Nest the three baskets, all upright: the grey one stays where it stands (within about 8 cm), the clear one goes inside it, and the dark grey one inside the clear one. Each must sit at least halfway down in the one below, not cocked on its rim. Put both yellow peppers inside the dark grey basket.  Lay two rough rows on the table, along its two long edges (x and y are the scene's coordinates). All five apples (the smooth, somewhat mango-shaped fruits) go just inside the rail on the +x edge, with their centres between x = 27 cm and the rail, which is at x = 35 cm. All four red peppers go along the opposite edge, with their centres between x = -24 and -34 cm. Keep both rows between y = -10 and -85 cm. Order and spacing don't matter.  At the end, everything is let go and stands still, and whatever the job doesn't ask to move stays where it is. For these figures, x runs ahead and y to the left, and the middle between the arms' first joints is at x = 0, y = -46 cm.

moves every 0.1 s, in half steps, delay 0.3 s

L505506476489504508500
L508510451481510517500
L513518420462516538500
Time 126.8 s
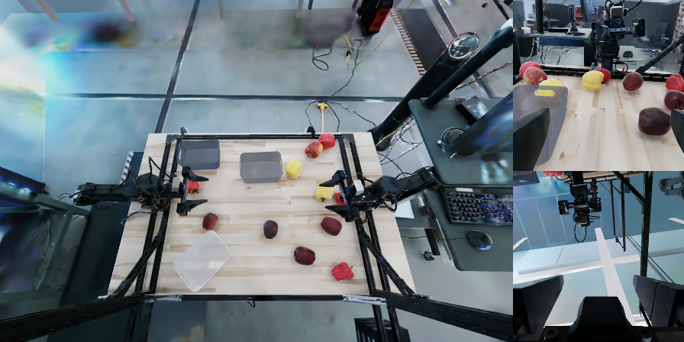C565 R554678303401488493509488401081 L449688313600506506506496400080

L515522401450518554500
L517524389452508570500
L516526390459500578500
L515526392476486579500
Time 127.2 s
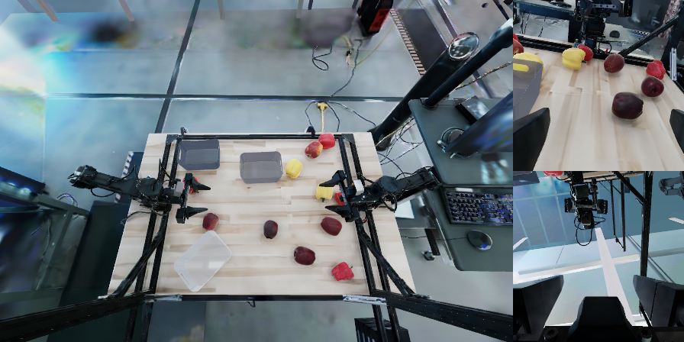C565 R554678303401488493509488401081 L451691301597524495501478402080

L514526394487474580500
L516522390505466573500
L515522392515458567500
L517522384523462550500
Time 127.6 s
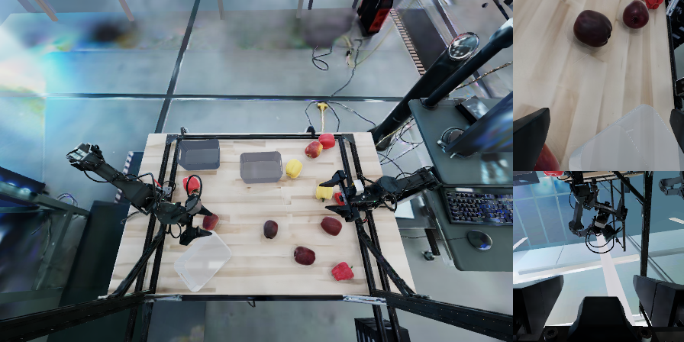C565 R554678303401488493509488401081 L455697279572568487522460411080

L519522383524466538500
L516522399527470528500
L513522420527470524500
L506524454522478515500
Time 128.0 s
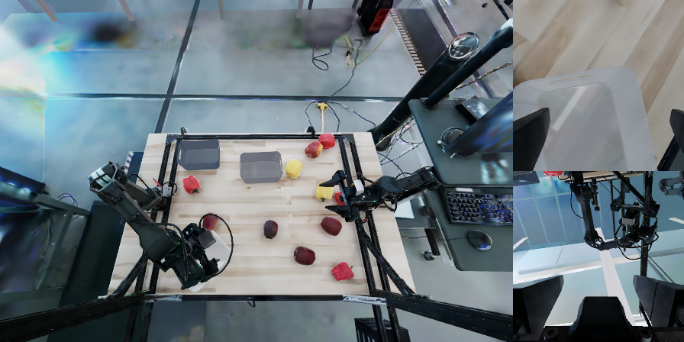C565 R554678303401488493509488401081 L458701256538592511557486419080

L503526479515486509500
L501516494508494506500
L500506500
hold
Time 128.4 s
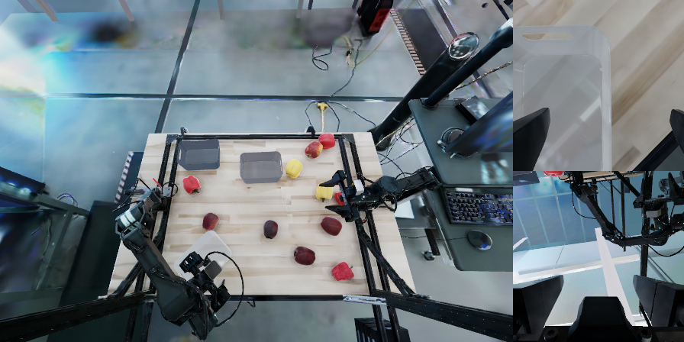C565 R554678303401488493509488401081 L460706243522593531570507429080

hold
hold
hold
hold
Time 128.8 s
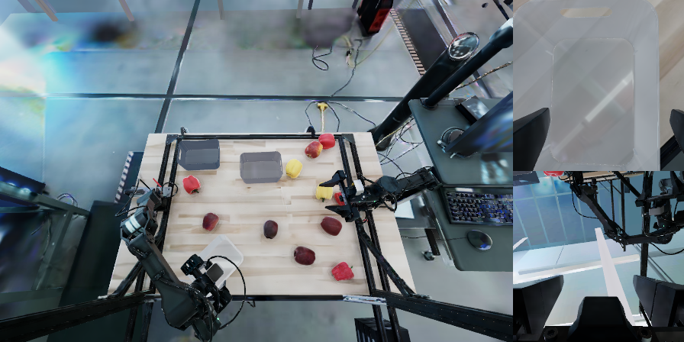C565 R554678303401488493509488401081 L460708242520592534571510431080

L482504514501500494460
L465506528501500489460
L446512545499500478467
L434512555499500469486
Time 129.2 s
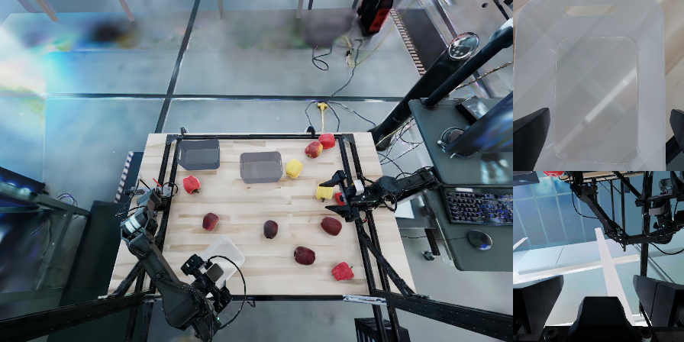C565 R554678303401488493509488401081 L460708243520592534571510431075

L437512554499500469495
L445510547498500475500
L472520536498500486500
L494528526499500493500
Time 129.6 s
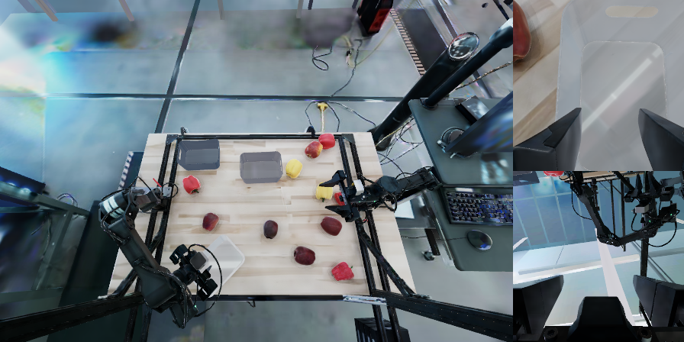C565 R554678303401488493509488401081 L449710251535588533572498430037

L510534520
L516536518
L517534515
L516532512
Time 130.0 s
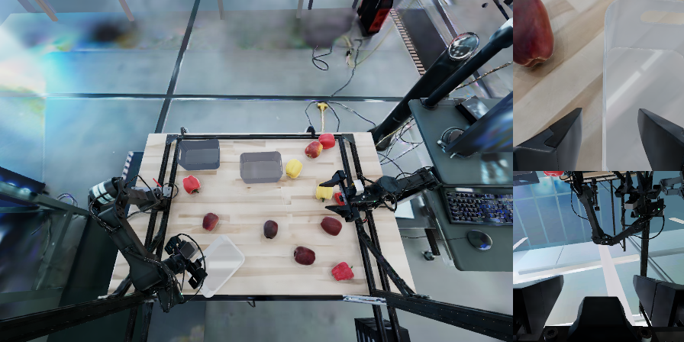C565 R554678303401488493509488401081 L444714258543584533571491431036

L508518506
L503506504
hold
hold
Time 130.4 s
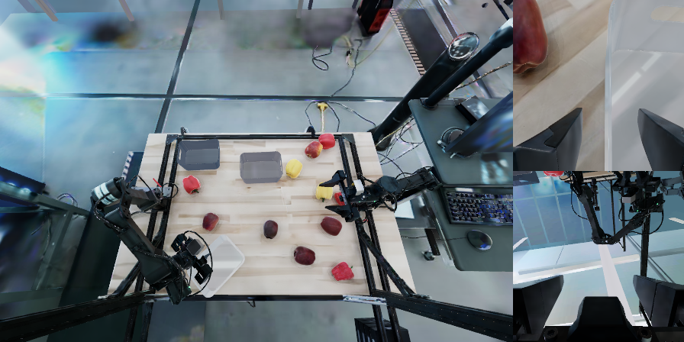C565 R554678303401488493509488401081 L447720261543584532571490431036

hold
hold
hold
L500498500500500500464
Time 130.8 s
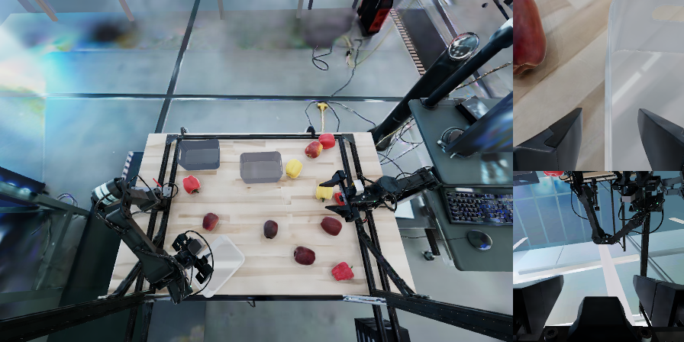C565 R554678303401488493509488401081 L447720261543584532571491430036

L500500500500500500464
L500500500500500500476
hold
hold
hold
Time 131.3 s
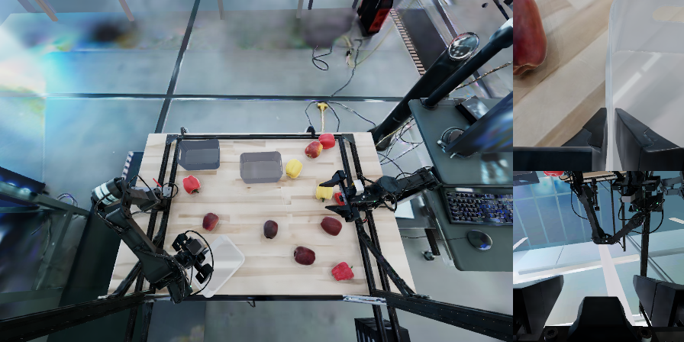C565 R554678303401488493509488401081 L447720261543584533571491430004

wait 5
L500482500
L500464500
L500432500
L501410498
L513390519497506505498
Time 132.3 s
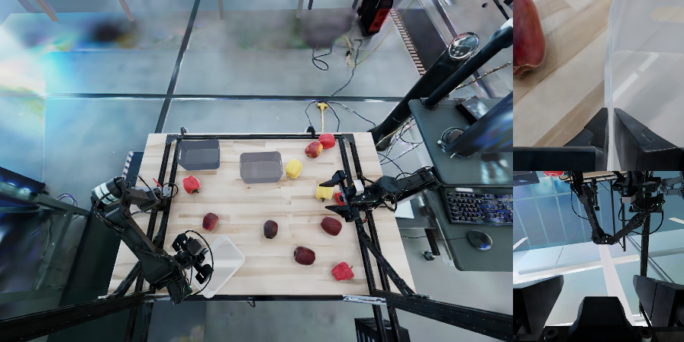C565 R554678303401488493509488401081 L447718261543584532571490431003

L521382545496514514498
L540414585494520517498
L552450611493522519498
L559484627494524517498
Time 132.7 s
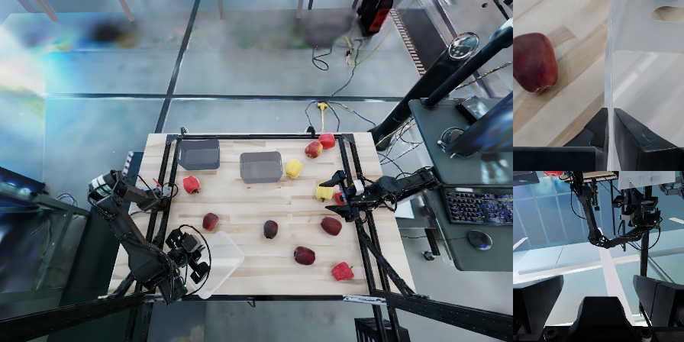C565 R554678303401488493509488401081 L448700264541586531570492429003

L561494628492526512498
L561500628493528506498
L563500629491530500498
L563500629492532494498
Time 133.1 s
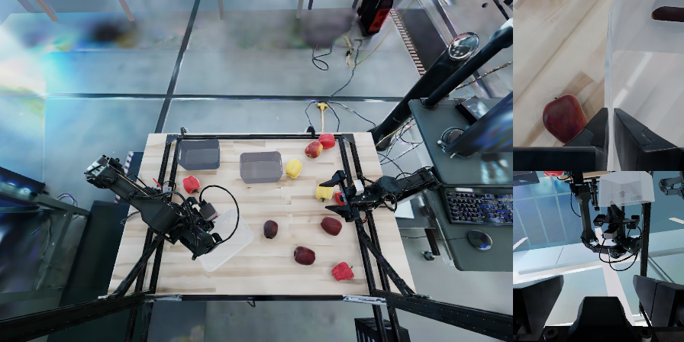C565 R554678303401488493509488401081 L459690286534592521559497419003

L565498630493532488498
L564498627495532482498
L566496628496530476498
L566494628501528474498
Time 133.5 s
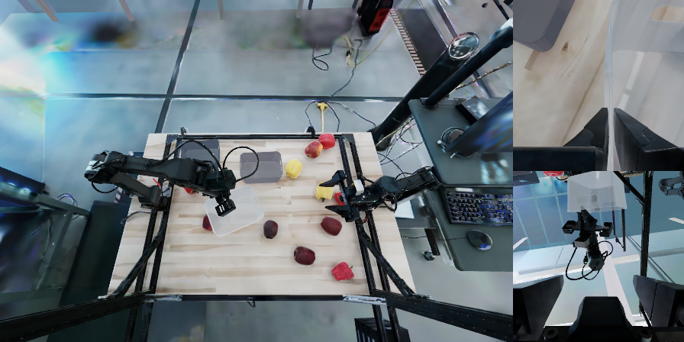C565 R554678303401488493509488401081 L472691312537593509541492409003

L566496628504526473498
L563496629507520477498
L563494629508516479498
L557496613509512482498
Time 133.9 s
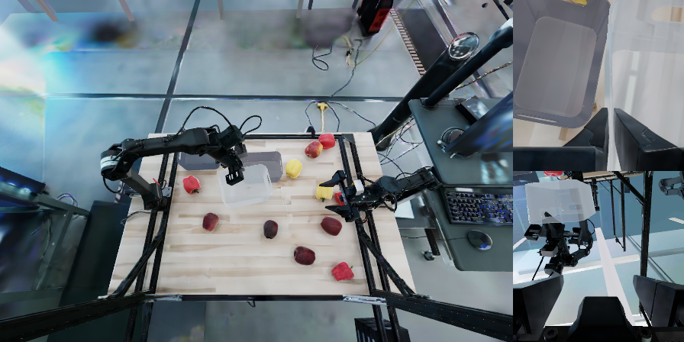C565 R554678303401488493509488401081 L485691338551586498521485403003

L550500601509510482498
L535506567507508486498
L522510541506506487498
L510508516503504493498
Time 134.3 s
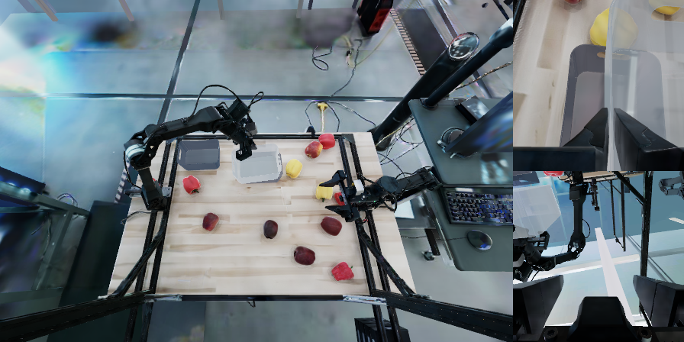C565 R554678303401488493509488401081 L496691362562579496509488401003

L505504504
hold
hold
hold
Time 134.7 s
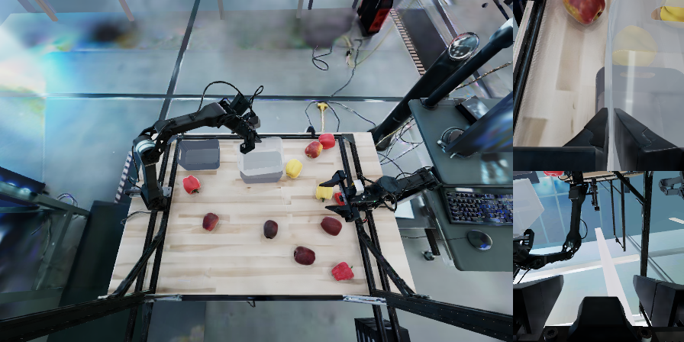C565 R554678303401488493509488401081 L500693370567574496505490401003

hold
L504508500
L506514501
L500524500
L496530500
L482530500
L473524501
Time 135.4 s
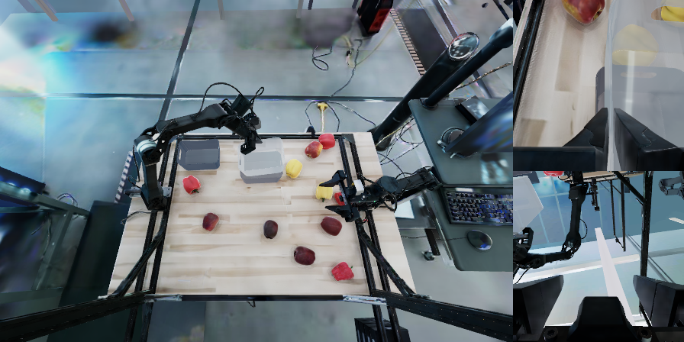C565 R554678303401488493509488401081 L501695370567574496505490401003

L480522500500500504498
L494524499500500509498
L509524500499500517498
L517526501500500524498
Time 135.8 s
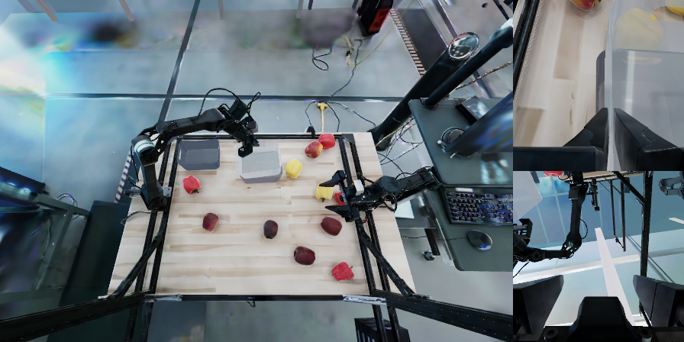C565 R554678303401488493509488401081 L498700370567575496505490401003

L519526502501500522498
L517528501499500515498
L511532501499500506498
L505532503
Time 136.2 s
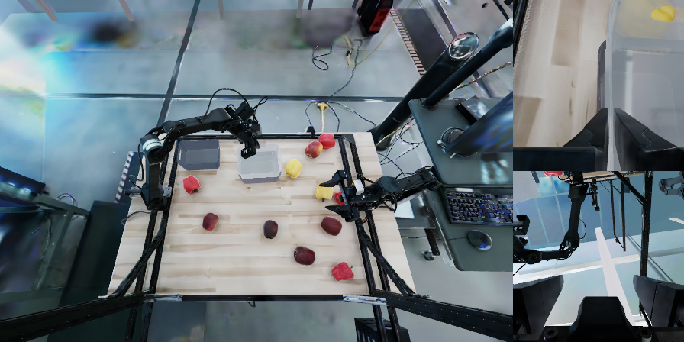C565 R554678303401488493509488401081 L499705369557582495506490401003

L502528501
L500520500
L498514499
L498512499
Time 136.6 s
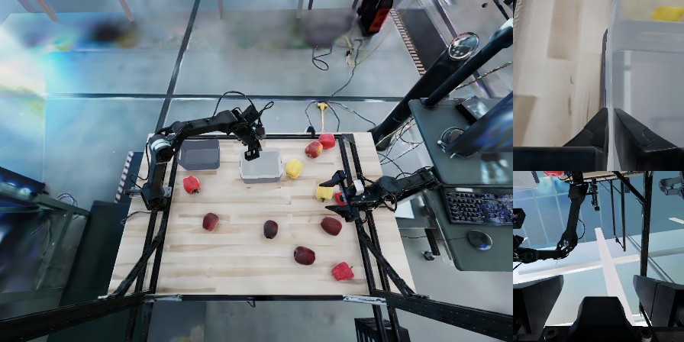C565 R554678303401488493509488401081 L501711370553584495506491401003

L498510499
L498510499
L498510499
L498510499
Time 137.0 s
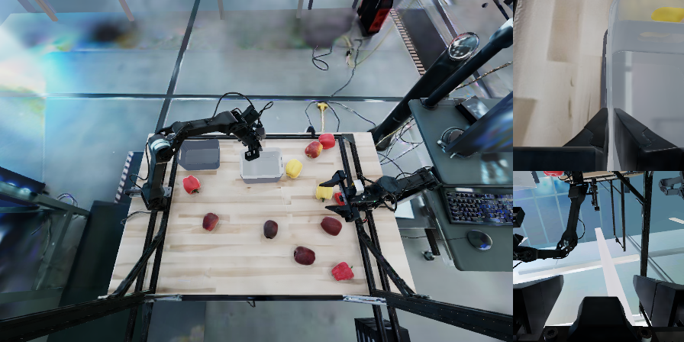C565 R554678303401488493509488401081 L502711370555584495506491401003

L498510499
L496510498
L496510498
L498510499
L498510499
L498508499
L498508499
L498508499498500504534
L496510498498500504534
L496510498499500502526
L500500500500500500507
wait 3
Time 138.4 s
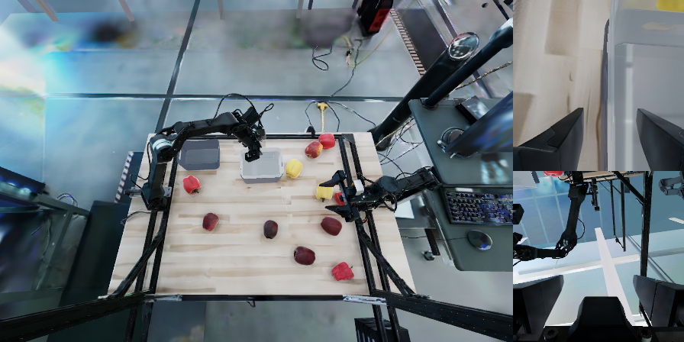C565 R554678303401488493509488401081 L501714370553585495506490401035

L498478499
L498452499
L464430492504500502500
L430420485505500504500
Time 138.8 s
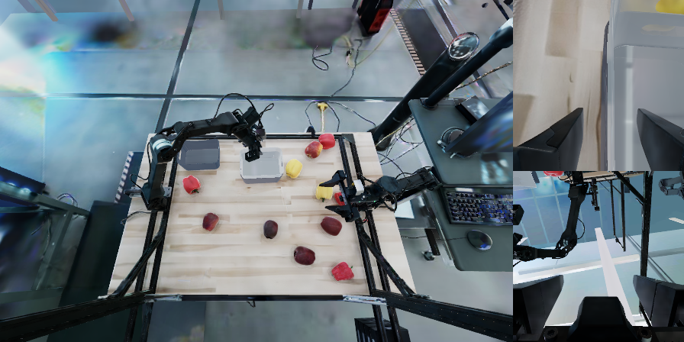C565 R554678303401488493509488401081 L502713370553585495506490401035

L387444478506500507500
L361468470505500509500
L350486467506500511500
L350488467506502511500
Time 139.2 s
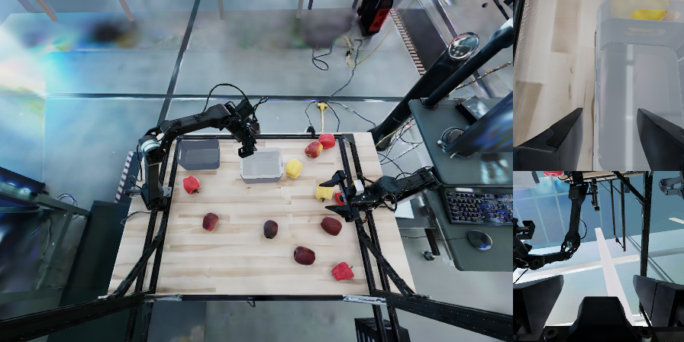C565 R554678303401488493509488401081 L492699367551586496506492400035

L348492466507502510500
L347492468508500511500
L348490466511498510500
L350490467513498510500
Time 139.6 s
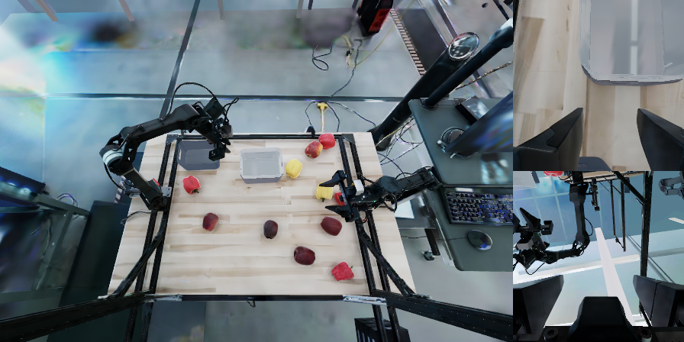C565 R554678303401488493509488401081 L463695361545589499506496400035

L363490471513500510500
L378490473511500510500
L415494480506500505500
L441496485503500504500
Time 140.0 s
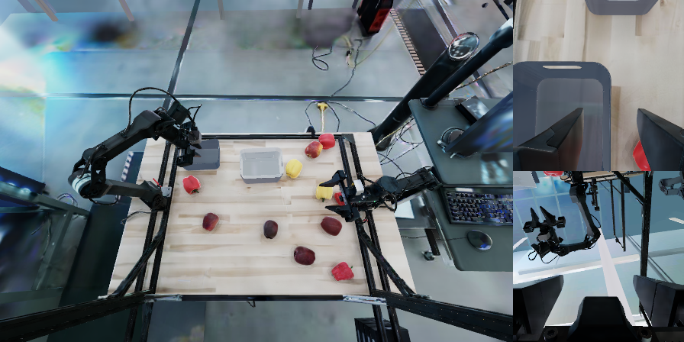C565 R554678303401488493509488401081 L433692355540592507506504400035

L473498492
L490500498
hold
hold
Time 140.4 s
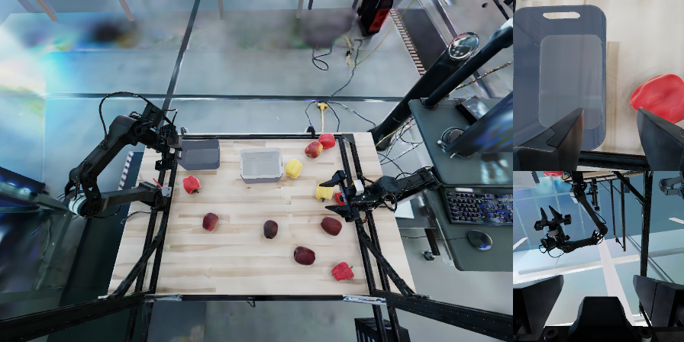C565 R554678303401488493509488401081 L416690351536593510505509401035

hold
L507524503
L518548504
L530576507
L536594508
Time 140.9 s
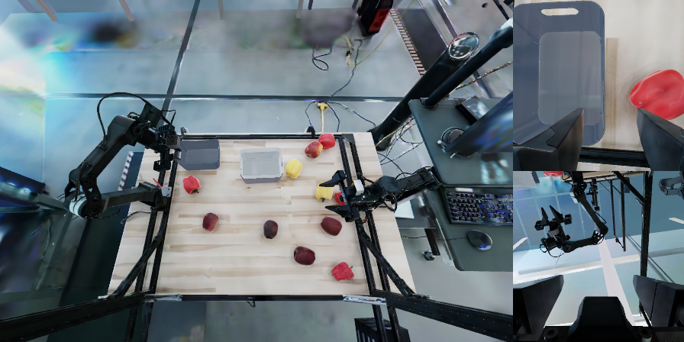C565 R554678303401488493509488401081 L416691351536593510505509401035

L532586508
L525568507
L521552508
L518546504
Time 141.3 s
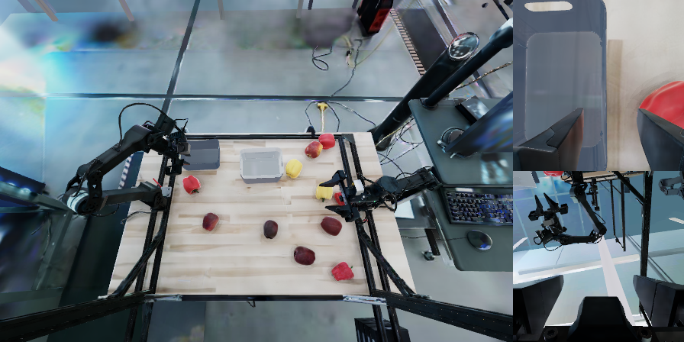C565 R554678303401488493509488401081 L422706353536593510505509401035

L516540503
L514536504
L507522503
L502508501
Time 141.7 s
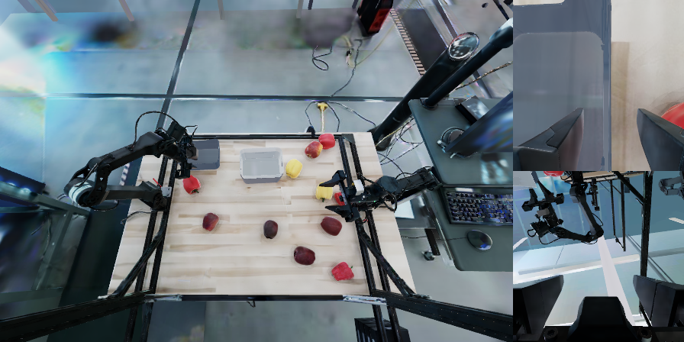C565 R554678303401488493509488401081 L426717354536593510505509401035

hold
hold
L500500500500498500465
L500500500500498500465
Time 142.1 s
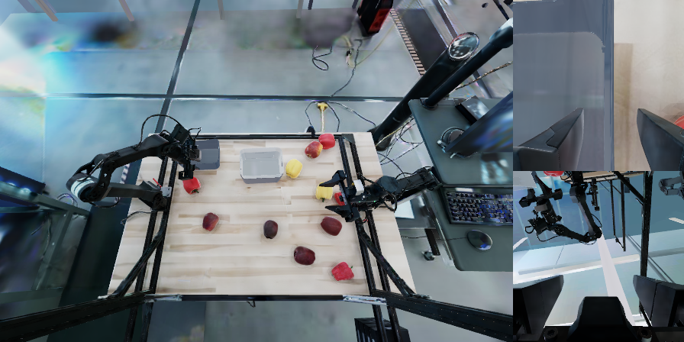C565 R554678303401488493509488401081 L428720355536593511505509401035

L501500498500500500477
L500500500
hold
hold
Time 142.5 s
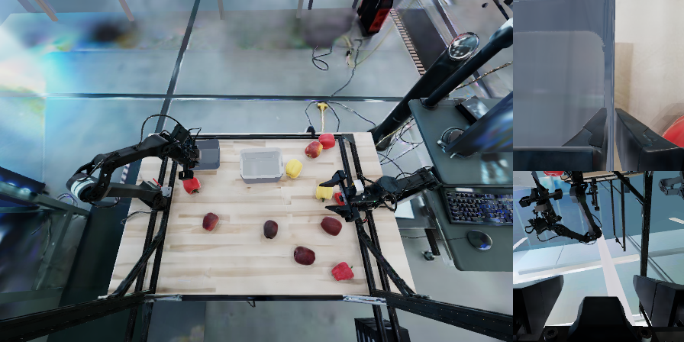C565 R554678303401488493509488401081 L428720355536593511506509401004

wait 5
L500482500
L500466500
L501434503
L502414501
L502384501
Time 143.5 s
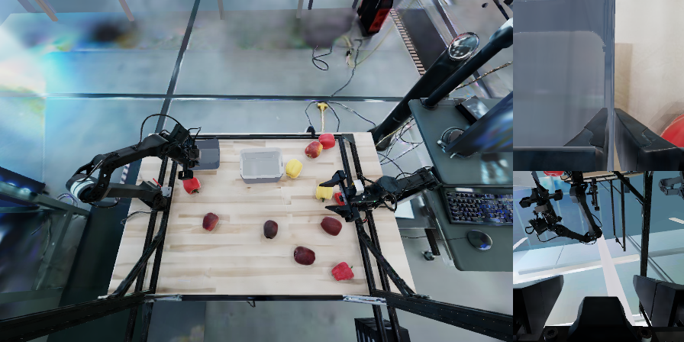C565 R554678303401488493509488401081 L428719354536593510506509401003

L500368500
L530370492504500497498
L560382484
L601422477501500494498
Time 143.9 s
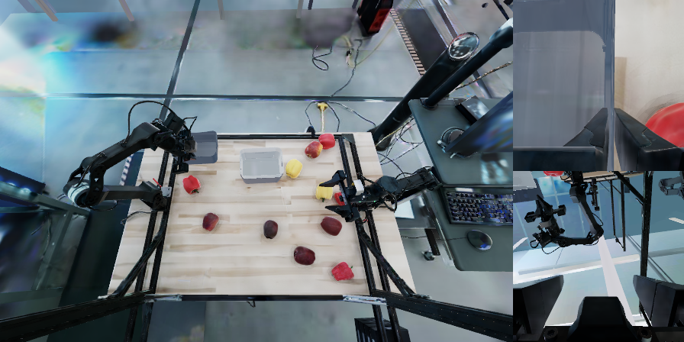C565 R554678303401488493509488401081 L428700354536593510506509401003

L624456472498500490498
L637486467498500490498
L637492467501500489498
L639496468501500489498
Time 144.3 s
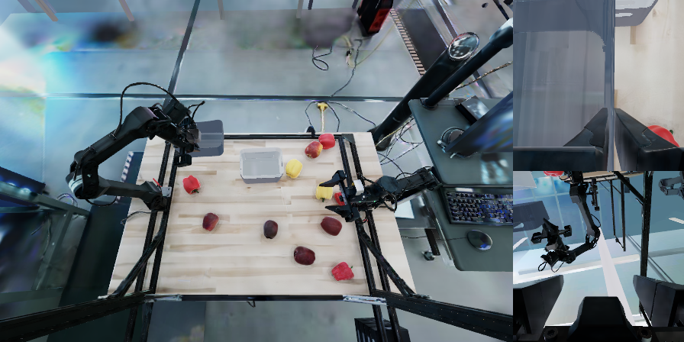C565 R554678303401488493509488401081 L442680351539591511505510401003

L638494470501498487498
L636496469502500490498
L636496469500500491498
L620502475502500492498
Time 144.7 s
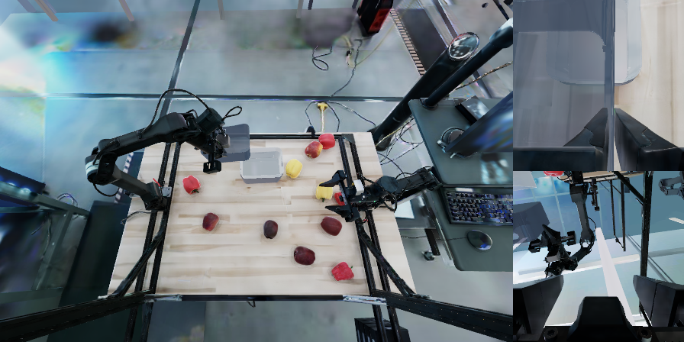C565 R554678303401488493509488401081 L470679344545589511506509401003

L603506478502500492498
L565518484501500494498
L534526494
L512518499
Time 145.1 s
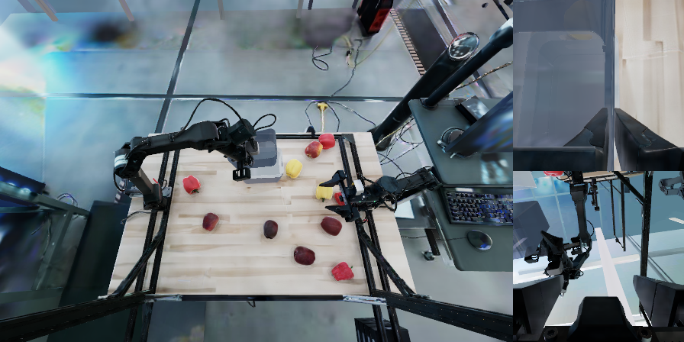C565 R554678303401488493509488401081 L495680338550586511506509401003

L504506502
hold
hold
L500508500
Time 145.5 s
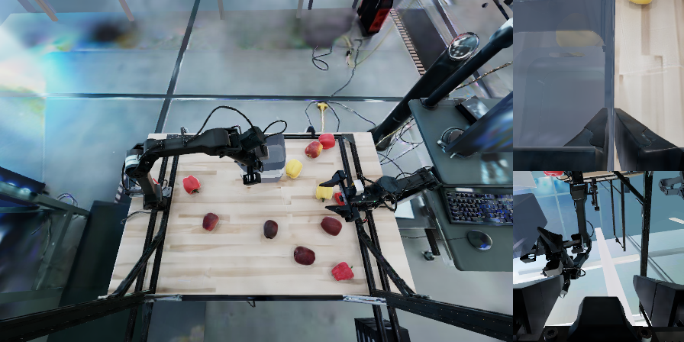C565 R554678303401488493509488401081 L502684336552585511506509401003

L502516501501498498498
L497524501
L496526500
L485526499
L474524499
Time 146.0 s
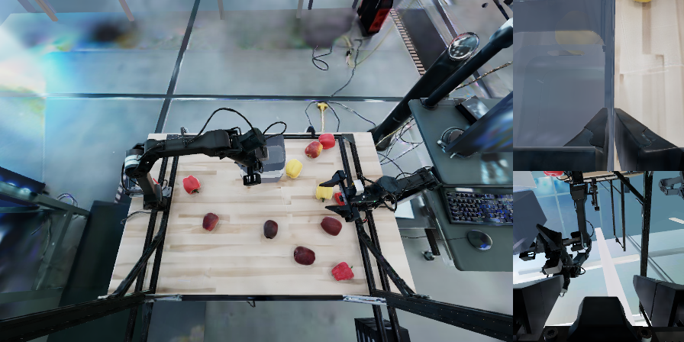C565 R554678303401488493509488401081 L502687336552585512507509401003

L480524500501500503498
L496522500499500506498
L508524502499500517498
L519524502499500526498
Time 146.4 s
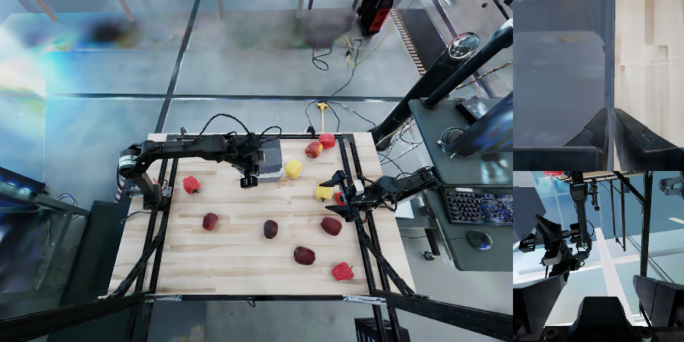C565 R554678303401488493509488401081 L499692336552585512508509401003

L519526502501500522498
L517528501499500515498
L511532501499500506498
L506530501
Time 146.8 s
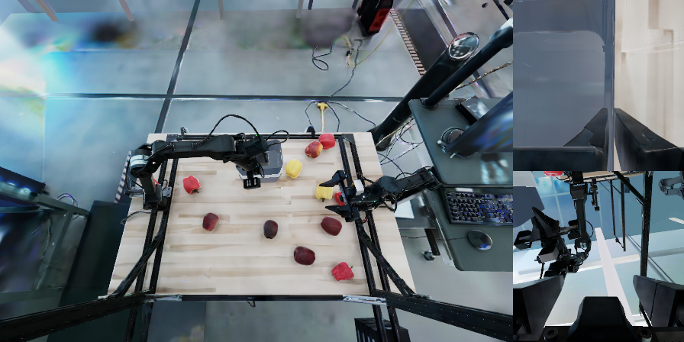C565 R554678303401488493509488401081 L500697336541590511506510401003

L502528501
L502520501
L500514500
L498510499
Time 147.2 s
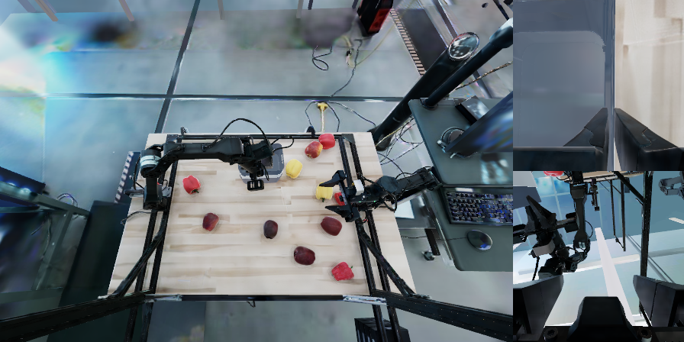C565 R554678303401488493509488401081 L502703337538592512506510401003

L498510499
L497510501
L498510499
L498508499
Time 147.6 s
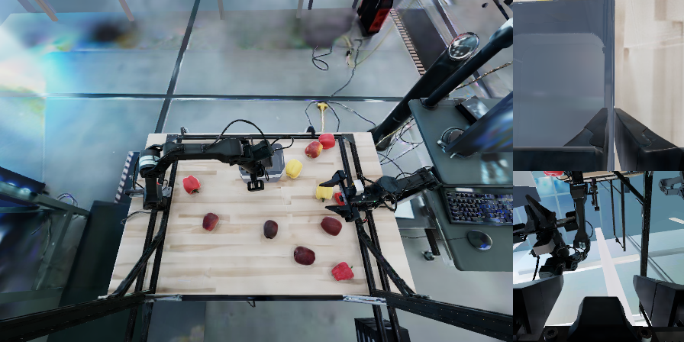C565 R554678303401488493509488401081 L502703337539591512506511401003

L498508499
L498508499
L499508502
L497508501
L498508499
L498510499
L498508499
L498508499500500504540
L498508499500500504540
L500506500499500502540
L501500503500500500540
L500500500500500500537
L500498500500500500523
L500500500500500500509
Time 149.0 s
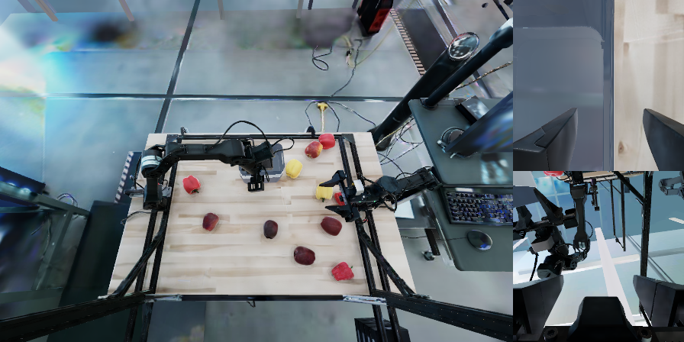C565 R554678303401488493509488401081 L502705336536592512506510401050

hold
hold
hold
hold
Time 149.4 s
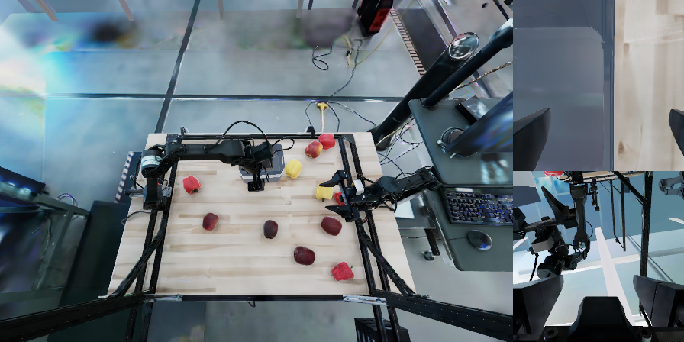C565 R554678303401488493509488401081 L502705336536592512506510401079

L500478500
L498454499
L501430470487476500500
L502422439471452502500
L509446396461430504500
L511478368457420506500
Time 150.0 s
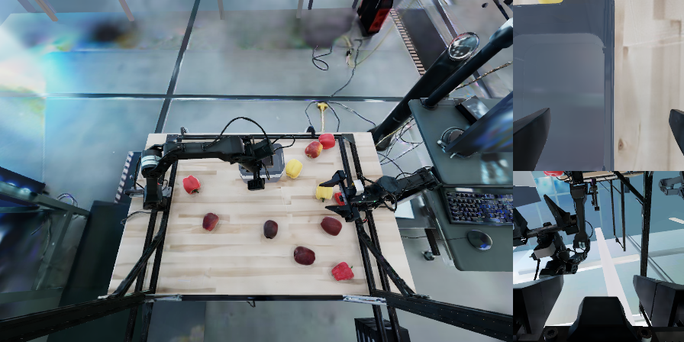C565 R554678303401488493509488401081 L502699336536592512508509401079

L512496357455414506500
L513500365457412502500
L515510365459412503500
L514520361459414503500
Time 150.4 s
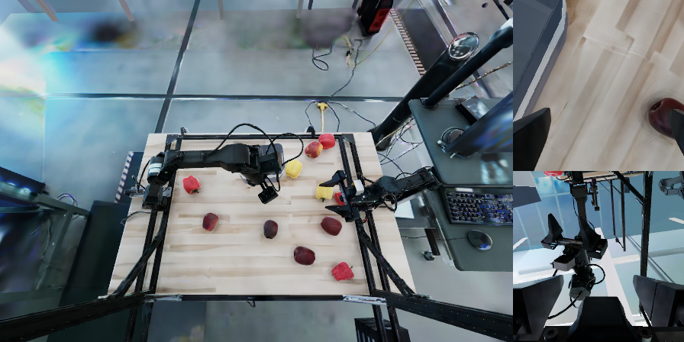C565 R554678303401488493509488401081 L504690314530595504553486417079

L509550400471432511500
L505578443483450517500
L504574482497476521500
L499556493503494521500
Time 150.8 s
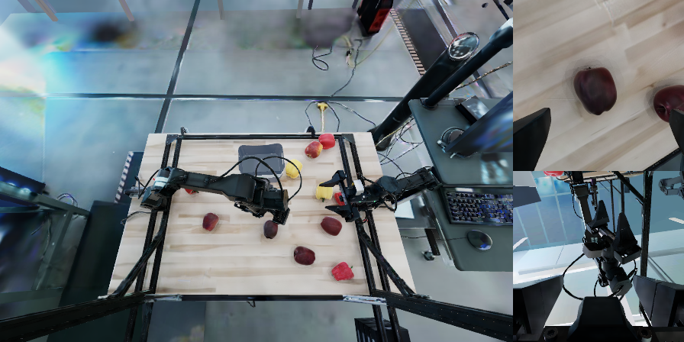C565 R554678303401488493509488401081 L506693288529596496590472467079

L501522498501500512500
L496506503
L502500501
hold
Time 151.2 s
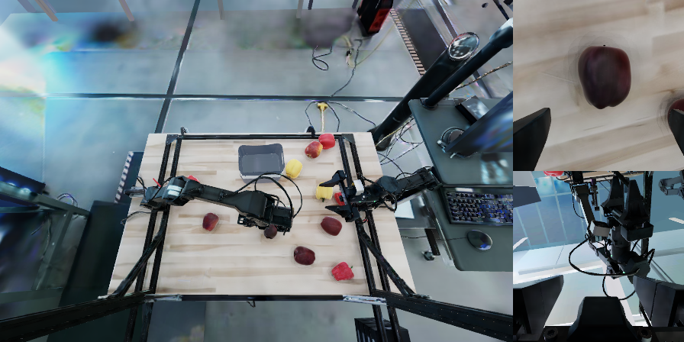C565 R554678303401488493509488401081 L506706283517599497597483482079

hold
L507522499
L512546499501502498500
L514560498
L514564498
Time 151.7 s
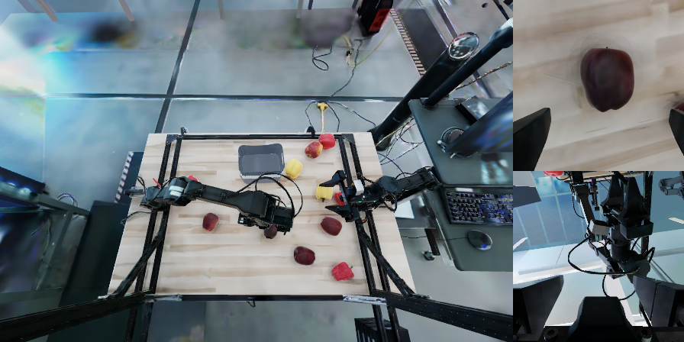C565 R554678303401488493509488401081 L507707283516599497597484482079

L512554499
L509550500
L508546497
L508546497
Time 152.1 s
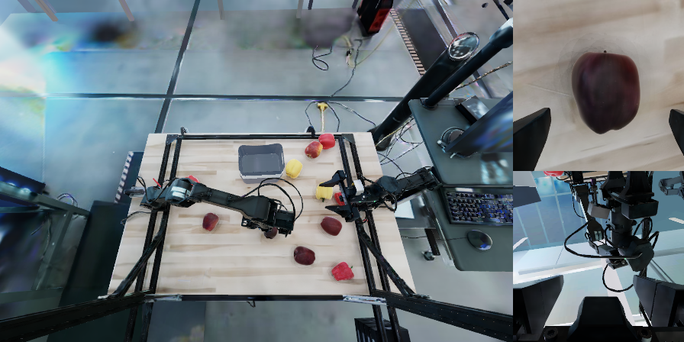C565 R554678303401488493509488401081 L509718282517599497597483482079

L507542499
L507536499
L504520500
L502508501
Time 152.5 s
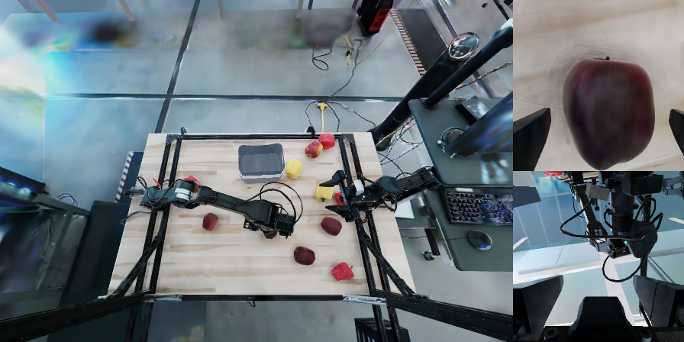C565 R554678303401488493509488401081 L510727282517599497597483482079

hold
hold
L501500498500500500460
L501500498500500500460
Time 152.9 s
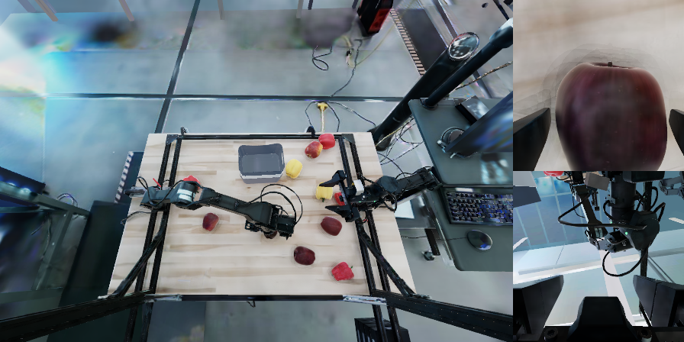C565 R554678303401488493509488401081 L511730282517599497597483482079

L500500500500500500460
L500500500500500500460
L500500500500500500460
L500500500500500500460
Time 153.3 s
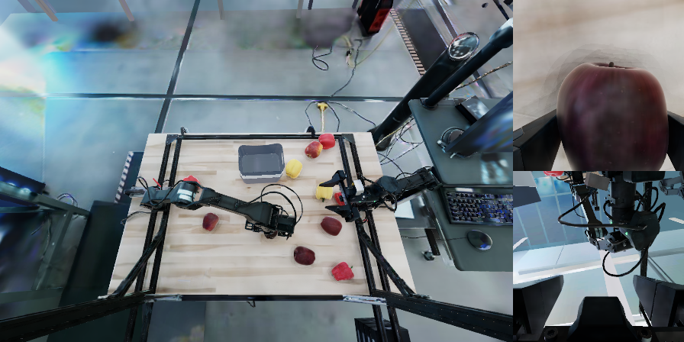C565 R554678303401488493509488401081 L511730282517599497597483482061

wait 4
L499482502
L497464501
L500430500497500492490
L500404500497500483490
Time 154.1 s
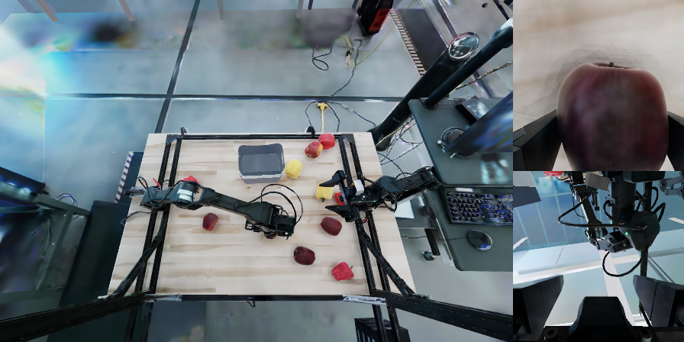C565 R554678303401488493509488401081 L511730282517599497597483482060

L500374500494500475490
L497360501496500471490
L493364530497498479490
L485374559500496487490
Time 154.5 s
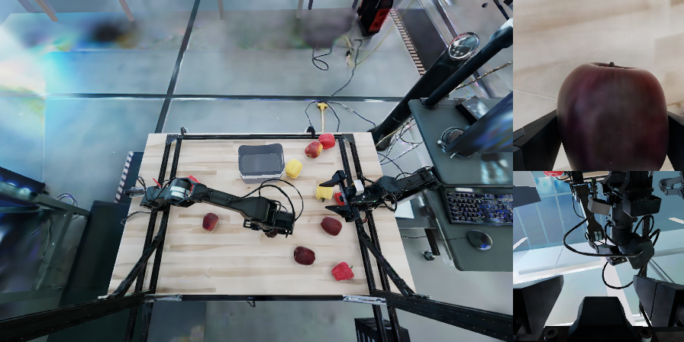C565 R554678303401488493509488401081 L511715282524597495595476482060

L478418604502494496490
L469458631505494503490
L470488645506492507490
L469498647506492511490
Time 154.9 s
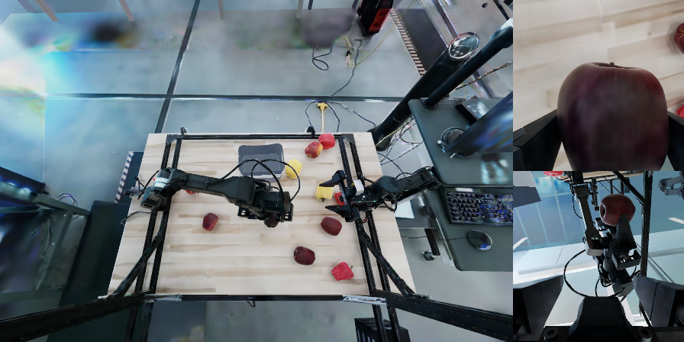C565 R554678303401488493509488401081 L510689290536593494592463485060

L467500646506492507490
L467500646505494503490
L469500647506494501490
L470500645506492501490
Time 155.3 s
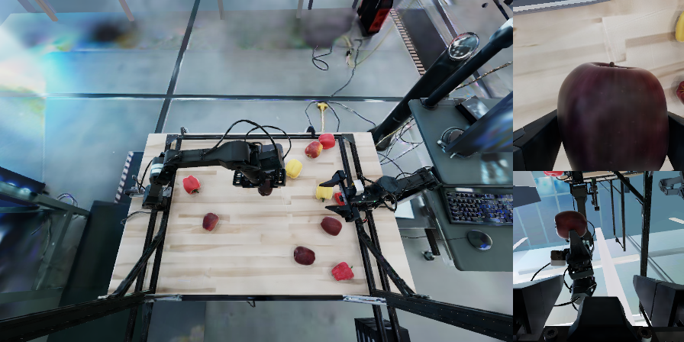C565 R554678303401488493509488401081 L504686319532595499594468488060

L469498647508492497490
L469500647509492491490
L471504647512492488490
L471510647514492489490
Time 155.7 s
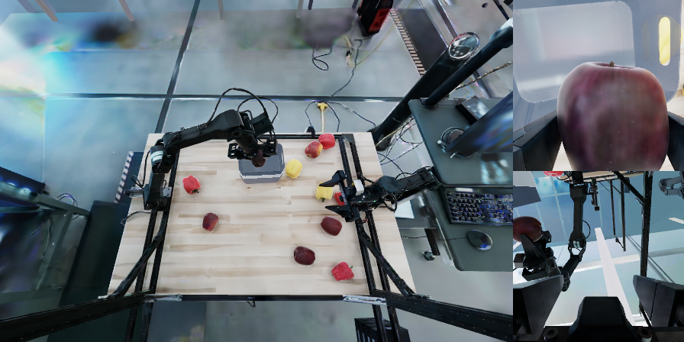C565 R554678303401488493509488401081 L498685348532595505595469492060

L473544629508494497490
L477580611501494503490
L489620561491498514490
L496642522485500522490
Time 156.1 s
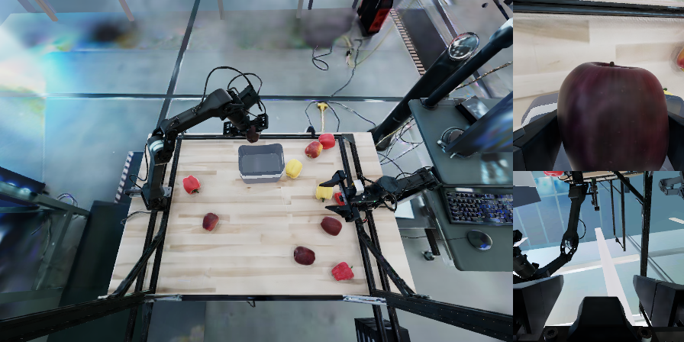C565 R554678303401488493509488401081 L491688381538591514593463495060

L500634500483502523490
L497618501483500523490
L499586502488500516490
L499562502492502512490
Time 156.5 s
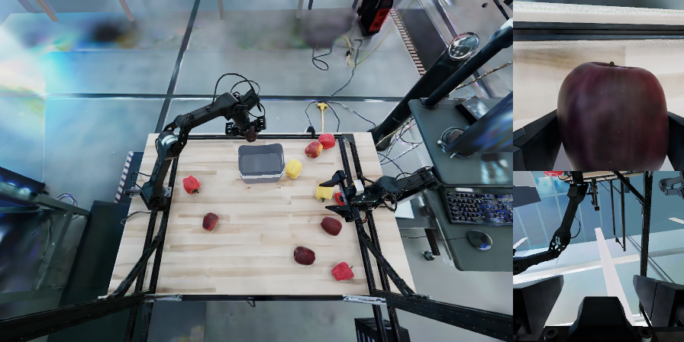C565 R554678303401488493509488401081 L490715388526596506597474498060

L500540500497500505490
L500530500498500504490
L500516500
hold
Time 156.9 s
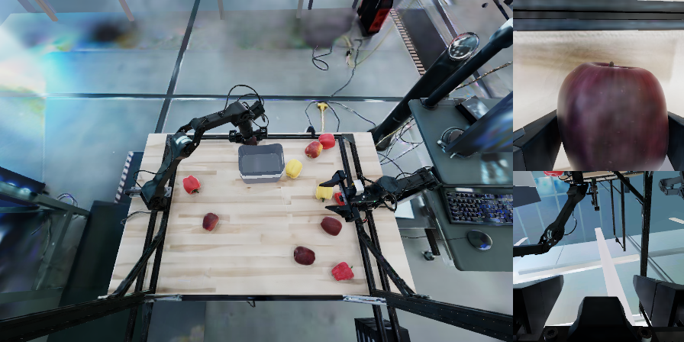C565 R554678303401488493509488401081 L489728388518598500598482499060

hold
hold
hold
L500500500500500500521
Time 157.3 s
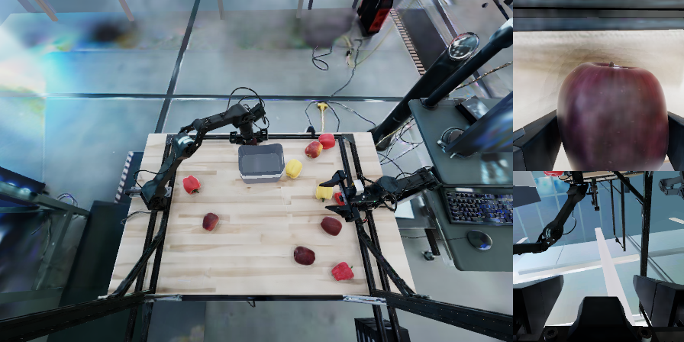C565 R554678303401488493509488401081 L489730388517599499599483499060

L500500500500500500521
L499500502500500500518
hold
hold
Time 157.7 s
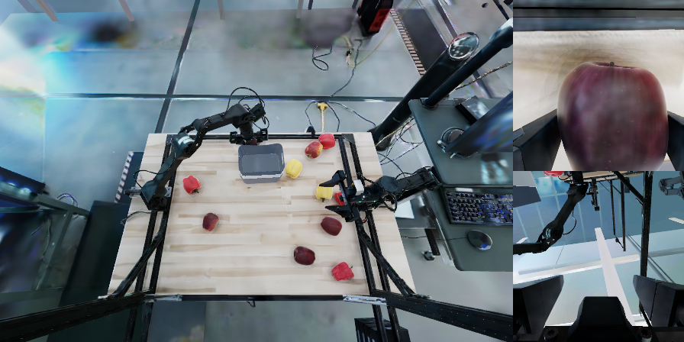C565 R554678303401488493509488401081 L489730388517599499599483499068

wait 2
L494478499
L489454499
L460428492498496504500
L432414486498492508500
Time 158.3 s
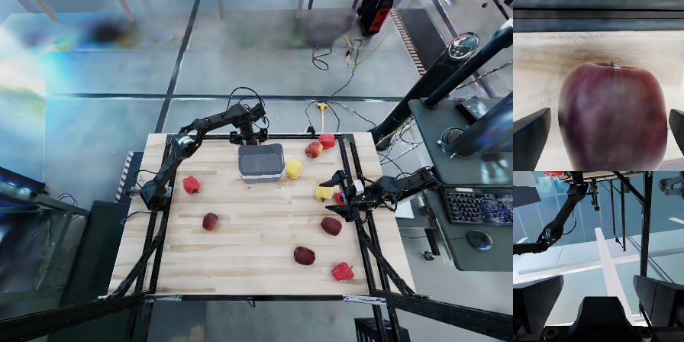C565 R554678303401488493509488401081 L489730388517599499599483499079

L395430469496490514500
L371452455492490516500
L364474436491486518500
L367480426491486518500
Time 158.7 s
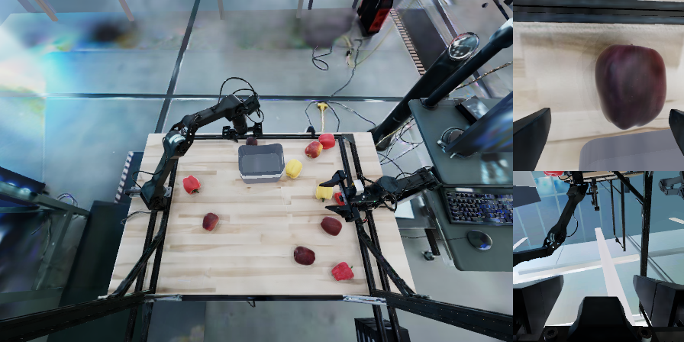C565 R554678303401488493509488401081 L480716386513599498599487502079

L376480411491484520500
L383480401490484522500
L393480390493484523500
L400480383494486522500
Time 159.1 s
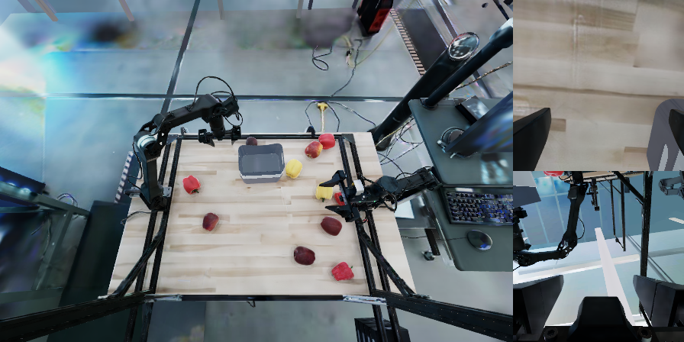C565 R554678303401488493509488401081 L453709373502600494599499511079

L420480387496490518500
L436484397498492514500
L459488423500496509500
L473492445501496507500
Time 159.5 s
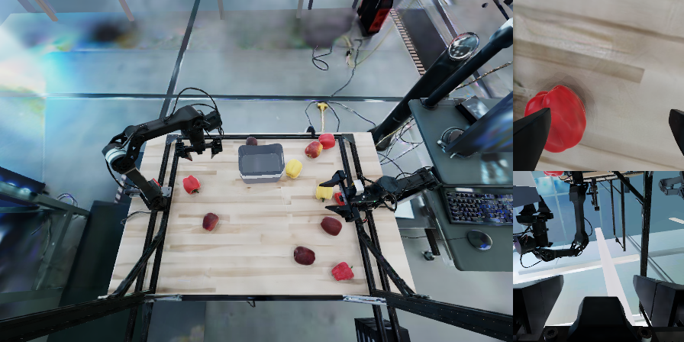C565 R554678303401488493509488401081 L433704352488599489597514521079

L488496474
L493498490
hold
hold
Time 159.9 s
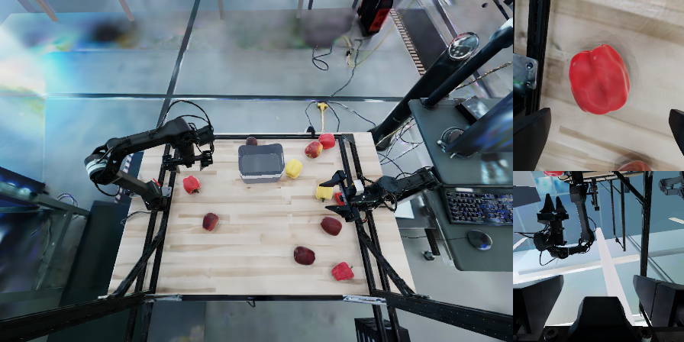C565 R554678303401488493509488401081 L425701338483598489595520524079

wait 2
L495528497
L489556495
L485576491
L485582491498500499500
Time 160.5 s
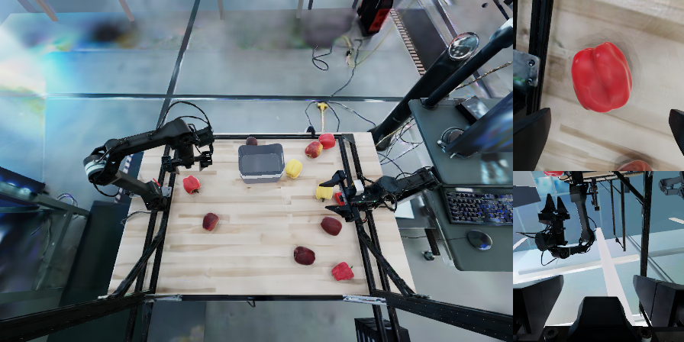C565 R554678303401488493509488401081 L424703336482598488595521525079

L488572492
L490558493
L494550495
L492550494
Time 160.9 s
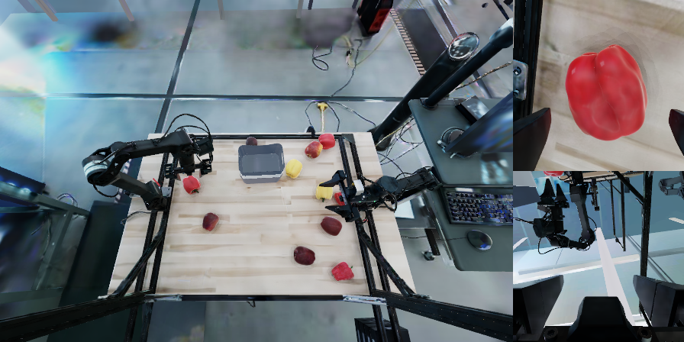C565 R554678303401488493509488401081 L421716335482598488595520525079

L492546494
L492542494
L495524496
L498508499
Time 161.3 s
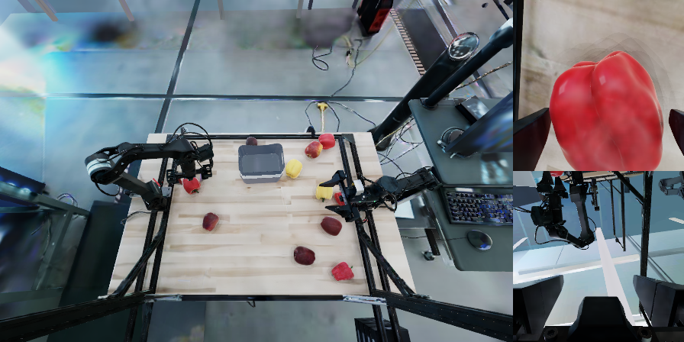C565 R554678303401488493509488401081 L419726334482598488595520525079

hold
hold
L502500501500500500460
L502500501500500500460
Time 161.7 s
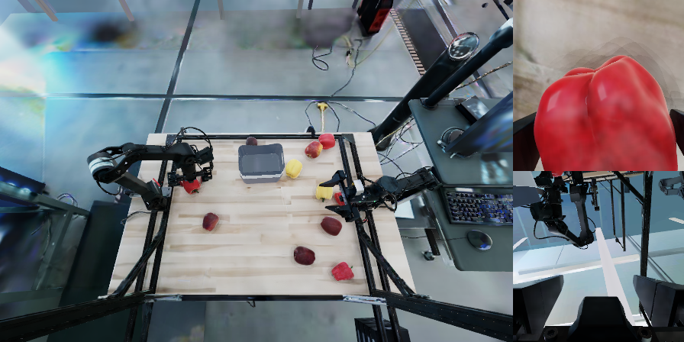C565 R554678303401488493509488401081 L419731334482598489595520525079

L500500500500500500460
L500500500500500500460
L500500500500500500460
hold
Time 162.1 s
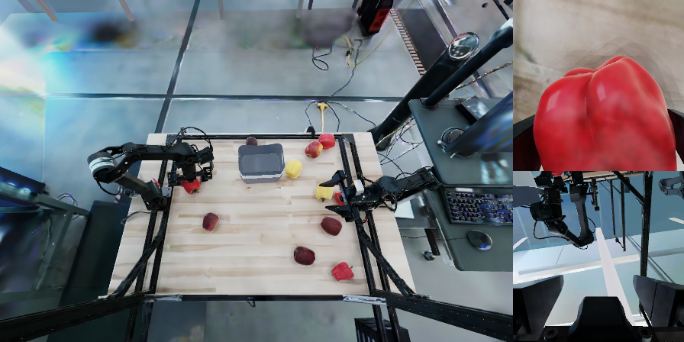C565 R554678303401488493509488401081 L419731334482598489595520525074

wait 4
L500482500
L500464500
L505434489500502500490
L508412477500506500490
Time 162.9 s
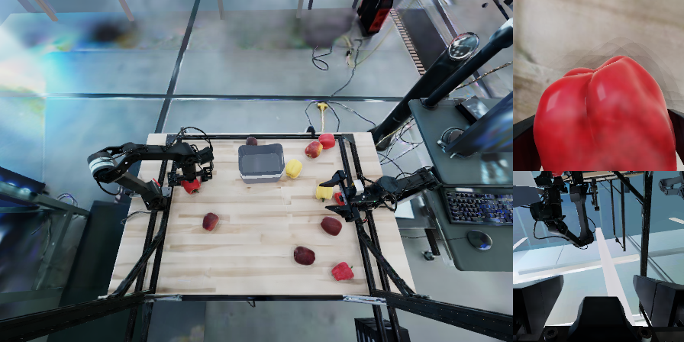C565 R554678303401488493509488401081 L419730334482598489595520525073

L527422433504510500490
L542444392506514501490
L546472365507516499490
L543488361507516499490
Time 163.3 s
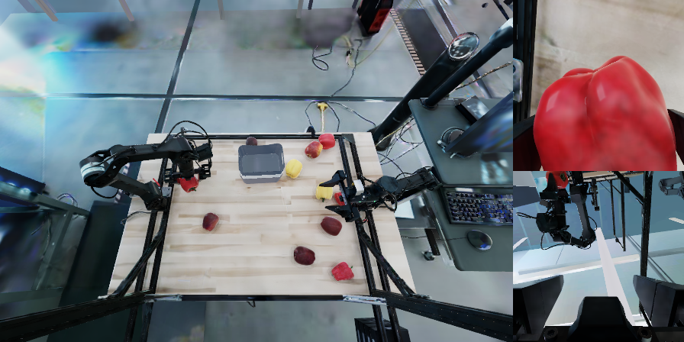C565 R554678303401488493509488401081 L420717330482598490596520521073

L537498356504518500490
L535498355503518499490
L527500354498520499490
L521498353496520500490
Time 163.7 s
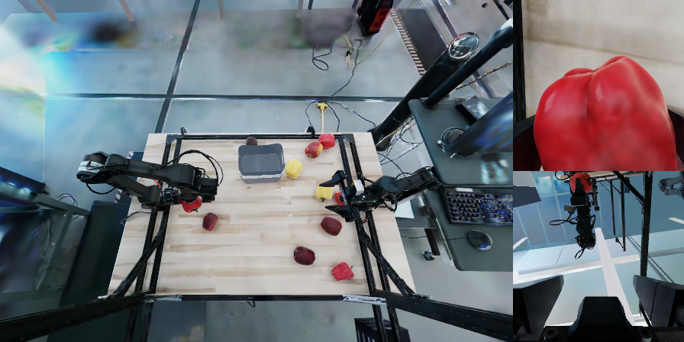C565 R554678303401488493509488401081 L429711304481598497598519511073

L513498354496518500490
L508498351496518500490
L501510352495516502490
L496518352495516502490
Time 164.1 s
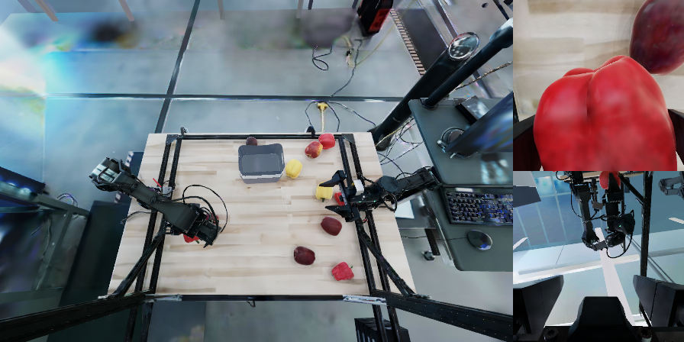C565 R554678303401488493509488401081 L435711274482598498598518497073

L494548391496512503490
L496570423496510503490
L499572464
L500558487
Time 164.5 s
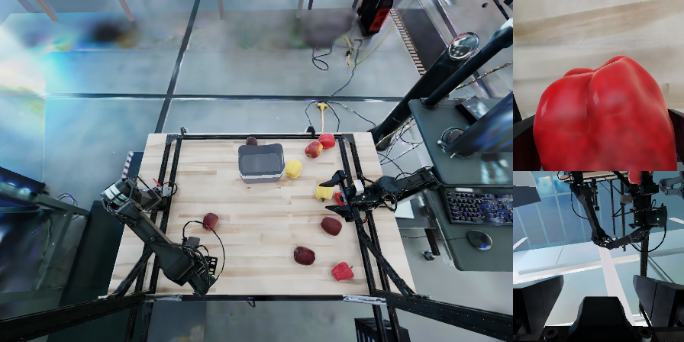C565 R554678303401488493509488401081 L434715246480598498597519485073

L500540500
L500530500
L500516500
L497506501
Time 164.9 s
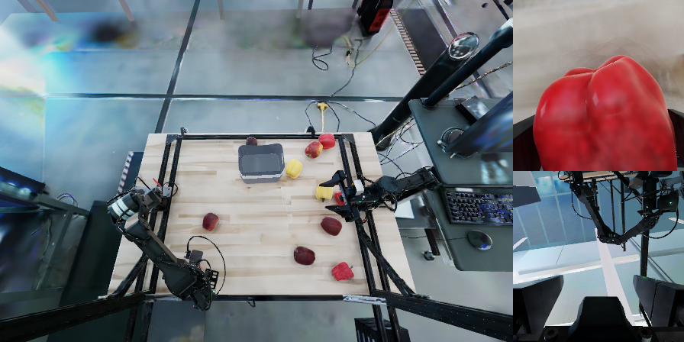C565 R554678303401488493509488401081 L434727239479598497596520482073

hold
hold
hold
L500500500500500500514
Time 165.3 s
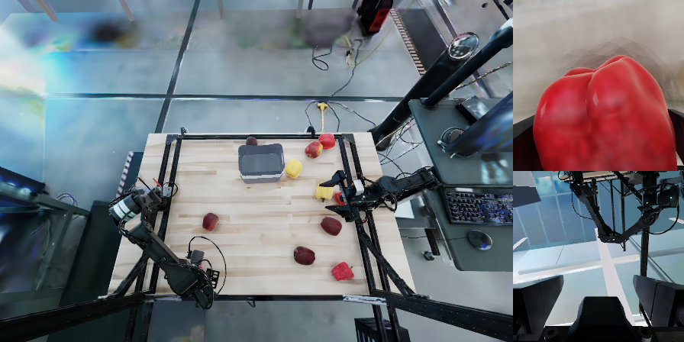C565 R554678303401488493509488401081 L434730239480598497596519481073

L500500500500500500508
L500500500500500500507
hold
hold
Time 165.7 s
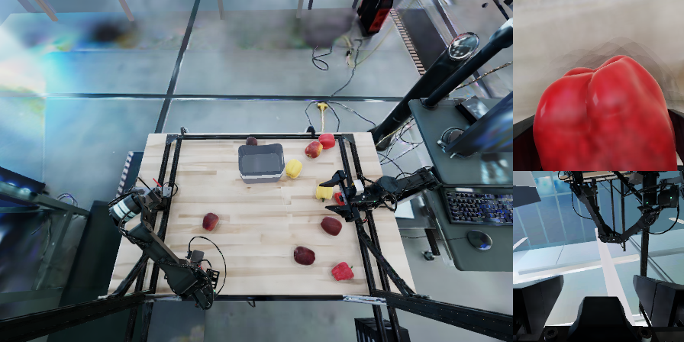C565 R554678303401488493509488401081 L434730239480598497596519481076

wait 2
L504478500
L510456502
L520432534496508494500
L523420564494518489500
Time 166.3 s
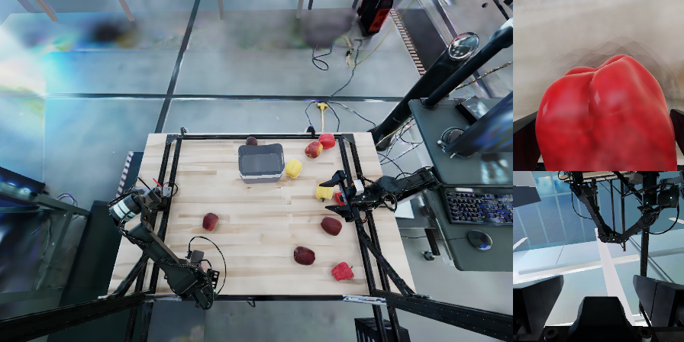C565 R554678303401488493509488401081 L434729239479598497596520482079

L526430605494526484500
L526446629498530481500
L523458643502532481500
L524458642502534481500
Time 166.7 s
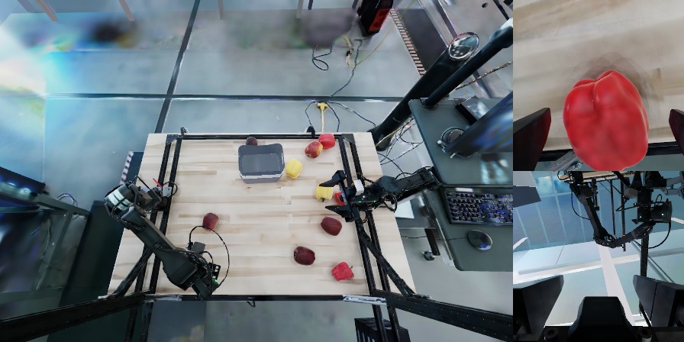C565 R554678303401488493509488401081 L438716247484599496595515474079

L520464627504528486500
L519468610505522489500
L512478578503514493500
L509482557502508496500
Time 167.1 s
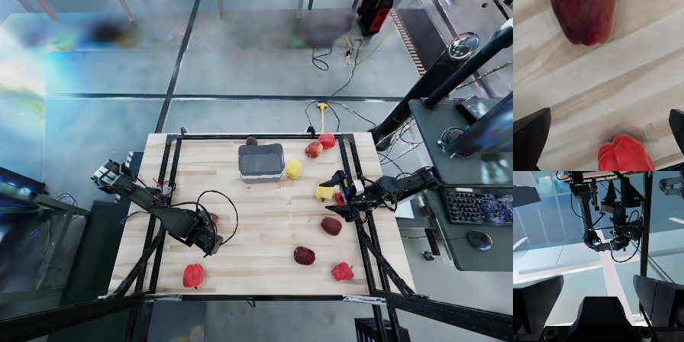C565 R554678303401488493509488401081 L443707275495600498588503453079

L505492527
L503496508
hold
hold
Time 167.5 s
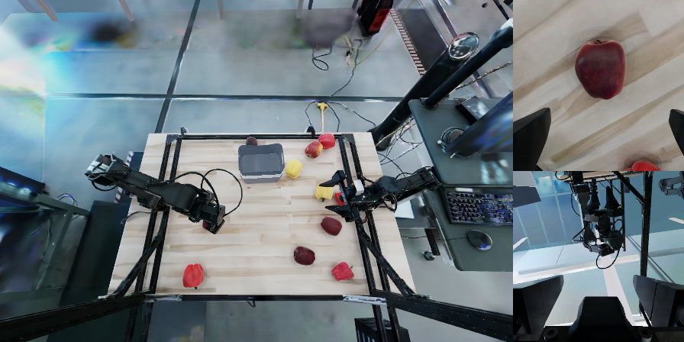C565 R554678303401488493509488401081 L445702289499600500584501446079

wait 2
L501528503
L500556504
L498578504
L499584502501500498500
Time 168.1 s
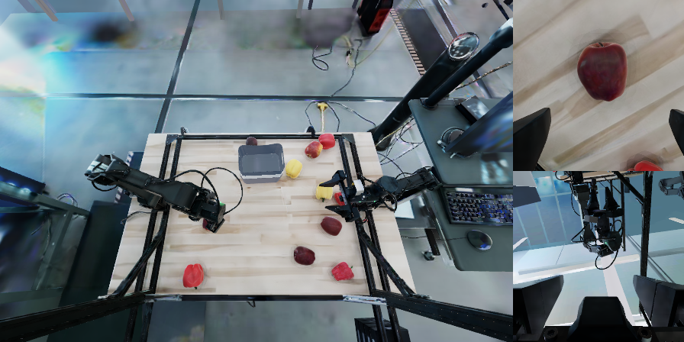C565 R554678303401488493509488401081 L445703290499600500584501445079

L498574504
L499560502
L500550500
L497552501
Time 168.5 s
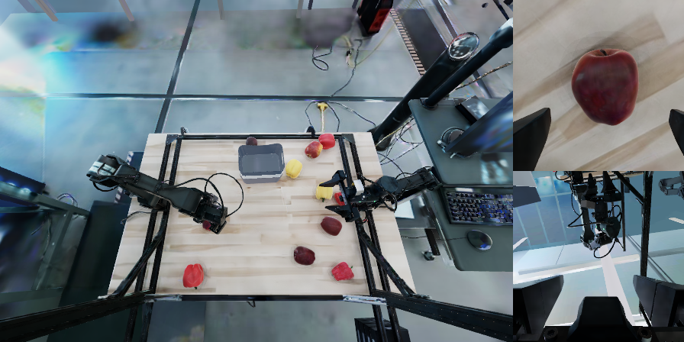C565 R554678303401488493509488401081 L445717291500600500584500445079

L500546500
L498544499
L500524500
L499508502
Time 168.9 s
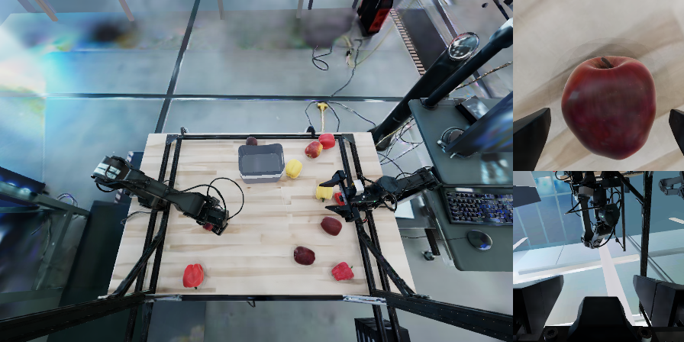C565 R554678303401488493509488401081 L445728291500600500584500445079

hold
hold
hold
hold
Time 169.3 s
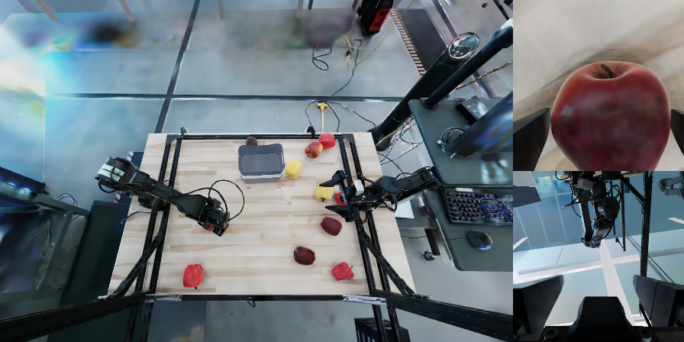C565 R554678303401488493509488401081 L445732291500600500584500445079

L501500498500500500460
L500500500499498502460
L500500500500500500460
L500502500500500500460
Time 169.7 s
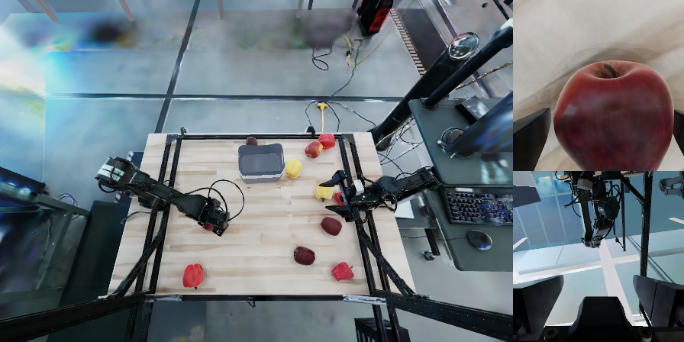C565 R554678303401488493509488401081 L445732291500600500584500445074

L500502500500500500460
L498500499500500500460
hold
hold
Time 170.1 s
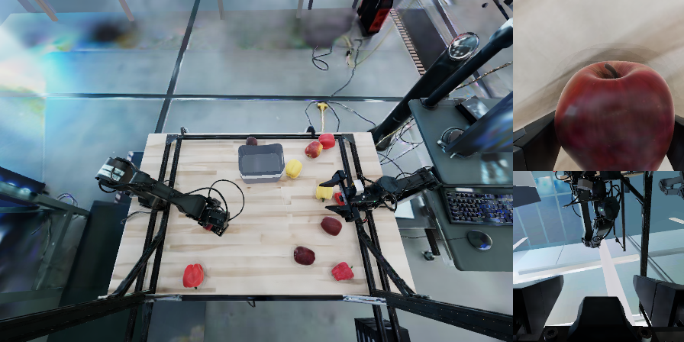C565 R554678303401488493509488401081 L445732291500600500584500445059

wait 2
L501484503
L500468504499498502490
L503462541500492500490
L502468576500488500490
L504482614500486500490
L502492636502484501490
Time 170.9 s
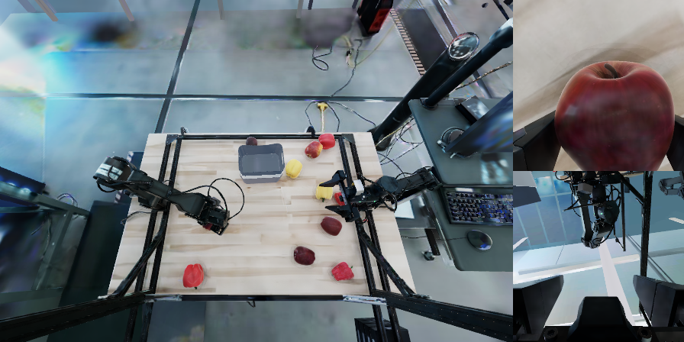C565 R554678303401488493509488401081 L445728292500600500585500447059

L503496645500480500490
L504496646501478498490
L504498648500476500490
L504498646500476500490
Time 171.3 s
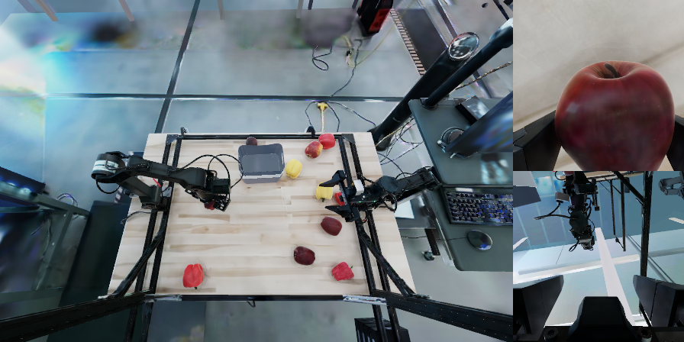C565 R554678303401488493509488401081 L446725315499600500590501457059

L506498647500476500490
L504498648501476498490
L504498648501478498490
L504498648502482501490
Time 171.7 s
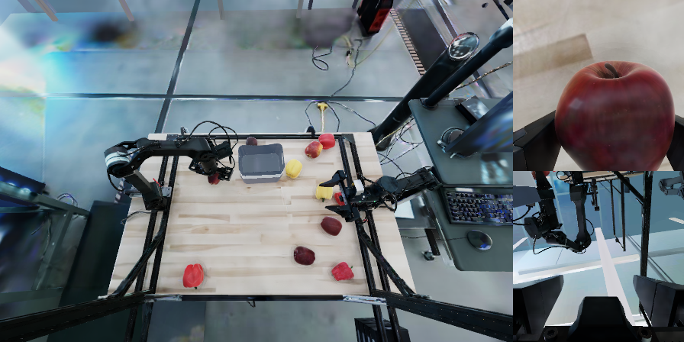C565 R554678303401488493509488401081 L447724345499600500596501473059

L504504628502486501490
L503510612500486500490
L503522574500490500490
L503528546500492500490
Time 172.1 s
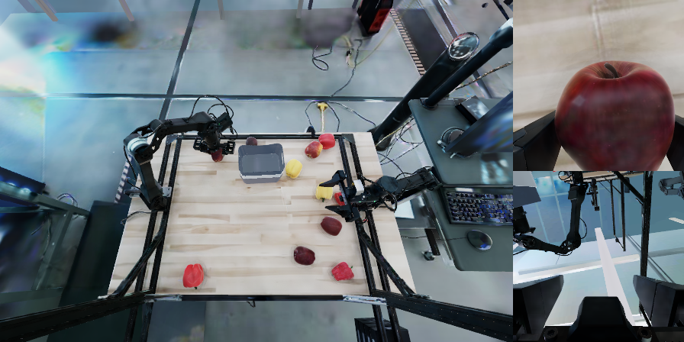C565 R554678303401488493509488401081 L447725374499600500599501487059

L503530517
L501526507
L500514500
L501506498
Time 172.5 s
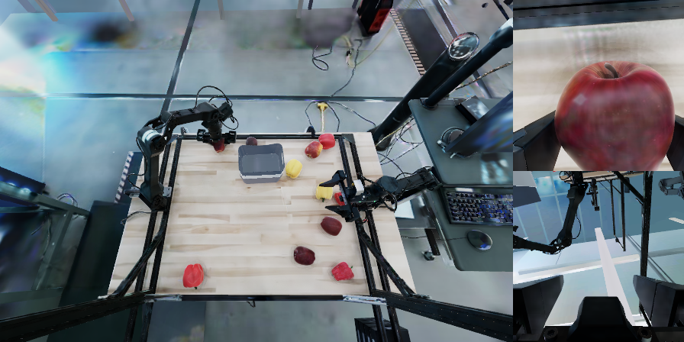C565 R554678303401488493509488401081 L447729387499600500600501494059

hold
hold
hold
L500500500500500500522
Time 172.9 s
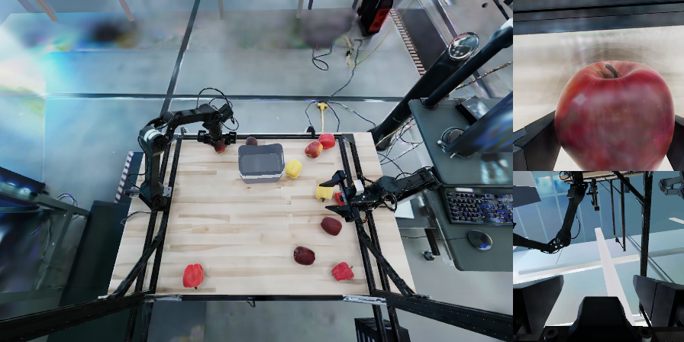C565 R554678303401488493509488401081 L447732388499600500600501494059

L500500500500500500522
L500500500500500500519
hold
hold
hold
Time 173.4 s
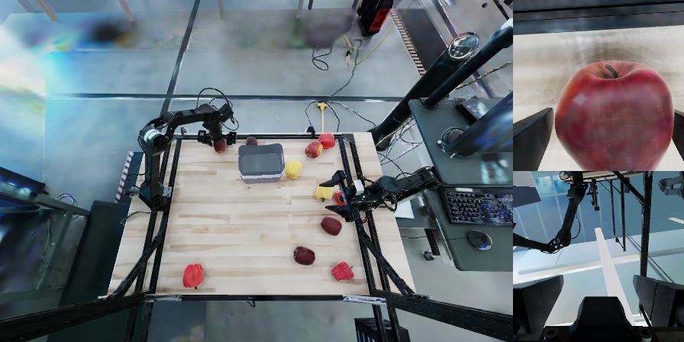C565 R554678303401488493509488401081 L447732388499600500600501494077

hold
L500480500
L500458500
L504428497501522485500
L508408493500546471500
L515390487503566460500
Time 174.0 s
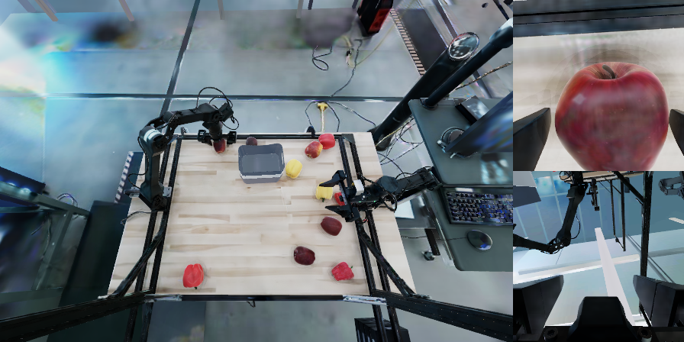C565 R554678303401488493509488401081 L448730388499600500600501494079

L517380482508574455500
L518382480514574451500
L520388481517574450500
L519400483521572450500
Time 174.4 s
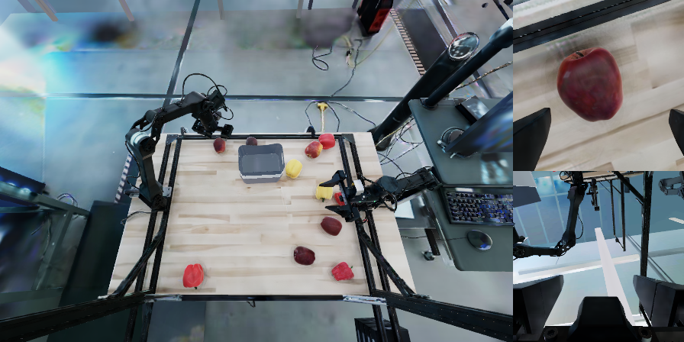C565 R554678303401488493509488401081 L449711386519598498591482463079

L517408483526568448500
L517410483534566447500
L517406483536562446500
L517400482539558445500
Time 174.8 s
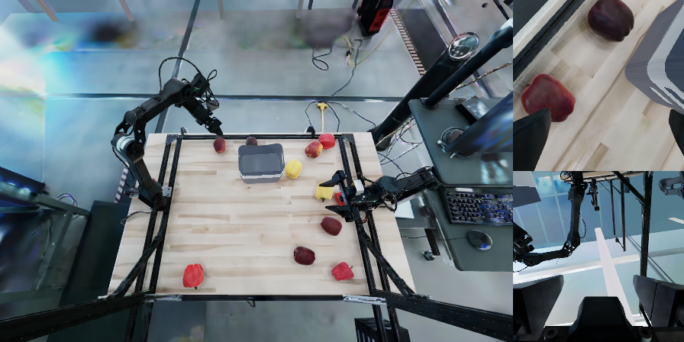C565 R554678303401488493509488401081 L453689382549587491551463422079

L517396482539554445500
L515400483536544451500
L515404483532534455500
L511430485521522470500
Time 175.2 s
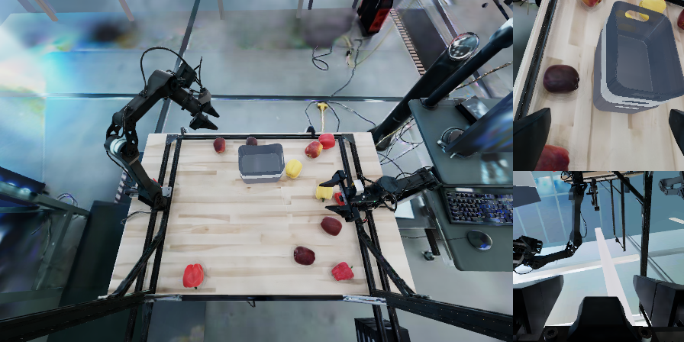C565 R554678303401488493509488401081 L457670379573566484501475403079

L509448491516514481500
L504476495508506493500
L503492499
hold
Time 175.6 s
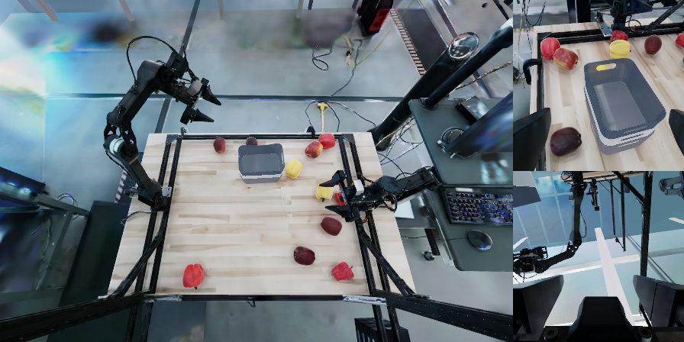C565 R554678303401488493509488401081 L459653376584549478476497403079

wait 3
R495516511506506483500
R490532522513510468500
R493554543516516441500
R498572556519520423500
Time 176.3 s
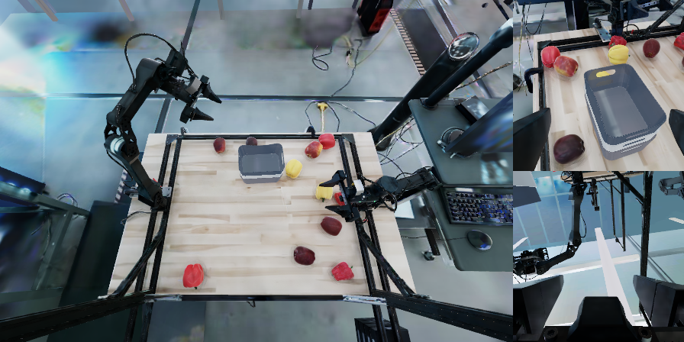C565 R554678304401489493508488401081 L460651376585547477474500403079

R519576564512524413500
R535576563506524412500
R555564557493524411500
R569556550485524409500
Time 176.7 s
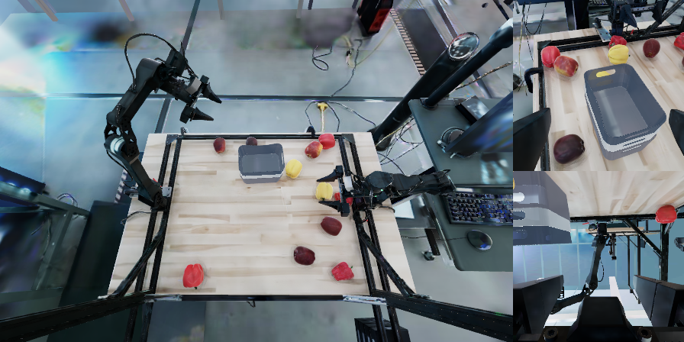C565 R554690313405531505494498400081 L460651376585547477474500403079

R582536536477524412500
R589524526470526413500
R593518508460528415500
R597520497455528417500
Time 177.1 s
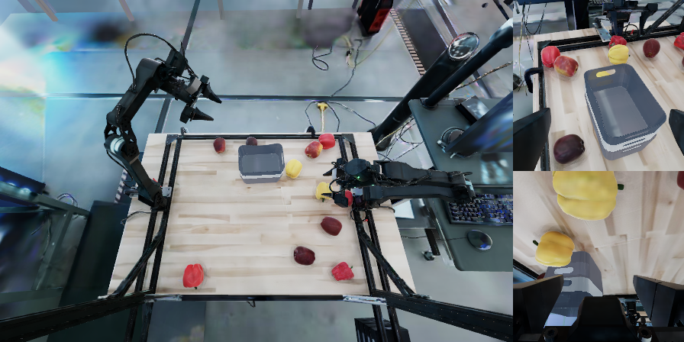C565 R566701323442580515478502403081 L460651376585547477474500403079

R583538484461522433500
R571554476468514450500
R550554477480506471500
R534544483490502484500
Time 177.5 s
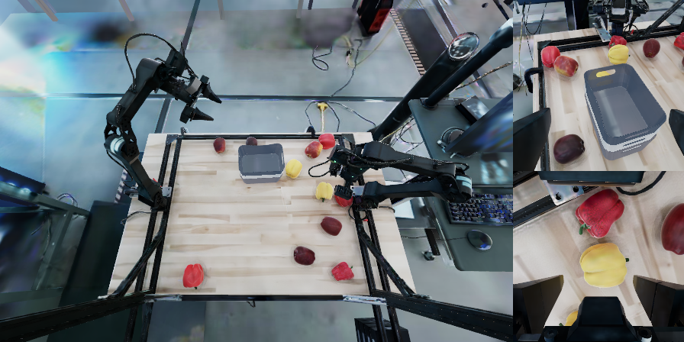C565 R584706324498600495459495409081 L460651376585547477474500403079

R515524492496500494500
R505508498
hold
hold
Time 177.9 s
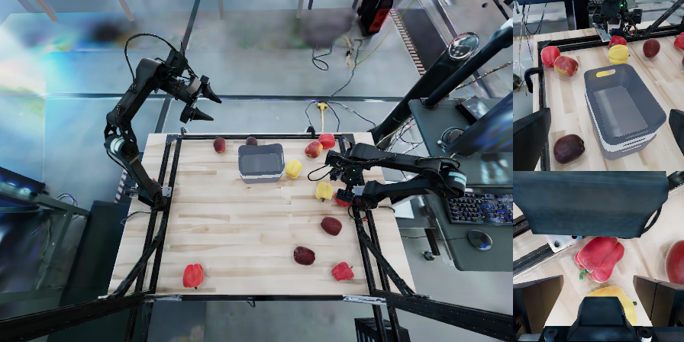C565 R593715321517597483454492412081 L460651376585547477474500403079

hold
hold
R502518496
R506534492
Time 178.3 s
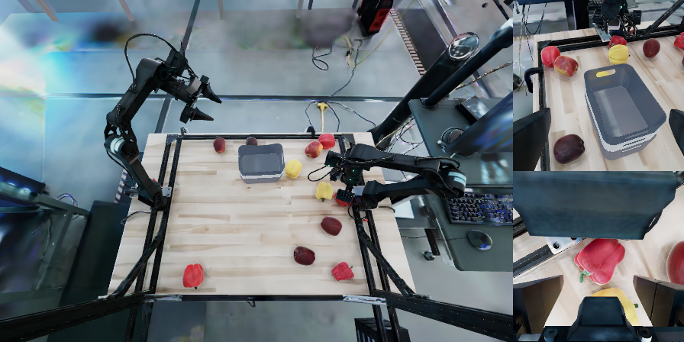C565 R593716321517597482453492412081 L460651376585547477474500403079

R509544491
R508544493
R508544493
R509542491
R506540492
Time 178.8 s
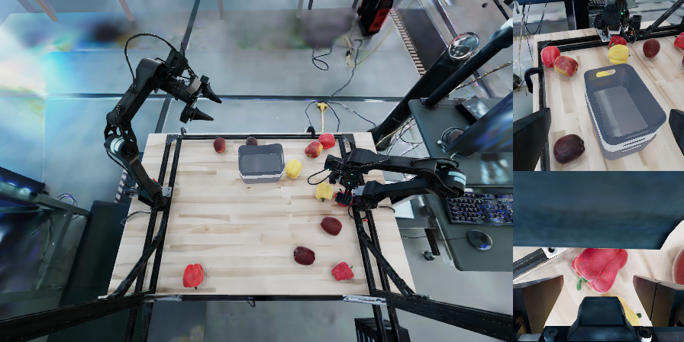C565 R594722319517597482454492412081 L460651376585547477474500403079

R506536492
R504520495
R501506498
hold
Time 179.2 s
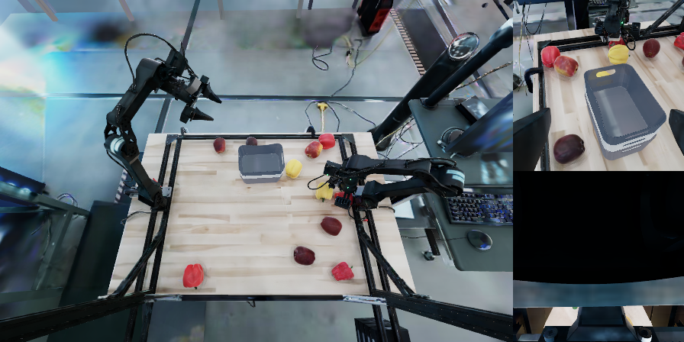C565 R596730318517597482454492412081 L460651376585547477474500403079

hold
hold
R502500501501500498460
R502500501503500499460
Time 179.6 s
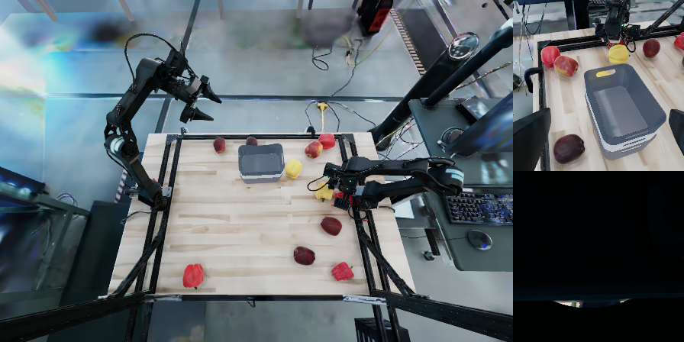C565 R596732317517597482454492412081 L460651376585547477474500403079

R499500502502500501460
R500500500500500500460
R500500500498500499460
hold
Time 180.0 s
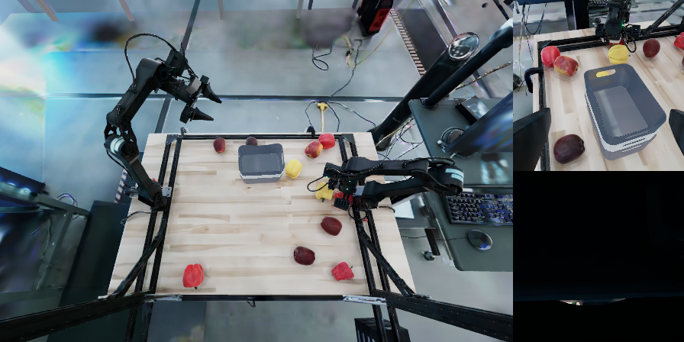C565 R596732317517597483454492412076 L460651376585547477474500403079

hold
hold
hold
hold
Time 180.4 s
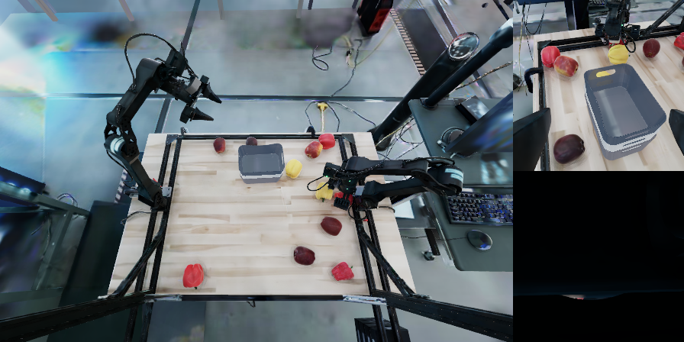C565 R596732317517597482453492412076 L460651376585547477474500403079

R496484505
R492466507
R483436517
R481416522
R453400500504504502490
R433396473504506502490
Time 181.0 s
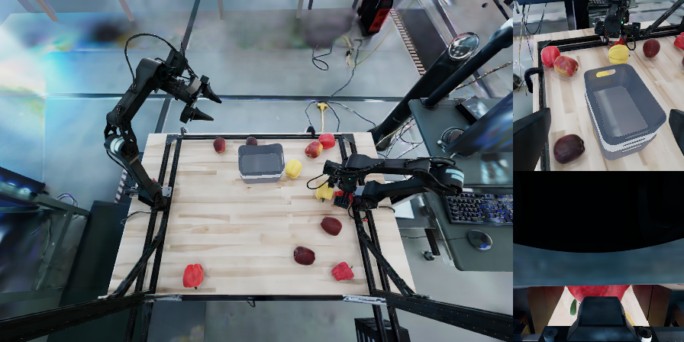C565 R595727318517597482453492412076 L460651376585547477474500403079

R413428435507508499490
R406460407508508497490
R403486391508506497490
R404494389506510501490
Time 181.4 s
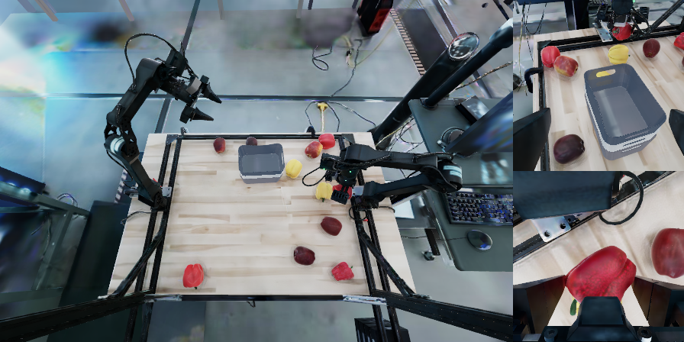C565 R585709317517597484452494412076 L460651376585547477474500403079

R407500388504510502490
R405498387501510503490
R405496387496510503490
R406496385495510502490
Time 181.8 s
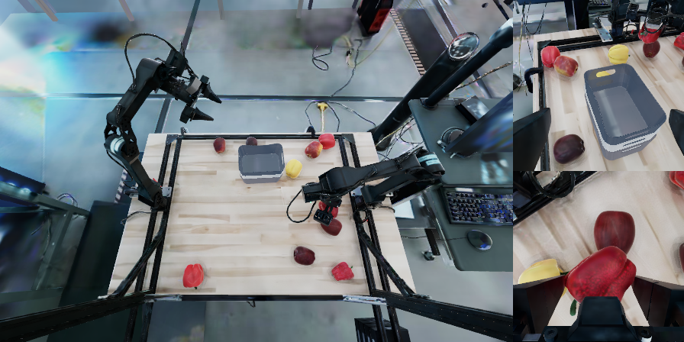C565 R566705296518598489447500415076 L460651376585547477474500403079

R407496388495510502490
R406496390494510504490
R407496388494510504490
R407500388494510504490
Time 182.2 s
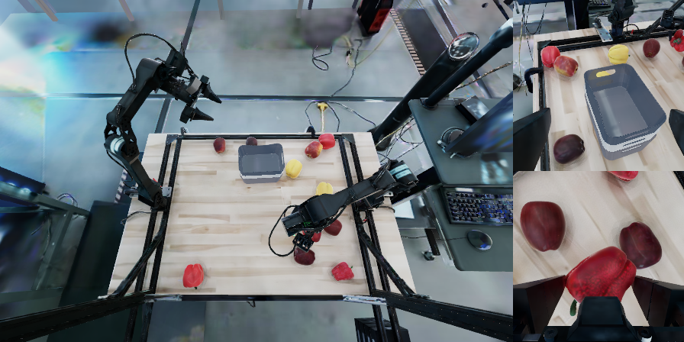C565 R546705273516598486442498419076 L460651376585547477474500403079

R412530397490510507490
R420558403486510511490
R448586440493506501490
R475596473503502493490
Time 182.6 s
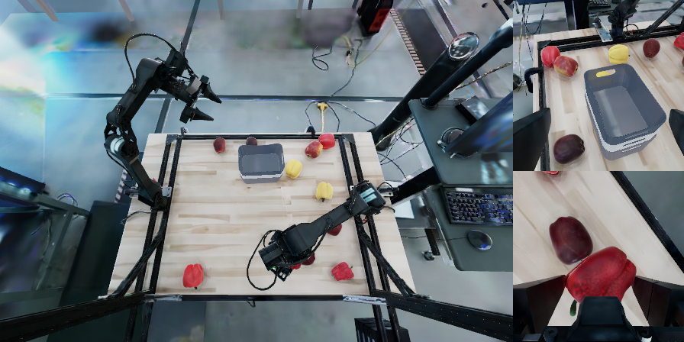C565 R528707251512598482437493423076 L460651376585547477474500403079

R494580495504500491490
R496558498
R498538499
R500528500
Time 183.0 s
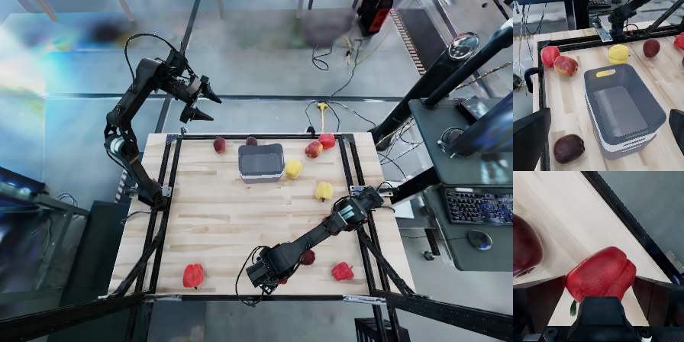C565 R519723241513597479434492425076 L460651376585547477474500403079

R500516500
R501506498
hold
hold
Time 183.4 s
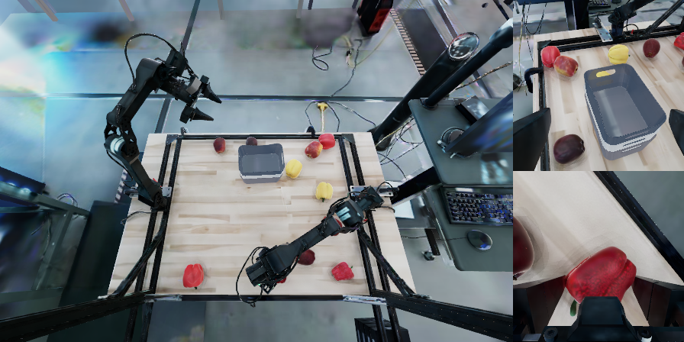C565 R519731241513597479434493425076 L460651376585547477474500403079

hold
R500500500500500500514
R500498500500500500506
R500500500500500500505
hold
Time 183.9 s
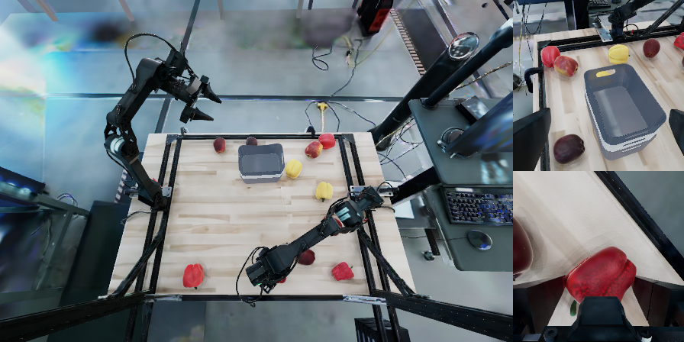C565 R519731241513597479434493425076 L460651376585547477474500403079

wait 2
R498480504
R496462509
R496442538500492509500
R497436567503484517500
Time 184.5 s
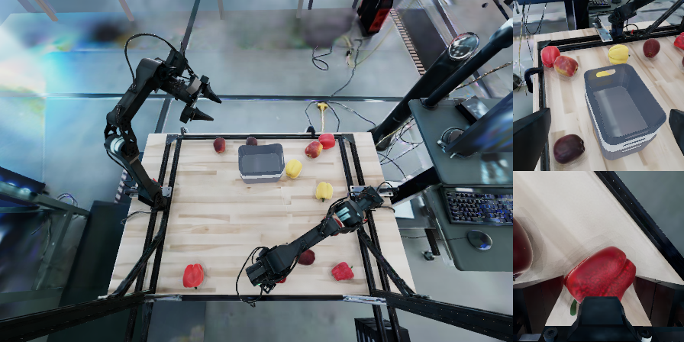C565 R519731241513597479434493425080 L460651376585547477474500403079

R516454598506470525500
R533472617510462531500
R575486584513454533500
R606490543517450534500
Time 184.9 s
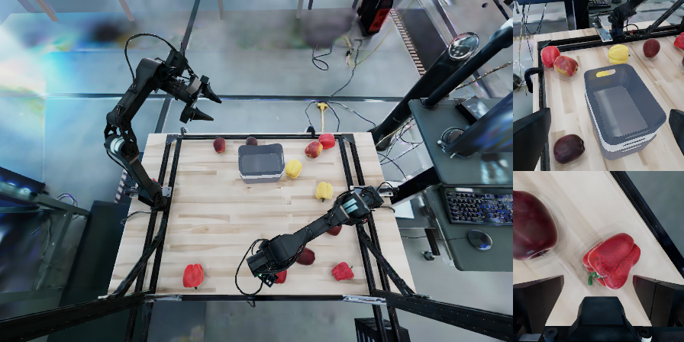C565 R519720250508598480441489420080 L460651376585547477474500403079

R607492493513460524500
R589494471507474514500
R560494466503488508500
R545498475501494503500
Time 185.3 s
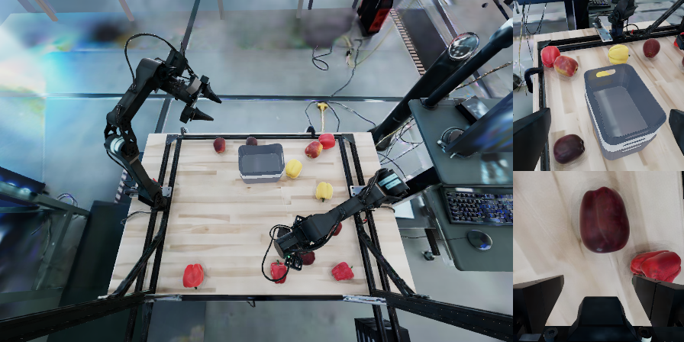C565 R535716264491599488472486405080 L460651376585547477474500403079

R519498487
R506500496
hold
hold
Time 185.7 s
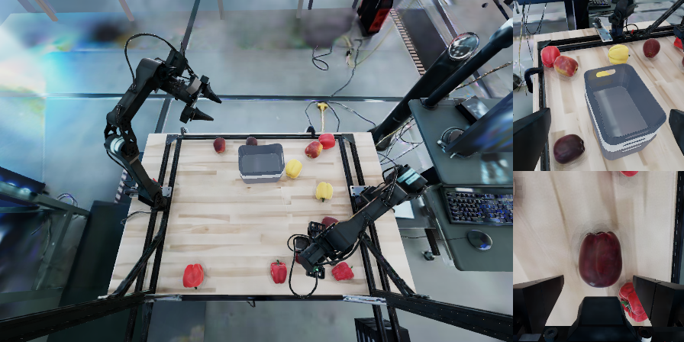C565 R546715258487599489482487403080 L460651376585547477474500403079

hold
R493514497
R488530492
R490542493
R492544494
R494544495
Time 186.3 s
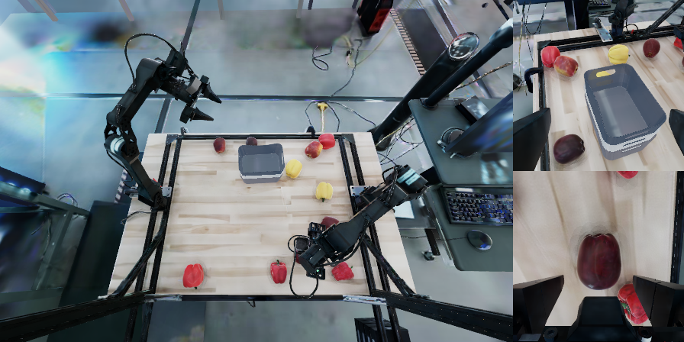C565 R546717258487599489482487403080 L460651376585547477474500403079

R494544495
R495540496
R497536496
R498520499
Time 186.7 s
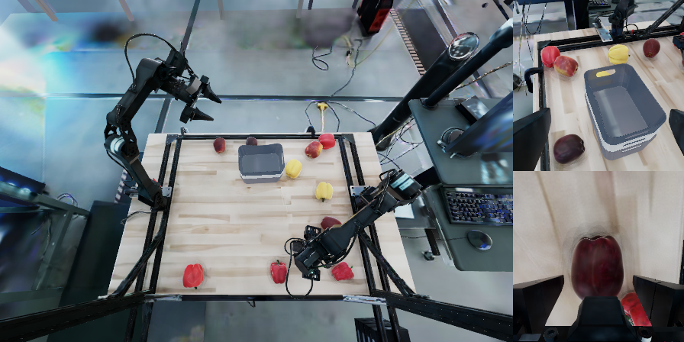C565 R544725256487599489482487403080 L460651376585547477474500403079

R500508500
hold
hold
R499500502501500503460
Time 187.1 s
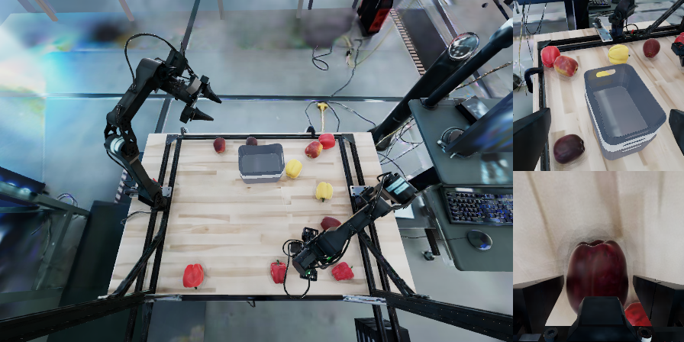C565 R544731256487599489482487403080 L460651376585547477474500403079

R499500502501500503460
R500502500500500500460
R500500500500500500460
R501500498500500500460
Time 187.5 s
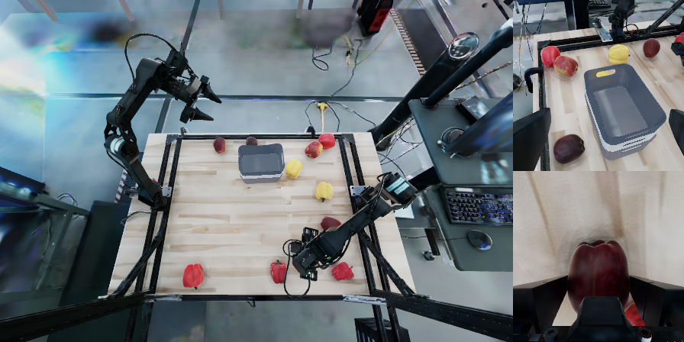C565 R544731256487599490482487403067 L460651376585547477474500403079

R500500500500500500460
hold
hold
hold
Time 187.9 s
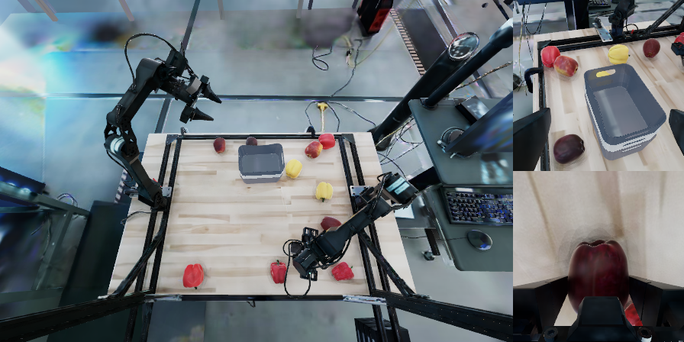C565 R543731256486599490482487402065 L460651376585547477474500403079

hold
R500482500
R502464501
R502430505500504500490
R504410511500508500490
R513410557498524499490
R524424600498540499490
R526458634499548497490
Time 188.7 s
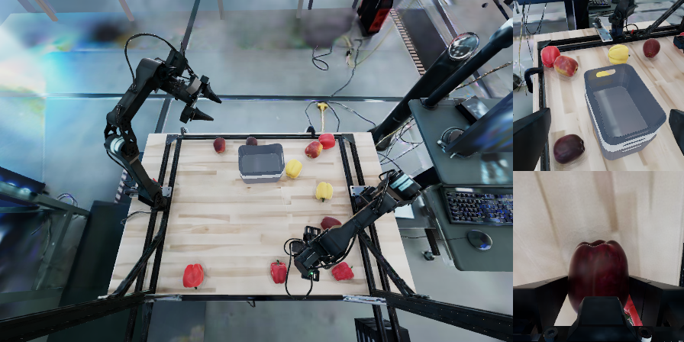C565 R544722256486599490481487403065 L460651376585547477474500403079

R526484643501546498490
R521500649503550499490
R519502648502554501490
R514500650502558501490
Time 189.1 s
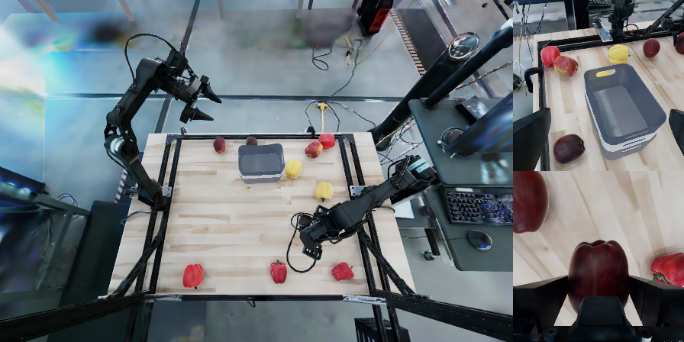C565 R548709277485599493455487412065 L460651376585547477474500403079

R509500650503560499490
R502500651503560499490
R498500649503560499490
R494500650503560499490
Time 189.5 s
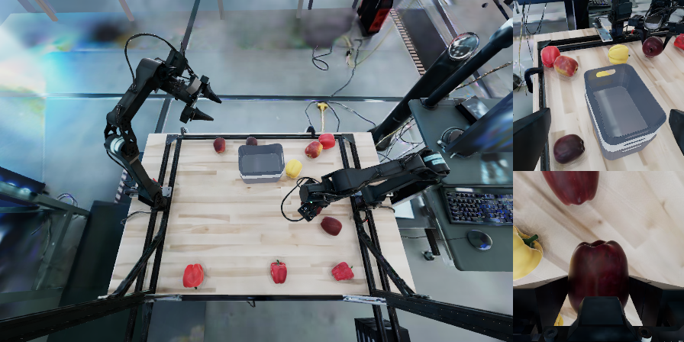C565 R551709306483599500425488435065 L460651376585547477474500403079

R489498650502562501490
R483498649499560502490
R477496648499558502490
R473496646499552502490
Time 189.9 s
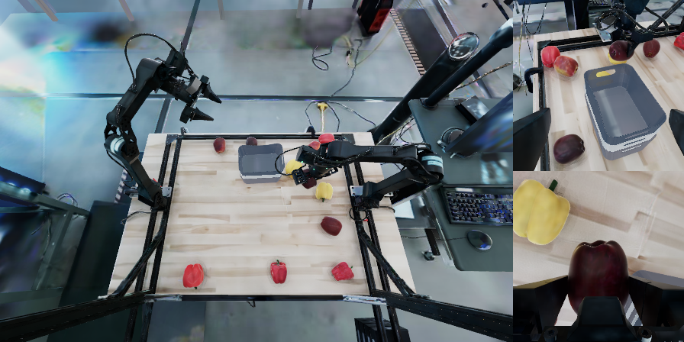C565 R550709336486599509405489471065 L460651376585547477474500403079

R469498647499548502490
R465516640498548504490
R463534635500548504490
R473564591499536502490
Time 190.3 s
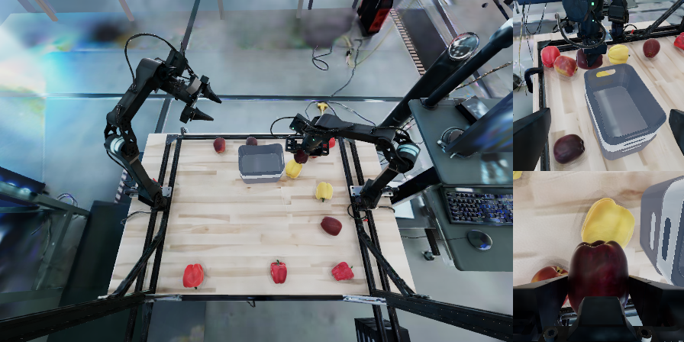C565 R546709366490599513401488510065 L460651376585547477474500403079

R483586556499526502490
R491580520500512500490
R497564505
R500540500
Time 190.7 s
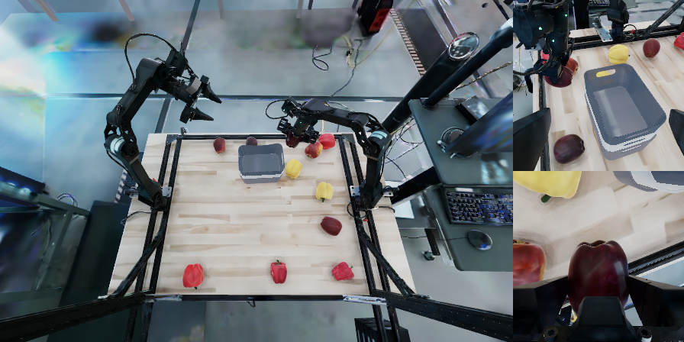C565 R540718388492599515408487537065 L460651376585547477474500403079

R500530500
R501514503
R500504500
hold
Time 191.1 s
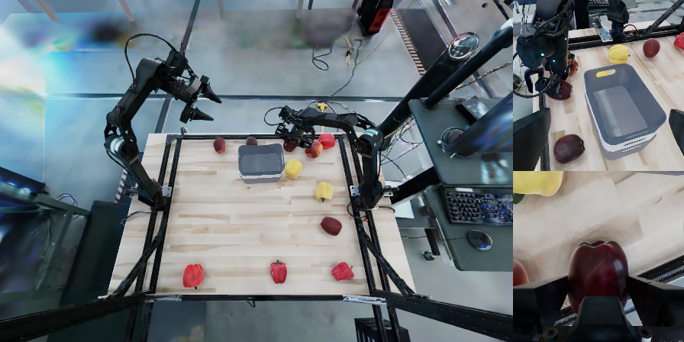C565 R539730389493599515410487541065 L460651376585547477474500403079

hold
hold
R500500500500500500517
R500500500500500500517
R500500500500500500515
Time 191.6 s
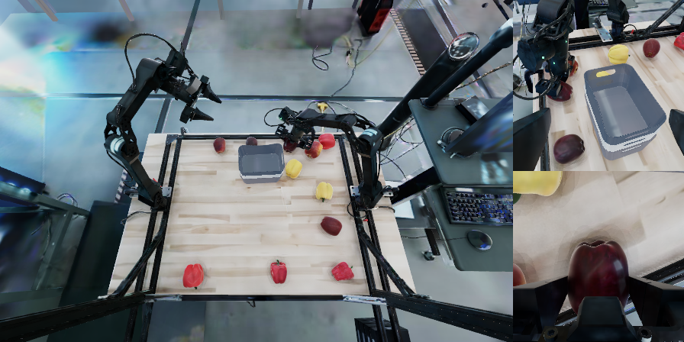C565 R539731389493599515410487541065 L460651376585547477474500403079

hold
hold
hold
hold
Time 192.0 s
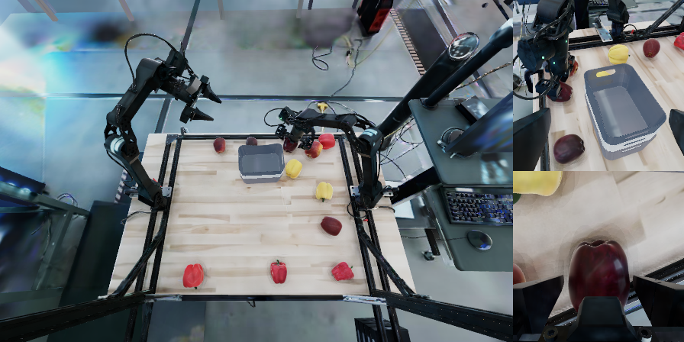C565 R539731389493599515410487541080 L460651376585547477474500403079

R502480496
R503462493
R523442517498524504500
R542432542496546505500
R572446567495566506500
R593466579495576506500
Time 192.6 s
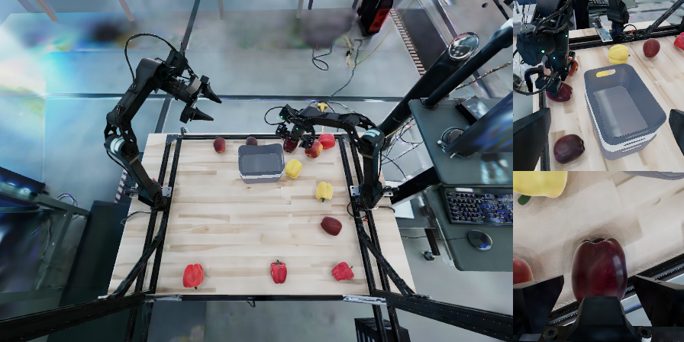C565 R540726389493599515410487542080 L460651376585547477474500403079

R601484558495582506500
R601488534497586507500
R602492495496584509500
R610492472496584509500
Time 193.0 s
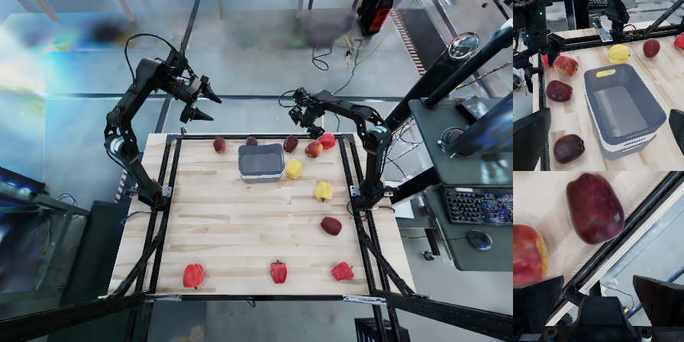C565 R555717402497599515439486578080 L460651376585547477474500403079

R597494453496566505500
R580494443498548504500
R555496453499528502500
R539498465499516502500
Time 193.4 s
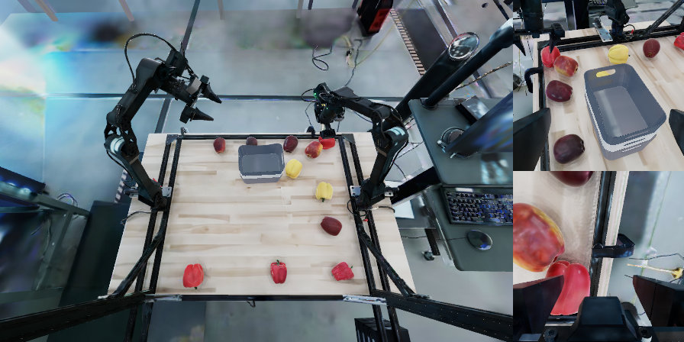C565 R575714400501599513492487599080 L460651376585547477474500403079

R517500483500506500500
R505500494
hold
hold
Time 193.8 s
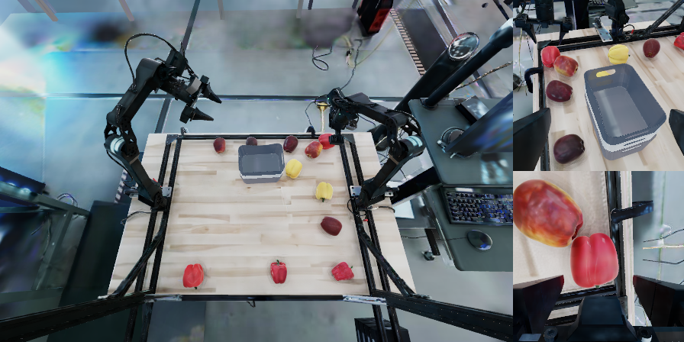C565 R586713392502599512511487599080 L460651376585547477474500403079

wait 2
R499512502496490498500
R496526503494478499500
R497538505496484500500
R497544505498494499500
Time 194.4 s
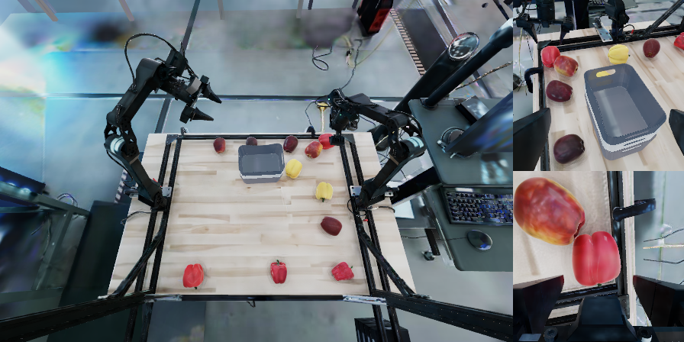C565 R586713392502599512511488599080 L460651376585547477474500403079

R500548504
R500548504
R502542505
R500538504
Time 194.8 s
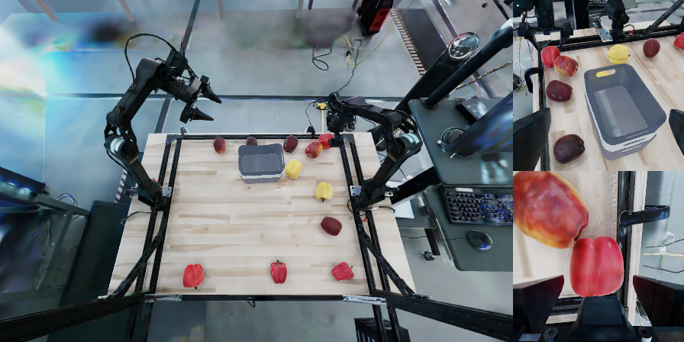C565 R585721393501599510502490599080 L460651376585547477474500403079

R501522503
R500508500
hold
hold
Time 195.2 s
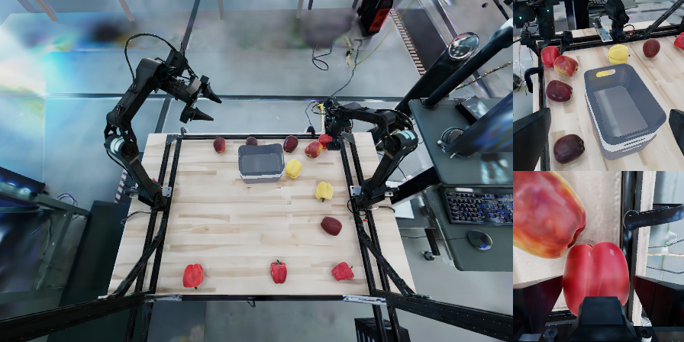C565 R586729393502599510502490599080 L460651376585547477474500403079

R500500500500500500460
R500500500500500500460
R499500502500500500460
R499500502500500500460
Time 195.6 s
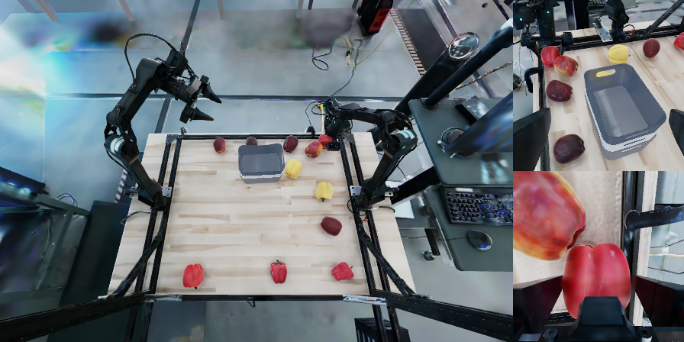C565 R586729393502600509502491600077 L460651376585547477474500403079

R499500502502500501460
R499500502502500501460
hold
hold
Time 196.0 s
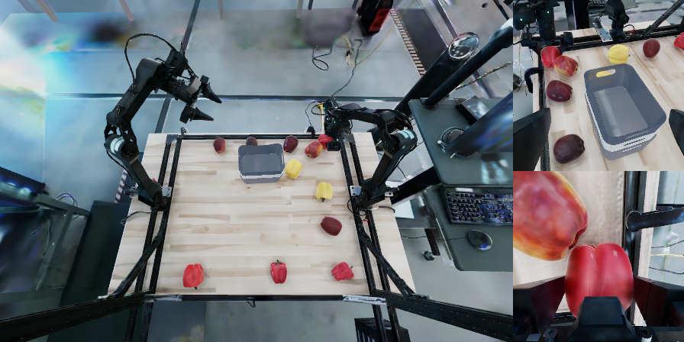C565 R585729393502600509502491600071 L460651376585547477474500403079

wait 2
R503480499
R507462494
R509430485500496500490
R509408476500492500490
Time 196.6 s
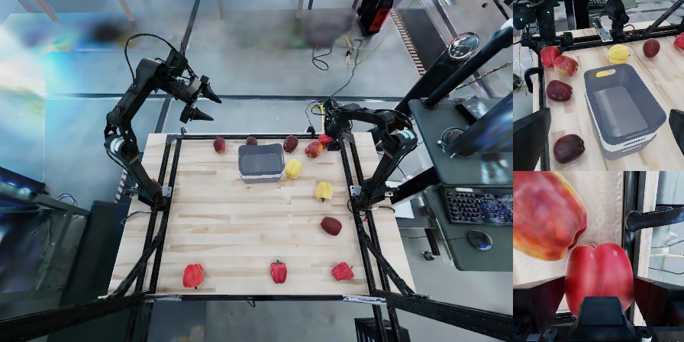C565 R585729393501600510502490599071 L460651376585547477474500403079

R489410435500478500490
R471426392499466497490
R455460366499460497490
R452484358498462499490
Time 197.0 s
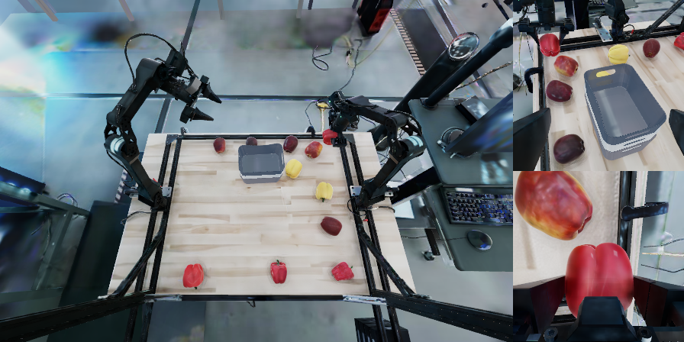C565 R587714389501599511498489599071 L460651376585547477474500403079

R451500355498460499490
R451502355498456499490
R453502352498452499490
R454500353499450502490
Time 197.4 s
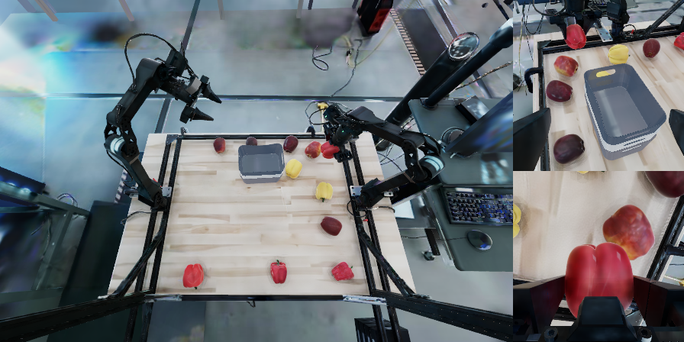C565 R578706363499600510471490595071 L460651376585547477474500403079

R459500352499448502490
R461502352499446502490
R464502351499446502490
R467500350497448501490
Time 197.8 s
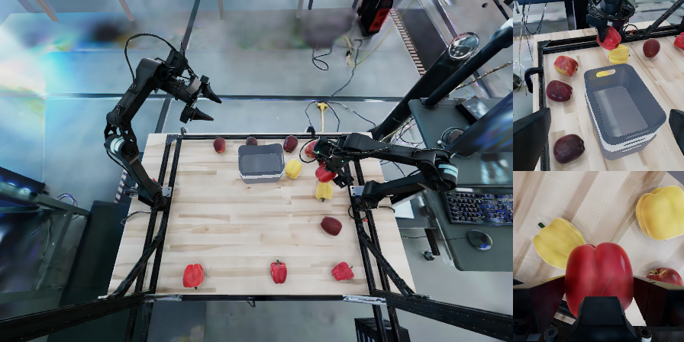C565 R568706334496600508441491581071 L460651376585547477474500403079

R469500350497448501490
R471500350499448502490
R474498349500450500490
R475498347500452500490
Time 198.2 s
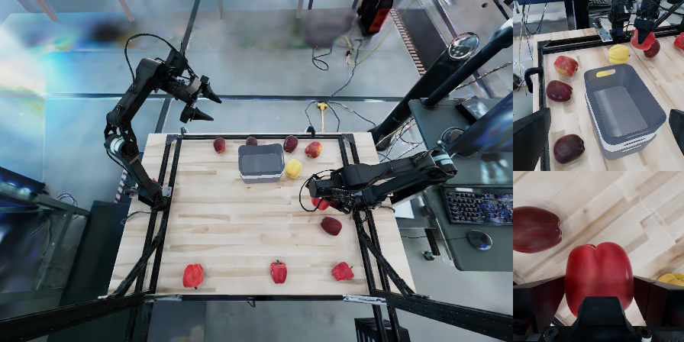C565 R561706301492600505414490550071 L460651376585547477474500403079

R477498348500456500490
R480498349502458501490
R483514353502460501490
R487532354502462501490
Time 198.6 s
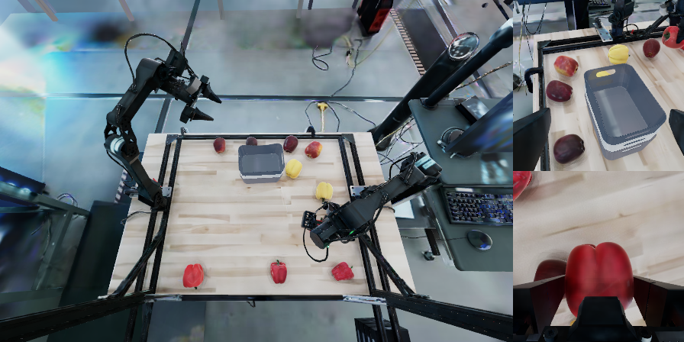C565 R556706274491600502403491522071 L460651376585547477474500403079

R491566396500470500490
R495588436500476500490
R496584476502488501490
R499564493
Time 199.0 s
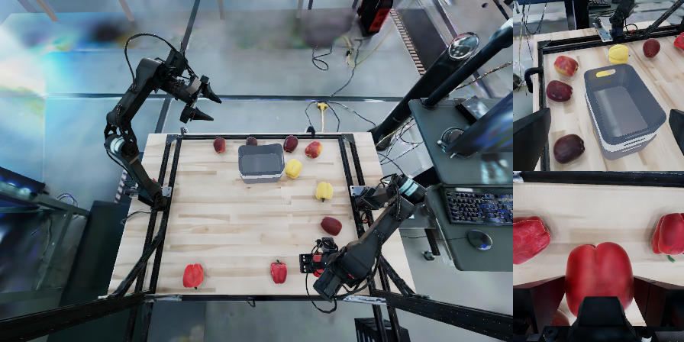C565 R553711246490600501401490495071 L460651376585547477474500403079

R501542498
R502532501
R500516500
R502506501
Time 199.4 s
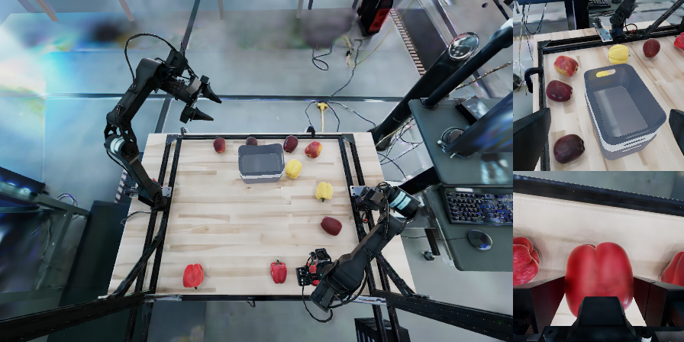C565 R552726241490599500401490487071 L460651376585547477474500403079

hold
hold
R500502500500500500514
R500502500500500500511
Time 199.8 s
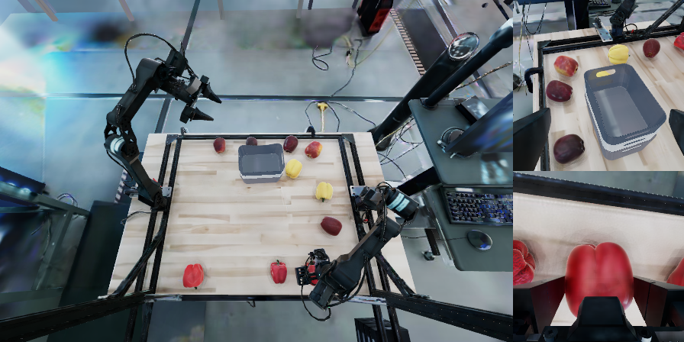C565 R552729241490599500401490487071 L460651376585547477474500403079

R501502503501500498510
hold
hold
hold
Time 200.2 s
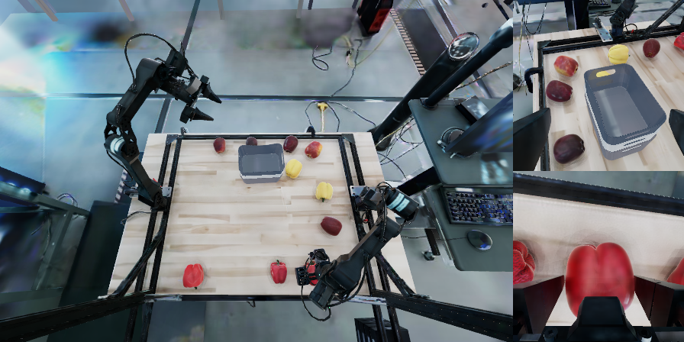C565 R552729241490599500401490487080 L460651376585547477474500403079

hold
R503476499
R504452500
R519426525498476495500
R536416555497454488500
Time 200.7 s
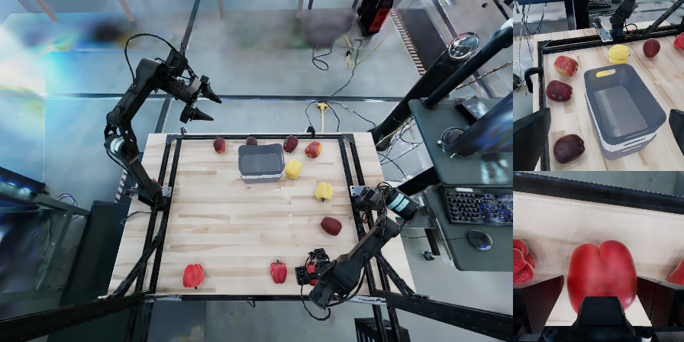C565 R552728241490599500401490487080 L460651376585547477474500403079

R551444599493432481500
R559478627491420481500
R564500641485416484500
R562502640479416488500
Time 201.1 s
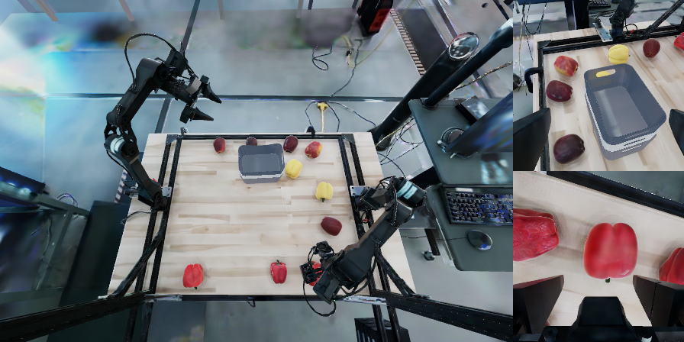C565 R557714248496600497405495468080 L460651376585547477474500403079

R554504625480436495500
R547504611483452499500
R532512573488468501500
R521518545491476500500
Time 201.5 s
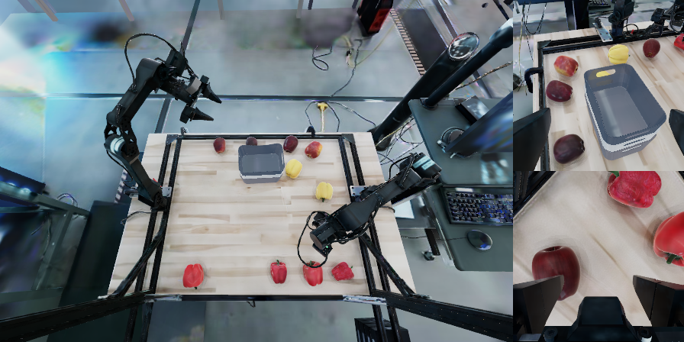C565 R569713275510598486437496423080 L460651376585547477474500403079

R510510516494486499500
R502502505
hold
hold
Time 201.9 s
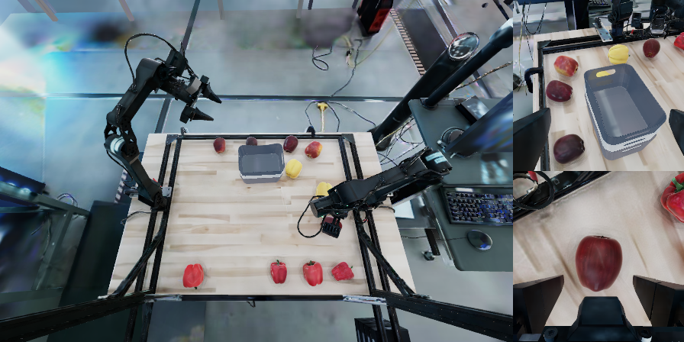C565 R575714289514597481455489411080 L460651376585547477474500403079

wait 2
R502516496
R505534494
R507544490
R507544490
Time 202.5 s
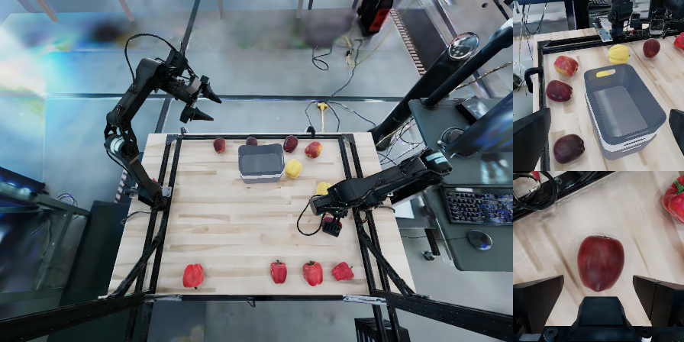C565 R575715289514597480455488411080 L460651376585547477474500403079

R506542492
R506542492
R506540492
R506536492
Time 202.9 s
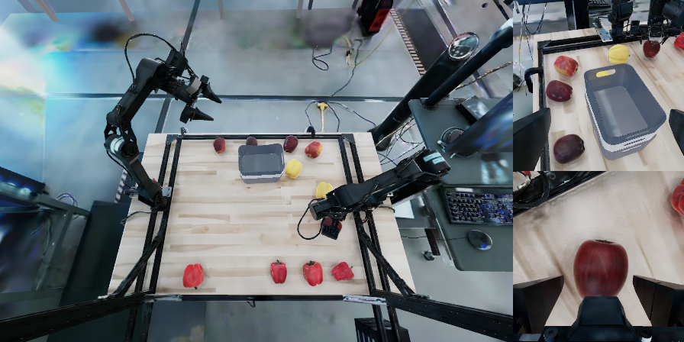C565 R576723287514597480455488411080 L460651376585547477474500403079

R504520497
R503506499
hold
hold
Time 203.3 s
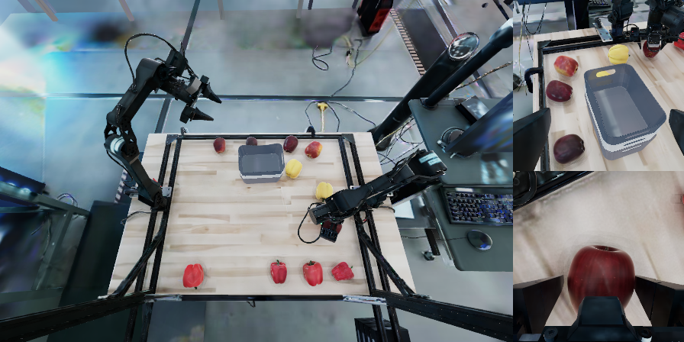C565 R577730286514597480456488411080 L460651376585547477474500403079

hold
hold
R498500499499500502460
R500500500500500500460
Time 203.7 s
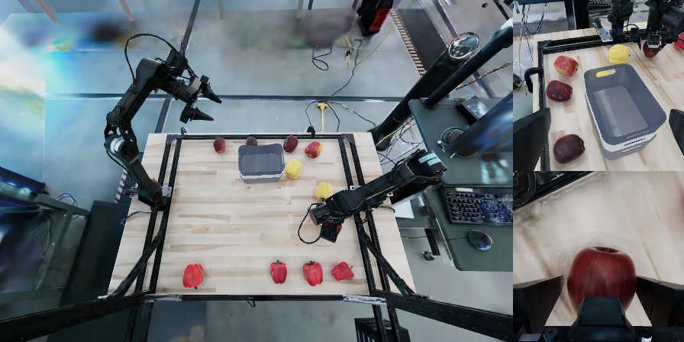C565 R577730286515597480456488411080 L460651376585547477474500403079

R500500500500500500460
R500500500500500500460
R500500500500500500460
R500500500500500500460
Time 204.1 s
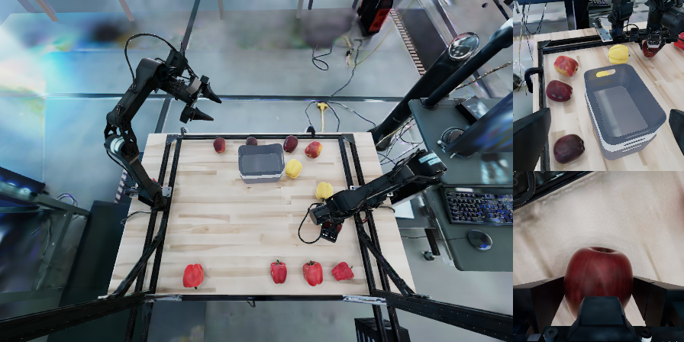C565 R577730286514597480455488411070 L460651376585547477474500403079

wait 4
R500482500
R500464500
R498430499
R500406500
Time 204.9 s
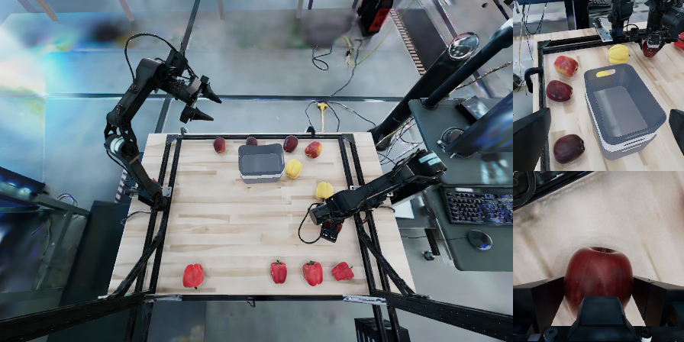C565 R577730285514597480455488411070 L460651376585547477474500403079

R498376499496500509490
R502358501491502514490
R484360524489520519490
R469372547488538521490
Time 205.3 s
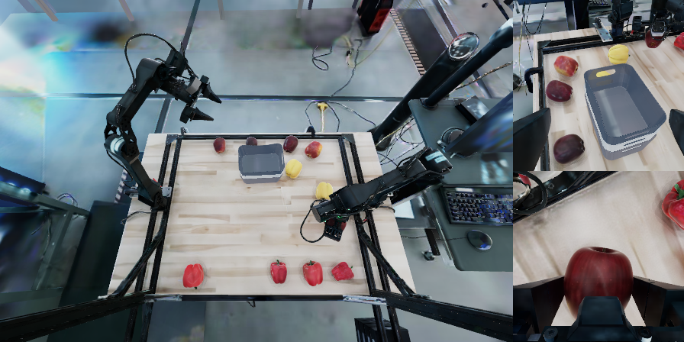C565 R577715285513597480455487411070 L460651376585547477474500403079

R445414585495550520490
R428450610501554516490
R421482626505558504490
R420494628504560495490
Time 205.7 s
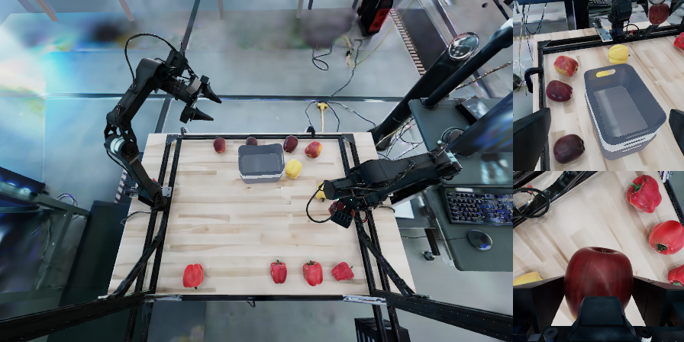C565 R572689292497596472443476422070 L460651376585547477474500403079

R422500629501564489490
R422498629499566488490
R423498627497568488490
R421498626494570489490
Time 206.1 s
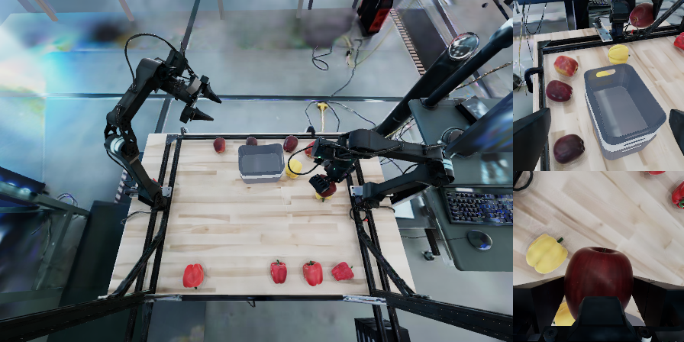C565 R557685316485596478417476450070 L460651376585547477474500403079

R420496628496572498490
R420496628500570509490
R422496629500568513490
R420496628499566515490
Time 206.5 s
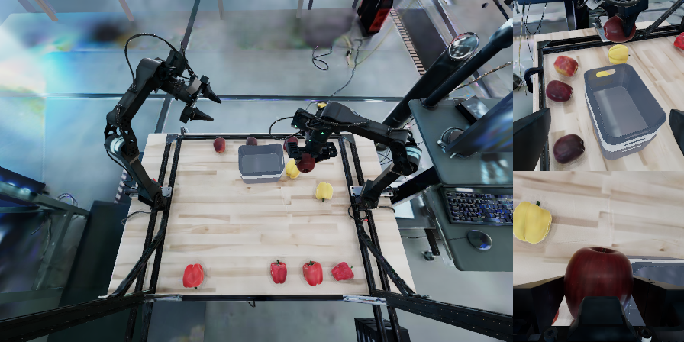C565 R541685341484597484402483495070 L460651376585547477474500403079

R421500626500562520490
R421506626502558523490
R430544611498556519490
R439578597492554512490
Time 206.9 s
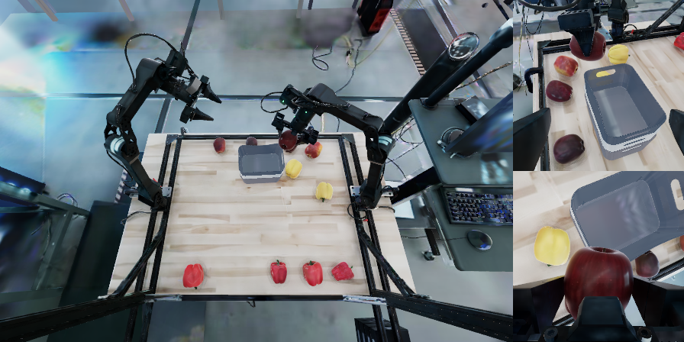C565 R525685367470595494412475540070 L460651376585547477474500403079

R467618555486532496490
R488638521485512484490
R499632502484498477490
R500618500481496474490
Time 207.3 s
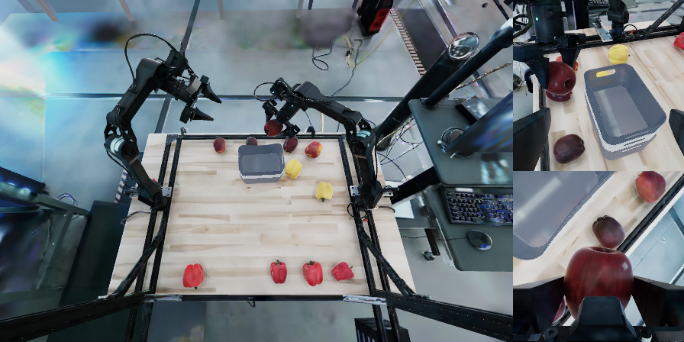C565 R512697388461592505435469570070 L460651376585547477474500403079

R501584503488498483490
R502560501496500494490
R499542502
R499532502
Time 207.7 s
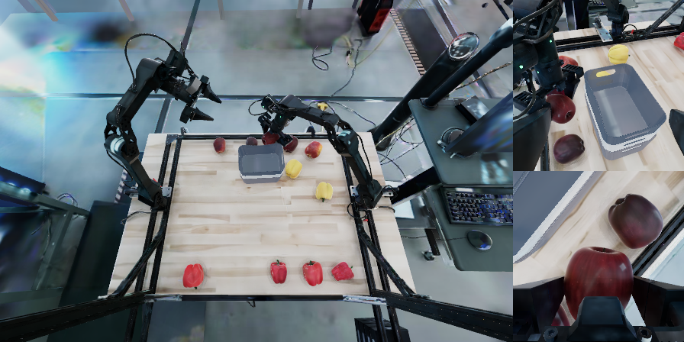C565 R512722388476597494433487573070 L460651376585547477474500403079

R499514502
R499506502
hold
hold
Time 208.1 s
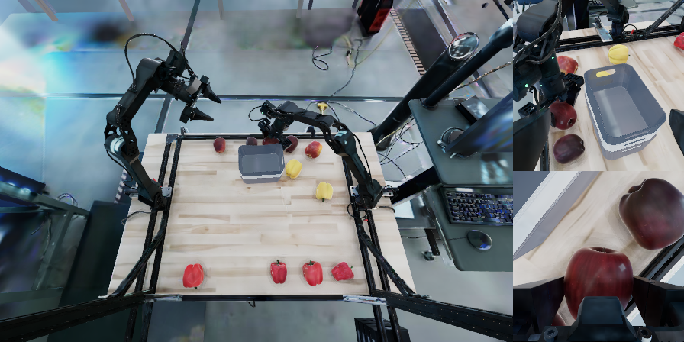C565 R512730388477597494432488573070 L460651376585547477474500403079

hold
hold
R502500501500500500514
R502500501500500500512
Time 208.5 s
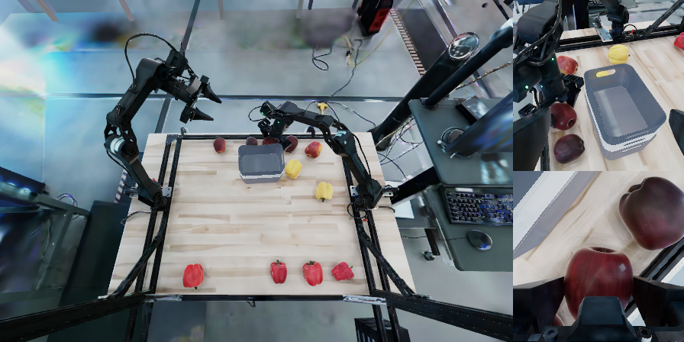C565 R512730389477597494432488573070 L460651376585547477474500403079

R501500498500500500511
hold
hold
hold
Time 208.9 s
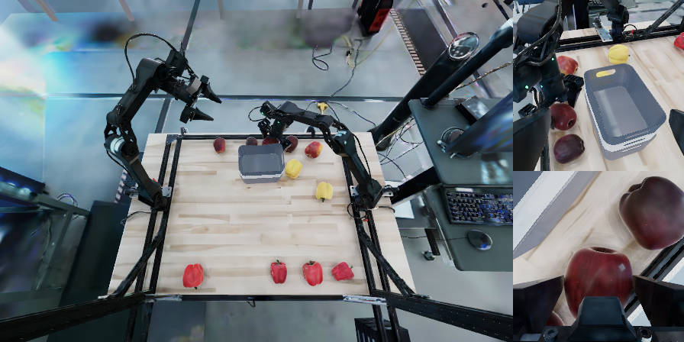C565 R512730388477597494432488573080 L460651376585547477474500403079

hold
R506478501
R513456501
R542428500502498496500
R571416496506496492500
R612442487507494486500
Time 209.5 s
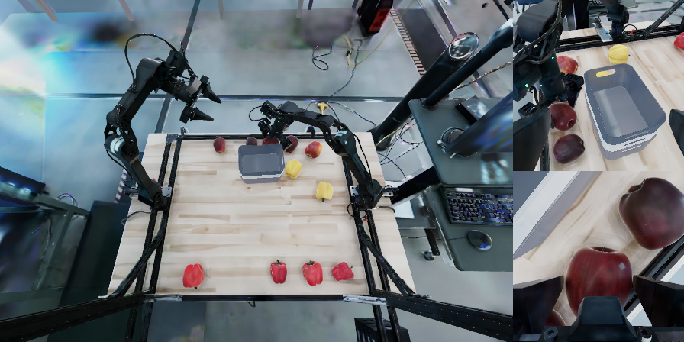C565 R512728389477597494433488573080 L460651376585548477474500403079

R640476480507492481500
R651500474506492478500
R652504472506492478500
R636502473504492482500
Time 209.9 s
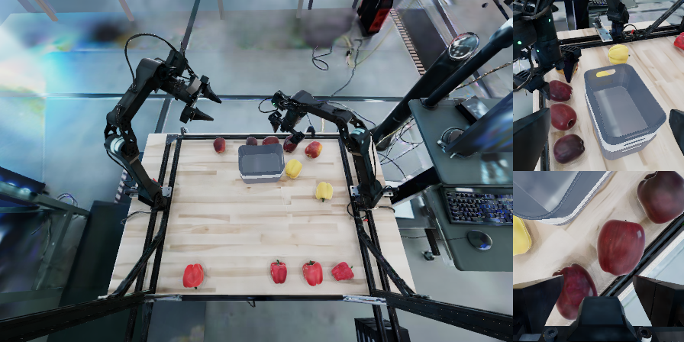C565 R529714387484599496430491571080 L460651376585548477474500403079

R621502477502494486500
R586502485500496491500
R561502489
R529500496
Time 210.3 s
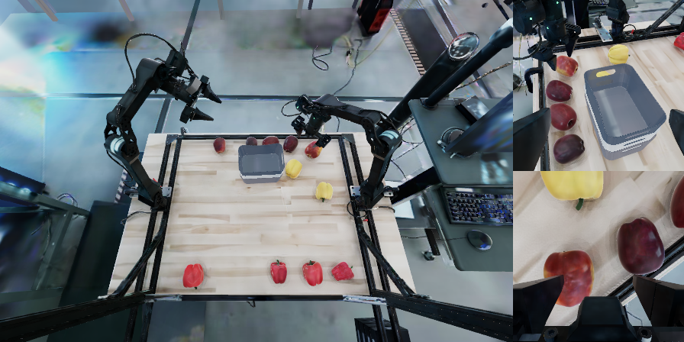C565 R558714381497600499425498566080 L460651376585548477474500403079

R510500498
hold
hold
hold
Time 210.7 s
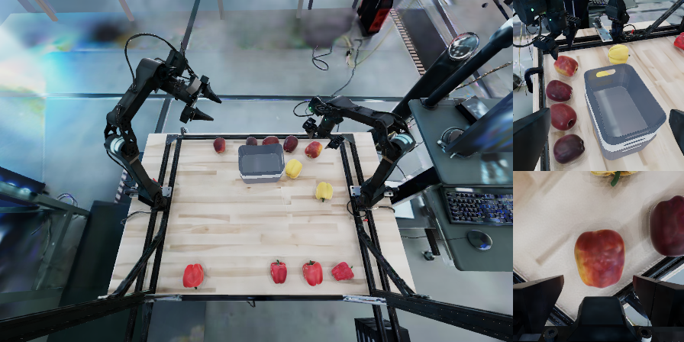C565 R568714380499600499425500566080 L460651376585548477474500403079

hold
R498516499501498498500
R498532499
R499544497
R498546499
R500546500
R500544500
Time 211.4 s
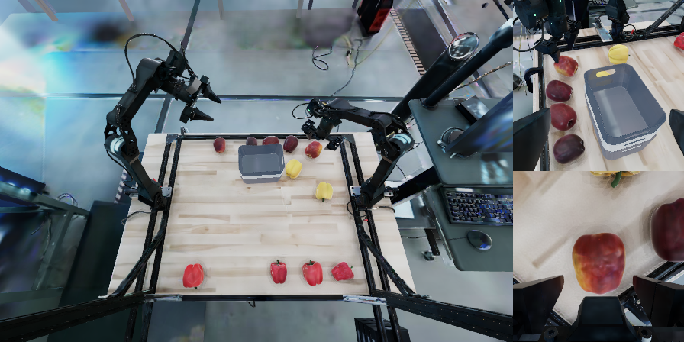C565 R568718379500600499424500565080 L460651376585548477474500403079

R501540498
R501536498
R500522500
R500508500
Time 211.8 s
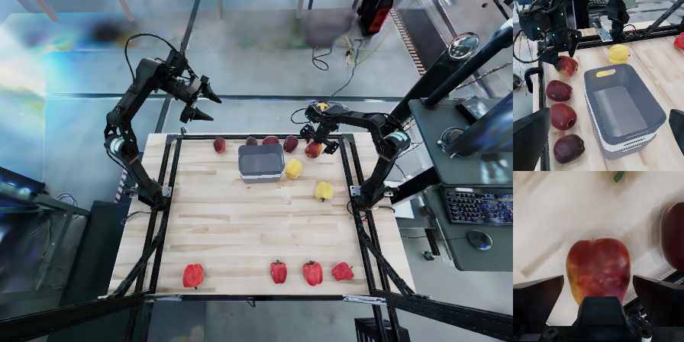C565 R568726379500600499424500565080 L460651376585548477474500403079

hold
hold
hold
R501500498501498498460
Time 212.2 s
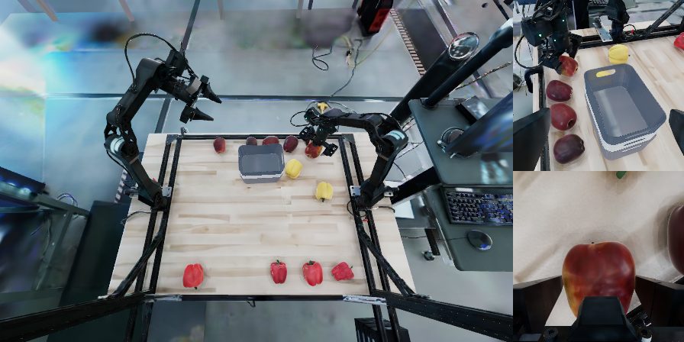C565 R568730379500600499424500565080 L460651376585548477474500403079

R501500498501498498460
R501500498500500500460
R500500500500500500460
R500500500500500500460
R500500500500500500460
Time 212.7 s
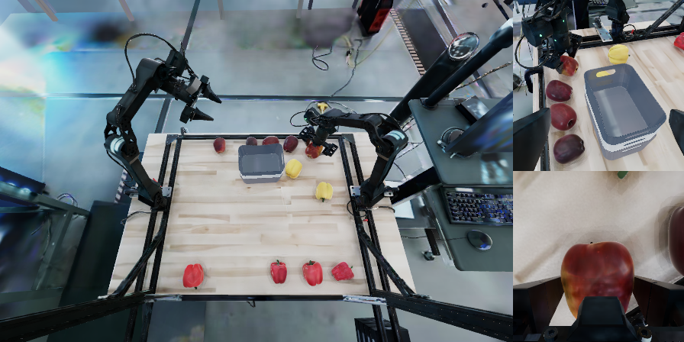C565 R568730379500600500423501564073 L460651376585548477474500403079

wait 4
R500484500
R500466500
R499460506500480500490
R501464512500460500490
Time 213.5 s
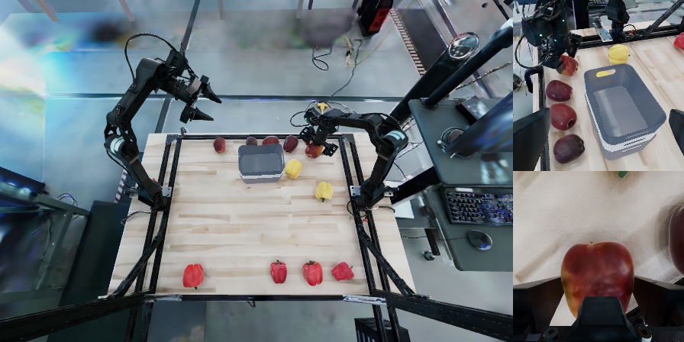C565 R568730379500600500423500564073 L460651376585548477474500403079

R501480521500444500490
R502492529501438498490
R502504528501440498490
R501512522500446500490
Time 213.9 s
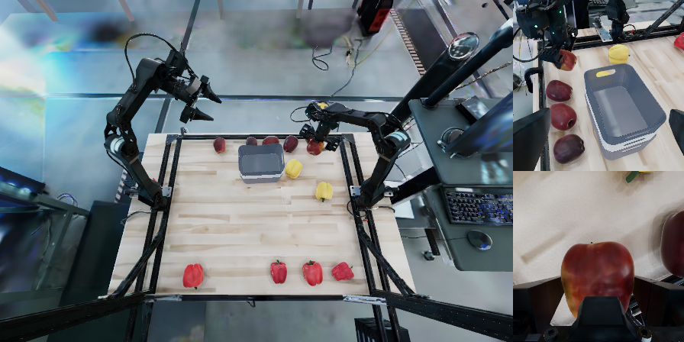C565 R568723381501600499413501550073 L460651376585548477474500403079

R500524520500464500490
R499534522500480500490
R499532517500492500490
R499524513
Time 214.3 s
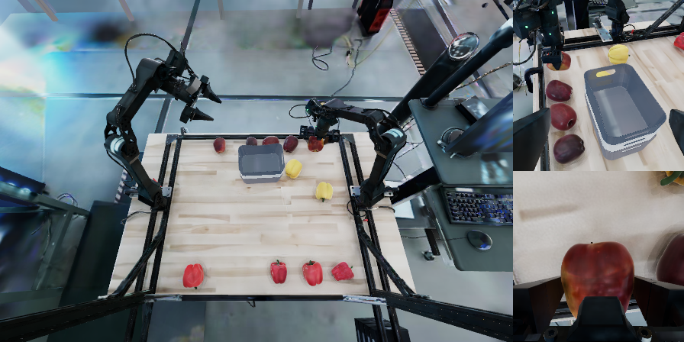C565 R569724386501600499401501513073 L460651376585548477474500403079

R499510506
R499504502
hold
hold
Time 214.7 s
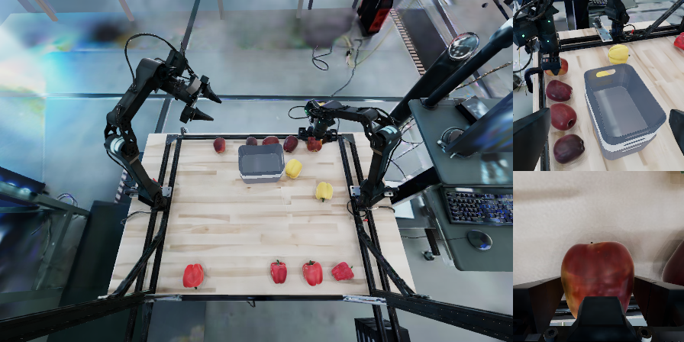C565 R569730389501600499400501507073 L460651376585548477474500403079

R499500502502500501514
R499500502502500501509
R501500498500500500508
hold
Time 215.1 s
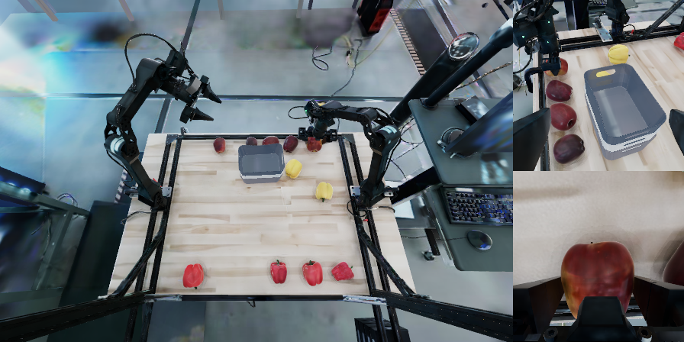C565 R569730389501600499400501507073 L460651376585548477474500403079

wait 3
R500478500
R500456500
R502440463502500496500
R504438425504502491500
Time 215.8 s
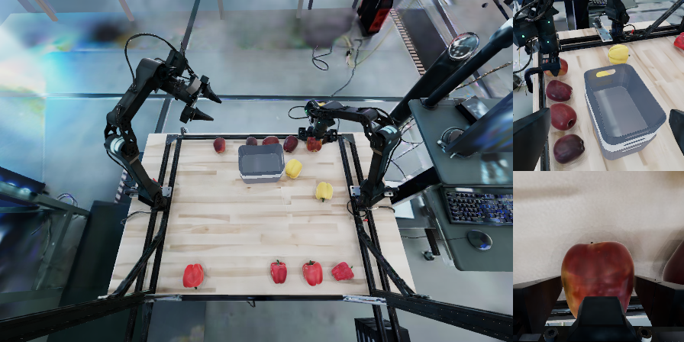C565 R569730389500600500400500507080 L460651376585548477474500403079

R508460384507504490500
R511480364508504488500
R513494356511504490500
R511496355513504491500
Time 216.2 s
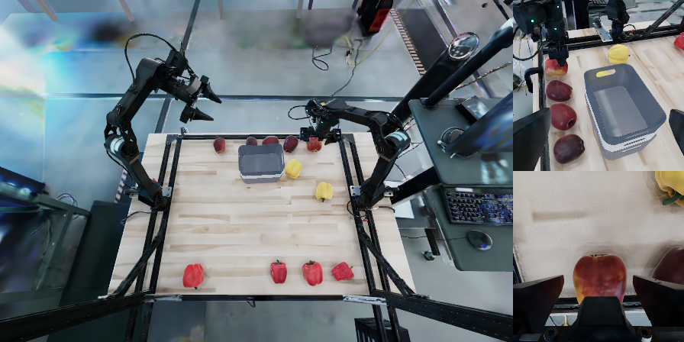C565 R569719379504600501400504507080 L460651376585548477474500403079

R511498355516504494500
R513496356518504500500
R510496370516502503500
R509496387514500507500
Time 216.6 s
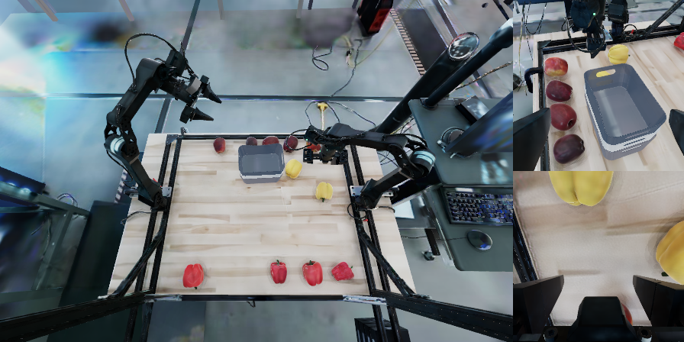C565 R571716350510599510401510509080 L460651376585548477474500403079

R506496421510502507500
R504498444505502504500
R503500475
R500500491
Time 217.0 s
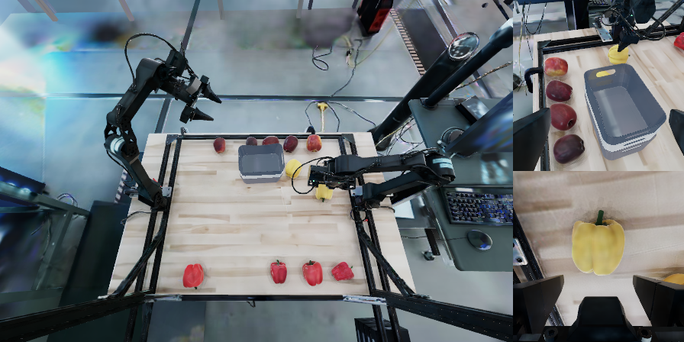C565 R573715326509597521401507512080 L460651376585548477474500403079

hold
hold
hold
R502516505
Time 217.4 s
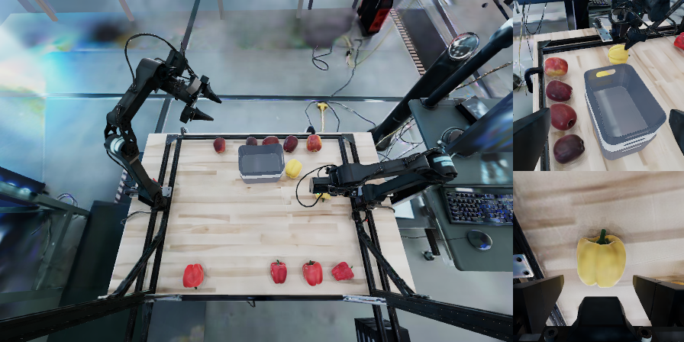C565 R573715321508597522401505513080 L460651376585548477474500403079

R503532508
R506544511
R504544511
R504544511
R504542511
R505538509
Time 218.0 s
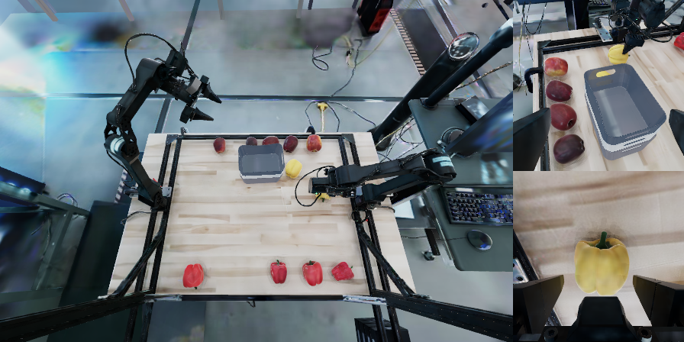C565 R574721322508597522401505513080 L460651376585548477474500403079

R503536508
R502520505
R501508503
hold
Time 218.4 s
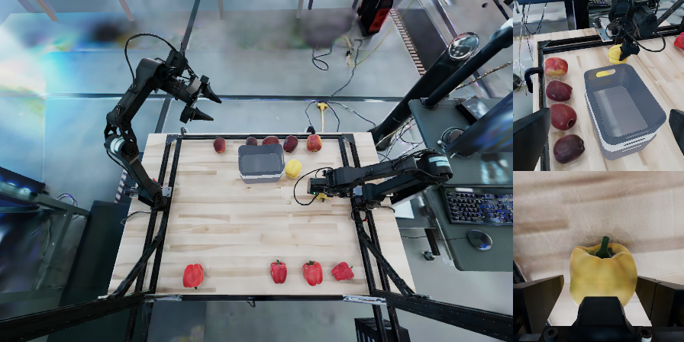C565 R574729324508597522401505513080 L460651376585548477474500403079

hold
hold
hold
R500500500502498501460
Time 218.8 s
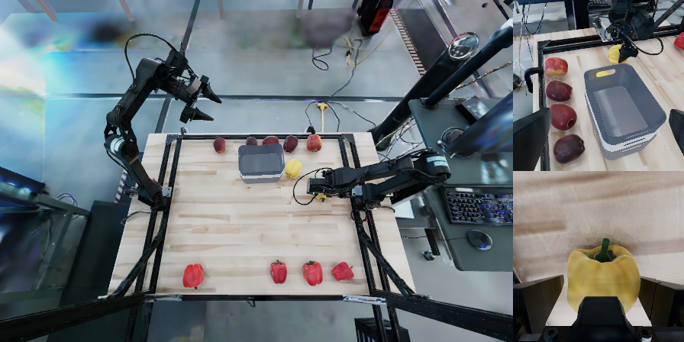C565 R574731325508597522401505513080 L460651376585548477474500403079

R502500501500498500460
R503500499501500498460
R500500500500500500460
R500500500500500500460
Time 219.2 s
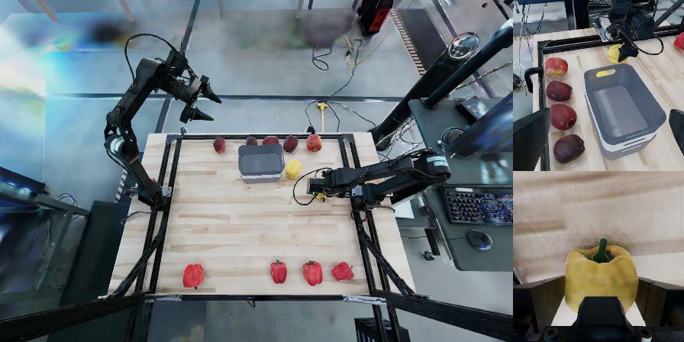C565 R574731325508597522401505512069 L460651376585548477474500403079

R500500500500500500460
hold
hold
hold
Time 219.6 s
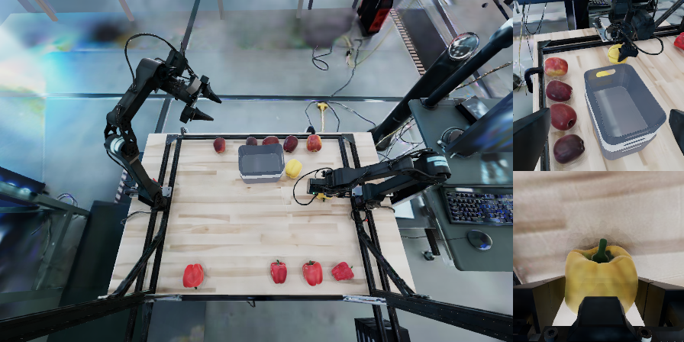C565 R574731325508597523401505512068 L460651376585548477474500403079

hold
R496482503
R493464506
R489428510
R487406514
R482376516
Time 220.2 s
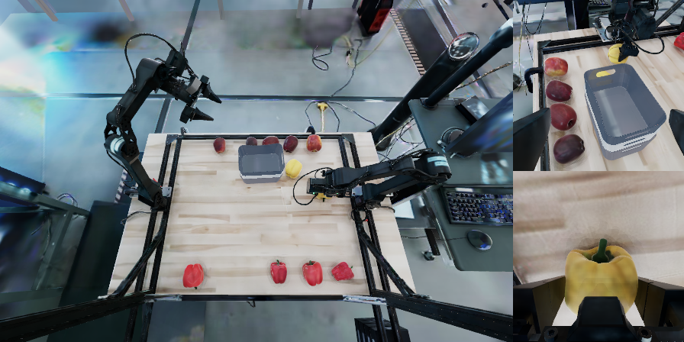C565 R574729325507597523401505512068 L460651376585548477474500403079

R480360519
R460362528498482499490
R441374536495466497490
R405414548494446499490
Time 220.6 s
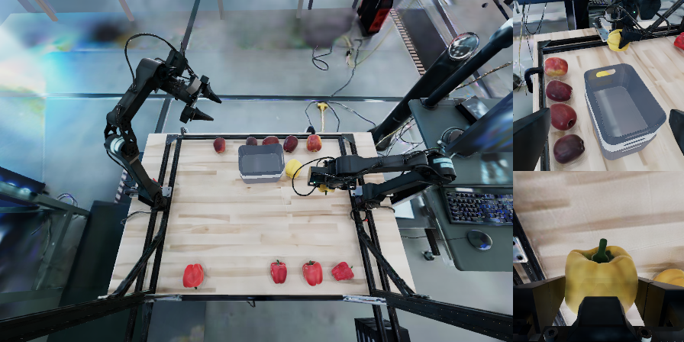C565 R571709328508597522401505512068 L460651376585548477474500403079

R380450554494434499490
R365480558497428501490
R360490558498426504490
R362496559500426504490
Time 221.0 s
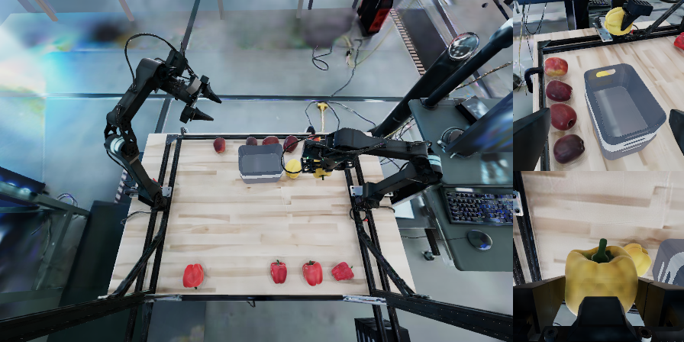C565 R556687336503598520401506485068 L460651376585548477474500403079

R362498559502428505490
R371524554506428505490
R377552550508428506490
R424584531505450503490
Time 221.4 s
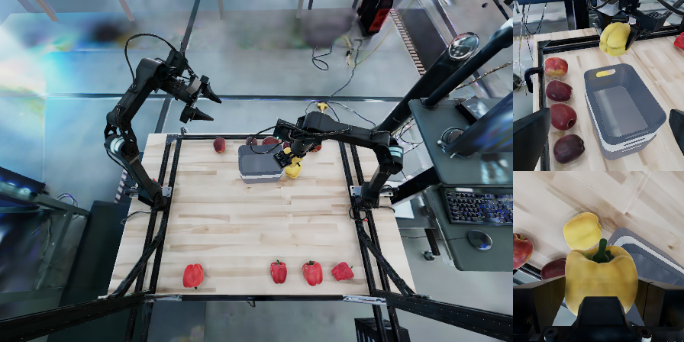C565 R529686348491598517421504438068 L460651376585548477474500403079

R462600515503472504490
R489586504502492501490
R495562502
R499538502
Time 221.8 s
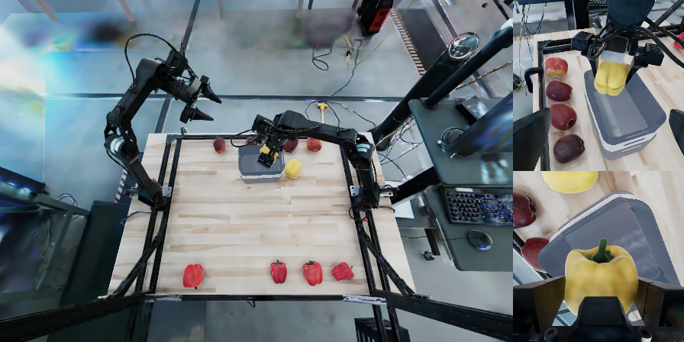C565 R509699356482597514453504412068 L460651376585548477474500403079

R503530499
R499514502
R500504500
hold
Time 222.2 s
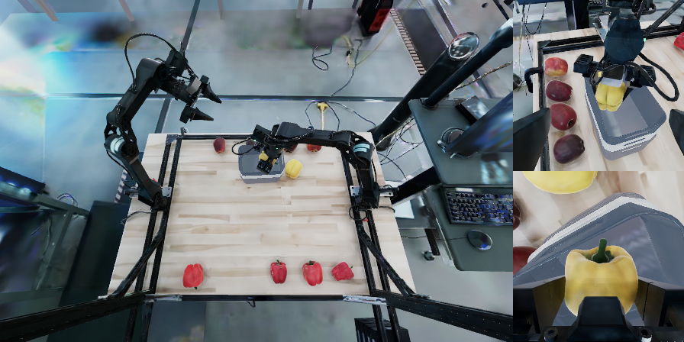C565 R509711357481597514455505411068 L460651376585548477474500403079

hold
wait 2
R500502500498500499514
R500502500498500499514
R500500500500500500512
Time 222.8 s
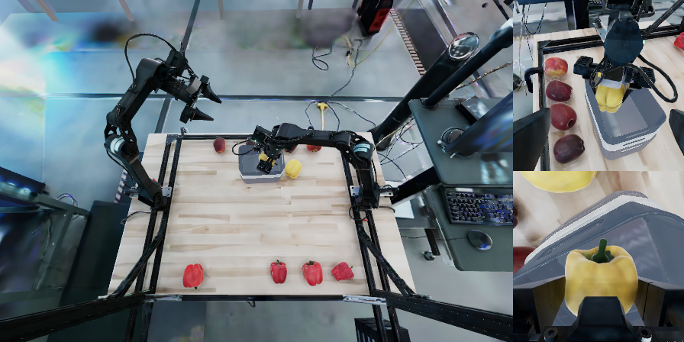C565 R508712357481597515455505411068 L460651376585548477474500403079

hold
R503504499
R503504499
R501506498
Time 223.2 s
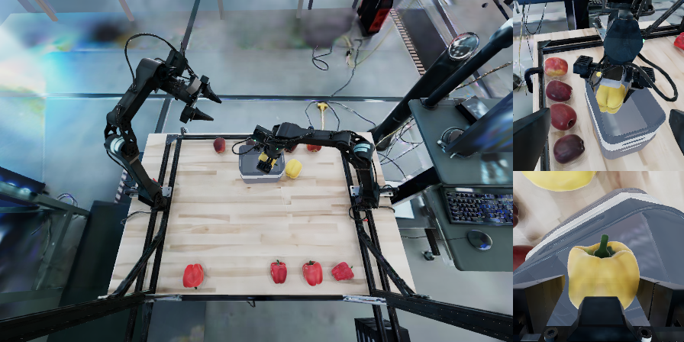C565 R508711357480597515455504411078 L460651376585548477474500403079

R501504498
hold
R503482499
R501458498
R511420501495482497500
R523396502490466498500
R552418507481438498500
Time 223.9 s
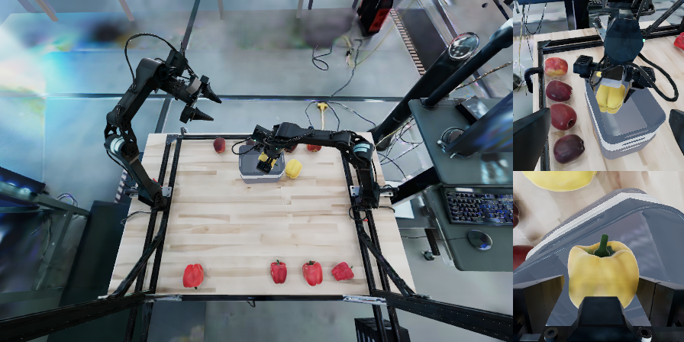C565 R509710357481597515455505411080 L460651376585548477474499403079

R575454509477420498500
R589482513480412510500
R596492512483412523500
R592502512485414533500
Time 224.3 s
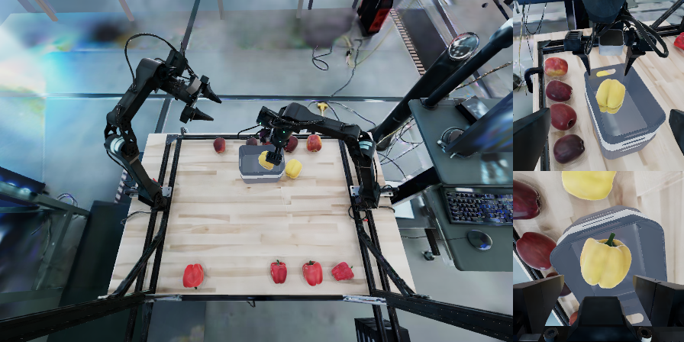C565 R516694358482598499482496402080 L460651376585548477474499403079

R588508510485416537500
R573538510485418542500
R561566507486420544500
R534592503486450524500
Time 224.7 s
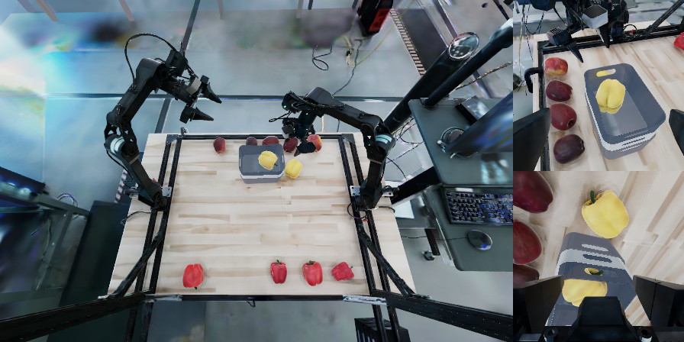C565 R534693360474593472543485411080 L460651376585548477474499403079

R512604503489476504500
R500584500494496495500
R500560500
R499526502
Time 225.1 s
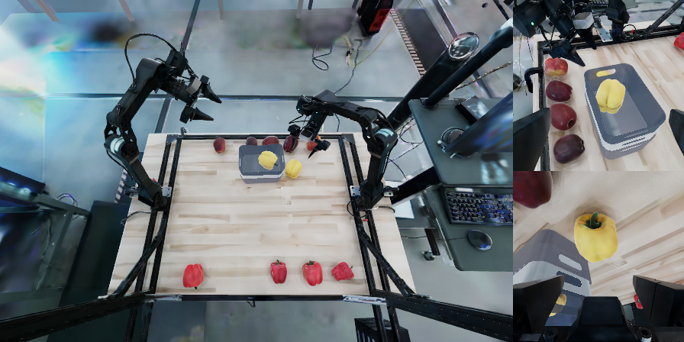C565 R544707361471582450579492440080 L460651376585548477474499403079

R499508502
hold
hold
hold
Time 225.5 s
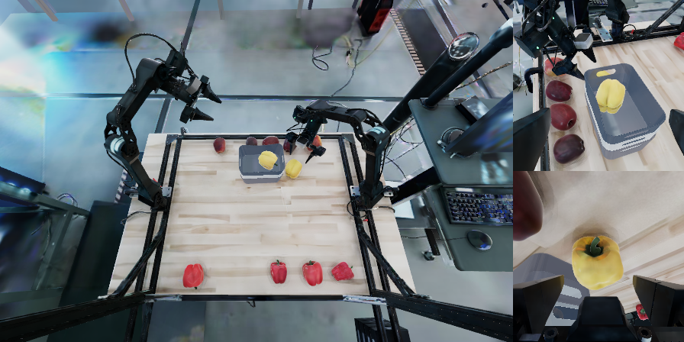C565 R544718361473581449579489440080 L460651376585548477474499403079

R494510493
R491524482501498503500
R487534476
R486536478
R488534479
R488536479
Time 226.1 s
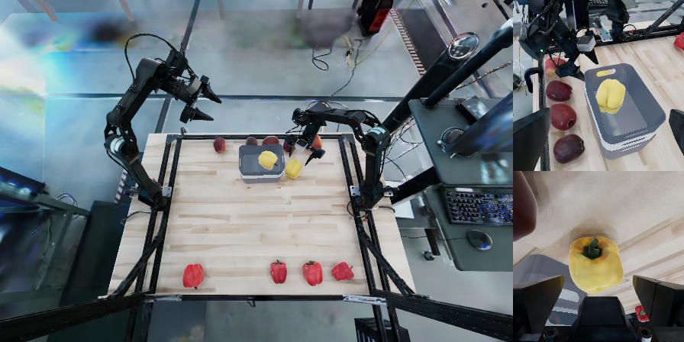C565 R543721359472581449580490441080 L460651376585548477474499403079

R489532481
R489530481
R493516490
R497506496
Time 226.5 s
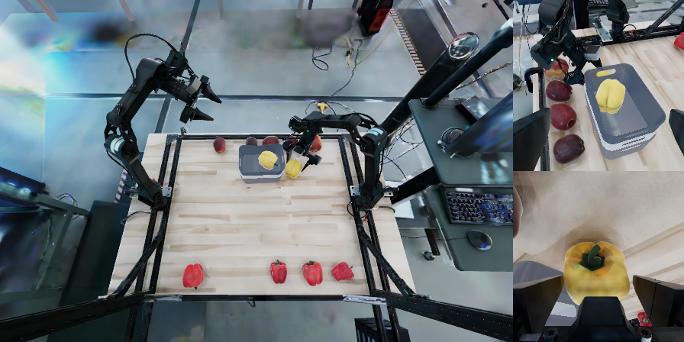C565 R541728355472581449580490441080 L460651376585548477474499403079

hold
hold
hold
hold
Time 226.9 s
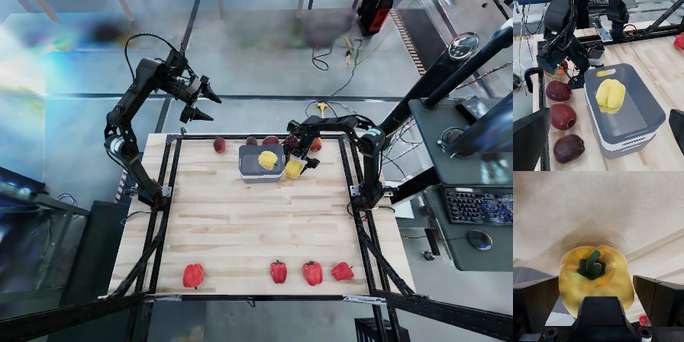C565 R540731353472581449580490440080 L460651376585548477474499403079

R500498500500500500460
R500500500500500500460
R500500500500500500460
R499500502500500500460
R500500500500500500460
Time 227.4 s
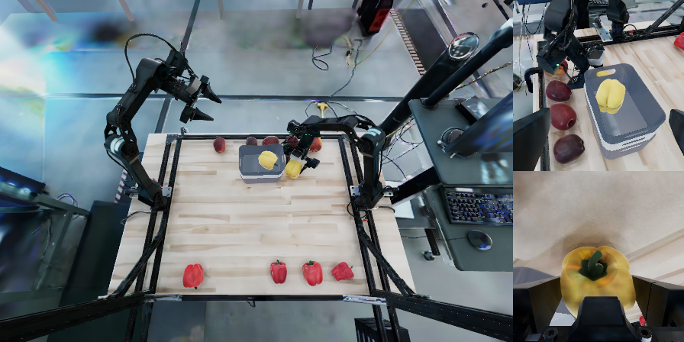C565 R540731353472581449580490440073 L460651376585548477474499403079

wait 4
R501482498
R500464500
R500430500
R500408500
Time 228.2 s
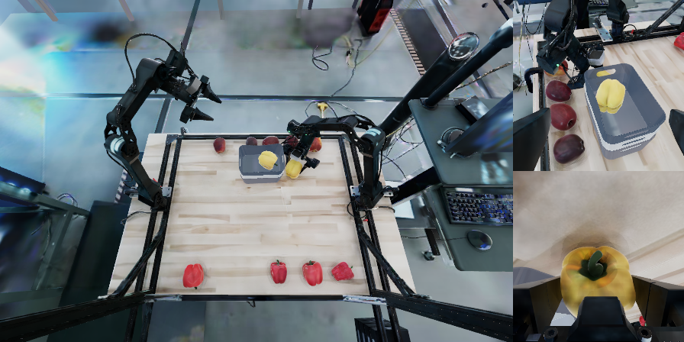C565 R540730353472581449580490440072 L460651376585548477474499403079

R500378500503502504490
R501360498504504506490
R474358499508520502490
R450368499510536493490
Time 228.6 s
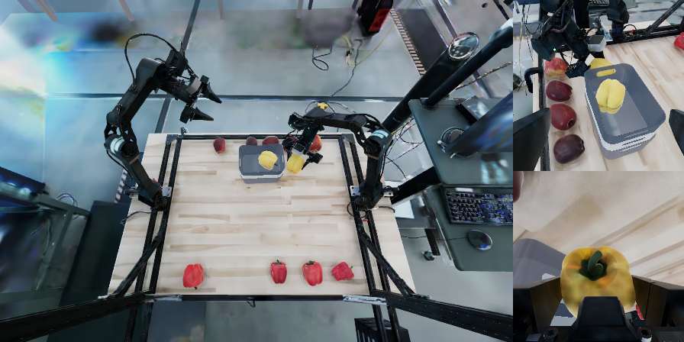C565 R540716353472582449580490440072 L460651376585548477474499403079

R404414497508554484490
R374454496505564480490
R355484494502568486490
R351492498505570494490
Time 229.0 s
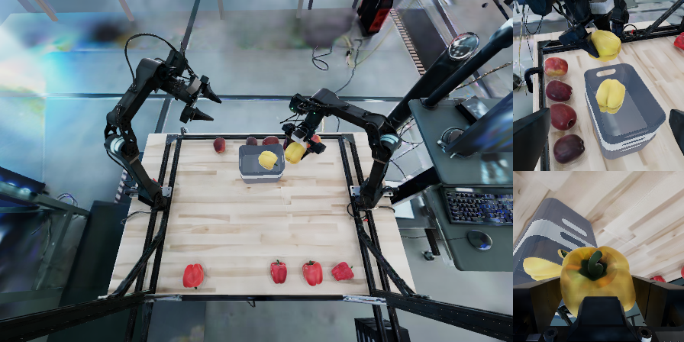C565 R533690353466585459568492427072 L460651376585548477474499403079

R358514497503570504490
R362532497502570510490
R407566500498550499490
R451590501495530487490
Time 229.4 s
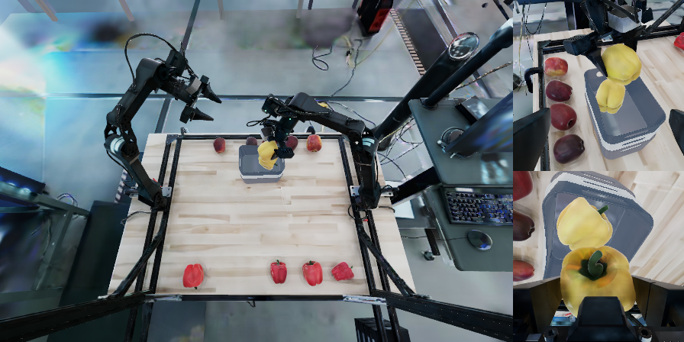C565 R505687352460589479527490404072 L460651376585548477474499403079

R486582502496510489490
R496562500498504495490
R497538501
R499526502
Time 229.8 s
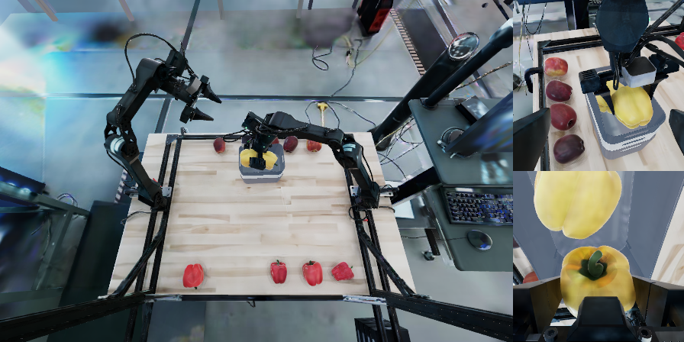C565 R489701352459591492497490401072 L460651376585548477474499403079

R500516500
hold
hold
hold
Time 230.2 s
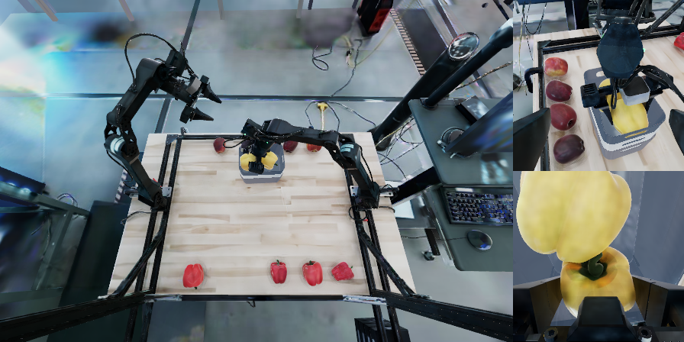C565 R488709352459591492496490401072 L460651376585548477474499403079

hold
R500502500500500500514
R500500500500500500509
R500500500500500500508
hold
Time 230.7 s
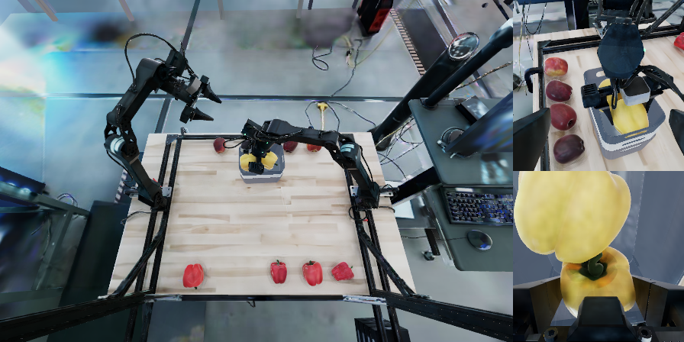C565 R488709352459591492496490401072 L460651376585548477474499403079

hold
hold
hold
hold
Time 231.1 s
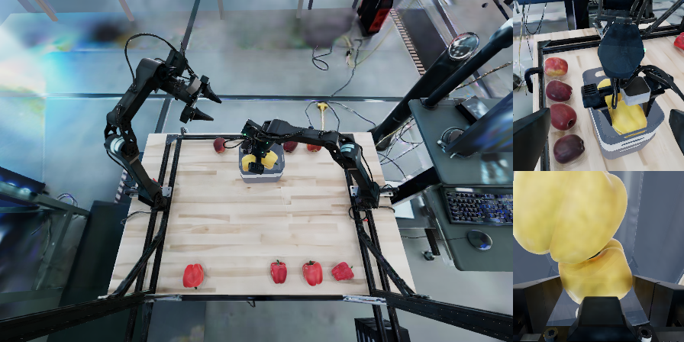C565 R488709351459591492496490401079 L460651376585548477474499403079

R500482500
R500464500
R514436498504502500500
R527418495511502501500
R561422482518504500500
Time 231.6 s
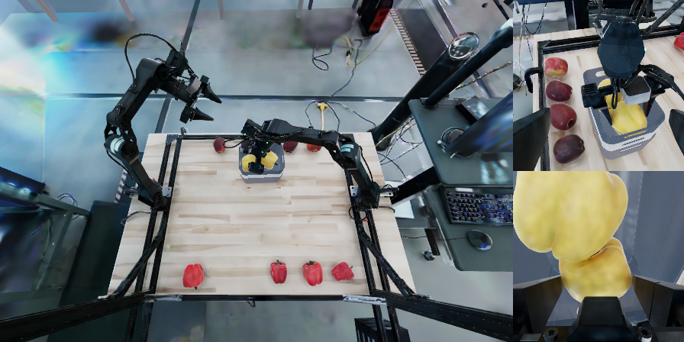C565 R488706352460591492496490401079 L460651376585548477474499403079

R589432475525506498500
R590450474522506499500
R576458478518506500500
R554472483511504501500
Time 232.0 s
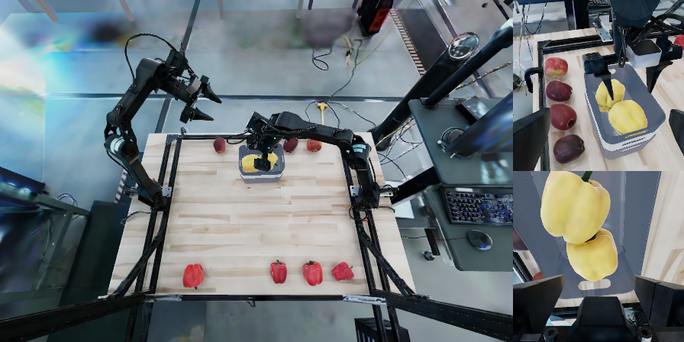C565 R497693349460592500495498400079 L460651376585548477474499403079

R539478487506502501500
R520490494
R505494498
hold
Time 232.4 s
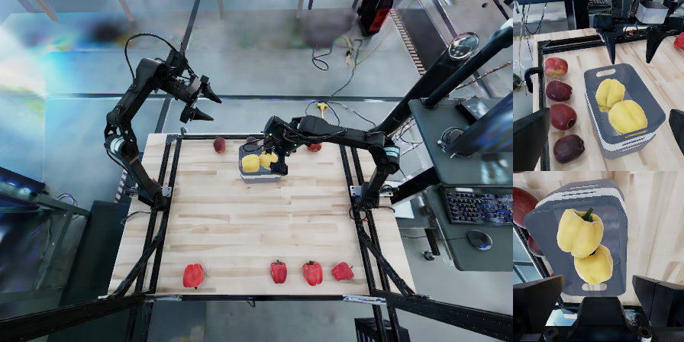C565 R511685345461591512492510401079 L460651376585548477474499403079

hold
hold
hold
hold
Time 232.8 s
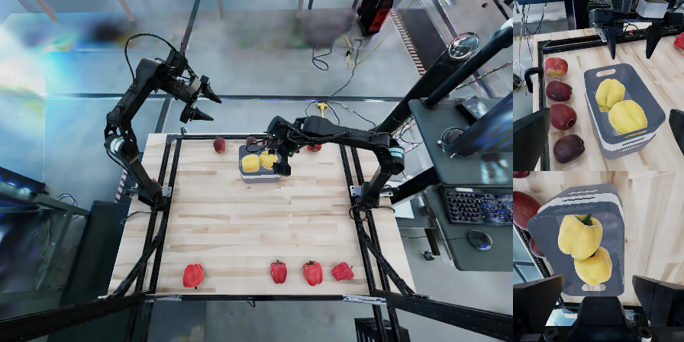C565 R512684344461591512492510401079 L460651376585548477474499403079

hold
hold
hold
hold
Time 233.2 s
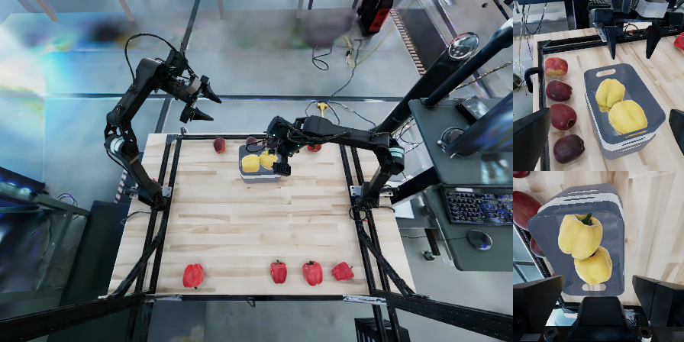C565 R512684345460591513492510401079 L460651376585548477474499403079

hold
hold
hold
hold
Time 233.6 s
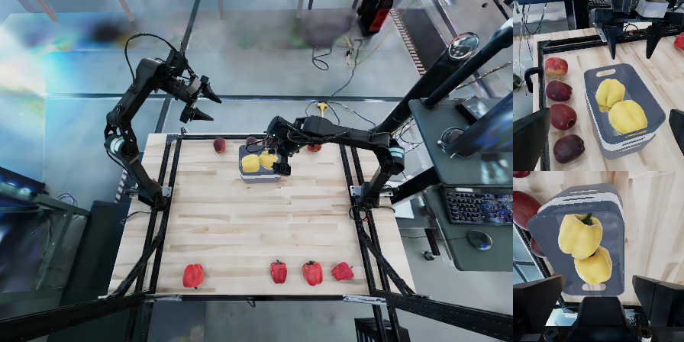C565 R512684345460591513492510401079 L460651376585548477474499403079

done
